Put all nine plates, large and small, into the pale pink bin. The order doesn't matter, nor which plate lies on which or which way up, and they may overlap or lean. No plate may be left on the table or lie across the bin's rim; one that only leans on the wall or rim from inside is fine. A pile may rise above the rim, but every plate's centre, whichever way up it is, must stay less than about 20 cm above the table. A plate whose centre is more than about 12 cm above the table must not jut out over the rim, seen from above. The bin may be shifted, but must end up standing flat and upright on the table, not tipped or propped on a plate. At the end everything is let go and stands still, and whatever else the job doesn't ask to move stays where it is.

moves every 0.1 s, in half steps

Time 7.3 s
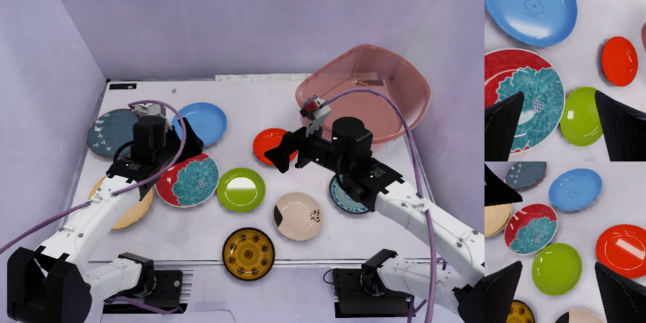C559 R519653353429527565570527566083 L460671367521554581590458505083

R502536462491488479460
R504572425481478456460
R497586392482460432470
R489574372489444419500
R490552379503436413500
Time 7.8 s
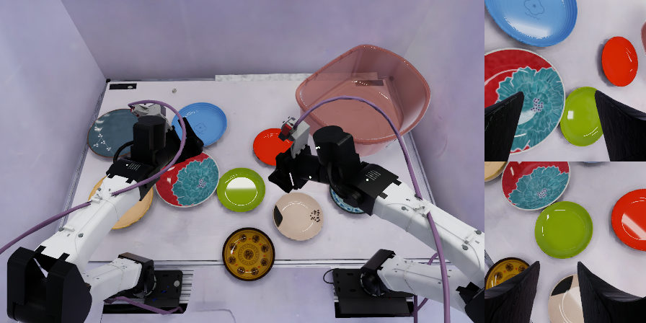C559 R517664338429553546561515578042 L460671367521554581590458505083

R497552392512436409500
R503564402524438404500
R509568407531440403500
R509560412548442410500
R507548420560444418500
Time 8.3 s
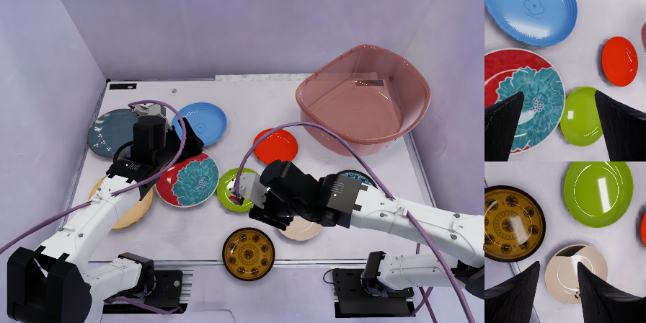C559 R513675316449581528519479596042 L460671367521554581590458505083

R500542419571446431500
R493540419579448442500
R498556410579450454500
R507578402575452461500
R513576421563464470500
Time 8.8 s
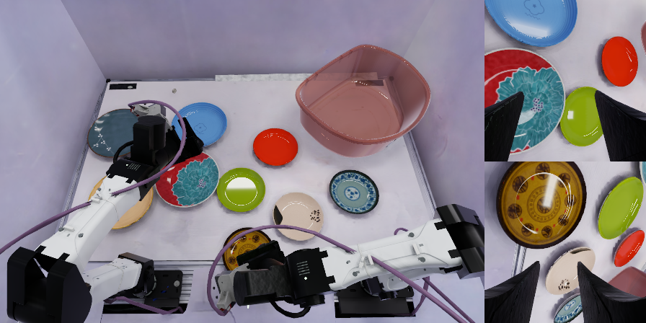C559 R511687292462582542466445576042 L460671367521554581590458505083

R506558442550474483500
R501532469534488496500
R500518482525494500500
R503508495517498502500
R504504502512500502500
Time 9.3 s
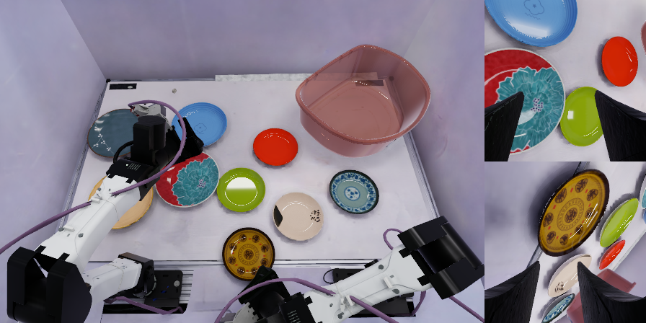C559 R511694284461577550453437561042 L460671367521554581590458505083

R506500510511504501500
R506498510511504501500
R506498510509504500500
R507498508509504500500
R507498508509502500500
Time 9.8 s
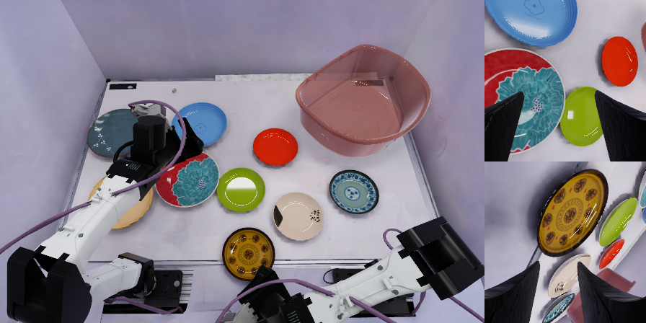C559 R510694284461577551454436561042 L460671367521554581590458505083

R507498508509502500500
R507498508509502500500
R507498508509502500500
R507498508509502500500
R507500508507502499500
R507500508507502499500
R508500506507502499500
R508500506507502499500
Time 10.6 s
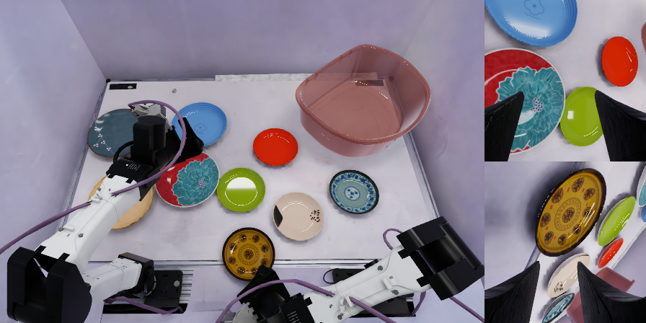C559 R510694284460576552455435561042 L460671367521554581590458505083

R508500506505502498500
R508502506505502498500
R508502506505502498500
R508502506505502498500
R508502506505502498500
R508502506505502498500
R506502506505500498500
R505500503
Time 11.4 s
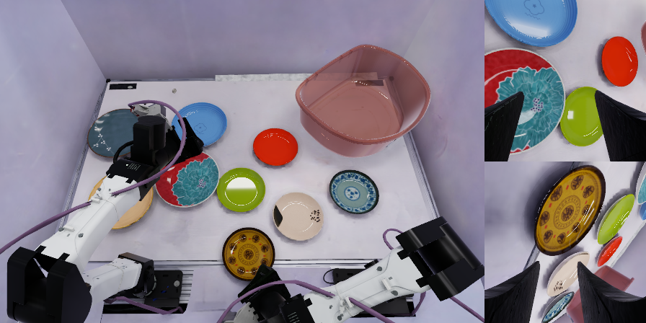C559 R511694285461575553455434560042 L460671367521554581590458505083

R504500502
hold
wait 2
R503518499
R501538498
R500556496
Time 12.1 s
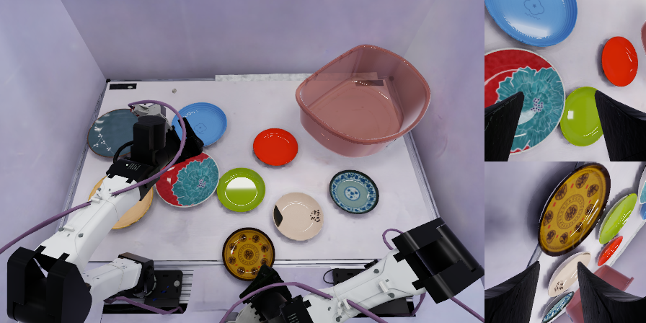C559 R512697285462575554454433559042 L460671367521554581590458505083

R497562494
R488546498
R478532502496502507500
R470516509496502507492
R468512517496500507492
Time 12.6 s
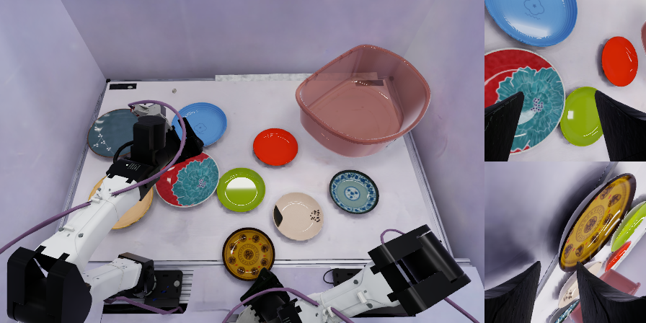C559 R512706285462575555454434558038 L460671367521554581590458505083

R473512522498500504483
R475514521498498504488
R482516513497498501481
R486516509498496499489
R489510503498498499479
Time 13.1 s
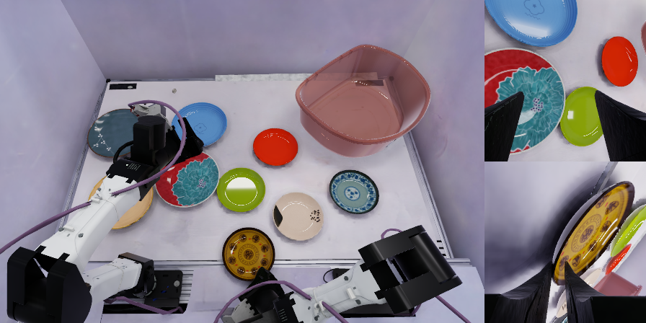C559 R509708288461574555455432559011 L460671367521554581590458505083

R490506502497498501486
R493504501498498499493
R495504502496498498493
R496504500496498498493
R496504500
R496504500
R496504500
R496504500
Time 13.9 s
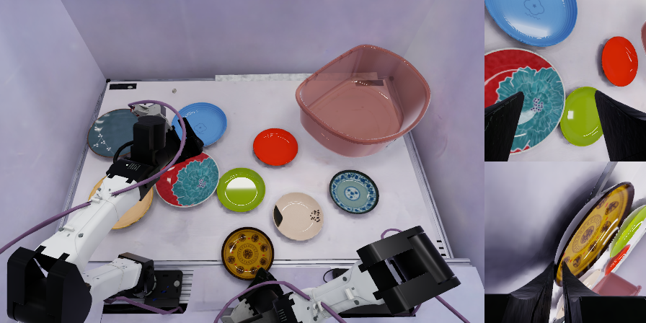C559 R509708288461573556455432558008 L460671367521554581590458505083

R496504500
R496504498
R499504497
R500506496
R500506496
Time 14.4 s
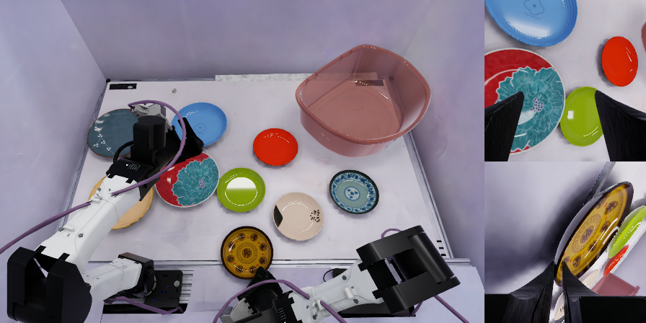C559 R508708289461573556455432558008 L460671367521554581590458505083

R500506496
R500506496
R500506496
R501506494
R500504496
R502504496
R502504496
R502504496
R502504496
R502504496
R502504496
R502504496
R502504496
R502504496
R502504496
R502504496
R513472500500498491493
R524442506502496483493
R532396529501492485493
R538356552503492490493
R549334587505492498493
R551326609512492504493
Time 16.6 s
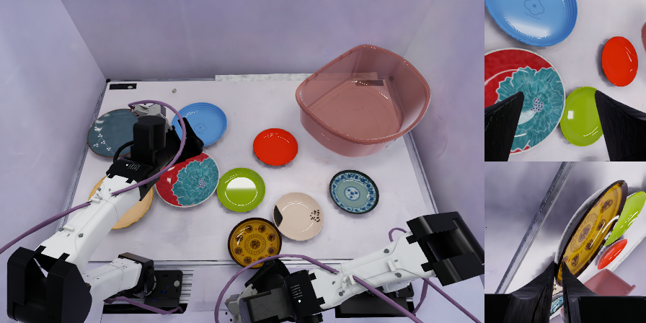C559 R514693295465580548449440562007 L460671367521554581590458505083

R564338623512498502493
R577352627513504498493
R582364630512514495494
R586370632510518494494
R591380635508524493494
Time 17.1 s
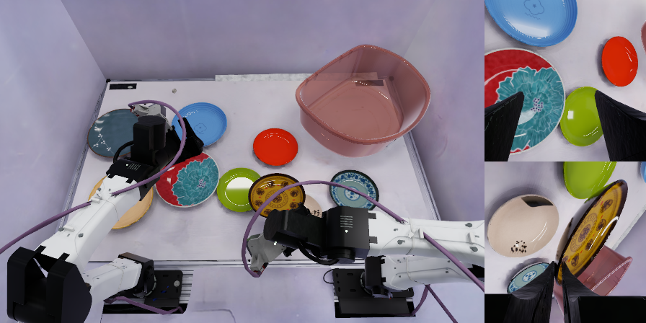C559 R529670319469582549458443570007 L460671367521554581590458505083

R596388638507528495494
R602398641507532495494
R605406642506534494494
R607422643505534491494
R608434646503532490494
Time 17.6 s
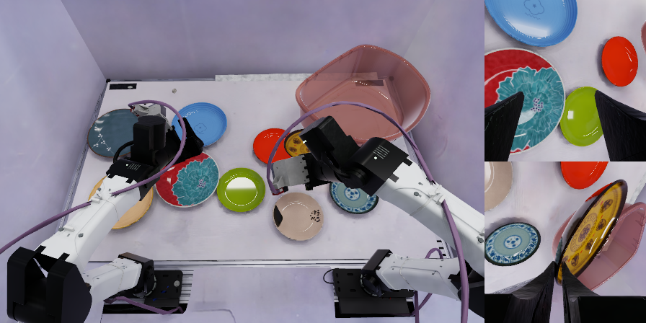C559 R550657347484585551481447583007 L460671367521554581590458505083

R611446645505530491494
R614448647506528492494
R612456651511520492494
R613462653514512491494
R614476652516504491494
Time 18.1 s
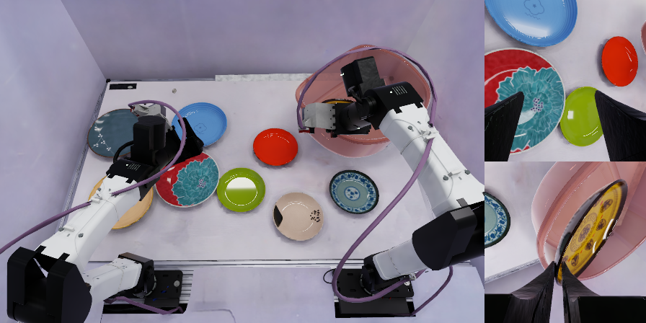C559 R573655374495588547499453588007 L460671367521554581590458505083

R615484654519498490494
R615498654523496487494
R614506656524496488494
R608526651527496487494
R604536649528496486494
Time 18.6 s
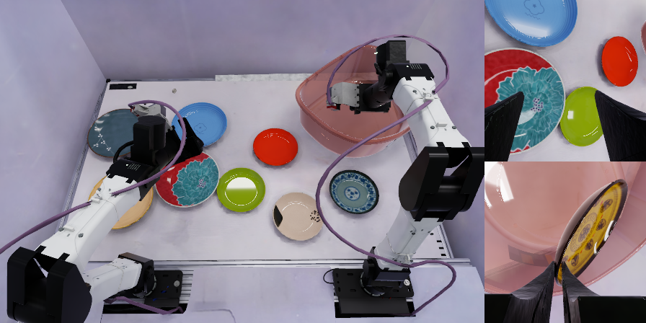C559 R595668398496588547501453588007 L460671367521554581590458505083

R591560630528498486494
R579576619529500484494
R556582587525500486494
R540592557518500487494
R525574534514500487494
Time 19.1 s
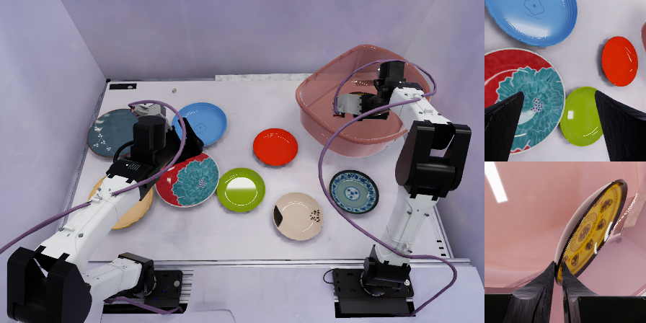C559 R606692410495587549501451587007 L460671367521554581590458505083

R519552528514500487494
R517522527514502487494
R517506527516502488494
R516506520511502488494
R517508511507504488494
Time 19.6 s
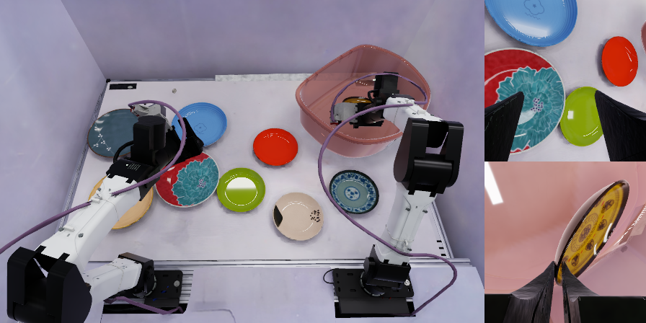C559 R606700413495585552500448585007 L460671367521554581590458505083

R516506508504504488494
R516504504502504488494
R515502501501504489493
R514502499499504488494
R514502499499504488494
R514502499499504488494
R514502499499504488494
R514502499499504488494
R514502499499504488494
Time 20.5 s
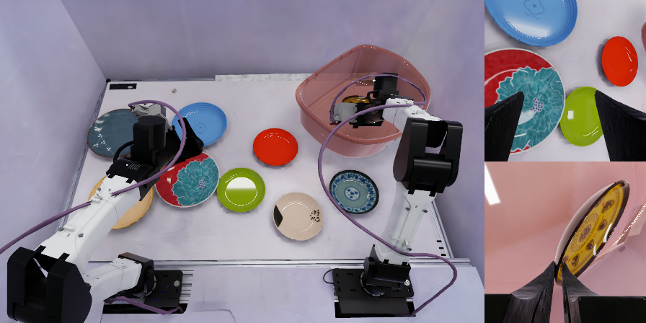C559 R606700414495584553499447584007 L460671367521554581590458505083

R514502499499504488494
R513500498500504491494
R510500498499504493494
R508500498498504495494
R506500497498504495494
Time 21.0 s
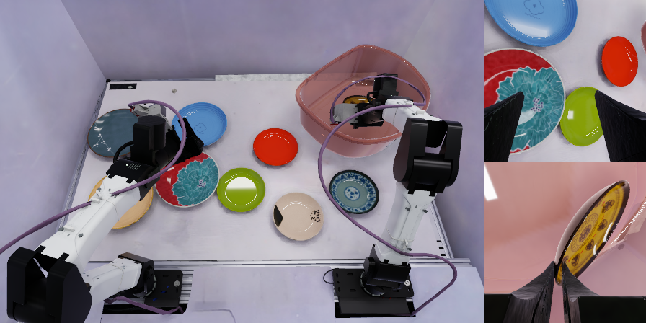C559 R607700414498584554498446584007 L460671367521554581590458505083

R506500497
R506500497
R506500497
R506500497
R506500497
R504500497
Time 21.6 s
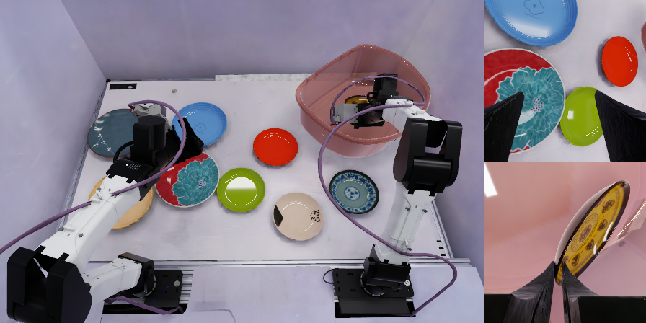C559 R608700414500584554498446584007 L460671367521554581590458505083

hold
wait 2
R499498502499500502516
R498496504499500502516
R497482485495500502525
R495460468492500502512
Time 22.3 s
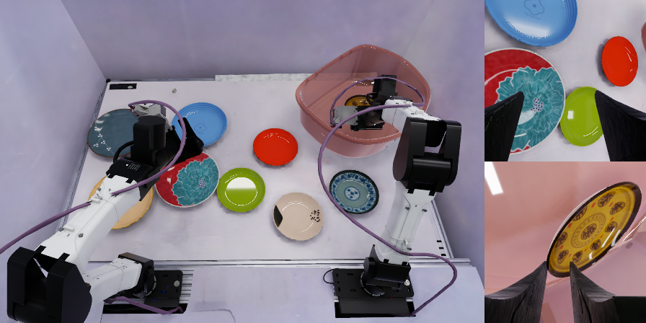C559 R609703411501587549498451587028 L460671367521554581590458505083

R492406468494500503517
R492352473496502503510
R475292482511502501507
R460252490523502499500
R431268456525500500500
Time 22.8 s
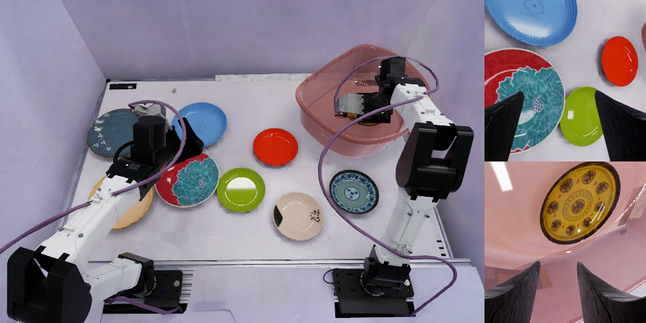C559 R606682407502588547500453588042 L460671367521554581590458505083

R408300426522496501500
R396350392517496502500
R395384374514496503500
R397422358512498504500
R400442356513498505500
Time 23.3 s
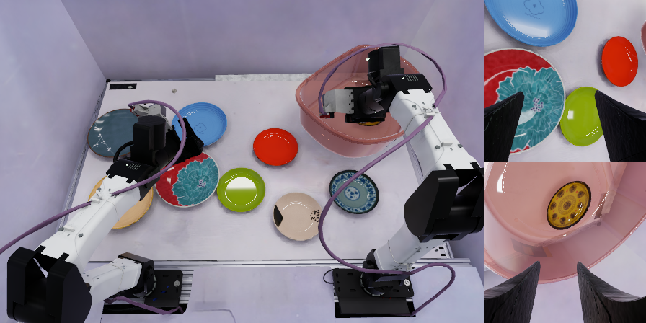C559 R586659387500584554495446584042 L460671367521554581590458505083

R404462353516500504500
R408472353518500505500
R414488356521502507500
R422502358521504507500
R429520362522508510500
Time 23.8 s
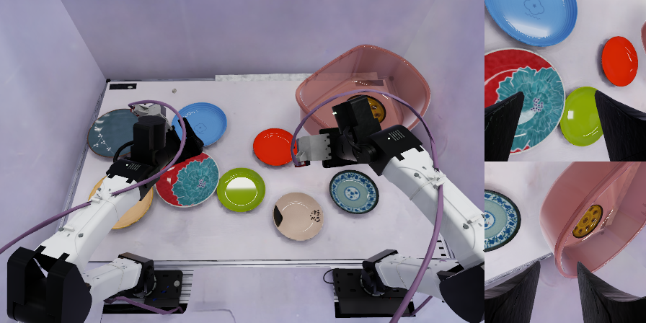C559 R565660356495581558488442580042 L460671367521554581590458505083

R432528368523510512500
R437544371521512516500
R440554375520514518500
R442570376518514521500
R442580380516514522500
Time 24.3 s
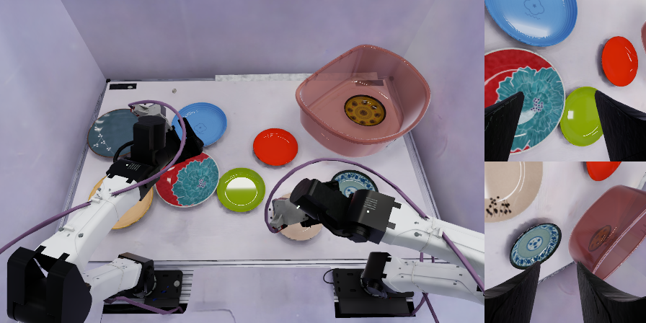C559 R549674327489577563482436575042 L460671367521554581590458505083

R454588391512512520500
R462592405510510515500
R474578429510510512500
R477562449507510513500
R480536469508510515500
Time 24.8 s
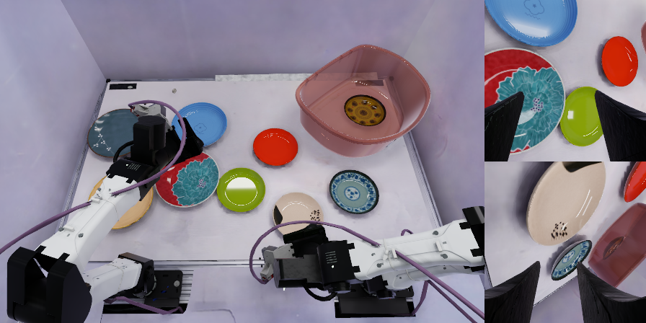C559 R544692309489576564477435573042 L460671367521554581590458505083

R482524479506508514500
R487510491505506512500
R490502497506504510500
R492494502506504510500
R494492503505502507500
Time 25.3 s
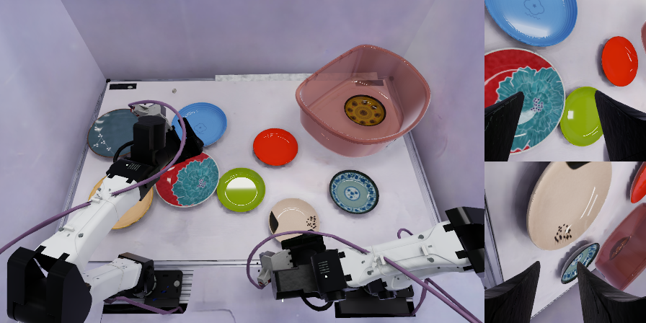C559 R543695307488575565481434573042 L460671367521554581590458505083

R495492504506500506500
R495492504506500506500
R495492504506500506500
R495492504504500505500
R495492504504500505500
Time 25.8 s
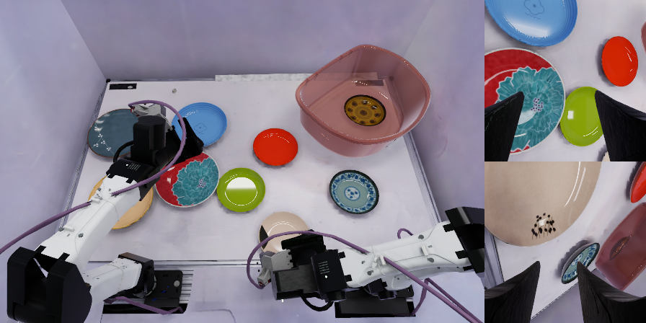C559 R543695307488575565481434573042 L460671367521554581590458505083

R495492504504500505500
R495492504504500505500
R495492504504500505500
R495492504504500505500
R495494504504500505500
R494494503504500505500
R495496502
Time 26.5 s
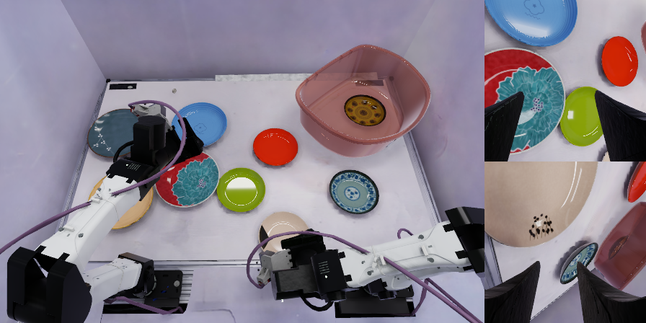C559 R542694307488574566482433572042 L460671367521554581590458505083

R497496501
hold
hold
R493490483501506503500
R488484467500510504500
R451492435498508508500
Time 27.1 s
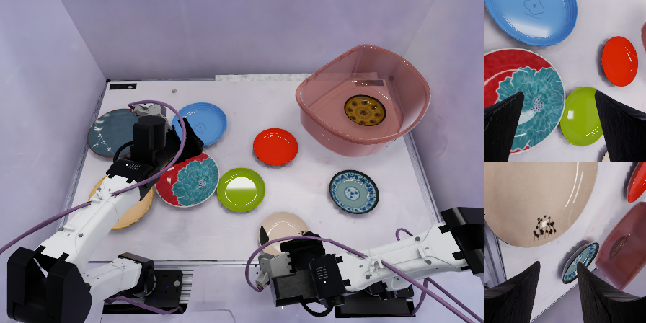C559 R541694304487573567483432572042 L460671367521554581590458505083

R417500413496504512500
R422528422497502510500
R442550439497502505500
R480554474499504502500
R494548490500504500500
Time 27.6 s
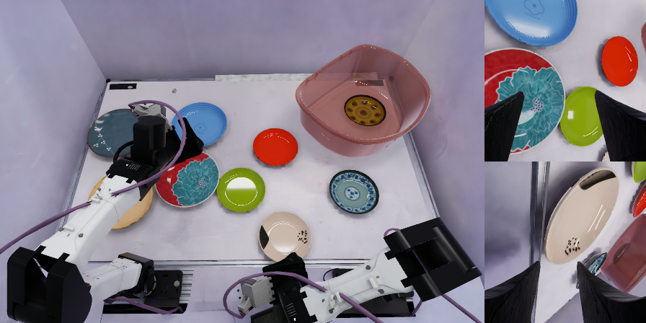C559 R530701293486573567482432571042 L460671367521554581590458505083

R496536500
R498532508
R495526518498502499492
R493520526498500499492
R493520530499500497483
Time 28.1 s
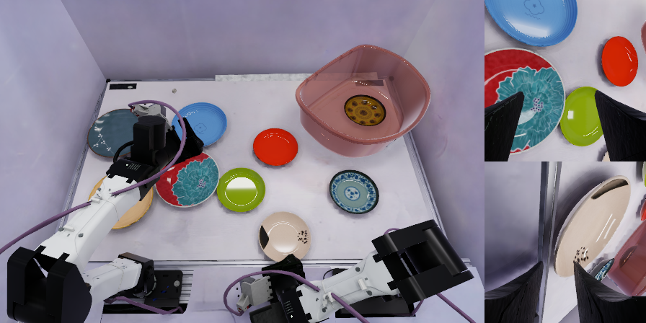C559 R530706295485573566485432572033 L460671367521554581590458505083

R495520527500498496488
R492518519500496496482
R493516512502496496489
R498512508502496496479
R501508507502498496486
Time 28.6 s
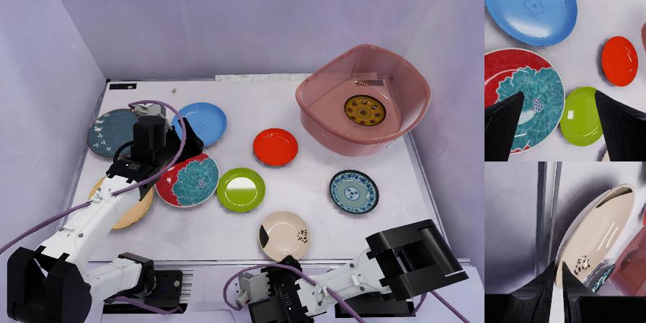C559 R529709297485573567485432571007 L460671367521554581590458505083

R501502507502498496493
R504504505498500495493
R504504505498500495493
R504504505498500495493
R504504505498500495493
R504506505498500495493
R504506505498500495493
R504506502
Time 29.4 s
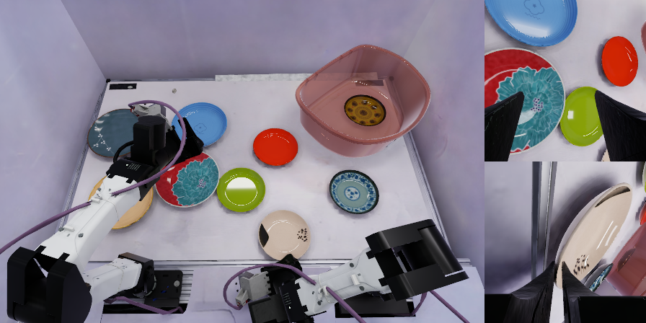C559 R529708298485572567484431571007 L460671367521554581590458505083

R504506500
R504506500
R504506500
R504506500
R504506500
R504506500
R504506500
R503506499
R503506499
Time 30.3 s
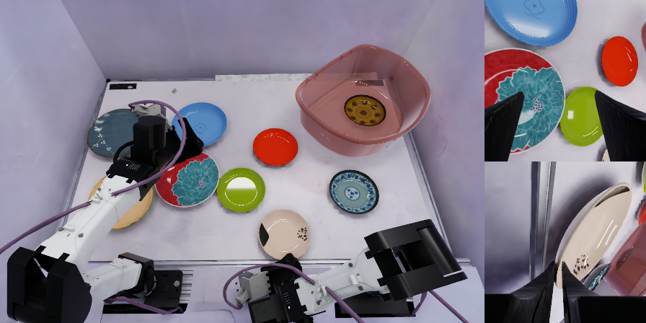C559 R529708298485572568483431570007 L460671367521554581590458505083

R502506496
R502506496
R503506495
R503506495
R503506495
R501506494
R501506494
R501506494
R501506494
R501506494
R500506496
R513470500498498490494
R527436505500496482494
R534388521500498482494
R537350538499498488494
R540328565500502496494
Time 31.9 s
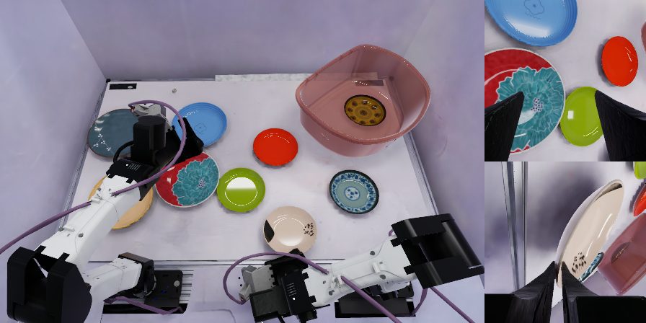C559 R533697301490576565481435573006 L460671367521554581590458505083

R548324585504504497494
R560338600504506493494
R566350606505504491494
R569362616504504493494
R571370622505504496494
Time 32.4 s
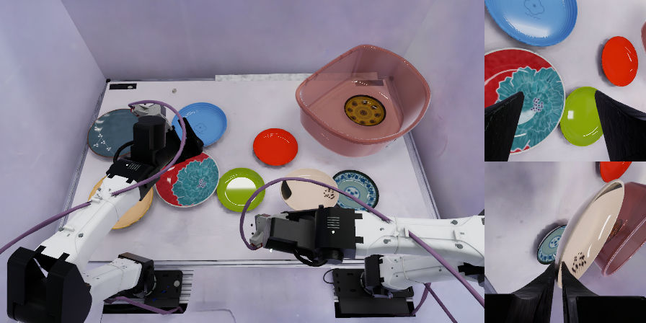C559 R543671320497578562492438578006 L460671367521554581590458505083

R575382631505508498494
R575392635506508501495
R578406642506510501495
R576414650510510503495
R573430657512512504495
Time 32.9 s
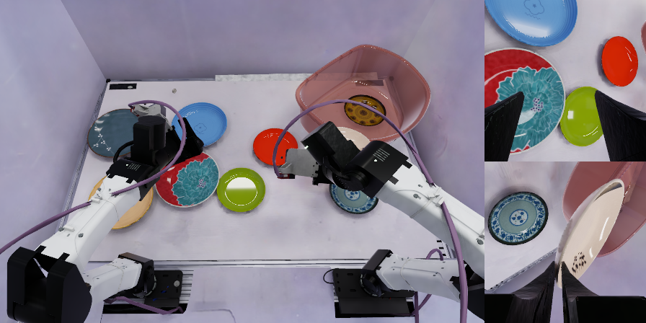C559 R563657345509580559508441580006 L460671367521554581590458505083

R573444661512512502495
R575458665512512502495
R577464666517514502495
R578476669520514501495
R578484669520514501495
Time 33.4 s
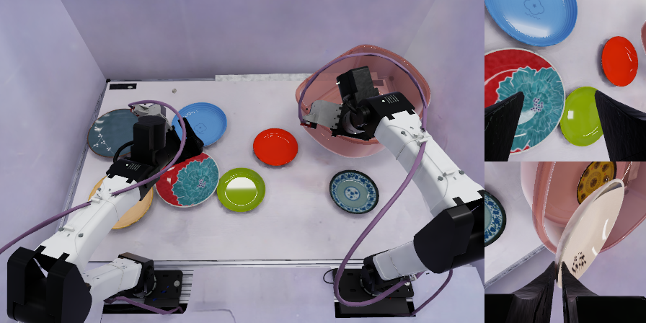C559 R582659373518583552522445580006 L460671367521554581590458505083

R576498668521514500495
R576508668523514499495
R567524663526510498495
R564534661528508499495
R551552645529504497495
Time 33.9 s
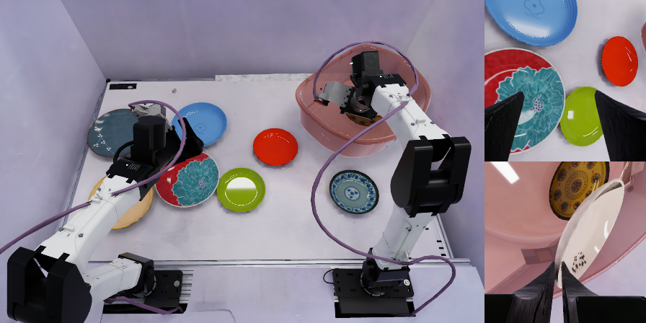C559 R597675399522584549531446578006 L460671367521554581590458505083

R545566633529502497495
R528566601525500495495
R515564578522500493495
R505544555519500494495
R503530538519500494495
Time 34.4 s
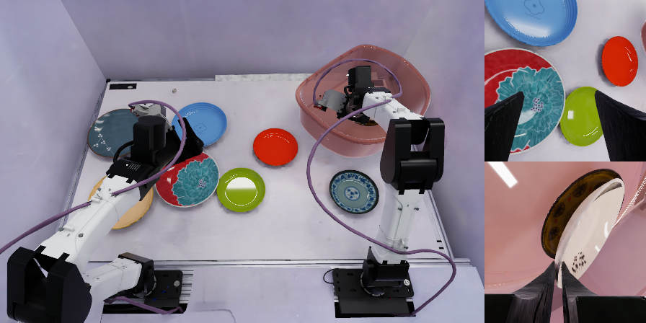C559 R601697411523583550532445577006 L460671367521554581590458505083

R503514529516500495495
R503504524514500494495
R502506517509500496495
R501508512507500495495
R501506507505500496495
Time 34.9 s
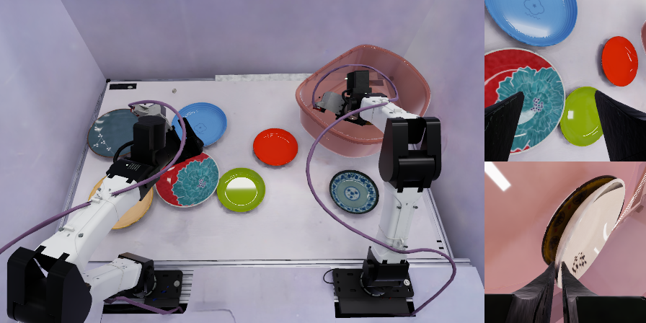C559 R602699413524580554532441574006 L460671367521554581590458505083

R500504504
R500504504
R499502502
hold
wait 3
R500500504502500496517
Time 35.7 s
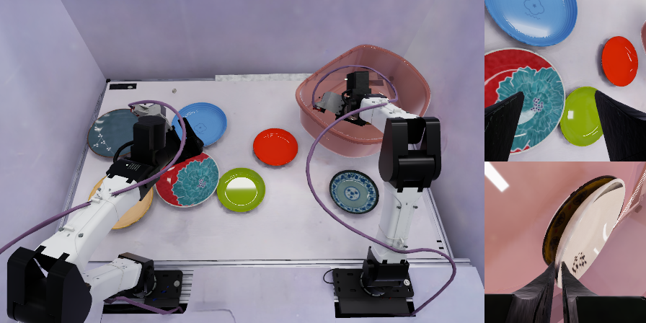C559 R602699414524580555532440573006 L460671367521554581590458505083

R503496506501500498517
R499482488496500498526
R495458470492500498512
R497406460494498499517
R503358452496498498510
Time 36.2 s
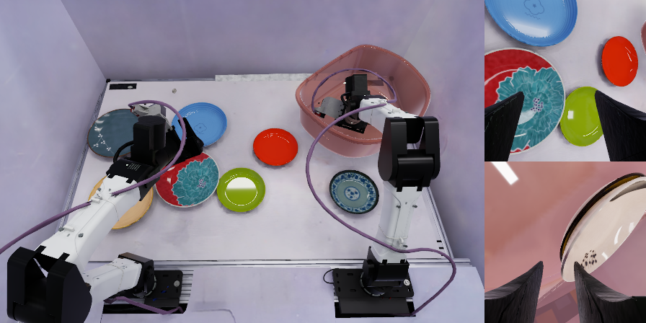C559 R602702408524585547532447579038 L460671367521554581590458505083

R503302447505500498507
R503262447514502499500
R492262430522502498500
R483282405519504499500
R470330370514506499500
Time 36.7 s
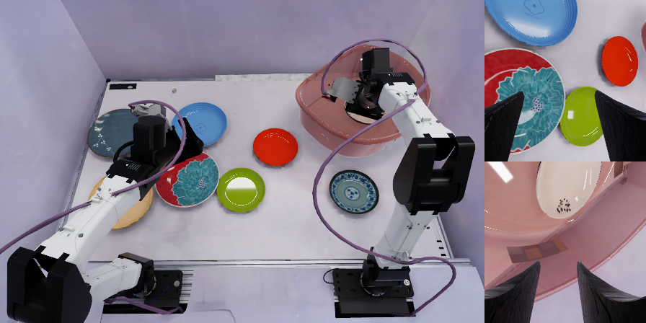C559 R601668398524582553531442575042 L460671367521554581590458505083

R456368349510508498500
R441422335507508499500
R438452328507510499500
R443488331510512498500
R446510337513514500500
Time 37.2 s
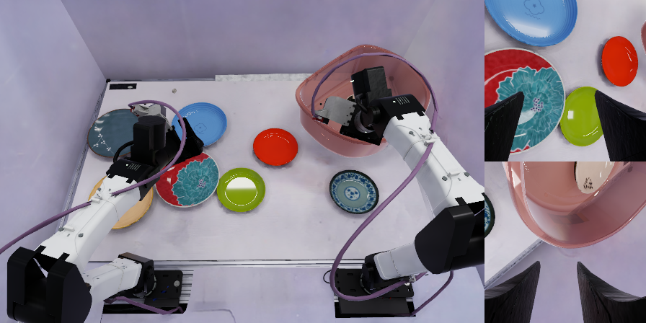C559 R588659367524581554530441575042 L460671367521554581590458505083

R453536350515516501500
R457554359516518504500
R462574375518518505500
R462586389519518508500
R469592409517514507500
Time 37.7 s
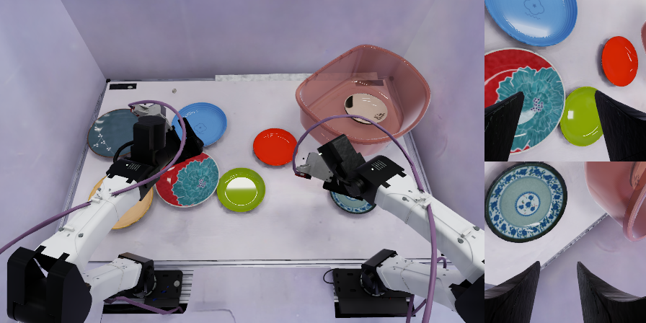C559 R577678339524581553528442576042 L460671367521554581590458505083

R475590428517512507500
R485572451518512505500
R488554467520512506500
R491528484520510506500
R492516494518508505500
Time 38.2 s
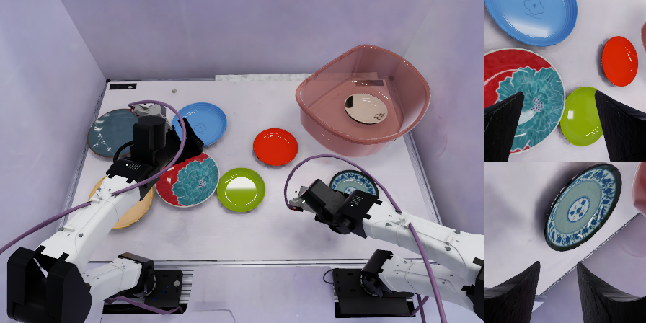C559 R574694327525581553527442577042 L460671367521554581590458505083

R496502503516508504500
R498492508514508503500
R500486509512506502500
R500484509512504502500
R502484510511504501500
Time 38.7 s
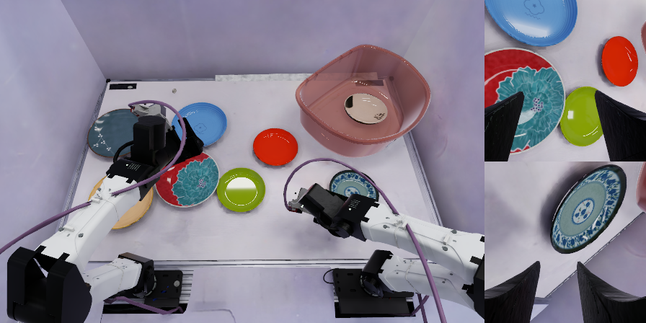C559 R574696326525581554529441575042 L460671367521554581590458505083

R502484510511504501500
R502484510511504501500
R502484510511504501500
R502484510511504501500
R501486507511504501500
R501486507509502500500
R497490505506502501500
R498492504
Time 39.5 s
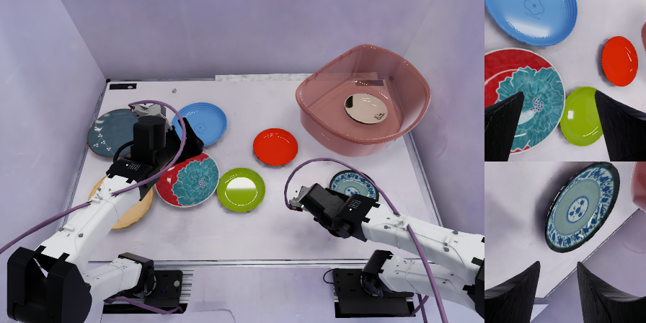C559 R574695327527579556530438573042 L460671367521554581590458505083

R496494503
R496494503
R496494503
R496494503
R496494503
R496494503
R496494503
R496494503
R496496503
R496496503
R497496501
R499496502
R496514507
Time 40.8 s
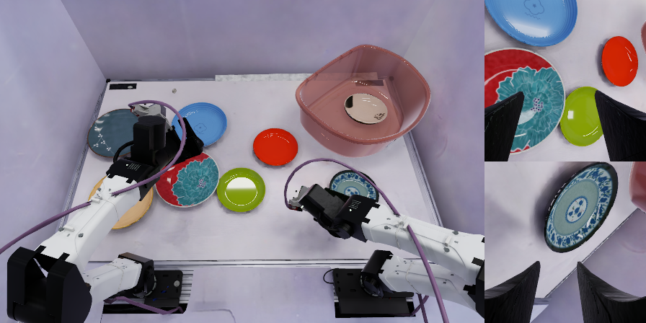C559 R574695327526578557530437572042 L460671367521554581590458505083

R495534513
R496552516
R501570512
R507562513
R507548517
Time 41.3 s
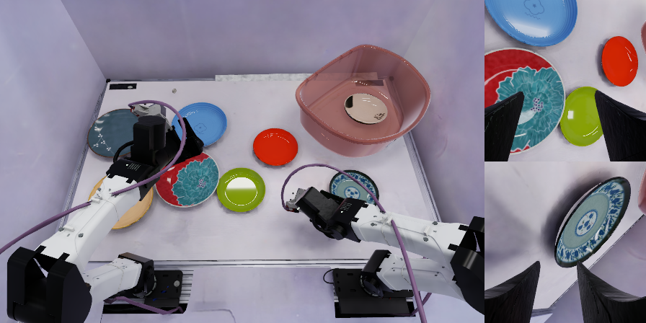C559 R573702329527578557530437572042 L460671367521554581590458505083

R507532524500498500492
R511528526500498500492
R514530521496496498483
R514534516495494497488
R509534509494494499482
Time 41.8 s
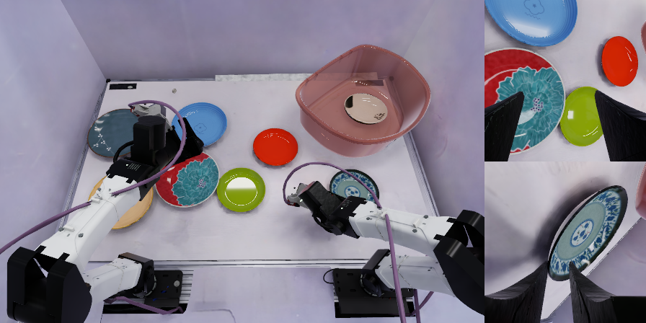C559 R575705334527576559532435569022 L460671367521554581590458505083

R505532503493494501489
R501526498493494501479
R502522496493494501486
R504520493491496500493
R505522491489496499495
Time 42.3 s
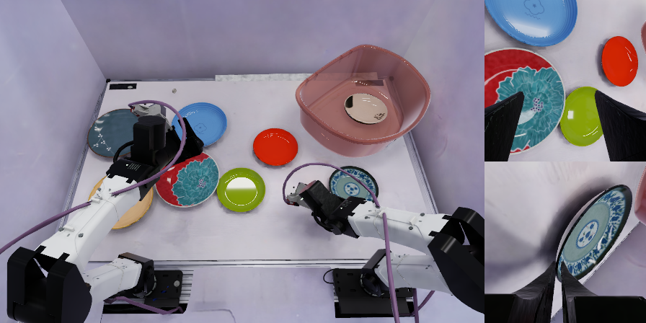C559 R574706335526576560531435569005 L460671367521554581590458505083

R507522490490496497495
R507520490490496497495
R508520489490496497495
R507520488489496499495
R507520488489496499495
R507520488489496499495
R508520489489496499495
R508522489489496499495
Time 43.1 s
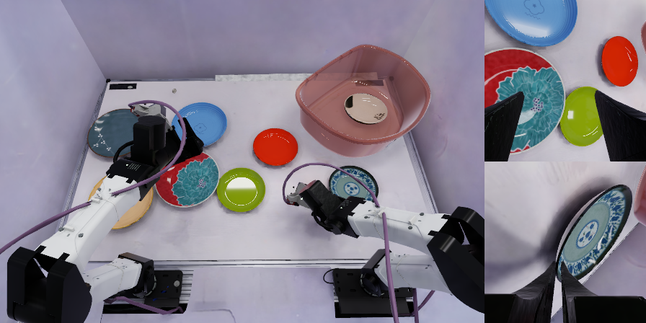C559 R574706336526575560531434569005 L460671367521554581590458505083

R507520488489498499495
R505520487489498499495
R506520485489498499495
R506520485489498499495
R506520485489498499495
R506520485489498499495
R506520485489498499495
R506520485489498499495
R506520485489498499495
R506518485490498497495
R505516487490498497496
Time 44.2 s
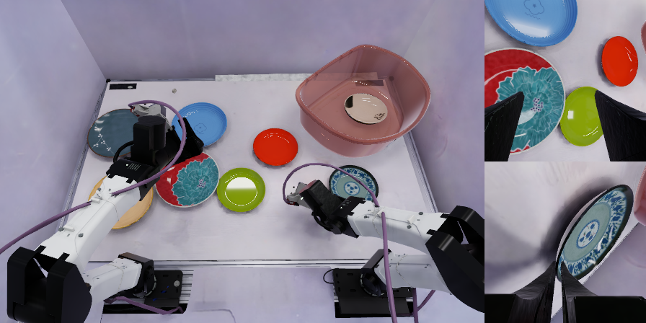C559 R575707336526575560531434569005 L460671367521554581590458505083

R506516485490498497495
R506516485491498500495
R506516485491498500496
R506516485491498500496
R506514485489498499496
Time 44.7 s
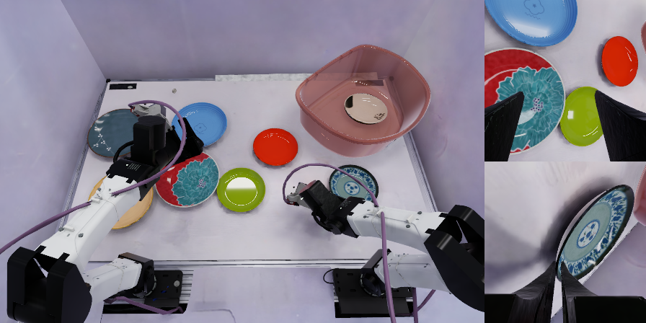C559 R575707336526575561531434568005 L460671367521554581590458505083

R506514485489498499496
R521478466481500492496
R535442446474504486495
R528388435475504487495
R513344437485504490495
R495310463498498495495
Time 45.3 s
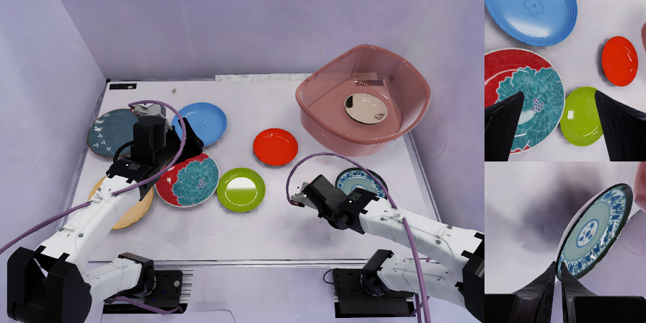C559 R576692329528580553528441575005 L460671367521554581590458505083

R487300477500490496495
R506306519502488496495
R518316555504486497496
R544346601505490498496
R561374632506492497496
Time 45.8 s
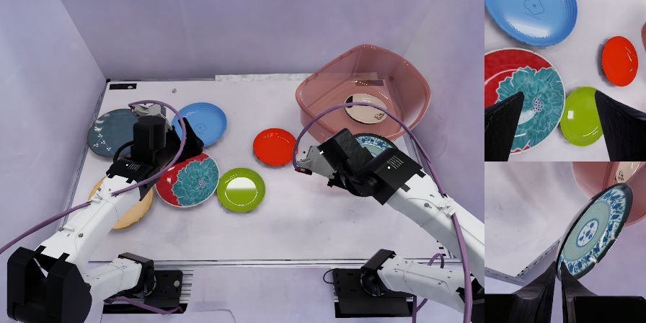C559 R576659339523580556531440574005 L460671367521554581590458505083

R568418657505492496496
R566442674508490498496
R558466688512488499496
R556478693516488500496
R550496695520488501496
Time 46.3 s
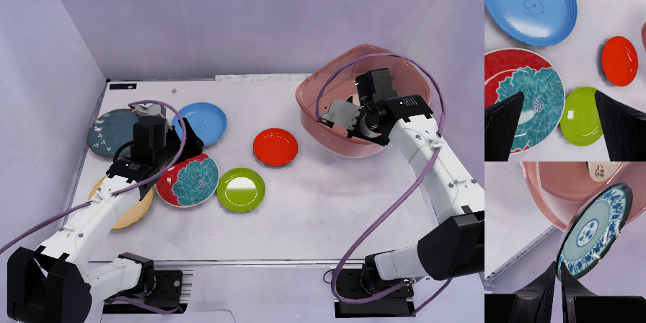C559 R592659368525584549533445577005 L460671367521554581590458505083

R548508694521490500496
R542526688523492499496
R539536686525494500496
R530556673526496498496
R523566664529496497496
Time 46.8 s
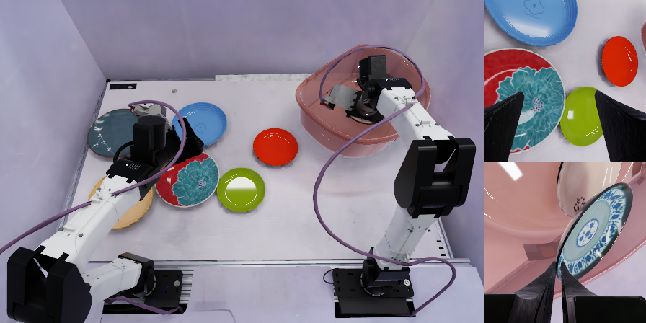C559 R601678397523585547533448579005 L460671367521554581590458505083

R513568636527498496496
R505566614524498497496
R500540589524498497496
R499516574526498498496
R500500555522500498496
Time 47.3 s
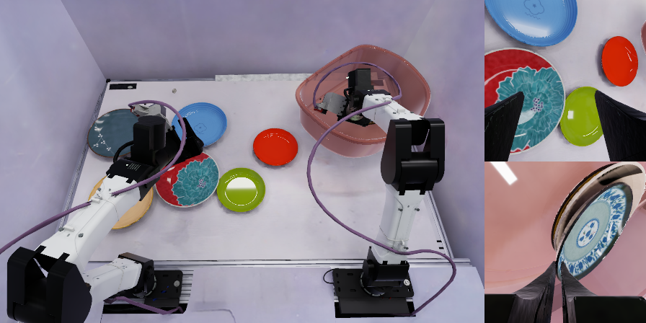C559 R602697410524583550531445577005 L460671367521554581590458505083

R498504538514500499496
R500506525510500498496
R499508515507500499496
R498506512
R497506510
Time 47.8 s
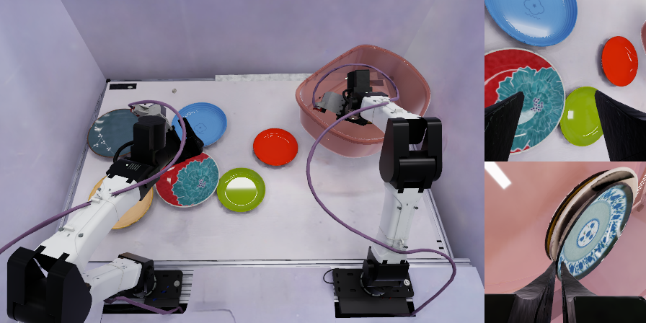C559 R602698412524581553531442575005 L460671367521554581590458505083

R498504508
R498504508
R499504506
R499504506
R499504506
R497504505
R499504506
R497504505
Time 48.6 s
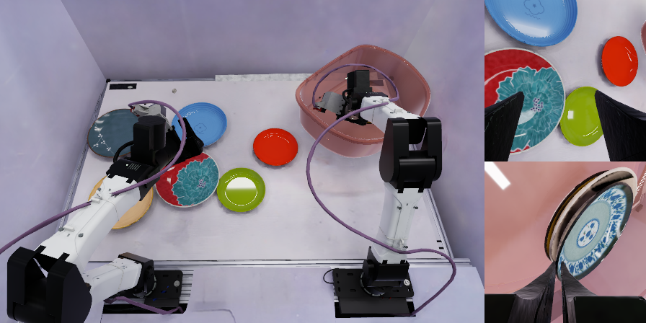C559 R602698413524581554531441575005 L460671367521554581590458505083

R497504505
R497504505
R497504505
R498504504
R498504504
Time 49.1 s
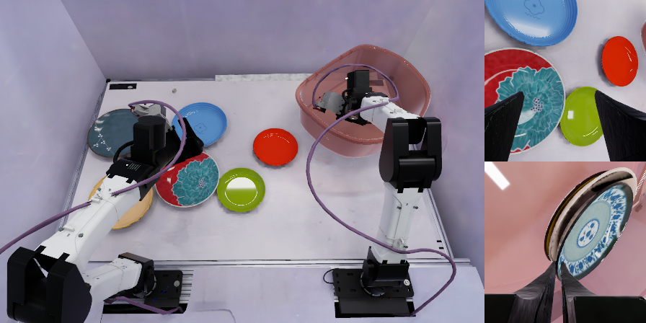C559 R602698413524581554531441574005 L460671367521554581590458505083

R498502504
R497502501
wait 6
R502500505500500500518
R502496508500500500518
R499480488496500500526
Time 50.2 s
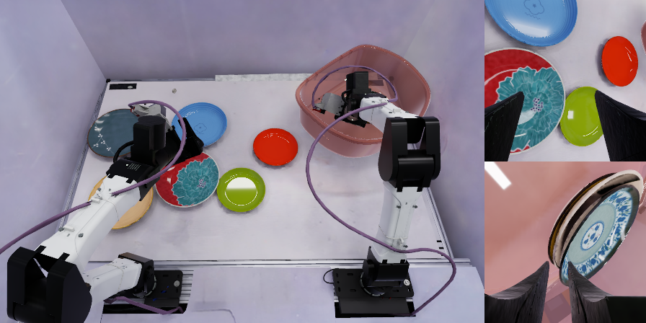C559 R602701413524582553531442575023 L460671367521554581590458505083

R495454472491502500512
R492398468494498499517
R489350469496496498510
R476294473507486499507
R459258478519478499500
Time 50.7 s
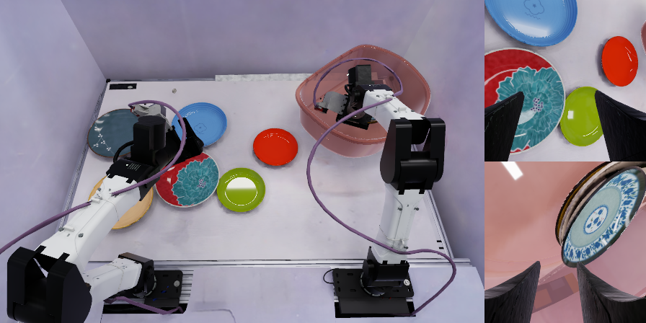C559 R601691407523586546530449581041 L460671367521554581590458505083

R427262463523466499500
R401282447523456499500
R377324429519448499500
R364358420518444500500
R356398409516442500500
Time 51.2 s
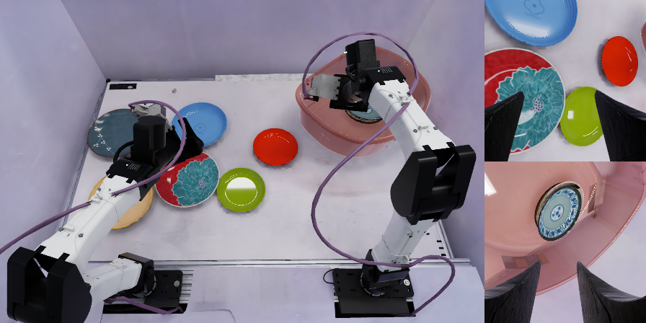C559 R581659399508579561508439579041 L460671367521554581590458505083

R350426406516440500500
R347454409518440500500
R345466417523440503500
R349490431529440509500
R352504441532440513500
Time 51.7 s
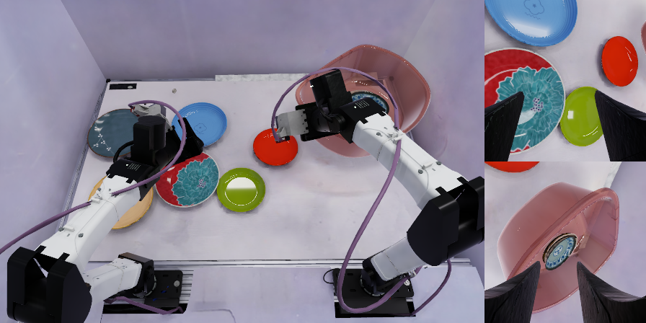C559 R551662381484578560477438575041 L460671367521554581590458505083

R372534459534442513500
R387554474534444516500
R422572488529456513500
R449578498523464512500
R467550512523474512500
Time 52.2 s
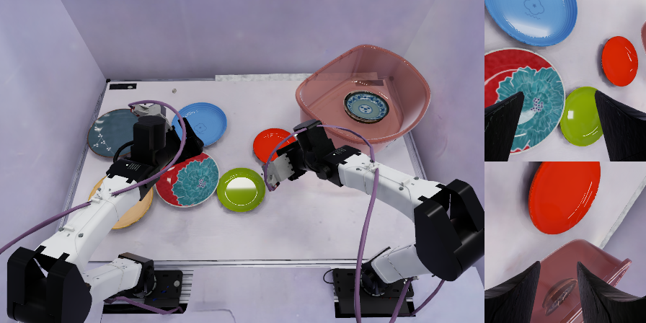C559 R538687371466577555459436564041 L460671367521554581590458505083

R474540520519480510500
R482524520516486508500
R489512521512490507500
R491492520512494507500
R491478520511496508500
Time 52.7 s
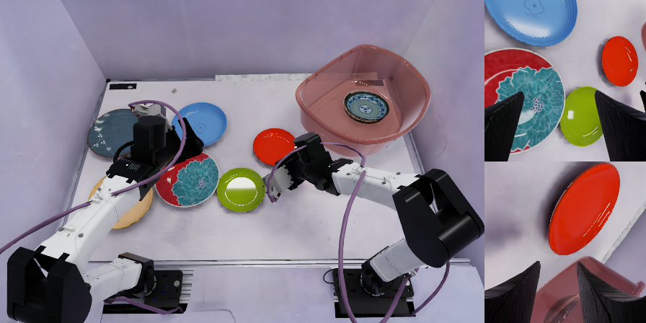C559 R537697371462576553455435560041 L460671367521554581590458505083

R492472516511498508500
R492474514510498507500
R493476512509498505500
R494476511509498505500
R494476511507498504500
R494476511507500504500
R494476511507500504500
R494476511507500504500
R494476511507500504500
R494476511507500504500
R496476512507500504500
R496478512507500504500
R494478511507500504500
R494478511507500504500
R494478511507500504500
R495478509507500504500
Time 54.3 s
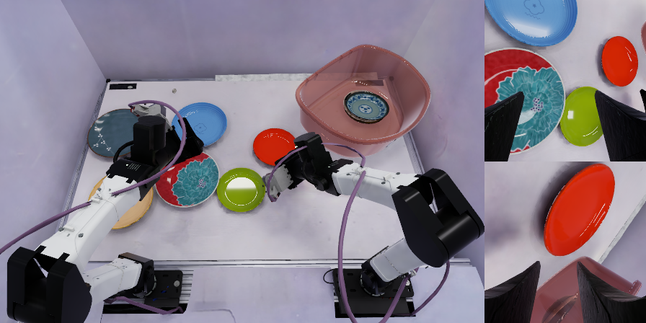C559 R536697372461574554455433559041 L460671367521554581590458505083

R495478509507500504500
R495480509507500504500
R496480507505500503500
R496482507505500503500
R498482508
R498482508
R497482505
R497502510
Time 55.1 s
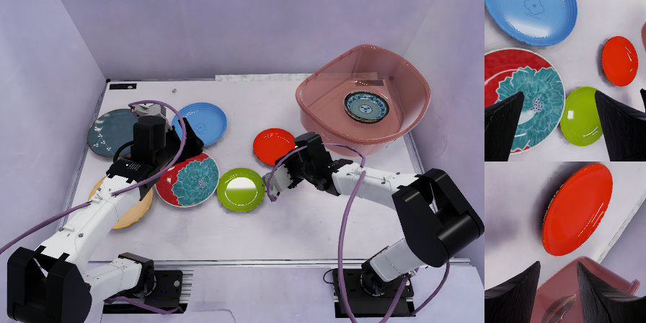C559 R536696372461574555455432559041 L460671367521554581590458505083

R496520512
R498542512
R501562507
R499554511
R492532519
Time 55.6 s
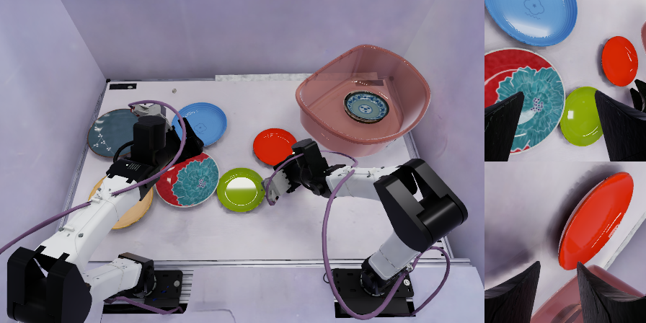C559 R536706373461574554455433559041 L460671367521554581590458505083

R485510528507500504492
R482502534507500504492
R480500533505500503483
R479500534505500503489
R484504526503500504482
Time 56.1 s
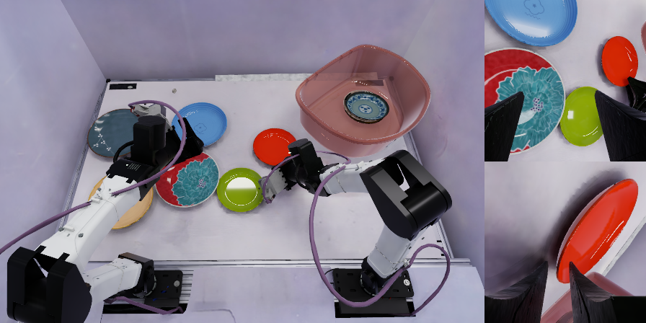C559 R534709376461573555455432558022 L460671367521554581590458505083

R487502520504500505489
R491500513503500504479
R492494511503500504486
R493494510501500503493
R495502504497500501494
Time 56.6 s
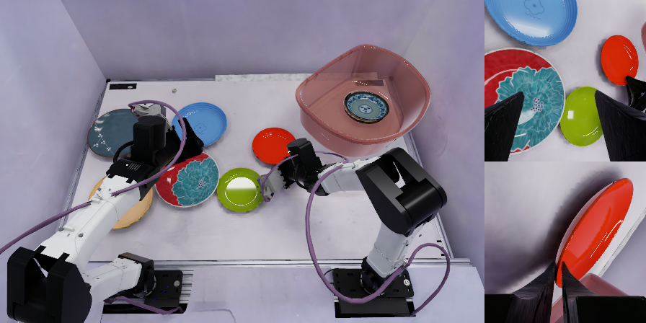C559 R533709378460571557456430556006 L460671367521554581590458505083

R496502503497500501494
R496502503497500501495
R498502504
R496502503
R496502503
R496502503
R496502503
R496502503
R496502503
R500504500
R502508496
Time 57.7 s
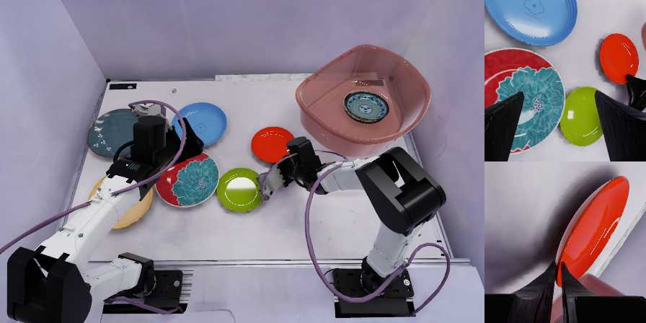C559 R532708379459571558456429556005 L460671367521554581590458505083

R503508495
R503508495
R503508495
R503508495
R503508495
R503508495
R503508495
R503508495
R503508495
R503508495
R503508495
R503508495
R503508495
R503508495
R503508495
R503506495
R511488483490502493495
R520468472483504489495
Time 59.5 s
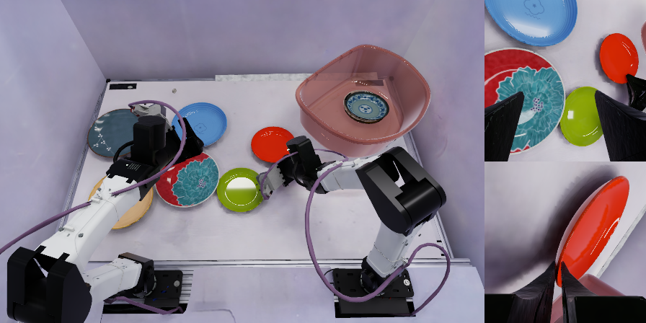C559 R532708379459572556456430557005 L460671367521554581590458505083

R507422454483504489495
R495380438487504491495
R494340440497504494495
R488304455505502498495
R522290484513516500495
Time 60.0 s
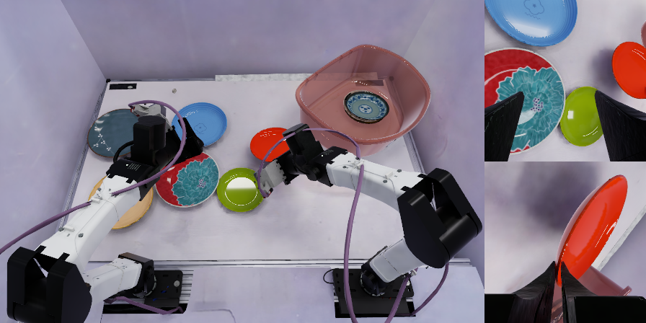C559 R531687369463579548453439564005 L460671367521554581590458505083

R554294501513528500495
R591318521512542499495
R615334534510552498495
R642356553513564498495
R652370563514570499495
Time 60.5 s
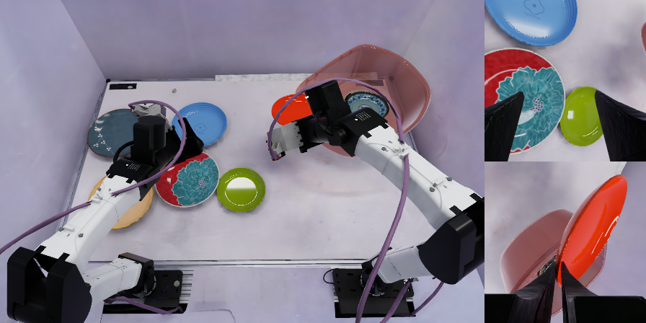C559 R547656375475577558472437572005 L460671367521554581590458505083

R656402577514574499495
R660430590513576498496
R660466599513578498495
R657486605517578498496
R644514604519574499496
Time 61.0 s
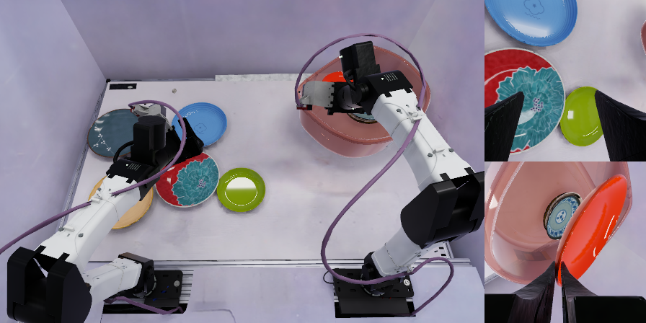C559 R577653390505579561507439579005 L460671367521554581590458505083

R631530607522572498496
R609548610526564498496
R594560614531560496496
R571574608532544495496
R558580608533532493496
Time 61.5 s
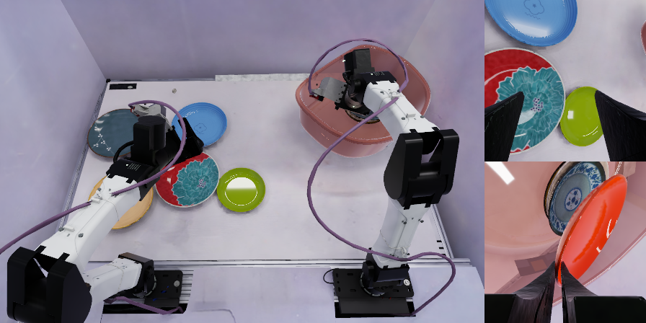C559 R594677404526582551533443575005 L460671367521554581590458505083

R544570592532520492496
R536564573529512493496
R527544551524508493496
R523528542523506492496
R517506536523506492496
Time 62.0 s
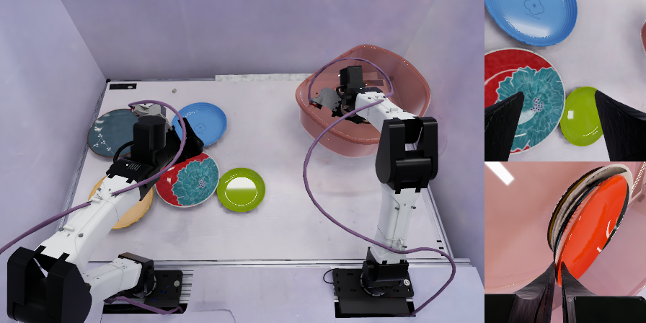C559 R599695412529580552537441571005 L460671367521554581590458505083

R513502530520504492496
R510504519515504492496
R508508515513502493496
R508506511510502494496
R506504510510502494496
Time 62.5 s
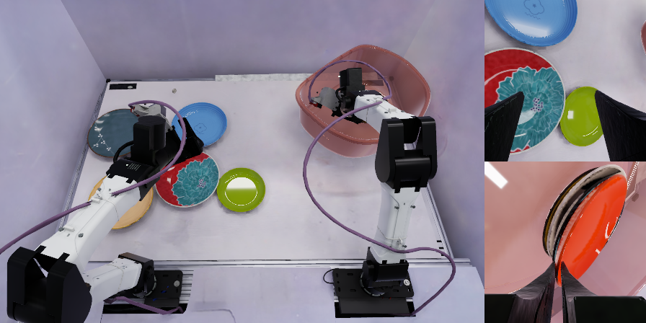C559 R599696413530578555537437568005 L460671367521554581590458505083

R507504508507502495496
R505502507507502495496
R505502507507502495496
R505502507507502495496
R505502507507502495496
R506502506507502495496
R506502506507502495496
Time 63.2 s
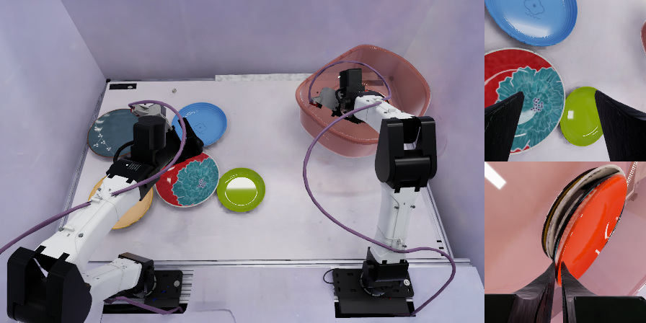C559 R600696414531577556537436567005 L460671367521554581590458505083

R504502505505500496496
R503500504
R503500504
R503500504
R503500504
R504500502
R503500504
R504500502
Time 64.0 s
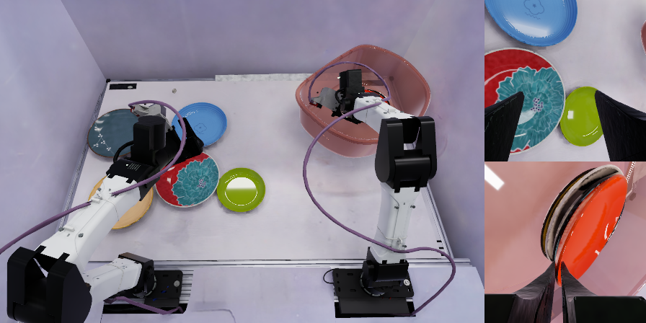C559 R600697414532576557537435566005 L460671367521554581590458505083

hold
hold
hold
R503496504502500496518 L474512477488488498460
R506492506501500498518 L448526457477478497460
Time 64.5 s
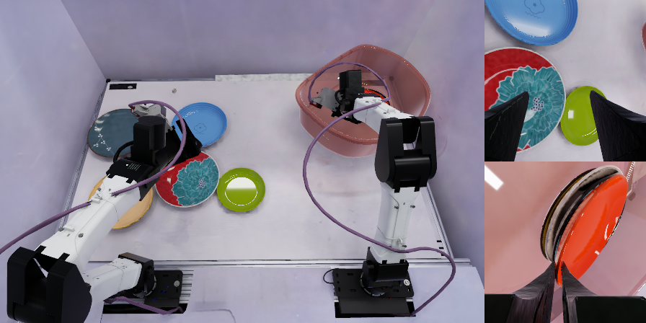C559 R600697414532576557537435566013 L459671366521556580590458506058

R500476487496500498527 L409532429463452489471
R495456468492502498512 L374532410456428481500
R494404456492500498517 L362538397451412469500
R494356452495502497510 L368544391448404461500
R490298447505502498507 L382552389450402453500
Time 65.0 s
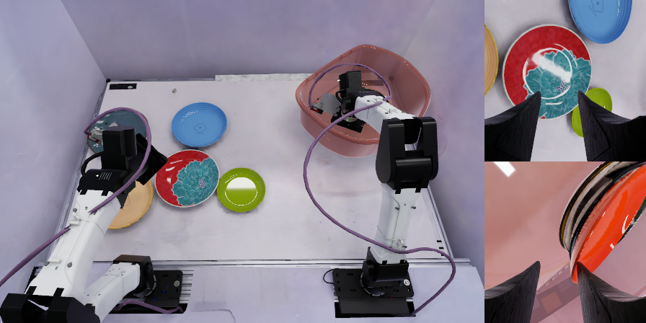C559 R600695407532582547536443574042 L437673353496570571571451551043

R482258449517504498500 L398556386454404446500
R460262431523502499500 L411558382464408440500
R440284409523502499500 L423564377473414436500
R415338384518500500500 L436580370481422438500
R402378370514500499500 L445590371490428442500
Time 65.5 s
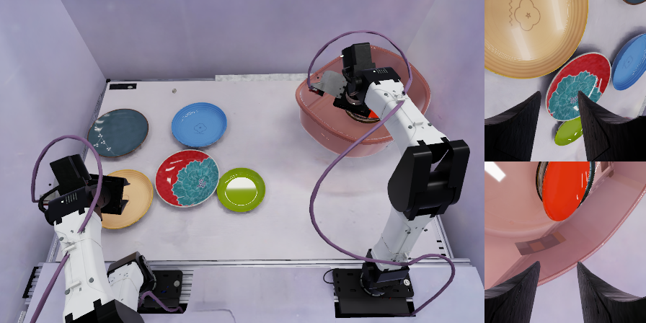C559 R590661395531577556534436569042 L414682333481583553509448585043

R394426359512498499500 L468586390495446454500
R391456356509500500500 L486574411498462465500
R391478360511500501500 L504552441500482475500
R391486369514500503500 L509542457500490479500
R392498376516500504500 L514528474500498484500
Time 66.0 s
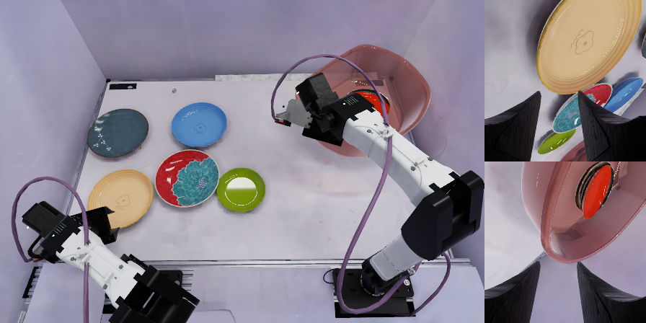C559 R563660370525577558526436573042 L406692319479586547475449582043

R391506381516500504500 L519520485499504488500
R388514390518502505500 L523516492498506490500
R388520395517502507500 L523516492497506489500
R386528403517502507500 L523516492497504489500
R384542411513502505500 L523516492497504489500
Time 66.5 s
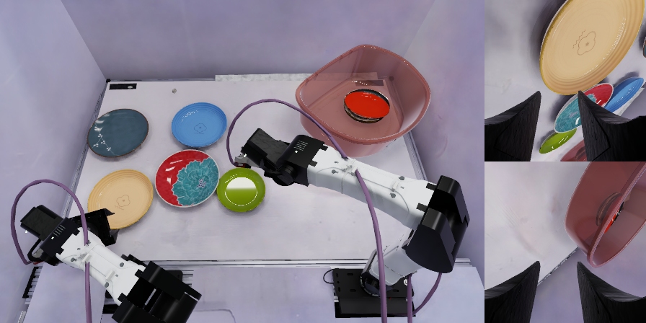C559 R536668348518575563519434573042 L406693318480586548476449582043

R382556419511500501500 L522514493497502489500
R379554426511500501500 L523514492497502489500
R370546437512500507500 L522514493497502489500
R358536447515502510500 L520514492497502489500
R367536461515502510500 L523514492497502489500
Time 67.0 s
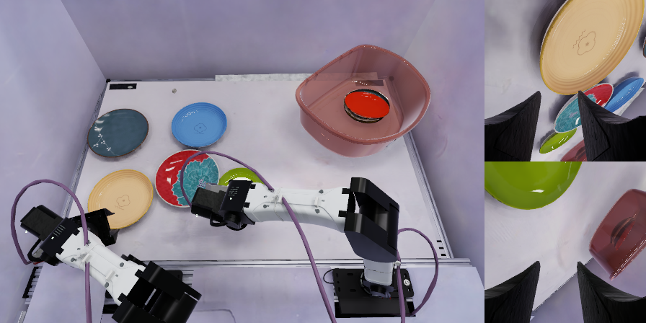C559 R510685333516576564511435575042 L406693318480586548476449582043

R377538468513502509500 L520514492497502489500
R408528480512504507500 L522514493497502489500
R426514490512504507500 L522514493498502487500
R446496499512504507500 L522514493497502489500
R456484501512504507500 L520514492497502489500
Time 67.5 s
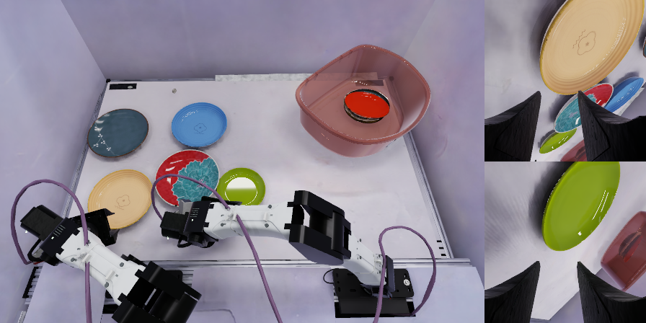C559 R493697328515575564512434574042 L406693318480586548476449582043

R473474504512502507500 L522514493497502489500
R485470503512502504500 L521514491497502489500
R494466503512500504500 L523514492497502489500
R494466503512500504500 L520514492497502489500
R493466505512500504500 L522514493497502489500
R493466505510500503500 L522514493497502489500
R494466503510500503500 L523514492497502489500
R492466502510500503500 L521514491497502489500
R491466504510500503500 L521514491497502489500
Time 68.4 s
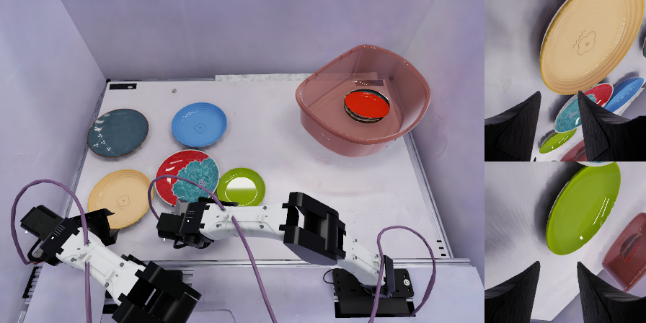C559 R492698328515575564513434574042 L406693318480586548476449582042

R491466504512500504500 L522514493497502489500
R491468504512500504500 L522514493497502489500
R494468503510500503500 L522514493497502489500
R494468503510500503500 L521516491497502489500
R494468503510500503500 L521514491497502489500
R494468503510500503500 L520514492498502490500
R492468502510500503500 L517510493498502490500
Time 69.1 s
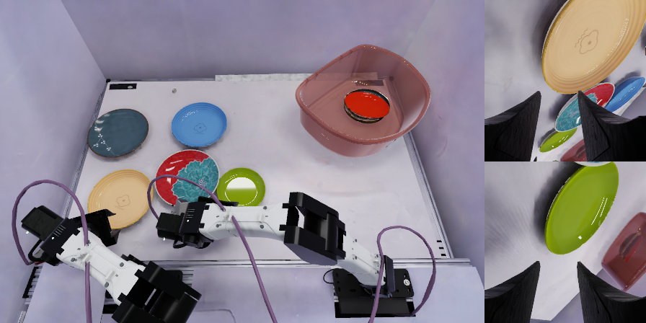C559 R491697329515574565513433573042 L407693318481586547475449583042

R494472503510500503500 L516510495498502492500
R494478503507500504500 L514510494498502492500
R498484504505500503500 L514510494499502493500
R499484502 L514510494499502493500
R499484502 L514510494498502492500
R499486502 L513510493498502492500
R499486502 L513510493498502492500
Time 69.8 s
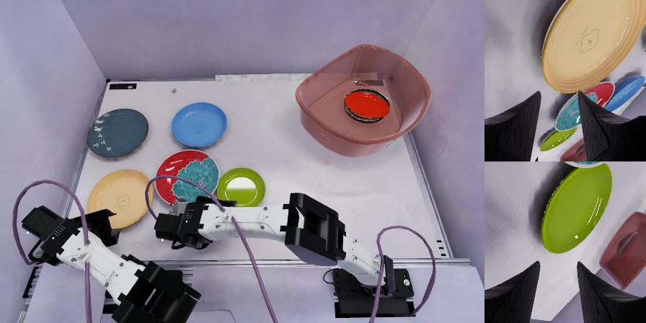C559 R491696329515573566513432572042 L407694318482586547475449583042

R499486502 L513510493499502493500
R499486502 L512508495499502493500
R499486502 L513508493498502495500
R499486502 L513508493498502495500
R499486502 L513508493498502495500
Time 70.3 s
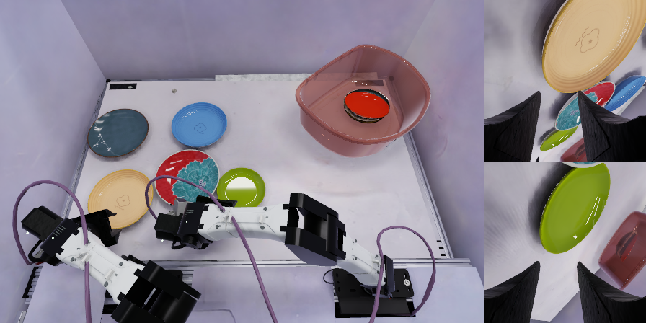C559 R491695329515573567513431571042 L407694318482586548475449583042

R499488502 L513508493498502495500
R500490500 L512508495498502495500
R498490499 L513508493498500495500
R498490499 L512508495498500495500
R498490499 L512508495
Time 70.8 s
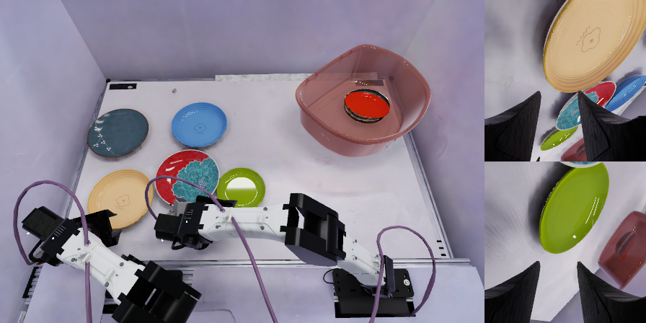C559 R491695329515572568513431571042 L408694318483586547476450583042

R500490500 L509506496498500495500
R500490500 L509506496498500495500
R500510504 L509506496
R501530507 L509506496
R502550510 L509506496
R503564511 L509506496
R502560517 L509506496
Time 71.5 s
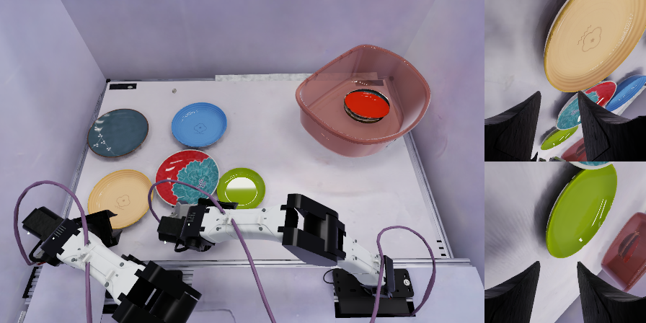C559 R491699329514572568514431571042 L408694318483587547475450583042

R501554523 L508506498
R503548529499500497492 L505504498
R510544537498500495492
R513544539499500493483
R515546535498500492488
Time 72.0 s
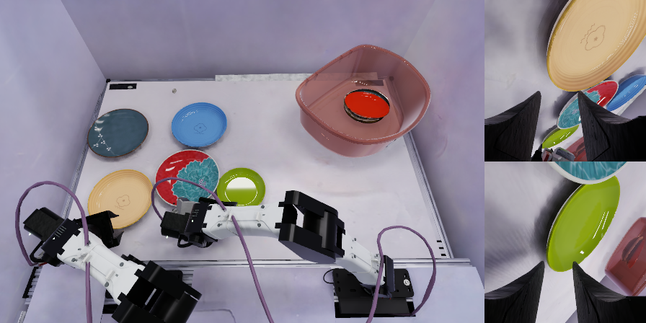C559 R490703333512572568516431570028 L409695317484587547475451583042

R514546525498498492481
R511544517498498492489
R511540513498498492479
R510536510498498492487
R512534511498500492493
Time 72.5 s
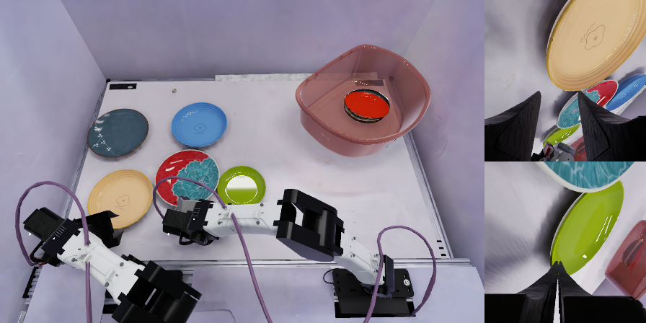C559 R490705334512572569516431570000 L409695317484587547475451583042

R513532509498500492500
R515532510498500492500
R513530509498500492500
R515530510498500492500
R515530510498500492500
R515530510498500492500
R515530510498500492500
R515528510498500492500
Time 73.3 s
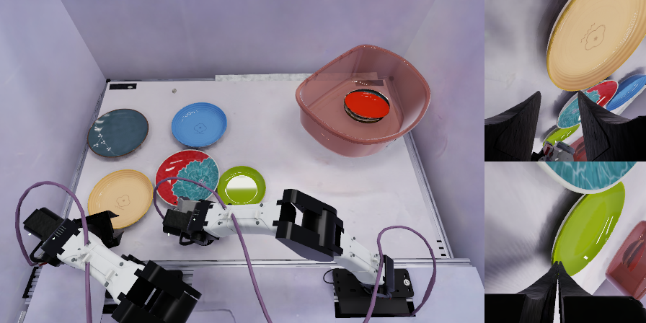C559 R490706334511572569516431570000 L409695317485587547474451583042

R515528510498500492500
R514526508498500492500
R509522505497500494500
R508522502497500494500
R508522502497500494500
R508520502497500494500
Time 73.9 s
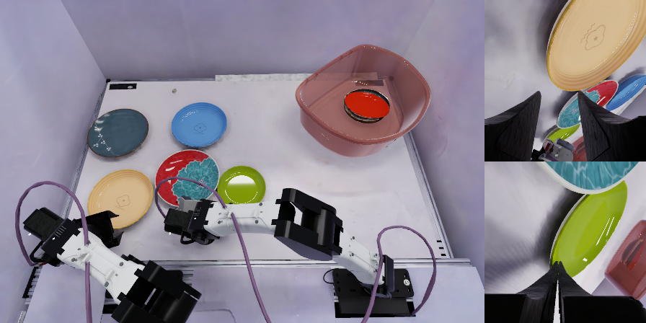C559 R491707335513571569515430570000 L409695317485587547474451583042

R506520501497500494500
R506520501497500494500
R506520501496500495500
R506518501
R506516501
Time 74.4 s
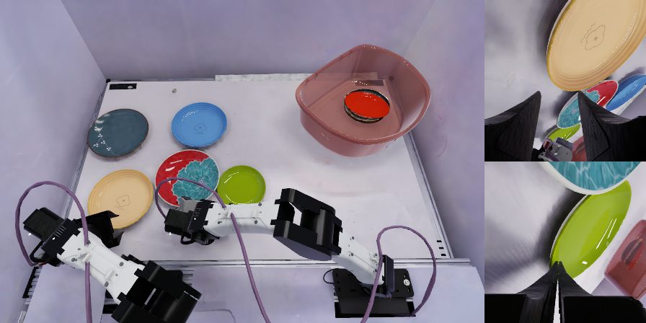C559 R491707335513571569514430570000 L409695317485587547474451583042

R506516501
R506516501
R506516501
R506516501
R506516501
R506516501
R506516501
R504516500
R504514497
R500512496
R500510496
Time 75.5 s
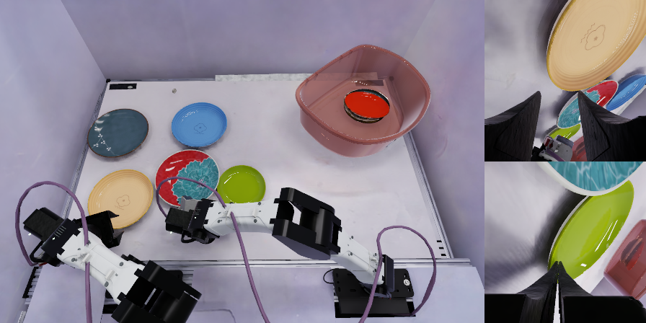C559 R492708336514571569514430570000 L409695317485587547474451583042

R500510496
R498480483
R497452471
R495438463497498501520
R489426460498500504520
R486432463499500506540
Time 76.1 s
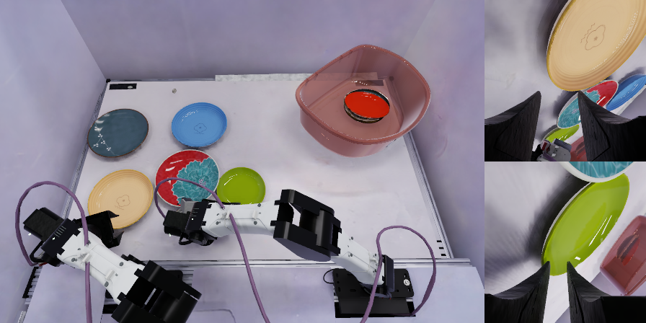C559 R493704334517571568510430571022 L409695317485587547474451583042

R487436470500500509524
R491448479499502511516
R492456485499502511500
R489456487500502513500
R486458488500500513500
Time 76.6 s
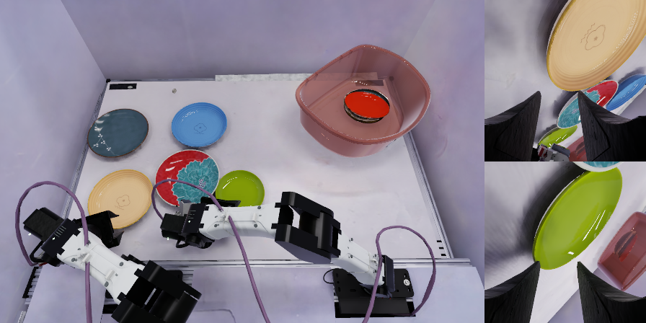C559 R493702332519571568509430571042 L409695317485587547474451583042

R483458489500500513500
R483458489500500513500
R483458489500500513500
R483458489500500516500
R483458489500500516500
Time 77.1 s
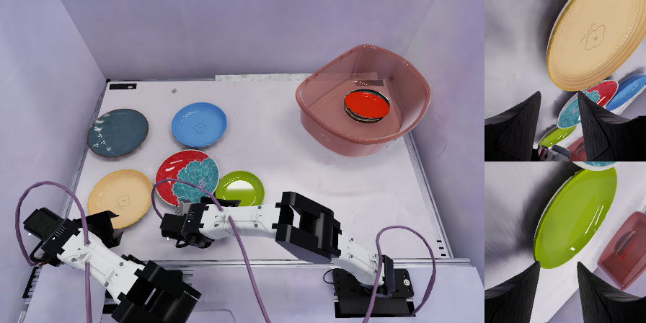C559 R493701332518571568510430571042 L409695317485587547474451583042

R483462489500500513500
R487468491501500512500
R489474492499500511500
R490476490500500509500
R490476490500500509500
R491476491500500509500
R489476492500500509500
R490476493500500509500
R490476493500500509500
R490476493500500509500
R490476493500500509500
R490476493500500509500
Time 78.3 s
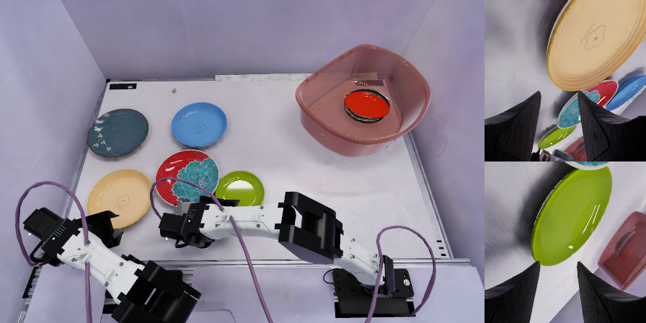C559 R492700331517571568511430571042 L409695317485587547474451583042

R490476493500500509500
R492480494500500509500
R493488496
R496498498
hold
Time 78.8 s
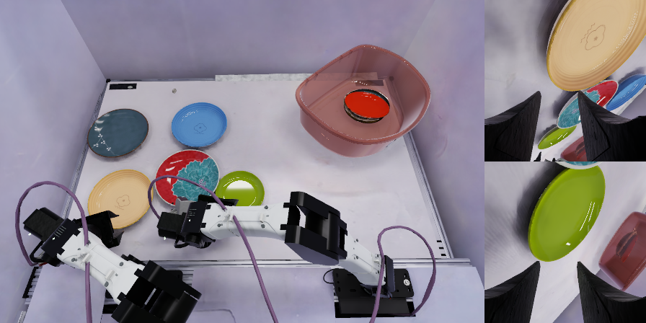C559 R491697330514572568514430570042 L409695317485587547474451583042

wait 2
R495518493 L497518501
R491532486 L495538502
R489550483 L493558505
R492566482 L486564509
R497572489 L479550514503500506500
R505576498498502490500 L475534521506500510500
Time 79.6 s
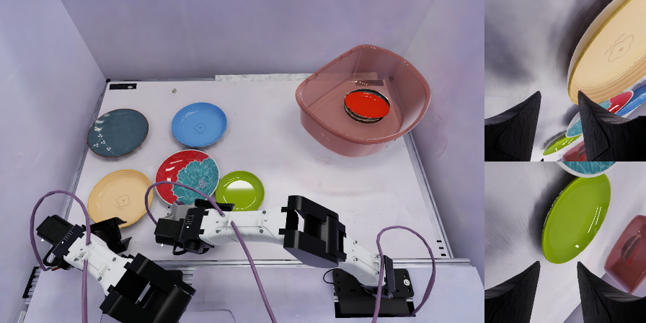C559 R488699328511572569517431570042 L411706316489589544472455585042

R513568505498502487500 L471516528507500513491
R518558509498502487500 L471510532507500513491
R519552519498500490492 L474508531506500510483
R522552527498500490492 L477510526504498509488
R522554530498500487483 L481506519502496508469
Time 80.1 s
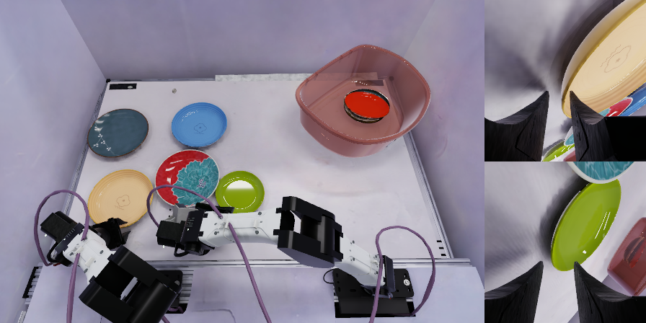C559 R488703328511572568516431570033 L408709320488588546474452584018

R521550534499500488488 L484502514502498508476
R519548528498500490482 L485498510502498505487
R519550519498498487489 L490504502498498504494
R518546512498498487479 L492504502498498504494
R519542510498498487486 L493504501497498505494
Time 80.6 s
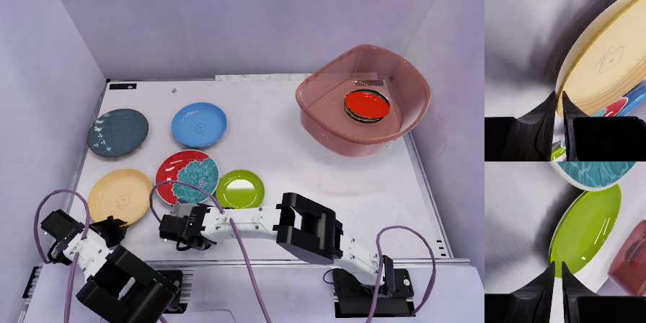C559 R488704331510572569517431570003 L407709322487586549475450583006

R519542510498500487493 L494504499
R522542510497500485500 L494504499
R522540510499500486500 L492504498495498504494
R522540510499500486500 L492504498495498504494
R522540510499500486500 L492504498497498505494
R522540510499500486500 L492504498497498505494
R522540510499500486500 L492504498495498504494
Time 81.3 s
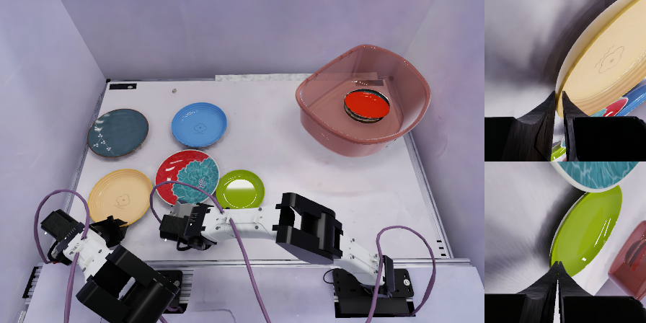C559 R489705331511572568517431570000 L407709322487586549475450583006

R520536509498500487500 L494504499
R515526506498500490500 L494504499
R506512501 L492504498495496504494
R501506498 L492504498495496504494
R499506497 L492504498495498504494
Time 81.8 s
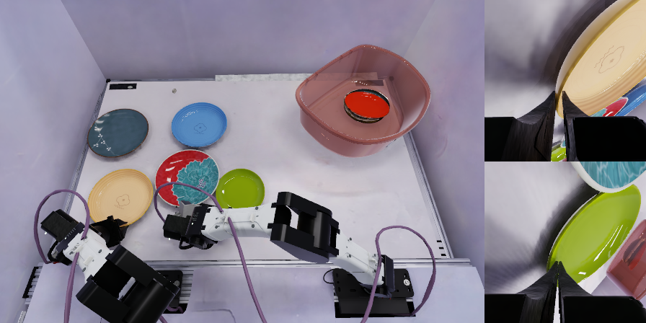C559 R491709333514572568514430571000 L407709322487586549474450583006

R499506497 L492504498495498504494
R499506497 L492504498495498504494
R499506497 L492504498495498504494
R499506497 L492504498495498504494
R499506497 L492504498495498504494
R499506497 L492504498
R501506498 L493504496
R501504498 L493504496
R501504498 L493504496
R501504498 L493504496
R501504498 L493504496
R500504500 L493504496
R500504500 L493504496
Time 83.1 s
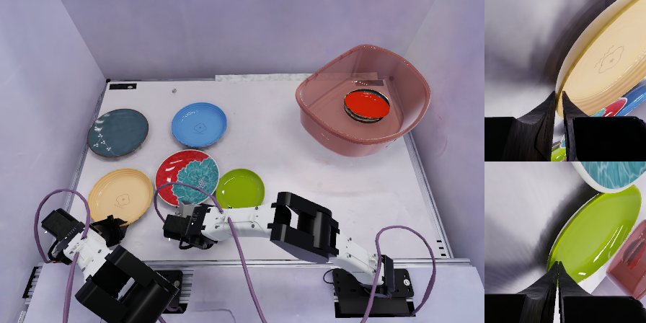C559 R491709333514572568513430571000 L407709322487586549474449582006

R501482498 L494504494
R501460498 L494504494
R501446498 L494504494
R499434497 L494504494
R493434487 L494504494
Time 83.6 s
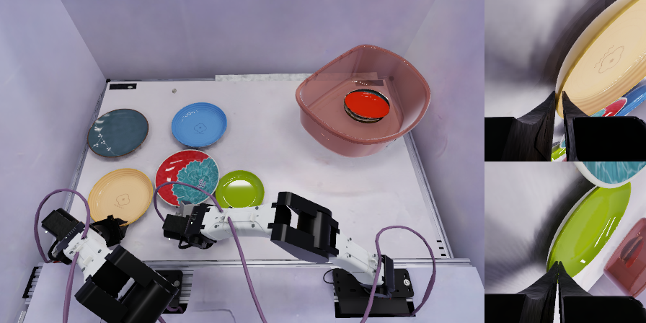C559 R492707333516572568511431571000 L407709322487586549474449582006

R491436475501500507500 L494504494
R489446465501502507525 L494504494
R487456457502500510525 L494504494
R484470462501500512539 L494504494
R486486472501502512519 L494504494
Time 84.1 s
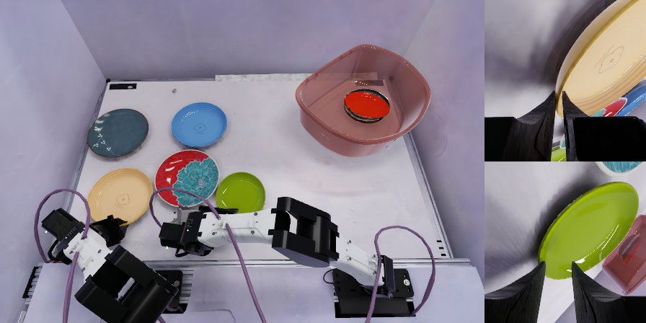C559 R491705328516571568510430571035 L407709322487586549474449582006

R491496486502504510513 L494504494
R494506494500504509500 L494504494
R494506494500504509500 L494504494
R497504494499502506500 L494504494
R497502494499502506500 L494504494
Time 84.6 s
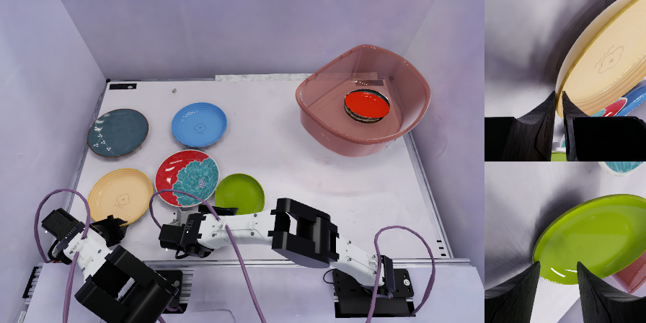C559 R491706327516571568511430571041 L407709322487586549474449582006

R497502494499502506500 L494504494
R497502494499502506500 L494504494
R497502494499502506500 L494504494
R497500494499502506500 L494504494
R497500494499502506500 L494504494
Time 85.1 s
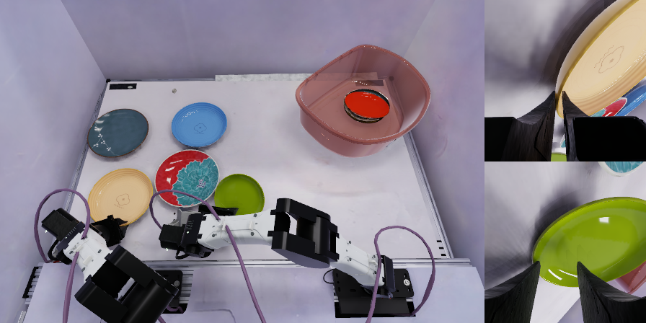C559 R491706328516571569511430570041 L407709322487586549474449582006

R497500494499502506500 L494504494
R497500494497502505500 L494504494
R498492495497502505500 L494504494
R497484496497502505500 L494504494
R497478496497502505500 L494504494
R497472496497502505500 L494504494
R497466496497502505500 L494504494
R496462495498502508500 L494504494
R496454495498502508500 L494504494
R496446495498502508500 L494504494
R496434495498502508500 L494504494
R495424497498502508500 L494504494
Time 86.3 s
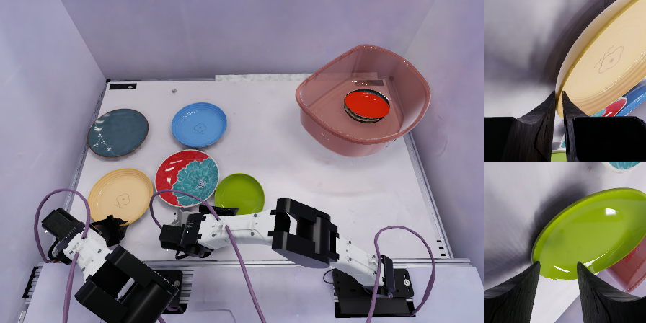C559 R492705327517571568510430571041 L407709322487586549475449582006

R492428498499502511500 L494504494
R492434498501502512500 L494504494
R494440499501502512500 L494504494
R494444499501502512500 L494504494
R491444500501502512500 L494504494
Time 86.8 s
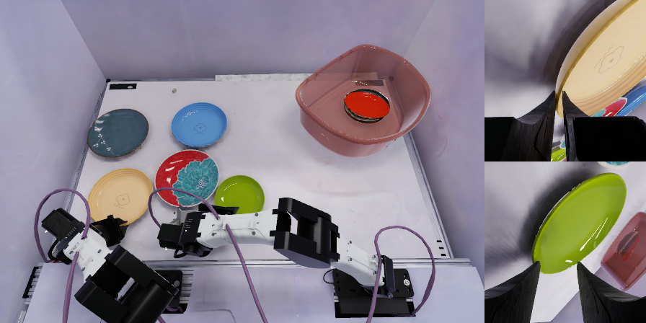C559 R492703327518571568509430571041 L407709322487586549475449582006

R491446500501502512500 L494504494
R491446500501502512500 L494504494
R489446499501502514500 L494504494
R488446501501502514500 L494504494
R488448501501502514500 L494504494
R489448499501502514500 L494504494
R489448499501502514500 L494504494
R489446499501502514500 L494504494
R489446499501502514500 L494504494
R488446501501502514500 L495504493
R488448501501502514500 L494504494
R488446501501502514500 L495504493
R489448499501502514500 L494504494
R489446499501502514500 L494504494
R488446501501502514500 L495504493
R489448499501502514500 L494504494
R488446501501502514500 L495504493
R488446501501502514500 L494504494
R489448499501502514500 L495504493
R489448499501502514500 L495504493
R491428500501502514500 L495504493
R491412500501502514500 L495504493
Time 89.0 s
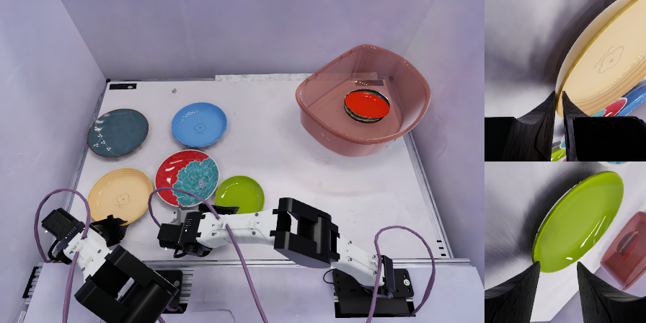C559 R492702327518571568509430571041 L407709322487586549475449582006

R491404500501502514500 L495504493
R491404500501502514500 L497504494
R493416496502502513500 L497504494
R498428492502502510500 L496504495
R495442479502502510500 L495504493
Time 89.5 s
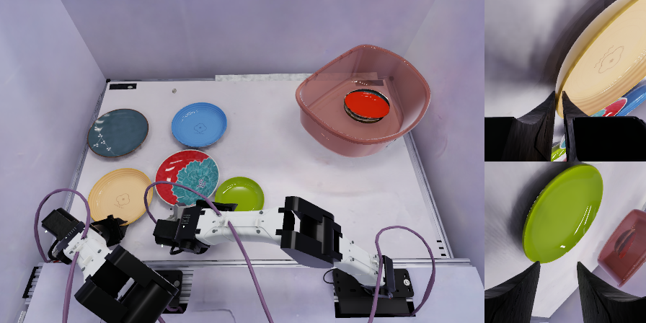C559 R491697327517572567510431571041 L407709322487586549475449582006

R493450467502502510500 L495504493
R489460460502500510500 L494504494
R488472459502500510500 L497504494
R491490470502502510500 L497504494
R494506481501502507500 L497504494
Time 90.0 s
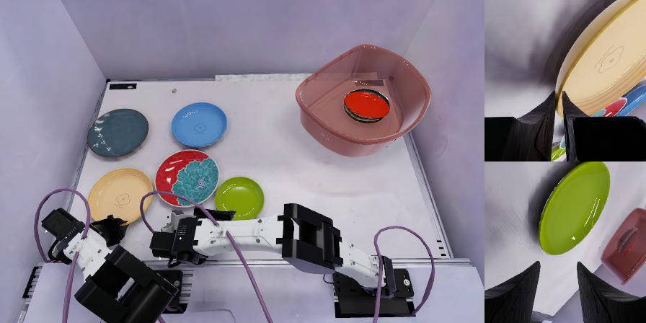C559 R490696321515572568512431571041 L407709322487586549475449582006

R498506490502502505500 L495504493
R499516493 L495504493
R498520495 L497504494
R497522494 L497504494
R498522495 L497504494
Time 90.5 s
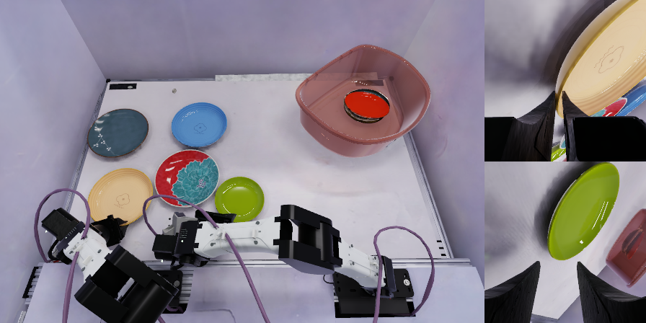C559 R490701321515572568513431571041 L407709322487586549475449582006

R497518496 L495504493
R496514498 L497504494
R496512498 L496504495
R498512499 L497504494
R500510500 L495504493
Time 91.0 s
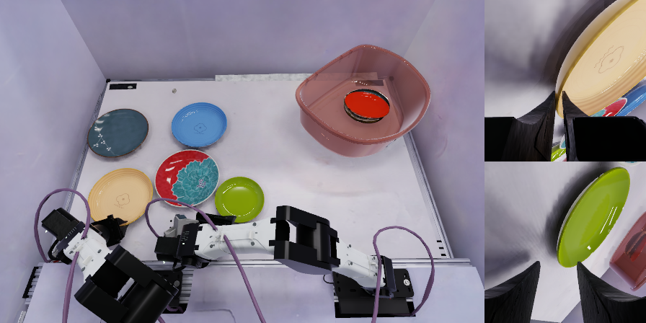C559 R490705321514572568513431571041 L407709322487586549475449582006

R500506500 L495504493
L497504494
R500496500 L497504494
R501494498 L497504494
R501494498 L495504493
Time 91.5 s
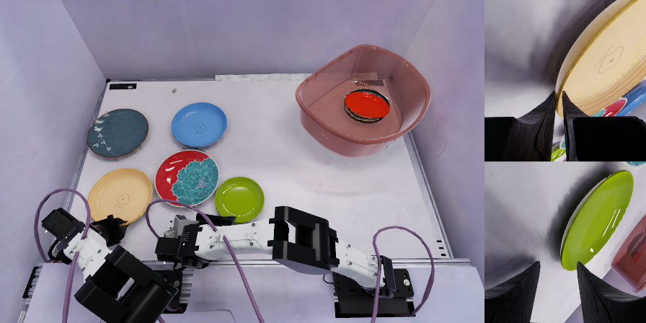C559 R489706321514572568514431571041 L407709322486586549475449582006

R503494499 L497504494
R503494499 L497504494
R503492499 L497504494
R503492499 L497504494
R503492499 L497504494
R503492499 L497504494
R503492499 L495504493
R503492499 L495504493
R503492499 L497504494
R503492499 L497504494
R501494498 L497504494
R500494500 L495504493
R498494499 L497504494
R496494500 L497504494
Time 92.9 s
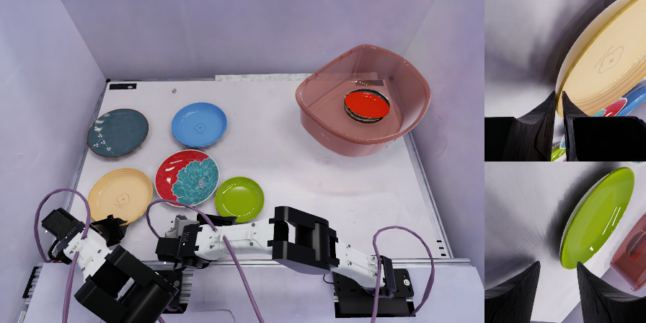C559 R490706321515572568513431571041 L407709322486586549475449582006

R496494500 L497504494
R496494500 L497504494
R496494500 L497504494
R496494500 L497504494
R496494500 L495504493
R496496500 L495504493
R496504512 L497504494
R499512522 L497504494
R499512522 L497504494
R502516526 L497504494
R501514532 L497504494
R498512529 L497504494
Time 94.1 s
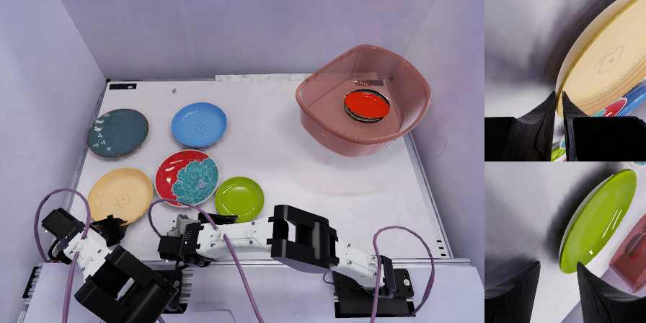C559 R491707322515572568511430571041 L407709322486586549475449582006

R501516528501502503495 L497504494
R501520528500502504495 L497504494
R500520525 L495504493
R499520522498502504492 L495504493
R499524520497502505492 L497504494
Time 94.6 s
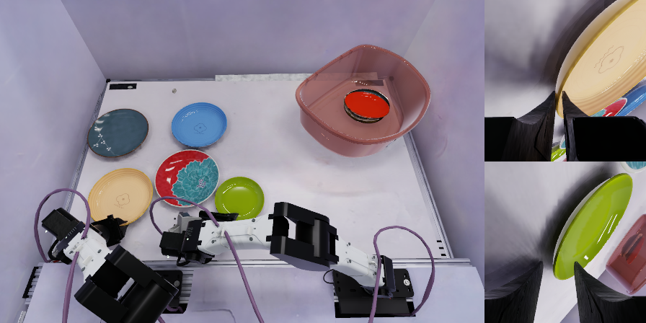C559 R491708325515571569511429570032 L407709322486586549475449582006

R498522517497502505486 L497504494
R500518513497502505491 L497504494
R497514510497502505486 L495504493
R498510508498502504491 L497504494
R498504508498502504481 L497504494
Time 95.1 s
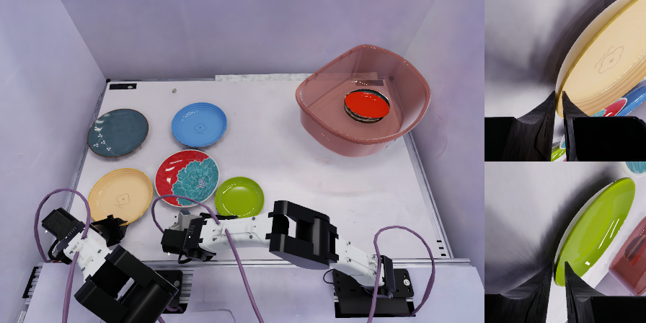C559 R491709326514571569512430570010 L407709322486586549475449582006

R498500508498500504487 L497504494
R498500508499500502494 L497504494
R499502506496500503494 L497504494
R499502506496502503494 L497504494
R499502506 L497504494
R499502506 L497504494
R499502506 L497504494
R499502506 L495504493
R499502506 L495504493
R497502505 L497504494
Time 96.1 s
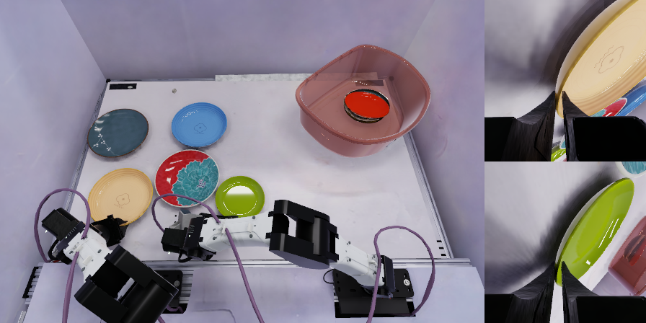C559 R491709327515571569512429570006 L407709322486586549475449582006

R496502503 L497504494
R495502497 L497504494
R493502496 L495504493
R493502496 L497504494
R494502494 L497504494
R494502494 L497504494
R493502496 L497504494
R493502496 L497504494
R493502496 L497504494
R494502494 L497504494
R494502494 L497504494
R493502496 L497504494
R493502496 L497504494
R493502496 L497504494
R493502496 L495504493
R493502496 L497504494
R502468496496498498495 L497504494
R512434495497498494495 L497504494
R528386511497498494495 L497504494
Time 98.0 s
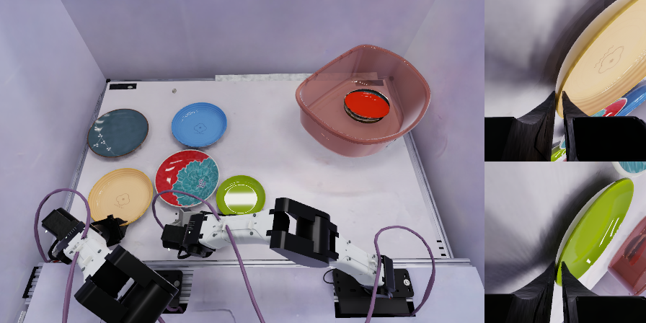C559 R492708327516573567512432572006 L407709322486586549475449582006

R546342525 L495504493
R570308551503500499495 L510478485492496494494
R585292570508502502495 L525452475487494486494
R602304584509504500495 L541410490488500489494
R612326587509502496495 L557374517495508493494
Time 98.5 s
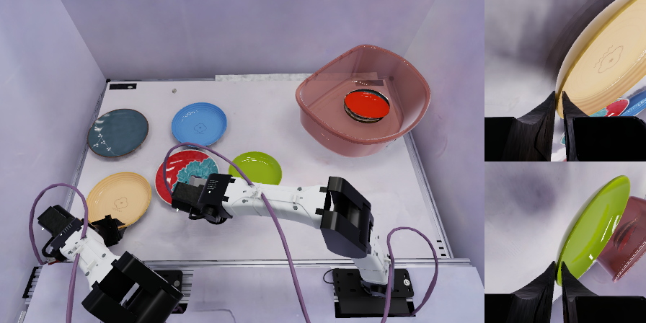C559 R504680338517576563519435574006 L408703320486590541473457586006

R622354590506502492495 L592362549506530497494
R627368593506502492495 L617366565515542497494
R633382599508502493495 L649392561515552492494
R638394603508502493495 L665410556515558490494
R641410605510502494495 L676424553516564488494
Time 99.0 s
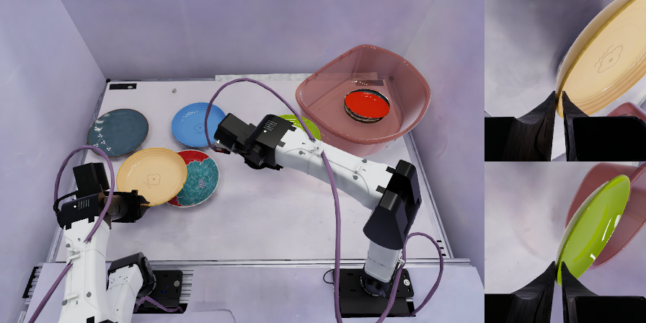C559 R530660357522577560525436573006 L433685329500589546512455588006

R641426609510502494495 L680432553516566486494
R639446613509502496495 L684442551515566485494
R638460615510502494495 L689448554518566483494
R637478617510502494495 L694454554518562480494
R635488620512500495495 L697458551518560478494
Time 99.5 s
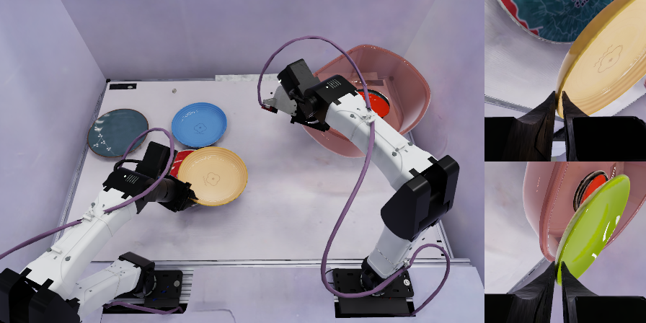C559 R560654378527578557533437570006 L467685332521591536553458574006

R630504622512500495495 L699462552519546476494
R627522627513500493495 L701468553518536475494
R618550631511500492495 L703480545515520472494
R611568636511498492495 L705486541513510471494
R598586630514498491495 L700502532513502471494
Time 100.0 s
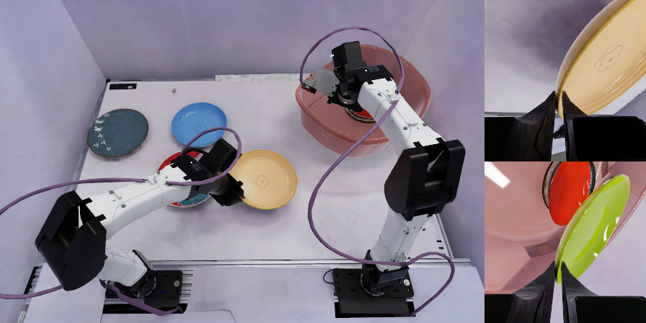C559 R588664399530578556539437567006 L500692335529590532569457559006

R590596625515498492495 L696514528511500472494
R564604600514498491495 L668522522508498472494
R544610578511498492495 L640524518505498473494
R522594552508498493495 L602514516505498473494
R509572539508498493495 L579504517506498476494
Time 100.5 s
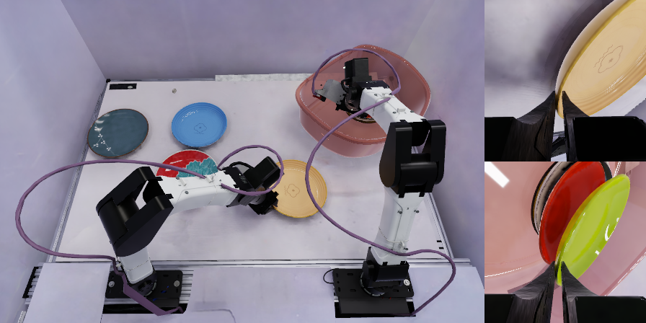C559 R600688411530578554539438568006 L522705335531589533569455557006

R502544530511498492495 L558496515504500480494
R502526522511500492495 L541500508501500485494
R503518515509500491495 L530500503499502488494
R503518511506502492495 L522502498496502491494
R504516509504502493495 L516500495495502493494
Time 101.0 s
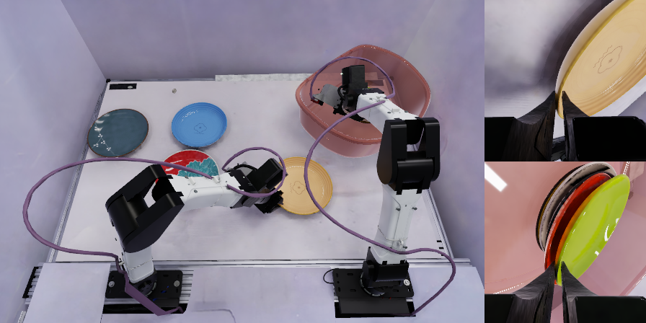C559 R600693414530577556538436567006 L526707337535587536566450556006

R503512506502502492495 L513498493495502493494
R504508505502502492495 L512498490494504494494
R504506502502502492495 L512498490494504494494
R504506502502502492495 L512498490494504494494
R504506502502502492495 L512498490494504494494
R504506502502502492495 L512498490494504494494
R504506502502502492495 L512498490494504494494
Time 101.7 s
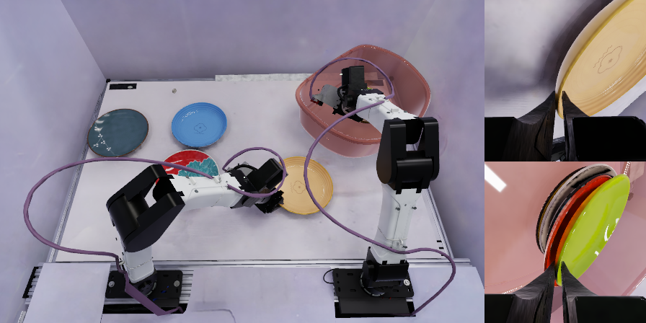C559 R600694414530577557538436567006 L526707337535586536566450556006

R504506502502502492495 L511498492494502494494
R504506502501502494495 L509498491494502494494
R504504500 L509496491494504494494
R502504496 L510498490494504494494
R502502496 L510498490494504494494
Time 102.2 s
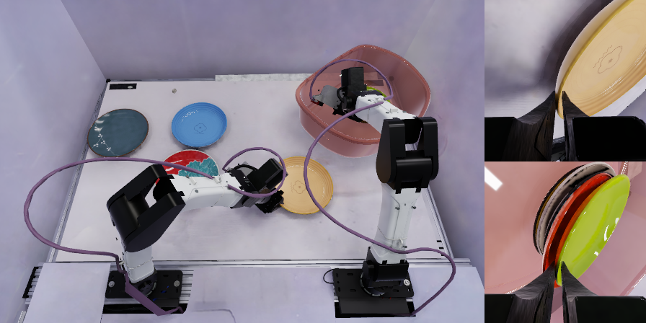C559 R601694415532575558537434566006 L526707337535586536565450556006

R502502496 L510496490494504494494
R502502496 L510496490494504494494
R500502496 L510496490494504494494
L510498490494504494494
R500502496 L510496490494504494494
R502502496 L510496490494504494494
R502502496 L510496490494504494494
R502502496 L510496490494504494494
R500502496 L510496490494504494494
R502502496 L510496490494504494494
L509496491496502495494
L506496494
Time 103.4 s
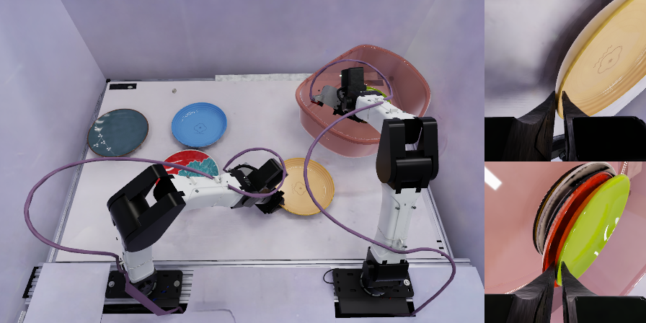C559 R601694414532575558537434566006 L527708337537586534565450557006

L504496497
L504496497
L503496499
L503496499
L503496499
L503496499
R500500500498500499517 L506494501500502500516
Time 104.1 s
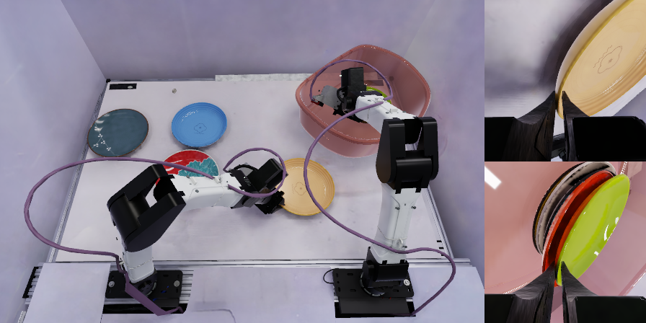C559 R601694414533575557536434566006 L527708336537586534565450557006

R503496504500500500517 L509492505501502498516
R497480485496500500527 L494474494496500503526
R487464466490500502513 L478454486496500507513
R483418448487496502517 L449412498499492502517
R479368437489490503510 L429368514506486494510
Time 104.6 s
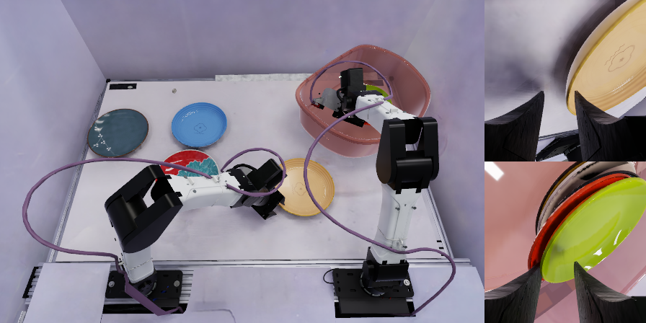C559 R601693410535578552535438570037 L523705334533589531567455559037

R471320419494476506507 L392352537514472487507
R464288410502462508500 L353374559516460488500
R446300389503446511500 L317426563512448495500
R430332367499436511500 L305466564507442499500
R414398343489424508500 L305484564509438500500
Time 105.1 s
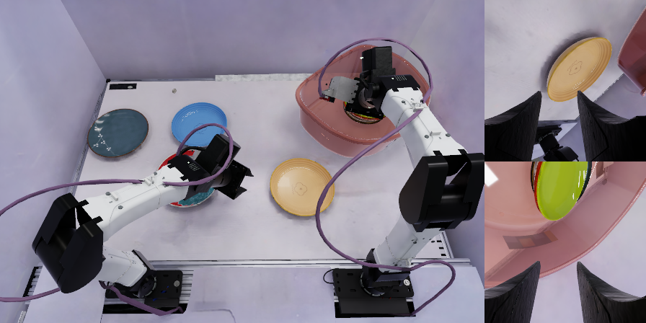C559 R596659393521577560521437574041 L497684346532582547544443569041

R398448334484418505500 L309482568513434498500
R388496331482412504500 L310482571520432497500
R385520337485408503500 L313482574522430498500
R390548346489410503500 L312488576525430500500
R392566354491412504500 L313488582527430501500
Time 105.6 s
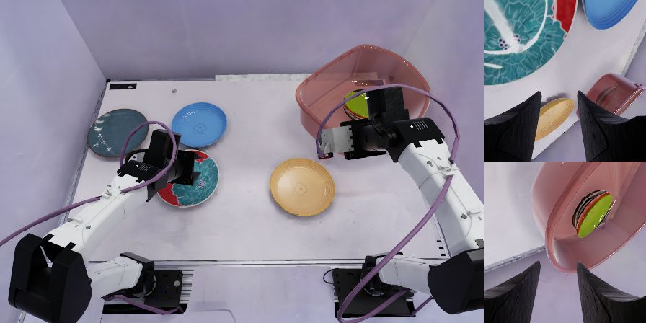C559 R579661362493583555482445581041 L461683360509578562510437577041

R397586370492416502500 L313492582529432502500
R404596383494422503500 L312490581529432504500
R415606400495434504500 L312494581528436506500
R426610413497444505500 L313504579528440508500
R439590436501458507500 L321522568520448509500
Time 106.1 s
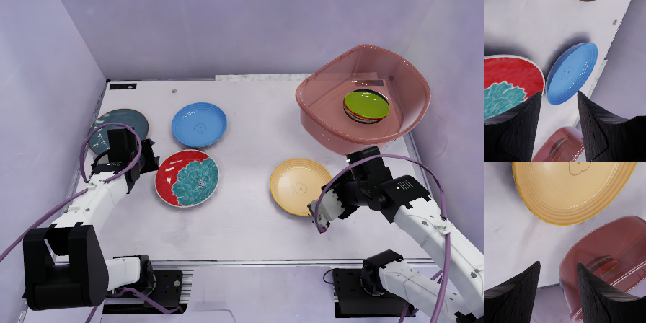C559 R566685338477589540447454572041 L425686374480570568480429567041

R449570455502468510500 L331532557518454509500
R458542473503478511500 L363528545513466509500
R465528481503484511500 L388520535511474508500
R469510490503488511500 L420504527511484508500
R477498497503492511500 L435492524510488510500
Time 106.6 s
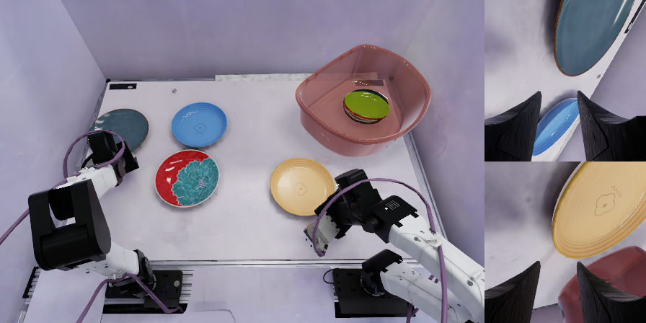C559 R562696332473589536439455566041 L404696378467570563467429562041

R481490501503496511500 L456480522510494510500
R482490500502496510500 L469474520510496510500
R483490498502496510500 L476470519510498510500
R483492498502496510500 L477470517510498510500
R483492498500496509500 L477472517509498509500
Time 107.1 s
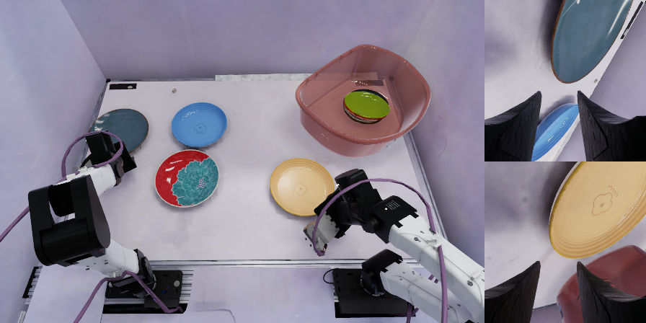C559 R562695333472589537439454565041 L402697379466569563466428561041

R484492496500496509500 L478474516509498509500
R484492496500496509500 L479474514507498508500
R484492496500496509500 L479474514507498508500
R484492496500496509500 L479474514507498508500
R484492496500496509500 L479474514507498508500
R484492496500496509500 L479476514507498508500
R486492497500496509500 L479476514507498508500
R488494498501498507500 L479476514507498508500
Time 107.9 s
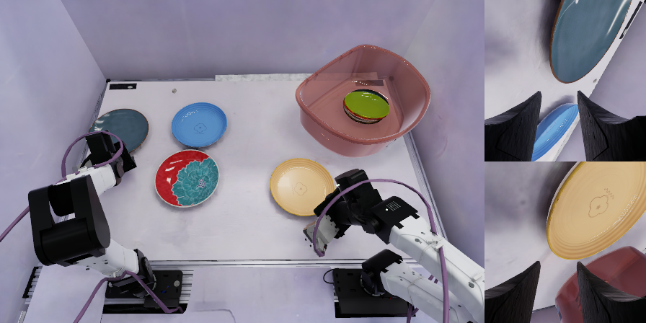C559 R561695332470588536439453564041 L402697379465569563466428560041

R492496498 L479476514507498508500
R494498499 L479474514507498508500
R496498500 L480476512507498508500
L484480509505498507500
L488488505503498506500
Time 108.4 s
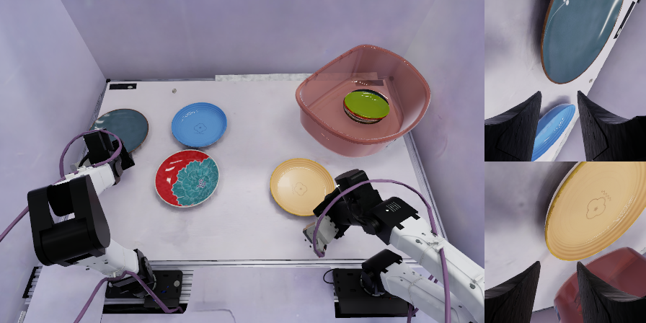C559 R560694332469588537439452564041 L401695381464567565467426559041

L489490503
L489490503
L489490503
L489490503
L490492502
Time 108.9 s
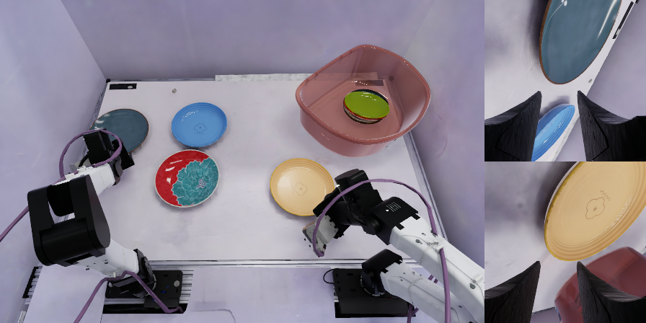C559 R560694332469588537440452564041 L400695381464567565468426559041

L492492502
L492492502
R500520500 L492492502
R499538502 L492492502
R499560502 L492492502
R498570504 L492492502
R497558510 L495494502
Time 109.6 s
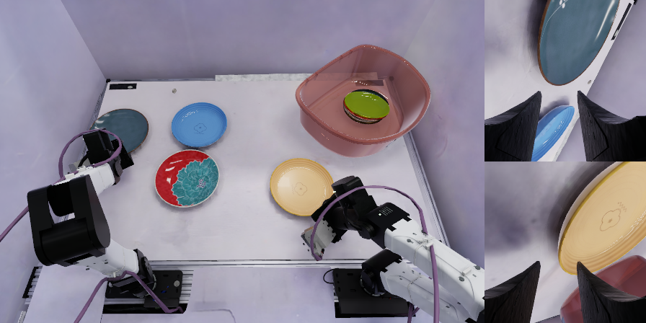C559 R560704331469589535440454565041 L400694381463566565468425558041

R495542513 L496494503
R490520519505500503500
R486512522
R484514521504500502495
R485518519502500501495
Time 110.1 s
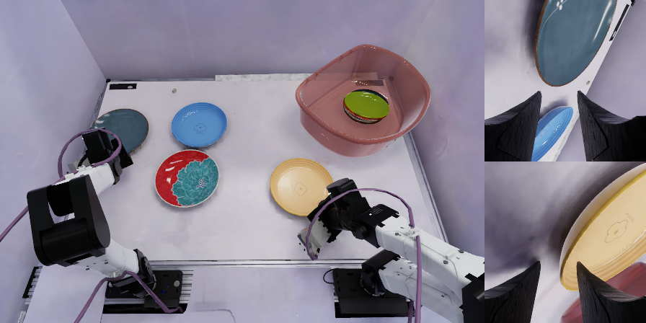C559 R558709334468588535440452564039 L399694381462566565469425558041

R489518517502500501485
R492516514502502501489
R497512505500502500480
R501508503498502499487
R504502497497500496477
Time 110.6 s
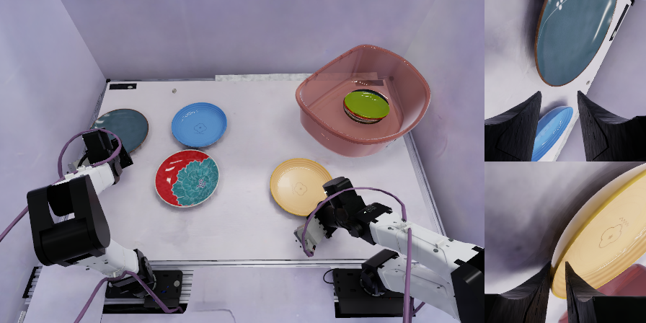C559 R556710336467587537441451564012 L399694381462566565469425558041

R504496497497500496485
R504496497497500496491
R506496497497500496491
R505496498497500496491
R506498497
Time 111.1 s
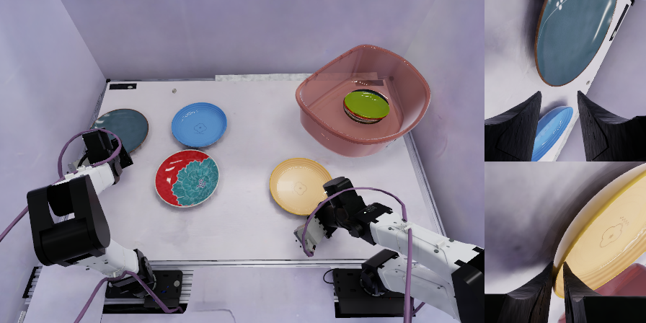C559 R556709336467587537441450563010 L399694381462566565469425558041

R506498497
R506498497
R506498497
R506498497
R505498496
R504500497
R506500497
R505500498
R505500496
R505500496
R505500498
R506500497
R505500498
R505500496
R504500497
R505500498
R506500497
R505500498
R504500497
R505500496
R506500497
R516480479489502492491
R528462461478504486491
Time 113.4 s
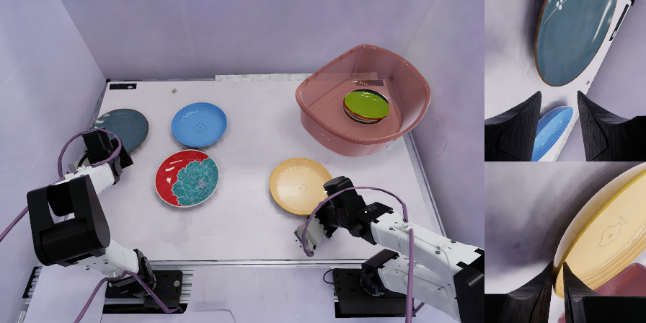C559 R556708336467587537441451564009 L399694381462566565469425558041

R524410459482508488491
R522374459484512487492
R515342472491524491493
R511320488498534492493
R519320515499546493493
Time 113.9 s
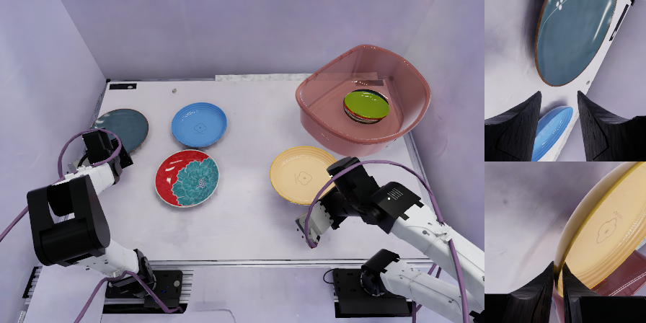C559 R555679333470588536445453569008 L399694381462566565469425558041

R529328536499554493493
R549352578501566494493
R562370608505572496493
R586408641506584497493
R595436657508586498493
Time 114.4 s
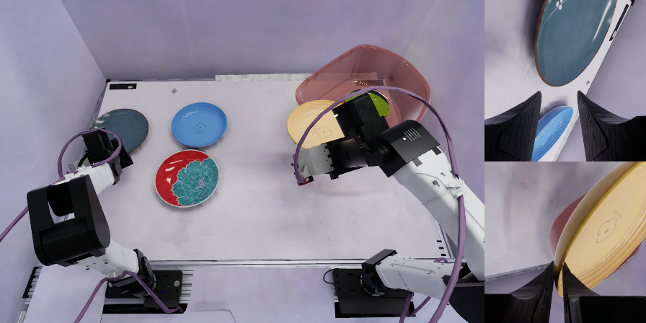C559 R561652351485588546476452584008 L399694381462566565469425558041

R600476665508588498493
R602498666508588498493
R599520662511584497493
R596530665515582497493
R592544663518578496493
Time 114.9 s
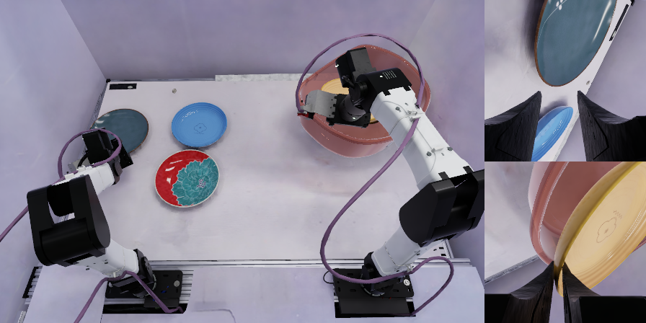C559 R577659379510590542520457588008 L399694381462566565469425558041

R591554660520574497493
R586568648516566495493
R584580631513560493493
R570578599513542493493
R556576569514528491493
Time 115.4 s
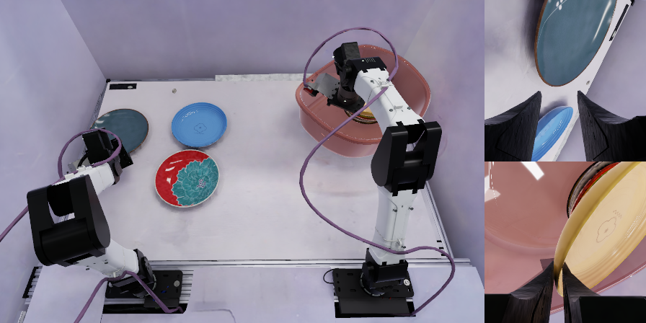C559 R589680401523591536547458577008 L399694381462566565469425558041

R542554541514516491493
R531540530515510490493
R530534532514508491493
R533532531512508490493
R536520535510508490493
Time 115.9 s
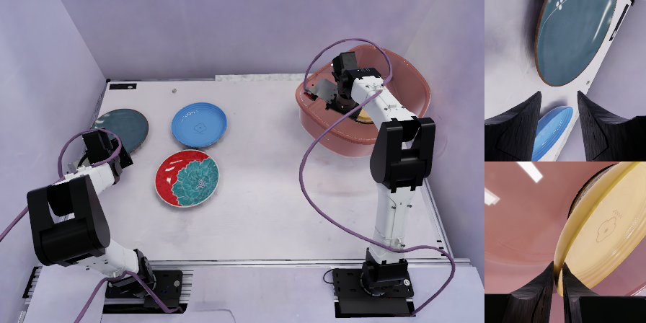C559 R590688405524589539549455574008 L399694381462566565469425558041

R538514534507508490493
R539508532505506491493
R538502531502506492493
R532498524502504492493
R528498515502504492493
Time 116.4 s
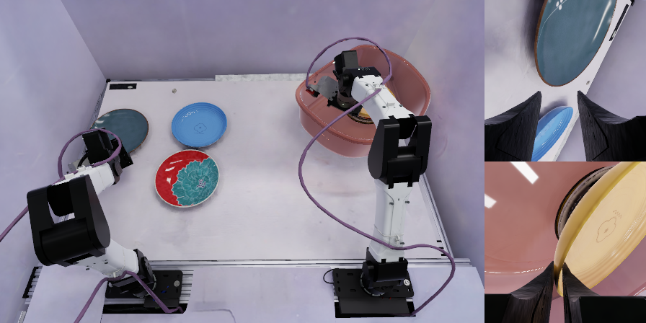C559 R593689409526588540551452572008 L399694381462566565469425558041

R524496506499502493493
R522496505499502493493
R522496505499502493493
R522496505501502494493
R521496507501502494493
R521496507501502494493
R521496507501502494493
R521496507501502494493
R521498507501502494493
R521496507501502494493
R518496505501502494493
R514496503501502494493
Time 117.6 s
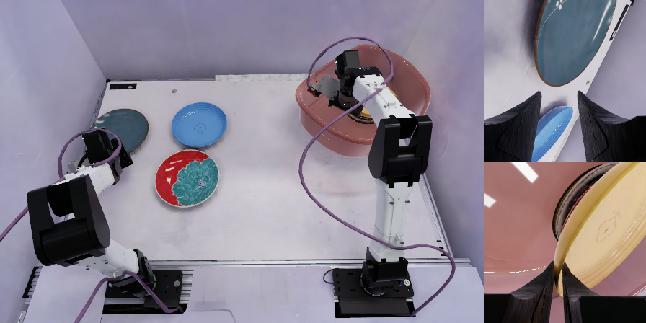C559 R594689410526588540550452572008 L399694381462566565469425558041

R512496504501502494493
R512496504501502494493
R512496504501502494493
R512496504501502494493
R512496504501502494493
R512496504
R510496503
R508496502
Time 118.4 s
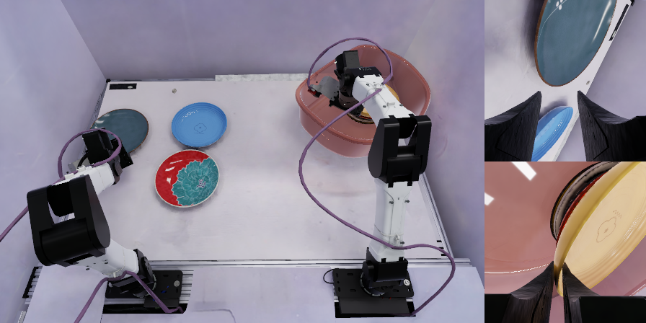C559 R595689410528587540550451572008 L399694381462566565469425558041

R505494503
R504496502
R504496502
R504496502
R506492506501500498515 L496520500
R509490509501500498515 L493540501
R504470493496500498525 L491562500
R496456469491502500513 L490588497
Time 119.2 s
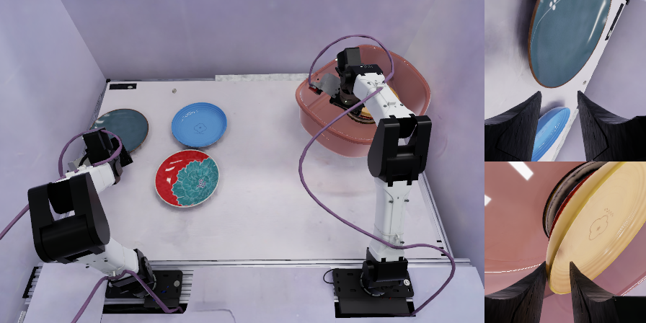C559 R596687411529587540549450571028 L398695383461564567469423556041

R469420456494490499517 L494596490493500496500
R444386452498480499509 L495582488495502497500
R409356442506464497507 L492552502
R374326435515450497500 L487538511
R347330425521438500500 L484540517498502499495
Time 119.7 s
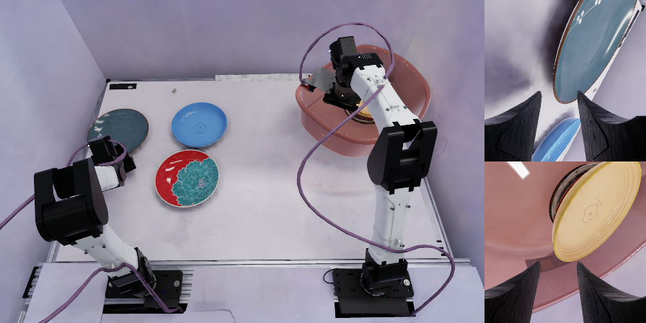C559 R584669405525586545536448578041 L397705383462566565468425557041

R340358412521432500500 L482540522497502501495
R337412406516428500500 L480532525500502500485
R330452411513422500500 L482528525502502501488
R320484417517416502500 L487520516502502501480
R313496421521414507500 L491516509499502502487
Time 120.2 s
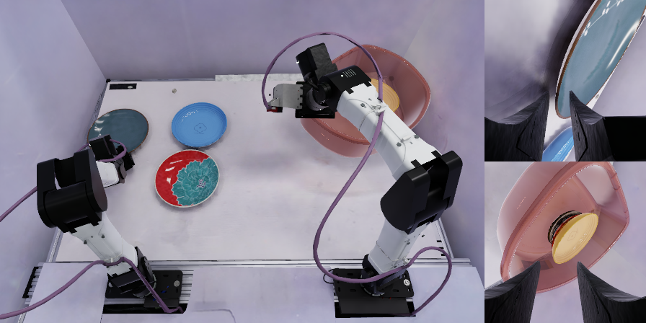C559 R553655388503581559497441581041 L395709387462566565467425557018

R314512419524412511500 L493508505499502502477
R313516421526410514500 L494502503499502502485
R317526422525410518500 L493504501499502502493
R317534422524410519500 L496510495497502501493
R320542422523412521500 L496510495497502501493
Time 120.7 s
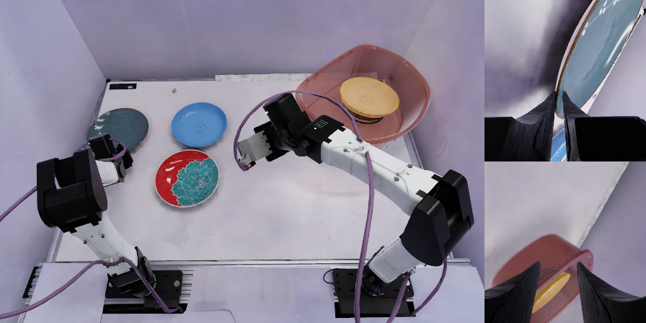C559 R522665373469576557459435564041 L395708388462565566468424557007

R320548417522414523500 L496512495
R322550416521420525500 L496512495
R322550416519426528500 L496510495
R338566422513436523500 L496510495
R355590423505446516500 L496512495
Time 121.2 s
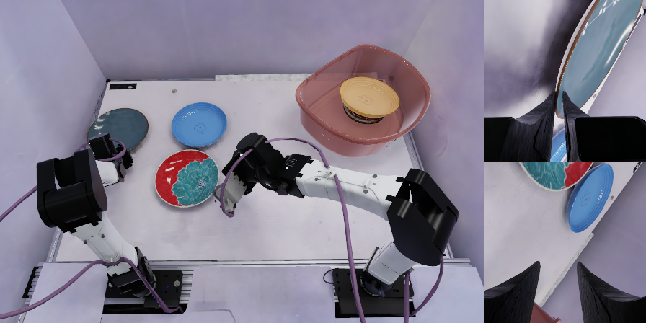C559 R492679359442569544442427536041 L395708388462565566468424557007

R389584432501458512500 L496510495
R413568442499466511500 L496512495
R437542453499476511500 L496512495
R451528460497480510500 L496510495
R466518466498486508500 L496512495
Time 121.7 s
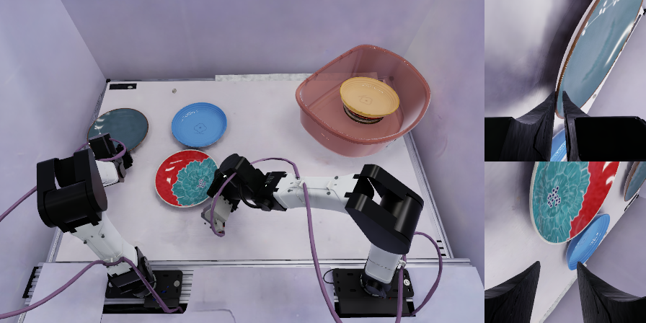C559 R479691353436568535438427528041 L395708388462565566468424556007

R478512470496488507500 L496512495
R484508475497490505500 L496512495
R488508476495490504500 L496512495
R488510476495490504500 L496512495
R488510476495490504500 L497510496
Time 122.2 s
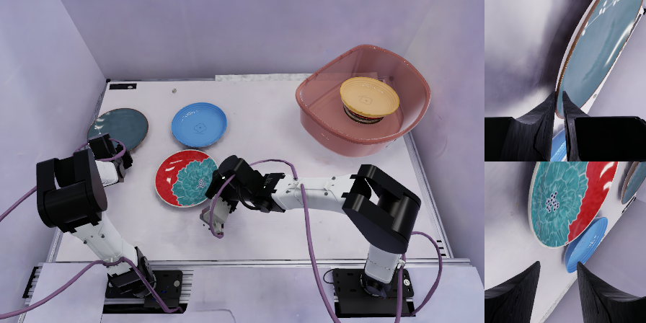C559 R478691352435567535438426527041 L395708388462565566468424557007

R488510476495490504500 L497510496
R488510476495490504500 L499510497
R488510476495490504500 L499510497
R492512477494492503500 L499510497
R496512482495494502500 L499512497
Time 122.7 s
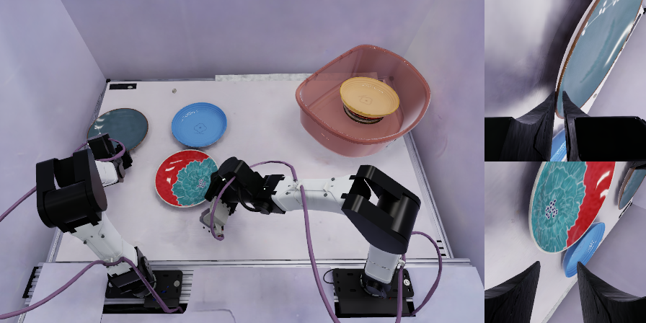C559 R477692350433567532438425525041 L395708388463565566469424557007

R499506488 L499512497
R500504496 L499510497
R502504496 L499512497
R502504496 L499510497
R502504496 L499512497
R503504495 L499512497
R502504496 L499510497
R502502496 L499512497
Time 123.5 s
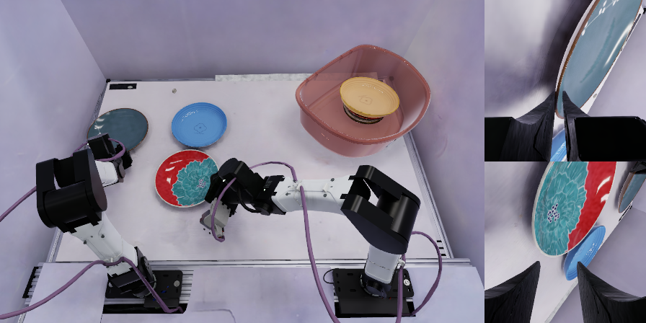C559 R476692349432567531438425525041 L395708388462565566469424557007

L499512497
L499512497
L499512497
L499512497
L500510496
L500510496
L501510494
L501510494
R498520499 L501510494
R496540498 L501510494
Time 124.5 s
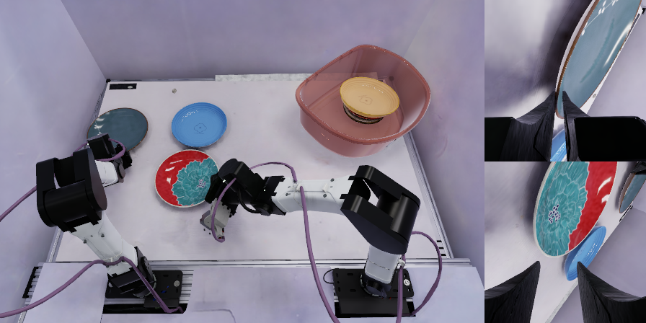C559 R477693349432567531438425526041 L394708388462564567469423556007

R495562497 L501510494
R494576499 L501510494
R492560502 L501510494
R490538506 L501510494
R479512514505502507500 L501510494
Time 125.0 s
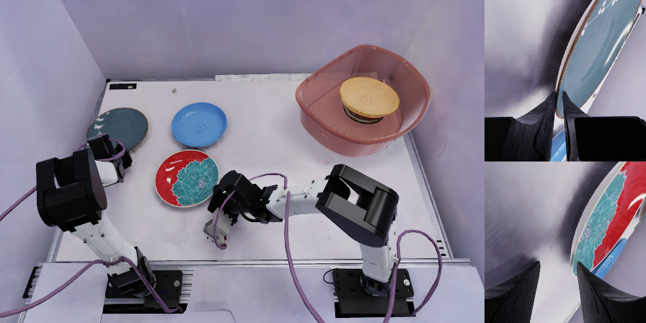C559 R477707348434569529436428527041 L394708388462564567469423556007

R470500518505502507500 L501510494
R466508521504502505495 L501510494
R464514521502502501495 L501508494
R467518519501502498485 L502508492
R475520516499502497489 L501508494
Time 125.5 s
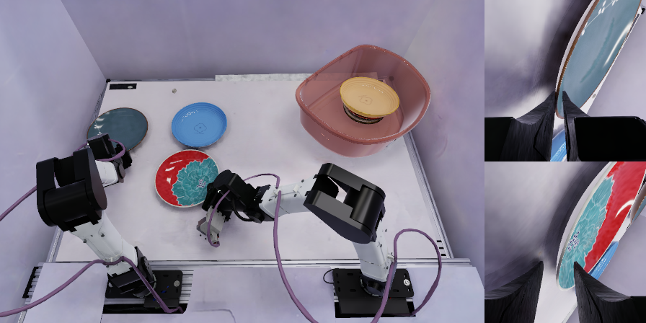C559 R471708350431566530439424525030 L394708388462564567469423556007

R488516510499502497480 L501508494
R494508508499502497488 L501508494
R499502506499502497477 L501508494
R500494504499502497485 L501508494
R503498504498502495492 L501508494
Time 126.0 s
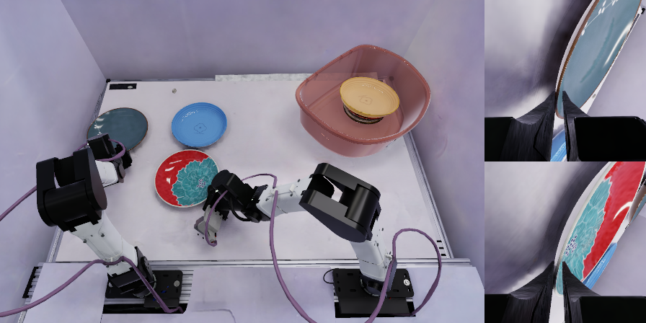C559 R469708351430564531440424525008 L394708388462564567469423556007

R504502502498502492493 L502508492
R504502502499502493493 L502508492
R504500502499502493493 L501508494
R504502502499502493493 L501508494
R505502503499502493493 L501508494
R505502503499502493493 L501508494
R504502502499502493493 L501508494
R505502503499502493493 L503508495
R504502502499502493493 L501508494
R504502502499502493493 L501508494
R504502502499502493493 L501508494
R504502502499502493493 L503508495
R505502503499502493493 L503508495
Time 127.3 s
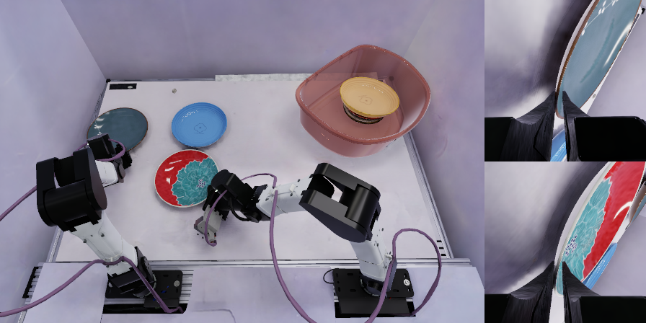C559 R469708351430565531440424525008 L394708388462564567469423556007

R505502503498502495493 L503508495
R505502503 L503506495
R505504503 L503506495
R506504501 L502506496
R506504501 L502506496
R506504501 L502506496
R505504503 L502506496
R505504503 L502506496
R505504503 L500506496
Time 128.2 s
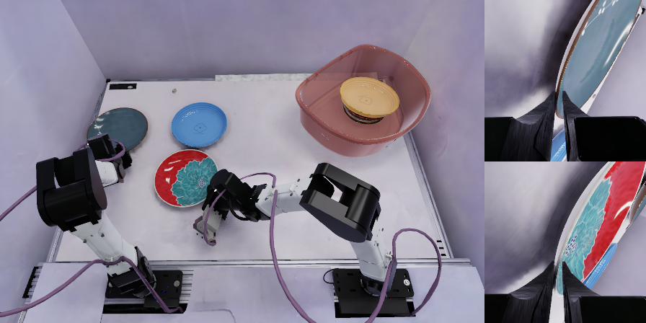C559 R469708351431565531440424525008 L394708388462564567469423556007

R506504501 L502504496
R506504501 L502506496
R515484497496500491493 L502506496
R524464490494498486493 L500506496
R550416500494508486493 L502506496
R575376513495518488493 L502506496
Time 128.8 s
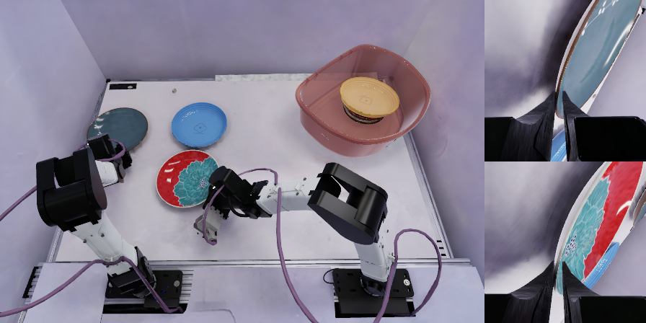C559 R472704349435571529435429528007 L394708388462564567469423556007

R599346530498532495493 L508486484488502496493
R611328548502544501494 L517468473483504493493
R619320570508554506494 L546422465487518495493
R621318579512560511494 L575382461493530496493
R630332583514566512494 L618372457503550499493
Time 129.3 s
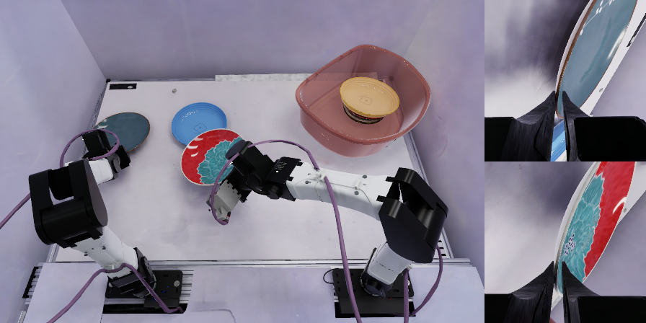C559 R494679355448575541440434546007 L398701382467572561470431566007

R639346583512570511494 L652370461513566500493
R647364585513574509494 L677386461521580500494
R654372589515576510494 L688400458526588498494
R659384592517578511494 L688416453529592497494
R662390596518580509494 L686424454531596496494
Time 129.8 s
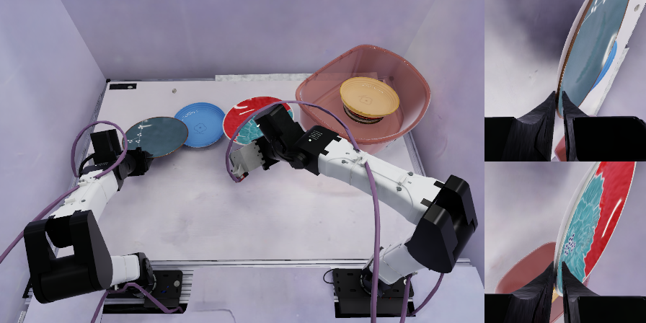C559 R522662369472575560464434566007 L428689369499574567501433574006

R665402599519580510494 L687432455534598496494
R665412602522580510494 L687436455537600495494
R666436605520580509494 L687446455539598491494
R665460607518578505494 L686450457538598489494
R663482607516576504494 L685460459540592485494
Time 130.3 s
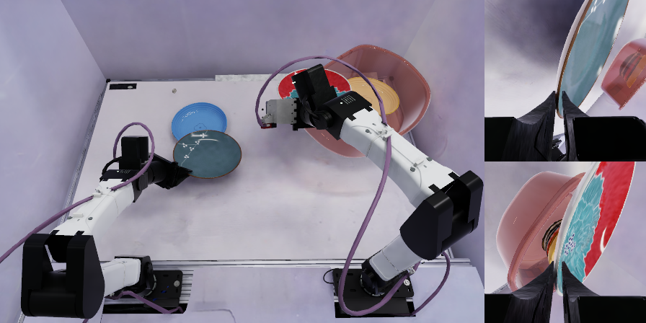C559 R553654385502573569499431573007 L460689355539573557539431561006

R663492607517574502494 L687466464542588481494
R660502608520570501494 L684490469539580478494
R656508611524566502494 L681504472537572477494
R646528608527560501494 L652514479534558475494
R636544607530556500494 L627514487532546474494
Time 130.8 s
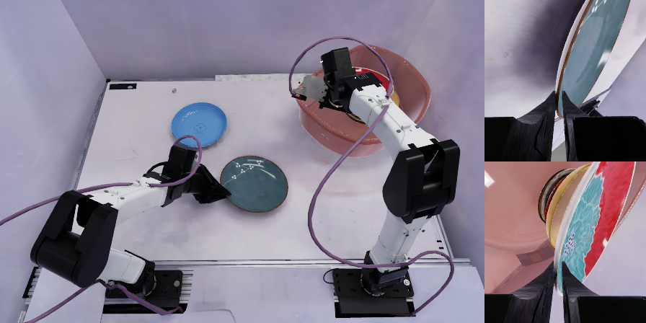C559 R582665400529574560527433569007 L489701342562571533560430538006

R606554591528546499494 L594504503530530473494
R582556576528536499494 L564510507526520477494
R551538557527524496494 L541508504521512482494
R535524546527518496494 L530508500516508486494
R523514533525512495494 L521504495512506490494
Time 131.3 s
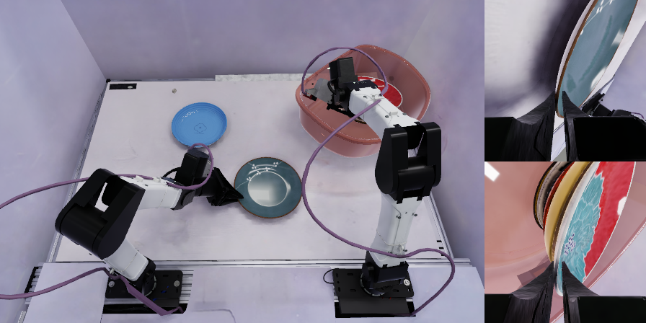C559 R593681408538574556538432563007 L496706342570564531558423528007

R522512527521510495494 L518506492508504493494
R520508522517510493494 L514502491507504495494
R519506519514508494494 L512500490507504495494
R518504517514508496494 L510498490505502496494
R519502515512506495494 L510498490505502496494
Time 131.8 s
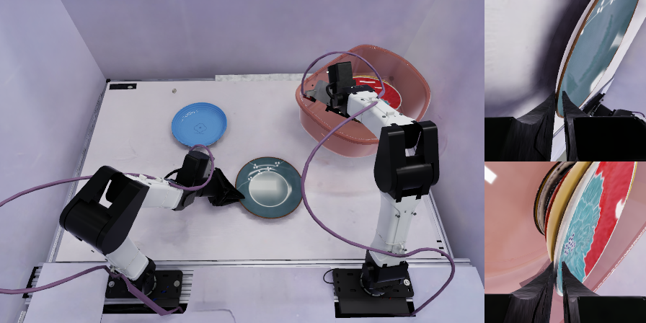C559 R593683408540572557539430561007 L497707343571563532557422526007

R518498514512506495494 L510498490505502496494
R518498514512506495494 L508498489505502496494
R518498514512506495494 L508498489505502496494
R518498514512506495494 L508498489
R518496514511506497494 L508496489
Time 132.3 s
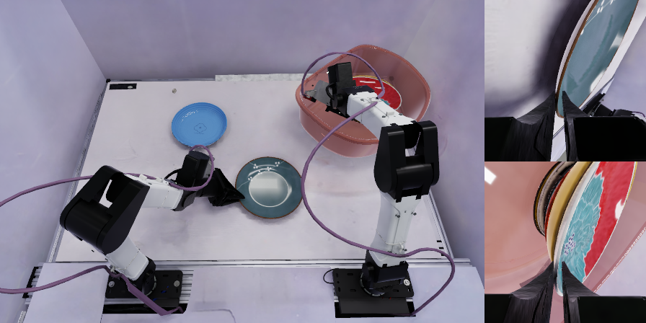C559 R593684409540571557539430560007 L497707343571563532557422526007

R518496514509506496494 L510496490
R516496513509506496494 L510496490
R518496514509506496494 L508496489
R516496513509506496494 L508496489
R518496514509506496494 L510496490
R518496514509506496494 L510496490
R518496514509506496494 L510496490
R516496513509506496494 L508496489
R516496513509506496494 L508496489
R516496513509504496494 L510496490
R514496512509504496494 L509496491
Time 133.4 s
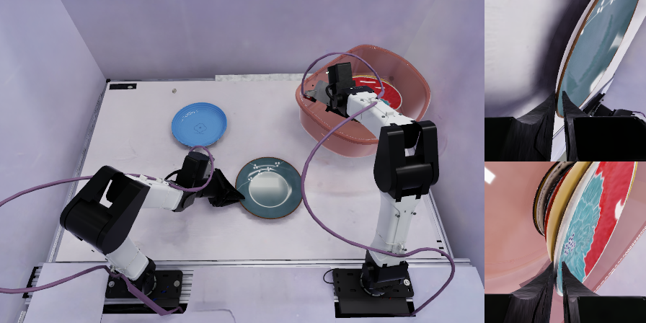C559 R594684409540571557539430560007 L497707342571562532557422526007

R514496512509504496494 L509496491
R514496512509504496494 L507496490
R514496512509504496494 L507496490
R514496512509504496494 L507496490
R514494512508504498494 L509496491
R511494508506502497494 L508496493
R509492505 L507494495
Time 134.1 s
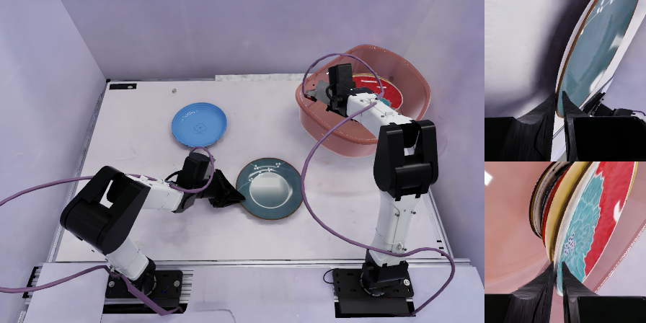C559 R595685410542569559539428558007 L498707342572562532556421525007

R505490503 L505494496
R505490503 L505496496
R505490503 L505496496
R505490503 L505496496
R506486506503500499516 L508490498503502499516
R508484506503500499516 L512486499503502499516
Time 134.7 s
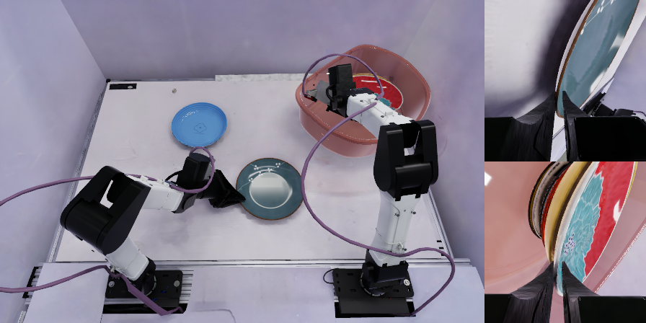C559 R595684410542569559539427557014 L497708341571563531557422526014

R501468485498502499526 L491478479496504503525
R491458461491502500513 L474462468492506502512
R476412444491498500517 L446426453493506501517
R459362433495492502509 L422398442492504498510
R435324413505478503506 L398380432499496493507
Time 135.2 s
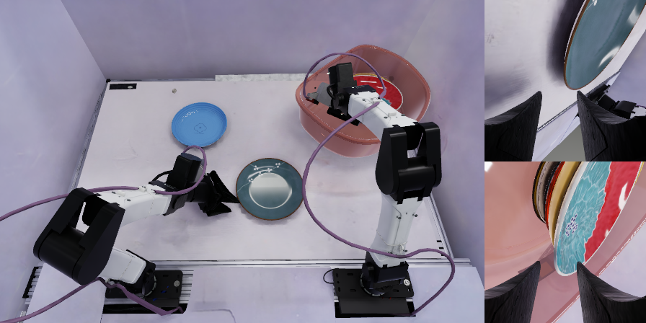C559 R595679404544571555536430561041 L489700334568568528561427531040

R413308395512464507500 L388382417503492490500
R397346366511448506500 L384416406503490490500
R389404343501436503500 L390446405502490492500
R381474337493426501500 L416472419499494493519
R375512340489420499500 L440480429501498494519
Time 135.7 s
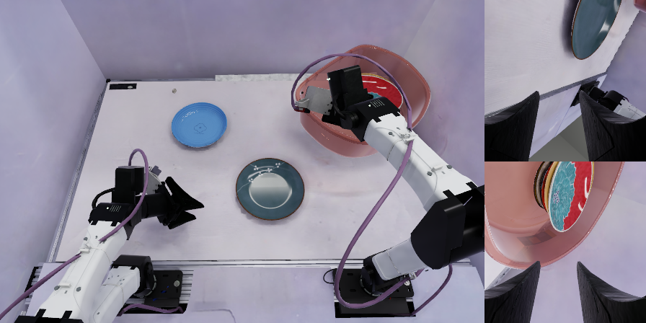C559 R577653380524565573518424562041 L466686323563565542555424536052

R374540346491416500500 L466480450504502493536
R373548352496414503500 L476476469507502490524
R377562361500416504500 L491476486509504491516
R378572367501418507500 L502474496512506490500
R380584377502424508500 L508472502514508491500
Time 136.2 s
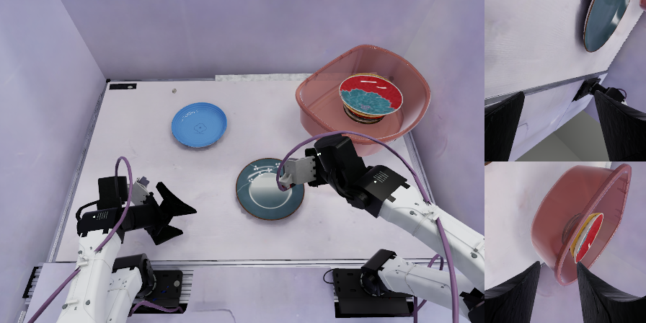C559 R556665352487566574484425564041 L460687317562567541553426540082

R383590383503428511500 L509470509515506492500
R394600393502438510500 L508470511515504492500
R405606402500448509500 L506470514515504492500
R426590422498462508500 L506470514515504492500
R444574439498474508500 L506470514517504493500
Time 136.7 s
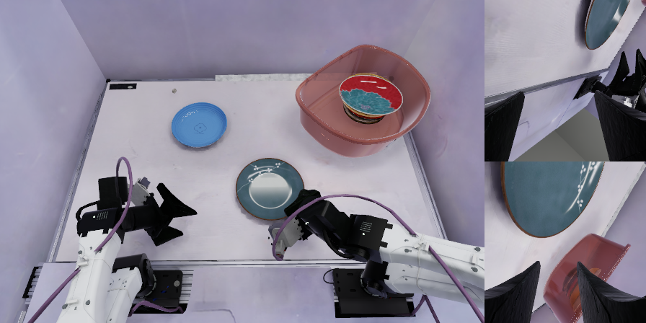C559 R539687332461567563460426554041 L461687316563567540554426539082

R463550460496486507500 L506470514517502493500
R471540469495490504500 L506470514515502492500
R482524479495496504500 L506470514515502492500
R488512484495498504500 L506470514515502492500
R492506489495498504500 L505470516515502492500
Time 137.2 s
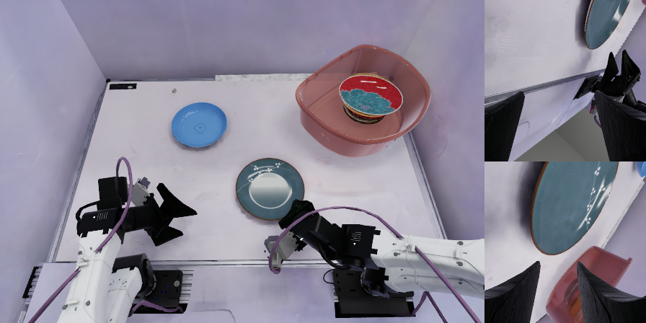C559 R535693328458567562458425552041 L461687316563567540554426539082

R496506491 L507470517515502492500
R497506489 L507470517515502492500
R497508489 L507470517515502492500
R498508487 L507470517515502492500
R498508487 L507470517515502492500
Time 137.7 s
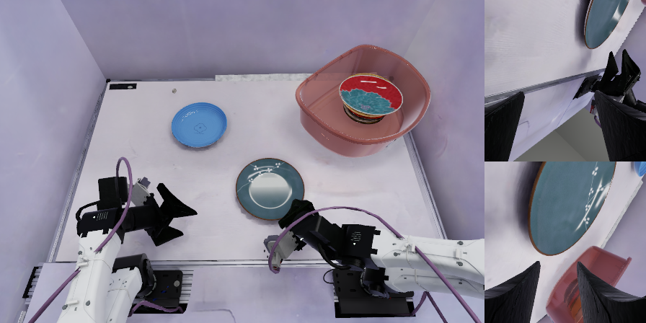C559 R535693329458566562459425552041 L461686316564566540554425539082

R498508487 L505472516515502492500
R498508487 L503474515514500494500
R498508487 L500480513511500497500
R498508490 L499484511507500499500
R500508491 L499486511507500499500
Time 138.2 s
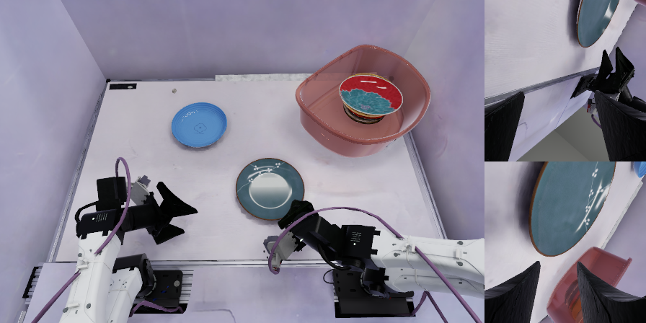C559 R535693328457566562460425552041 L462685317566563542552422536082

R501508494 L499488511507500499500
R501508494 L499488511507500499500
R501508494 L499488511506500501500
R501506494 L497488510
R501506494 L497488510
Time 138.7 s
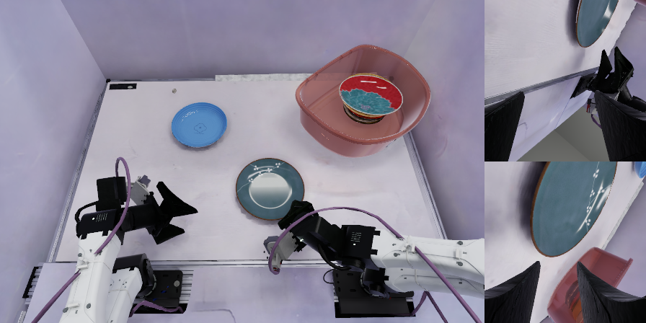C559 R535693328457566561459425553041 L462685317566563542552422535082

R501506494 L497488510
R500504496 L497488510
R500504496 L497488510
R500504496 L497490510
R500504496 L498492508
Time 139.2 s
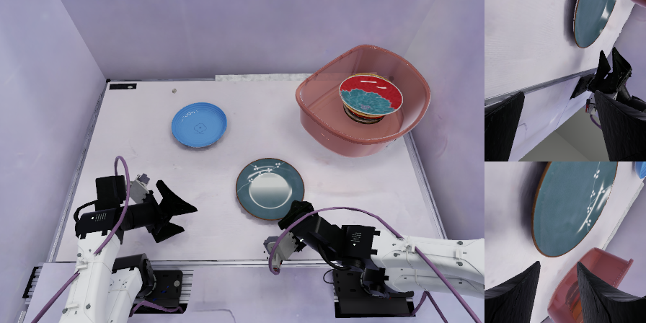C559 R535693328457567561459425553041 L462683318566562543552422534082

R500504496 L499496506
R500504496 L498498504
R500504496
R498522495
R495542493
R493562492
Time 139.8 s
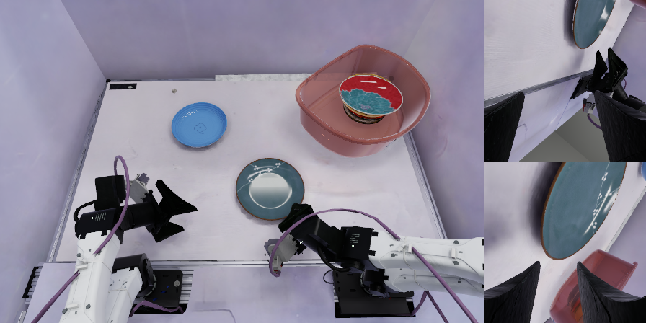C559 R535698326458569559457428554041 L461683318565562543552421534082

R488566496
R483546502504502509500
R477524508507504513500
R468502521508504515500
R470504527505502512500
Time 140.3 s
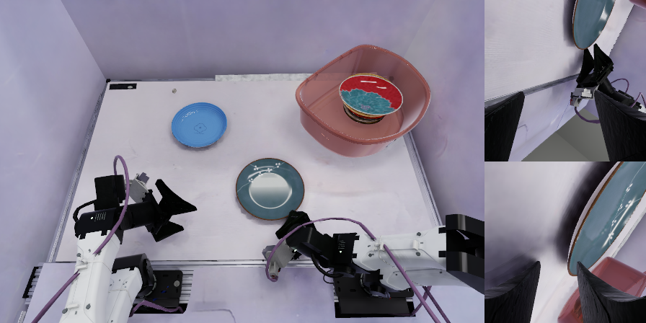C559 R534707326458568560457427553041 L461683318565562544552421533082

R473510529502502508496
R476516532
R480522525497498501486
R481526519496496498489
R489522508493494496480
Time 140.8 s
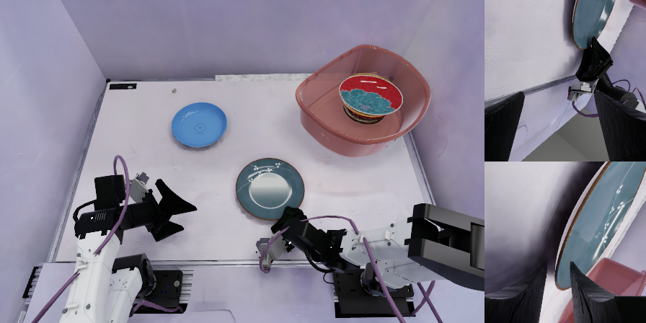C559 R530708332457564563461423552024 L461683318565562544552421533082

R492514502495494497488
R496508498493494496478
R497496501496496495486
R498498499496496495492
R502504496494496494494
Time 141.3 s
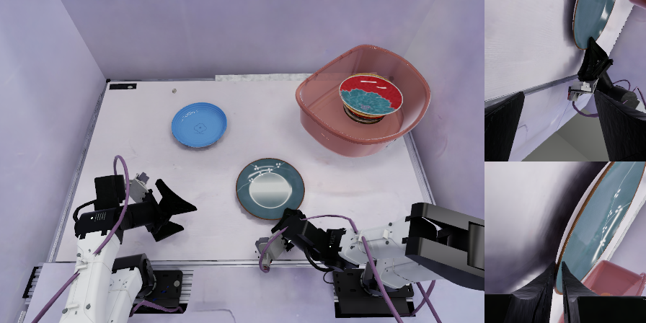C559 R530708332456564562461424551007 L461683318565562544552421533082

R501506498494498494494
R499506497494498494494
R499506497494498494494
R501506498494498494494
R501506498494498494494
R501506498494498494494
R501506498494498494494
R501506498494498494494
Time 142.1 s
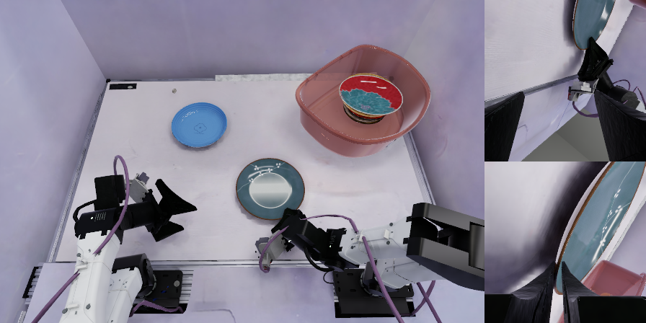C559 R530708332456565562461424552007 L461683318565562544552421533082

R501506498494498494494
R501506498496498495494
R501508498496498495494
R502508496
R502508496
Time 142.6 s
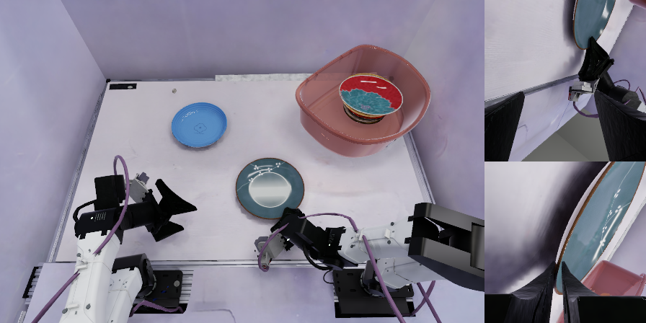C559 R529708332457566562460424552007 L461683318565562544552421533082

R502508496
R503510495
R503510495
R503508495
R502508496
R503510495
R503510495
R503510495
R503508495
R503508495
R518492487491496486494
R535472480486494475494
R530420491488492480494
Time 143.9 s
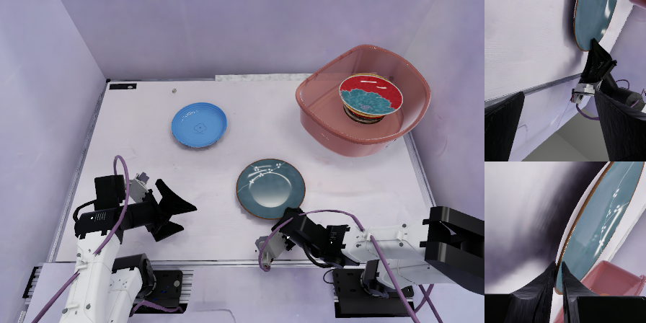C559 R530705331458569558457428554006 L461683318565562544552421533082

R523380508492490485494
R521348534498492492495
R517330552505490496495
R534322573509500500495
R548324585512508502496
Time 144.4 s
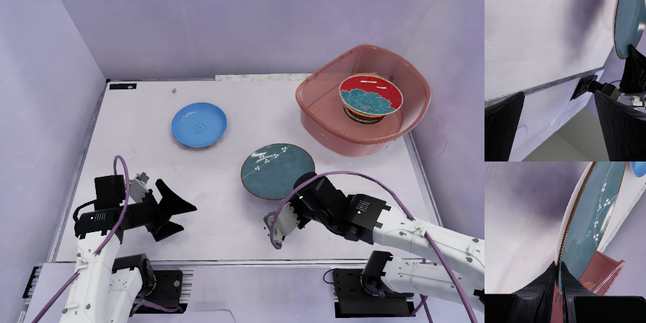C559 R536678338459574553456433560005 L461683318565562544552421533082

R567336599514522503496
R576344609517532502496
R589366622517544502496
R599386632518550500496
R613412640518558500496
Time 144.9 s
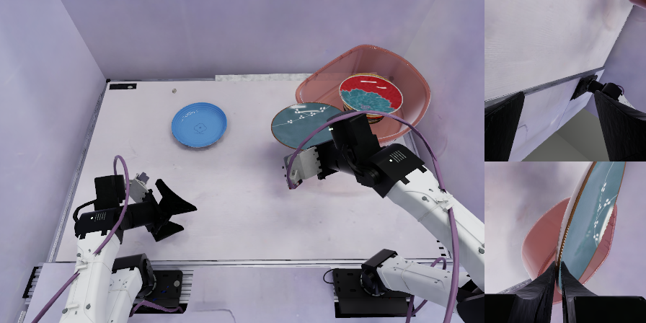C559 R555655358475574563475433570005 L461683318565562544552421533082

R621428647521564500496
R624450650523566499496
R626464654525570500496
R625484656528572499496
R624492662530572498496
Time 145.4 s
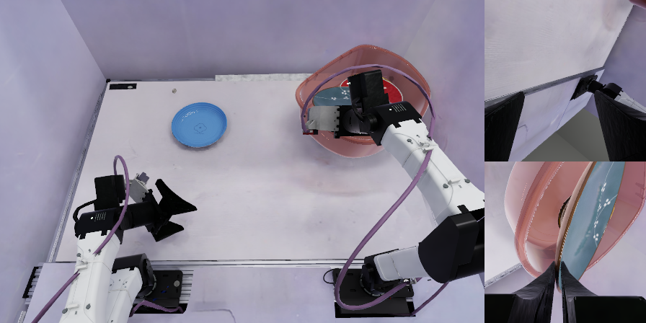C559 R578659380502579562503438579005 L461683318565562544552421533082

R614508661534566496496
R607520660535560494496
R590522641535548494496
R576520625533540493496
R555508597532528492496
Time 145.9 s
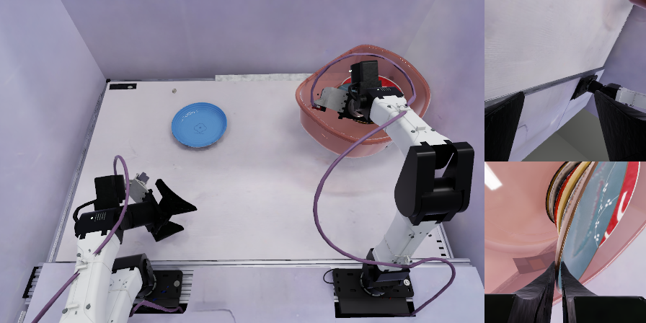C559 R595675400521578559524437574005 L461683318565562544552421533082

R538502577530520491496
R525502554524514493495
R520504538521512495496
R517506527516510495495
R515508519514508496495
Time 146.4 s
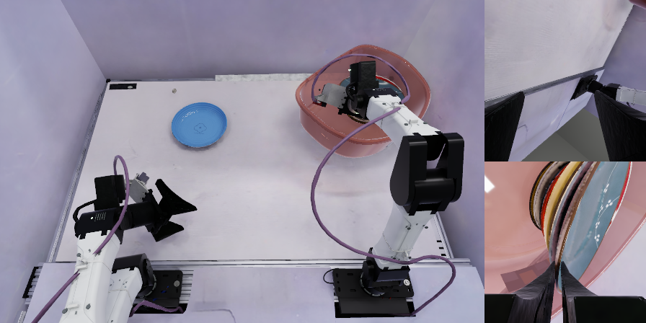C559 R597678406525574562526433569005 L461683318565562544552421533082

R514506516512508495495
R514504516510508494495
R513504514510508494495
R513504514510508494495
R513504514510508494495
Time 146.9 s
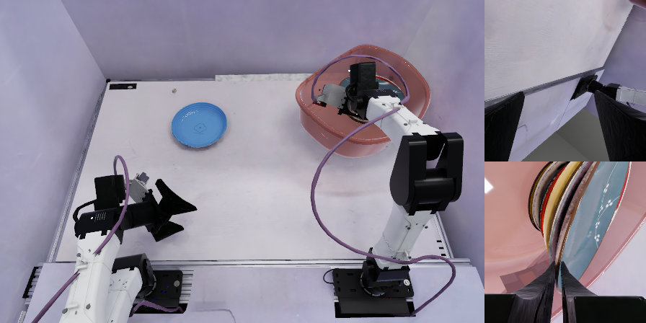C559 R597678406525574563526432569005 L461683318565562544552421533082

R513502514510508494495
R513502514510508494495
R513504514509508496495
R513502514510508494495
R513502514510508494495
R513504514510508494495
R513502514510508494495
R513502514510508494495
R513502514509508496495
R513502514509508496495
R513502514510508494495
R511502513510508494495
R513502514509508496495
R513502514509508496495
R513502514510508494495
R513502514510508494495
R513502514509508496495
R513502514509508496495
R513502514510506494495
R511502513510508494495
R513500514510508494518
R514498516509506496518
R510484494503508495527
R503470472499508493513
R475426457499500493517
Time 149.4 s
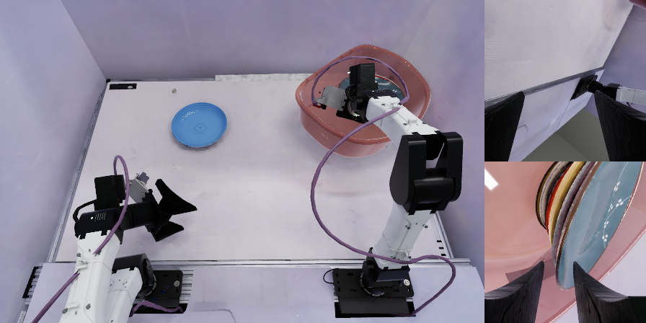C559 R598680403525577559527436572034 L461683318565562544552421533082

R447380451503490495509
R398346461512476495506
R359330479519464499500
R331360494518452500500
R320400497512446499500
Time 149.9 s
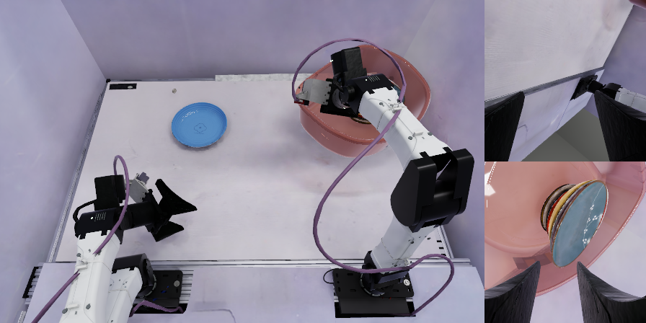C559 R574660397511577563513436576041 L461683318565562544552421533082

R318440500506440497500
R316458506506436497500
R310482516506432497500
R307504522505430496500
R309526522503428495500
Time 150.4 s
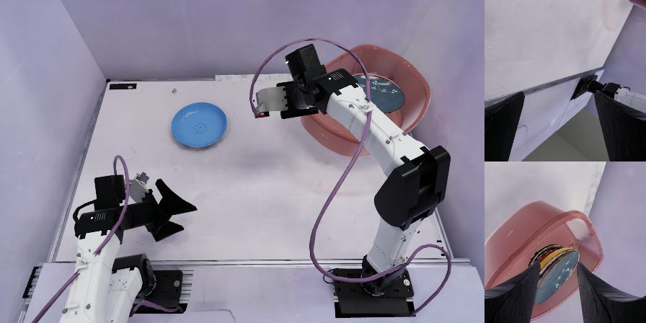C559 R538657396484579559481439577041 L461683318565562544552421533082

R310536521505428496500
R313544518508430498500
R313550518510430498500
R315560519513434500500
R317564524517438502500
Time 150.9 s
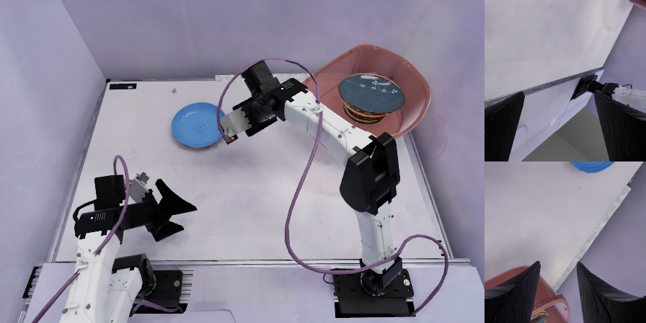C559 R506673396465584541448446566041 L461683318565562544552421533082

R335574521517448502500
R349578519516456504500
R380564517516466504500
R401546520517476507500
R425522521519484508500
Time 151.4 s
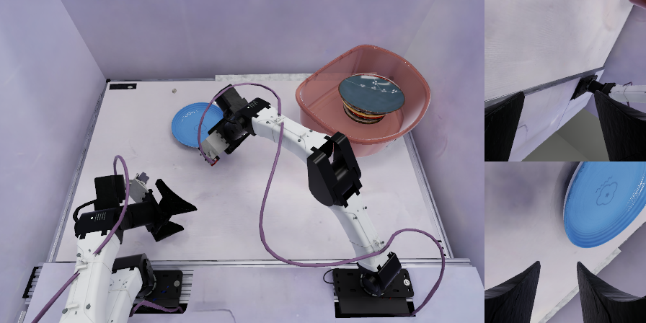C559 R485693395459586530433449555041 L461683318565562544552421533082

R438504523519488510500
R449488523519492510500
R458480523518494509500
R464478521519494508500
R466478521517494507500
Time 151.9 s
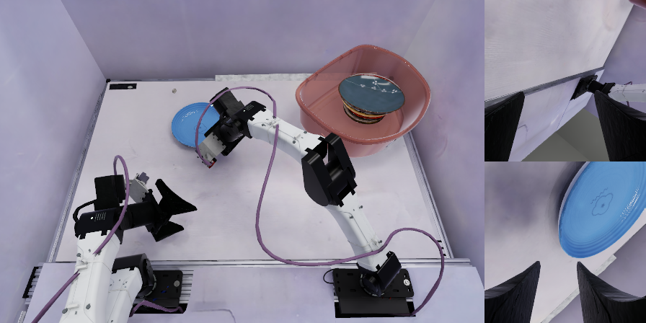C559 R482695396457585530432448552041 L461683318565562544552421533082

R468482517517496507500
R468482517515496506500
R471484516515496506500
R471484516515496506500
R472486514515496506500
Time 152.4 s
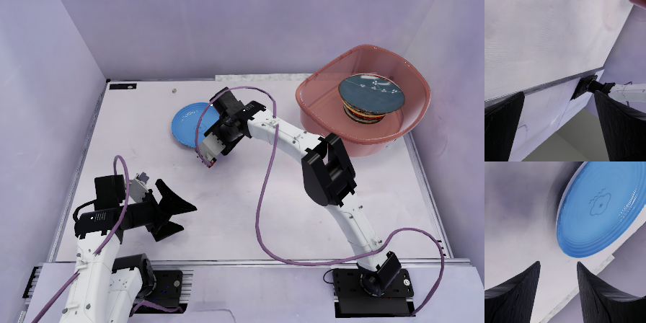C559 R482695396456585530432447551041 L461683318565562544552421533082

R472484514515496506500
R472486514515496506500
R472486514515496506500
R472486514515496506500
R472486514515496506500
R472486514515496506500
R475488514513498505500
R483492511510500503500
R493496512506502501500
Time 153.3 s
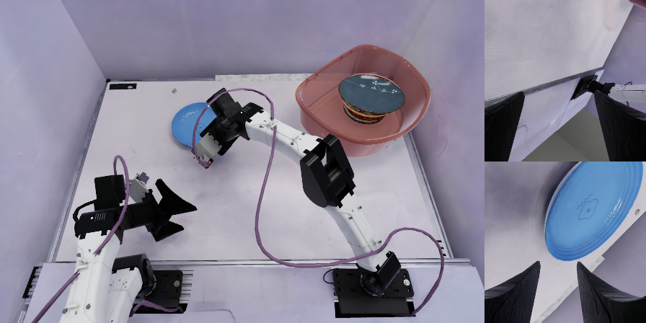C559 R478693396453582532433443547041 L461683318565562544552421533082

R501498514
R501496514504504500500
R503494515504504500500
R501492514506502501500
R501490514506502501500
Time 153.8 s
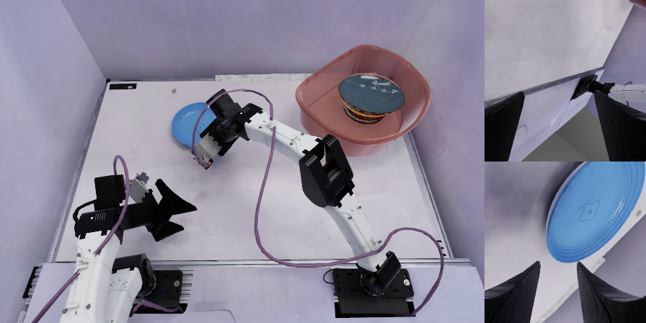C559 R478694396453583532432444547041 L461683318565562544552421533082

R501490514506504501500
R504492514504504500500
R505492512
R503512515
R503532520
R502556522
R505578521
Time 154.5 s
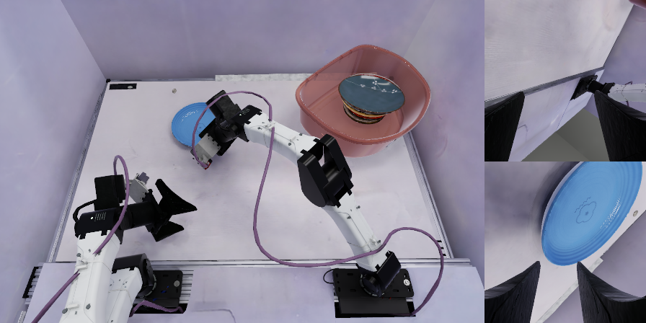C559 R476697398452581533433442546041 L461683318565562544552421533082

R508578515
R509562514
R504536518
R497518523506504501500
R493516526504504500495
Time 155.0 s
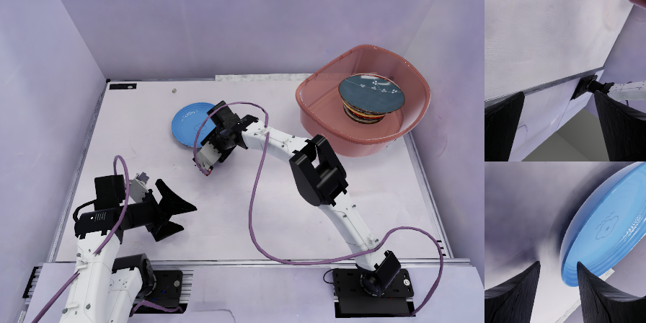C559 R476707398453582532432443547041 L461683318565562544552421533082

R489518528504504500495
R489510528504504500485
R496514520503504499489
R502510513501504498480
R507502508501504498487
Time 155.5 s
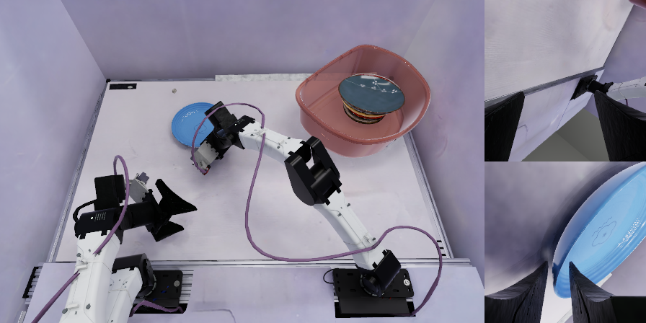C559 R473709401452581533433442546019 L461683318565562544552421533082

R508496506501504498477
R507488508501504498485
R505488507501504498492
R508490506501504498492
R507492508501504498492
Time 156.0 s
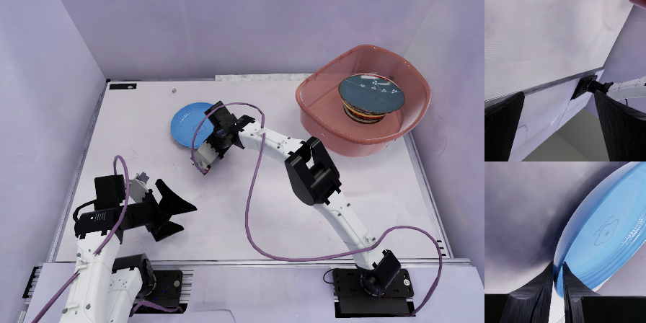C559 R473709401453582533432442546009 L461683318565562544552421533082

R505492507
R505492507
R505492507
R505492507
R504494509
R504494509
R504494509
R504494509
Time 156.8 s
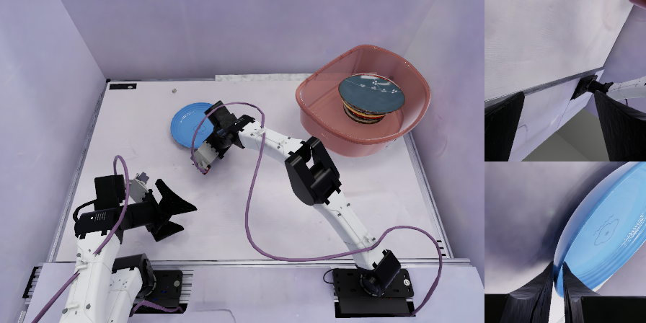C559 R473709401453582533432443546009 L461683318565562544552421533082

R504494509
R505494507
R505494507
R505496507
R505496507
R505496507
R504496505
R504496505
R504496505
R504496505
R504496505
R504496505
R504496505
R503496504
R513474498497504496492
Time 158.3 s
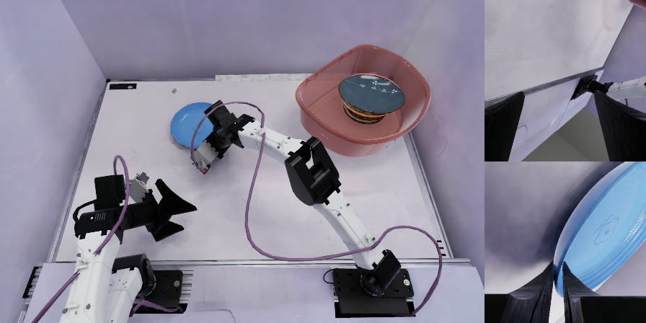C559 R474708401453582533432443546008 L461683318565562544552421533082

R520452488492504494492
R541406490494512494492
R558368493496516495492
R587336494496526498493
R613300501502534501493
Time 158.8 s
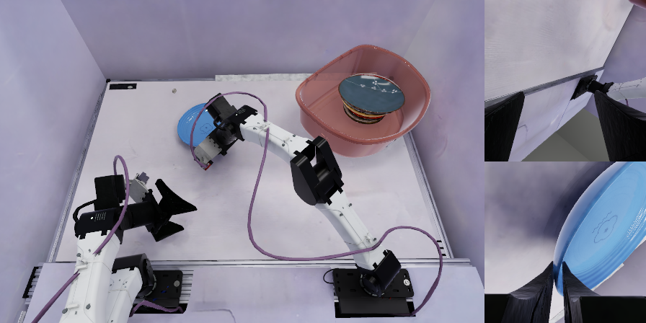C559 R482700399463588531432452555008 L461683318565562544552421533082

R632284507504542505493
R643288508506548506493
R651314501504550505493
R658344494502552501493
R667372485496554498493
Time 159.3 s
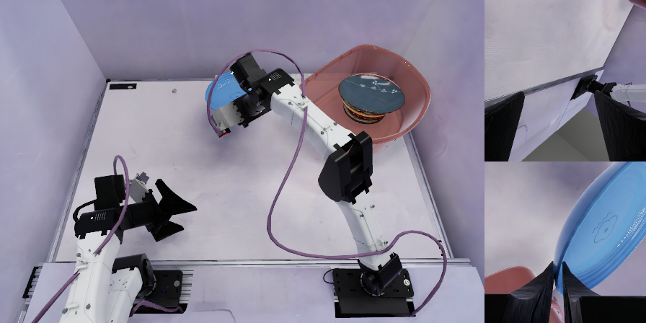C559 R508670402474587542451451572008 L461683318565562544552421533082

R671382485496556500493
R677390488499558502493
R681396488501558503493
R685406490503556504493
R684416492505556503493
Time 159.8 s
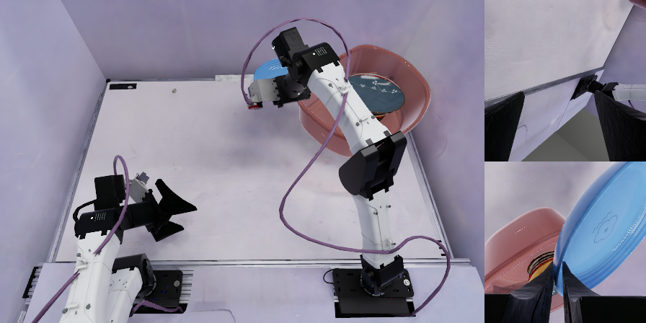C559 R541658403491589544479455587008 L461683318565562544552421533082

R681434497507552504493
R680448499507550504493
R675474503507548504493
R673496507507546504493
R662528512508540502493
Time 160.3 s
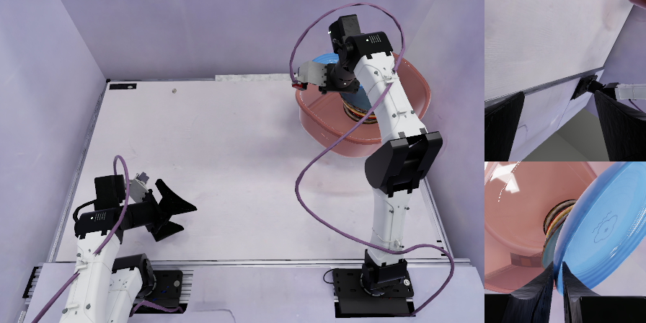C559 R577657404506590543510457590008 L461683318565562544552421533082

R650546521511536501493
R618554522512528502493
R589550525513520500493
R552534521515512501493
R531524519513506500493
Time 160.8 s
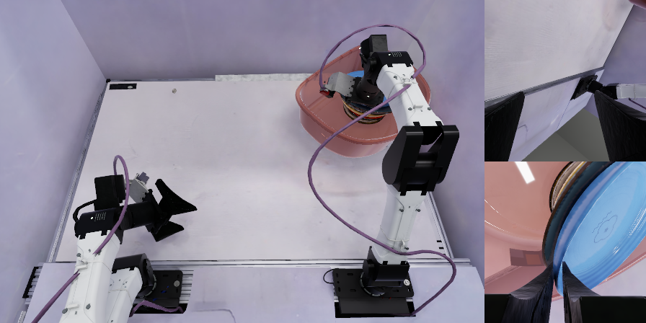C559 R599674404514592538526460588008 L461683318565562544552421533082

R512514516513502500493
R506508510512500499493
R502504505509500500493
R501500498506500501493
R500496491
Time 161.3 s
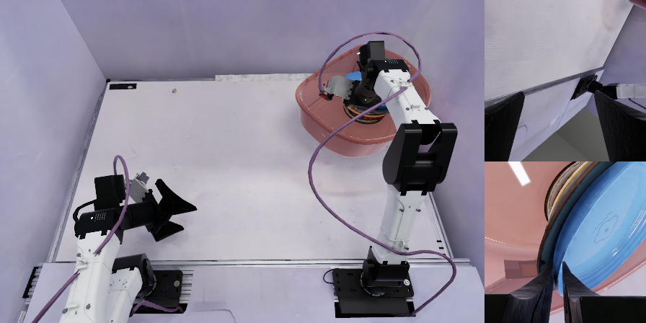C559 R599678407514590541526456586008 L461683318565562544552421533082

R501494489
R500492487
R500492487
R501492485
R501492485
R501492485
R500492484
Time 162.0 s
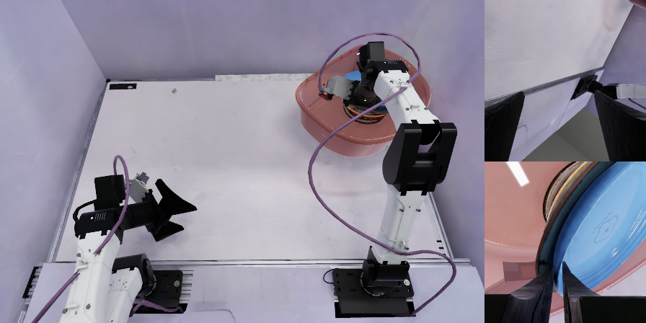C559 R599679407514590542526456586008 L461683318565562544552421533082

R500492484
R500490487
R500490487
R500490487
R500490487
R500490487
R500490487
R500490487
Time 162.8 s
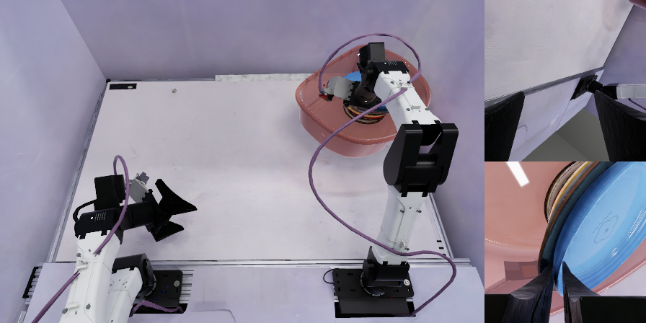C559 R599678406514590542526456586008 L461683318565562544552421533082

R501492489
R501494494
R501496498
R500496500
R500496500
R500496500
R500496500
R500496500
R500496500
R503494504500498500515
R503492506500498500515
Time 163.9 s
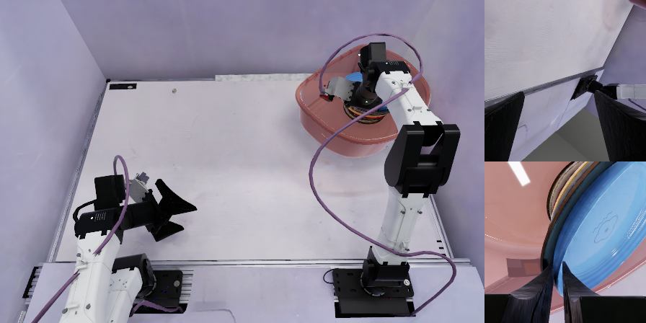C559 R600678405514590541526456586014 L461683318565562544552421533082

R499472488496500500525
R495452468491500500514
R493414437493500501517
R491384411497500501509
R485380381504502500506
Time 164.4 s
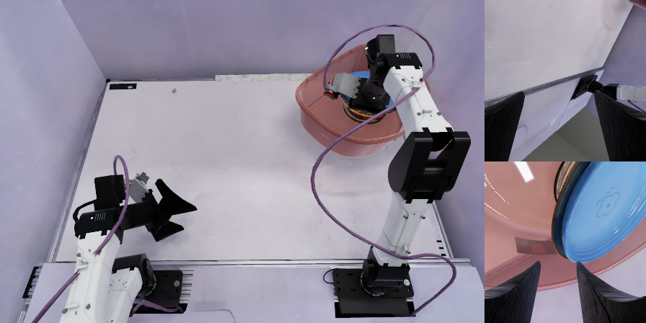C559 R600665397514591540526458587041 L461683318565562544552421533082

R480390360511502501500
R474456341
R469514341
R469556377493500501519
R475568416493500501519
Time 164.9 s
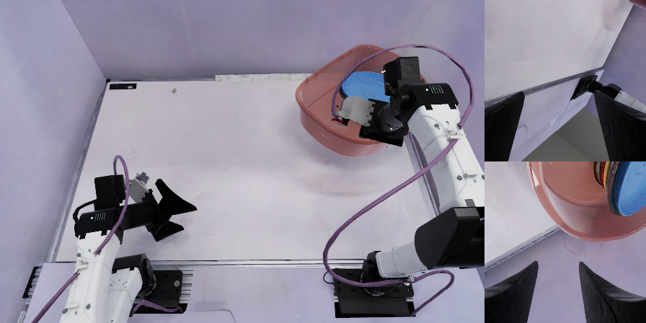C559 R596657363513590542526456586053 L461683318565562544552421533082

R485554460498502499536
R491544479500502500524
R491526500501502498517
R493514512
R494508520
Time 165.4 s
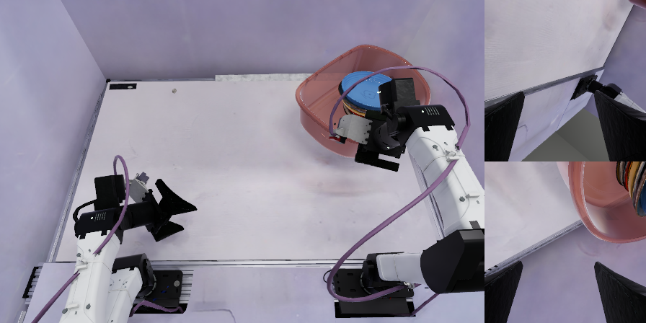C559 R595662356513590541526457587082 L461683318565562544552421533082

R494510520
R495510518
R495510518
R494510515
R493510517
R494510515
R495510518
R496510516
R496510516
R496510516
R496510516
R495510518
R494510515
R495512513
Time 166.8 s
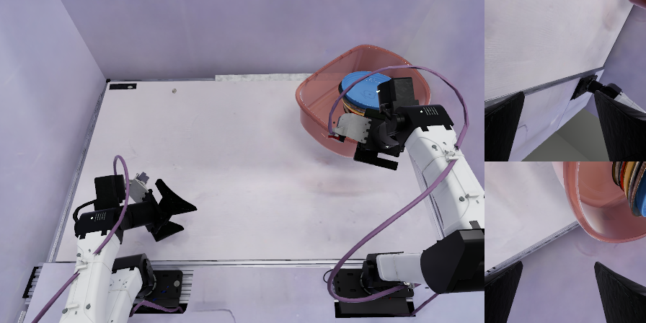C559 R595662358513590542526456586082 L461683318565562544552421533082

R497512510
R497512510
R498512508
R498512508
R498512508
R498514508
R498512508
R498512508
R499508506
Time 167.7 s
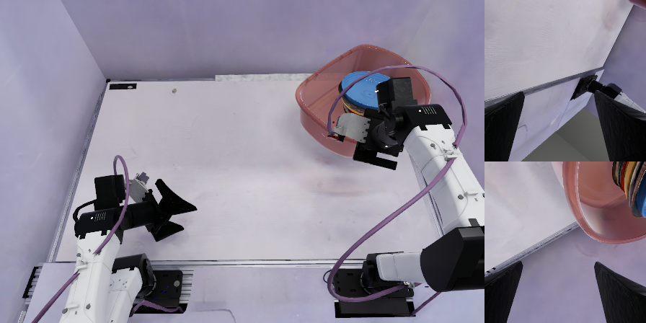C559 R595662358514590542526456586082 L461683318565562544552421533082

R499508506
R499508506
R499508506
R499508506
R499508506
R497506505
R498502504
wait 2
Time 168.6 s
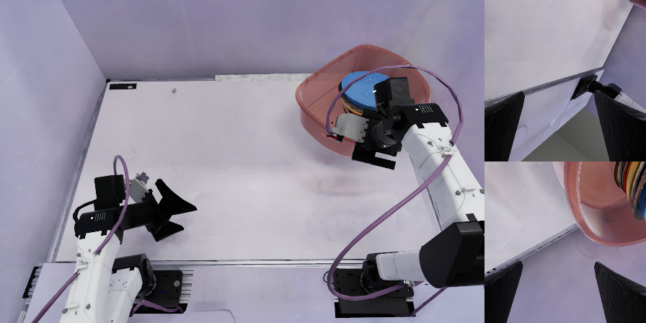C559 R594664359514590541526457586082 L461683318565562544552421533082

hold
hold
hold
hold
hold
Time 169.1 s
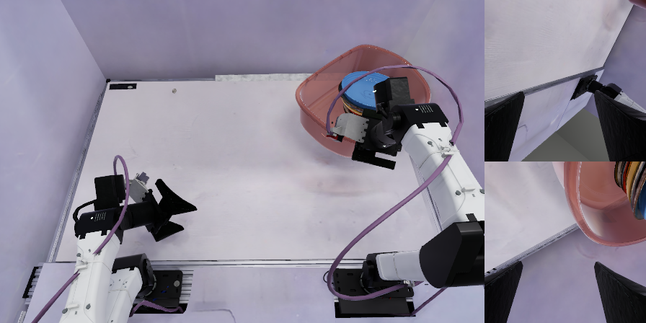C559 R594664359514590541526457586082 L461683318565562544552421533082

done
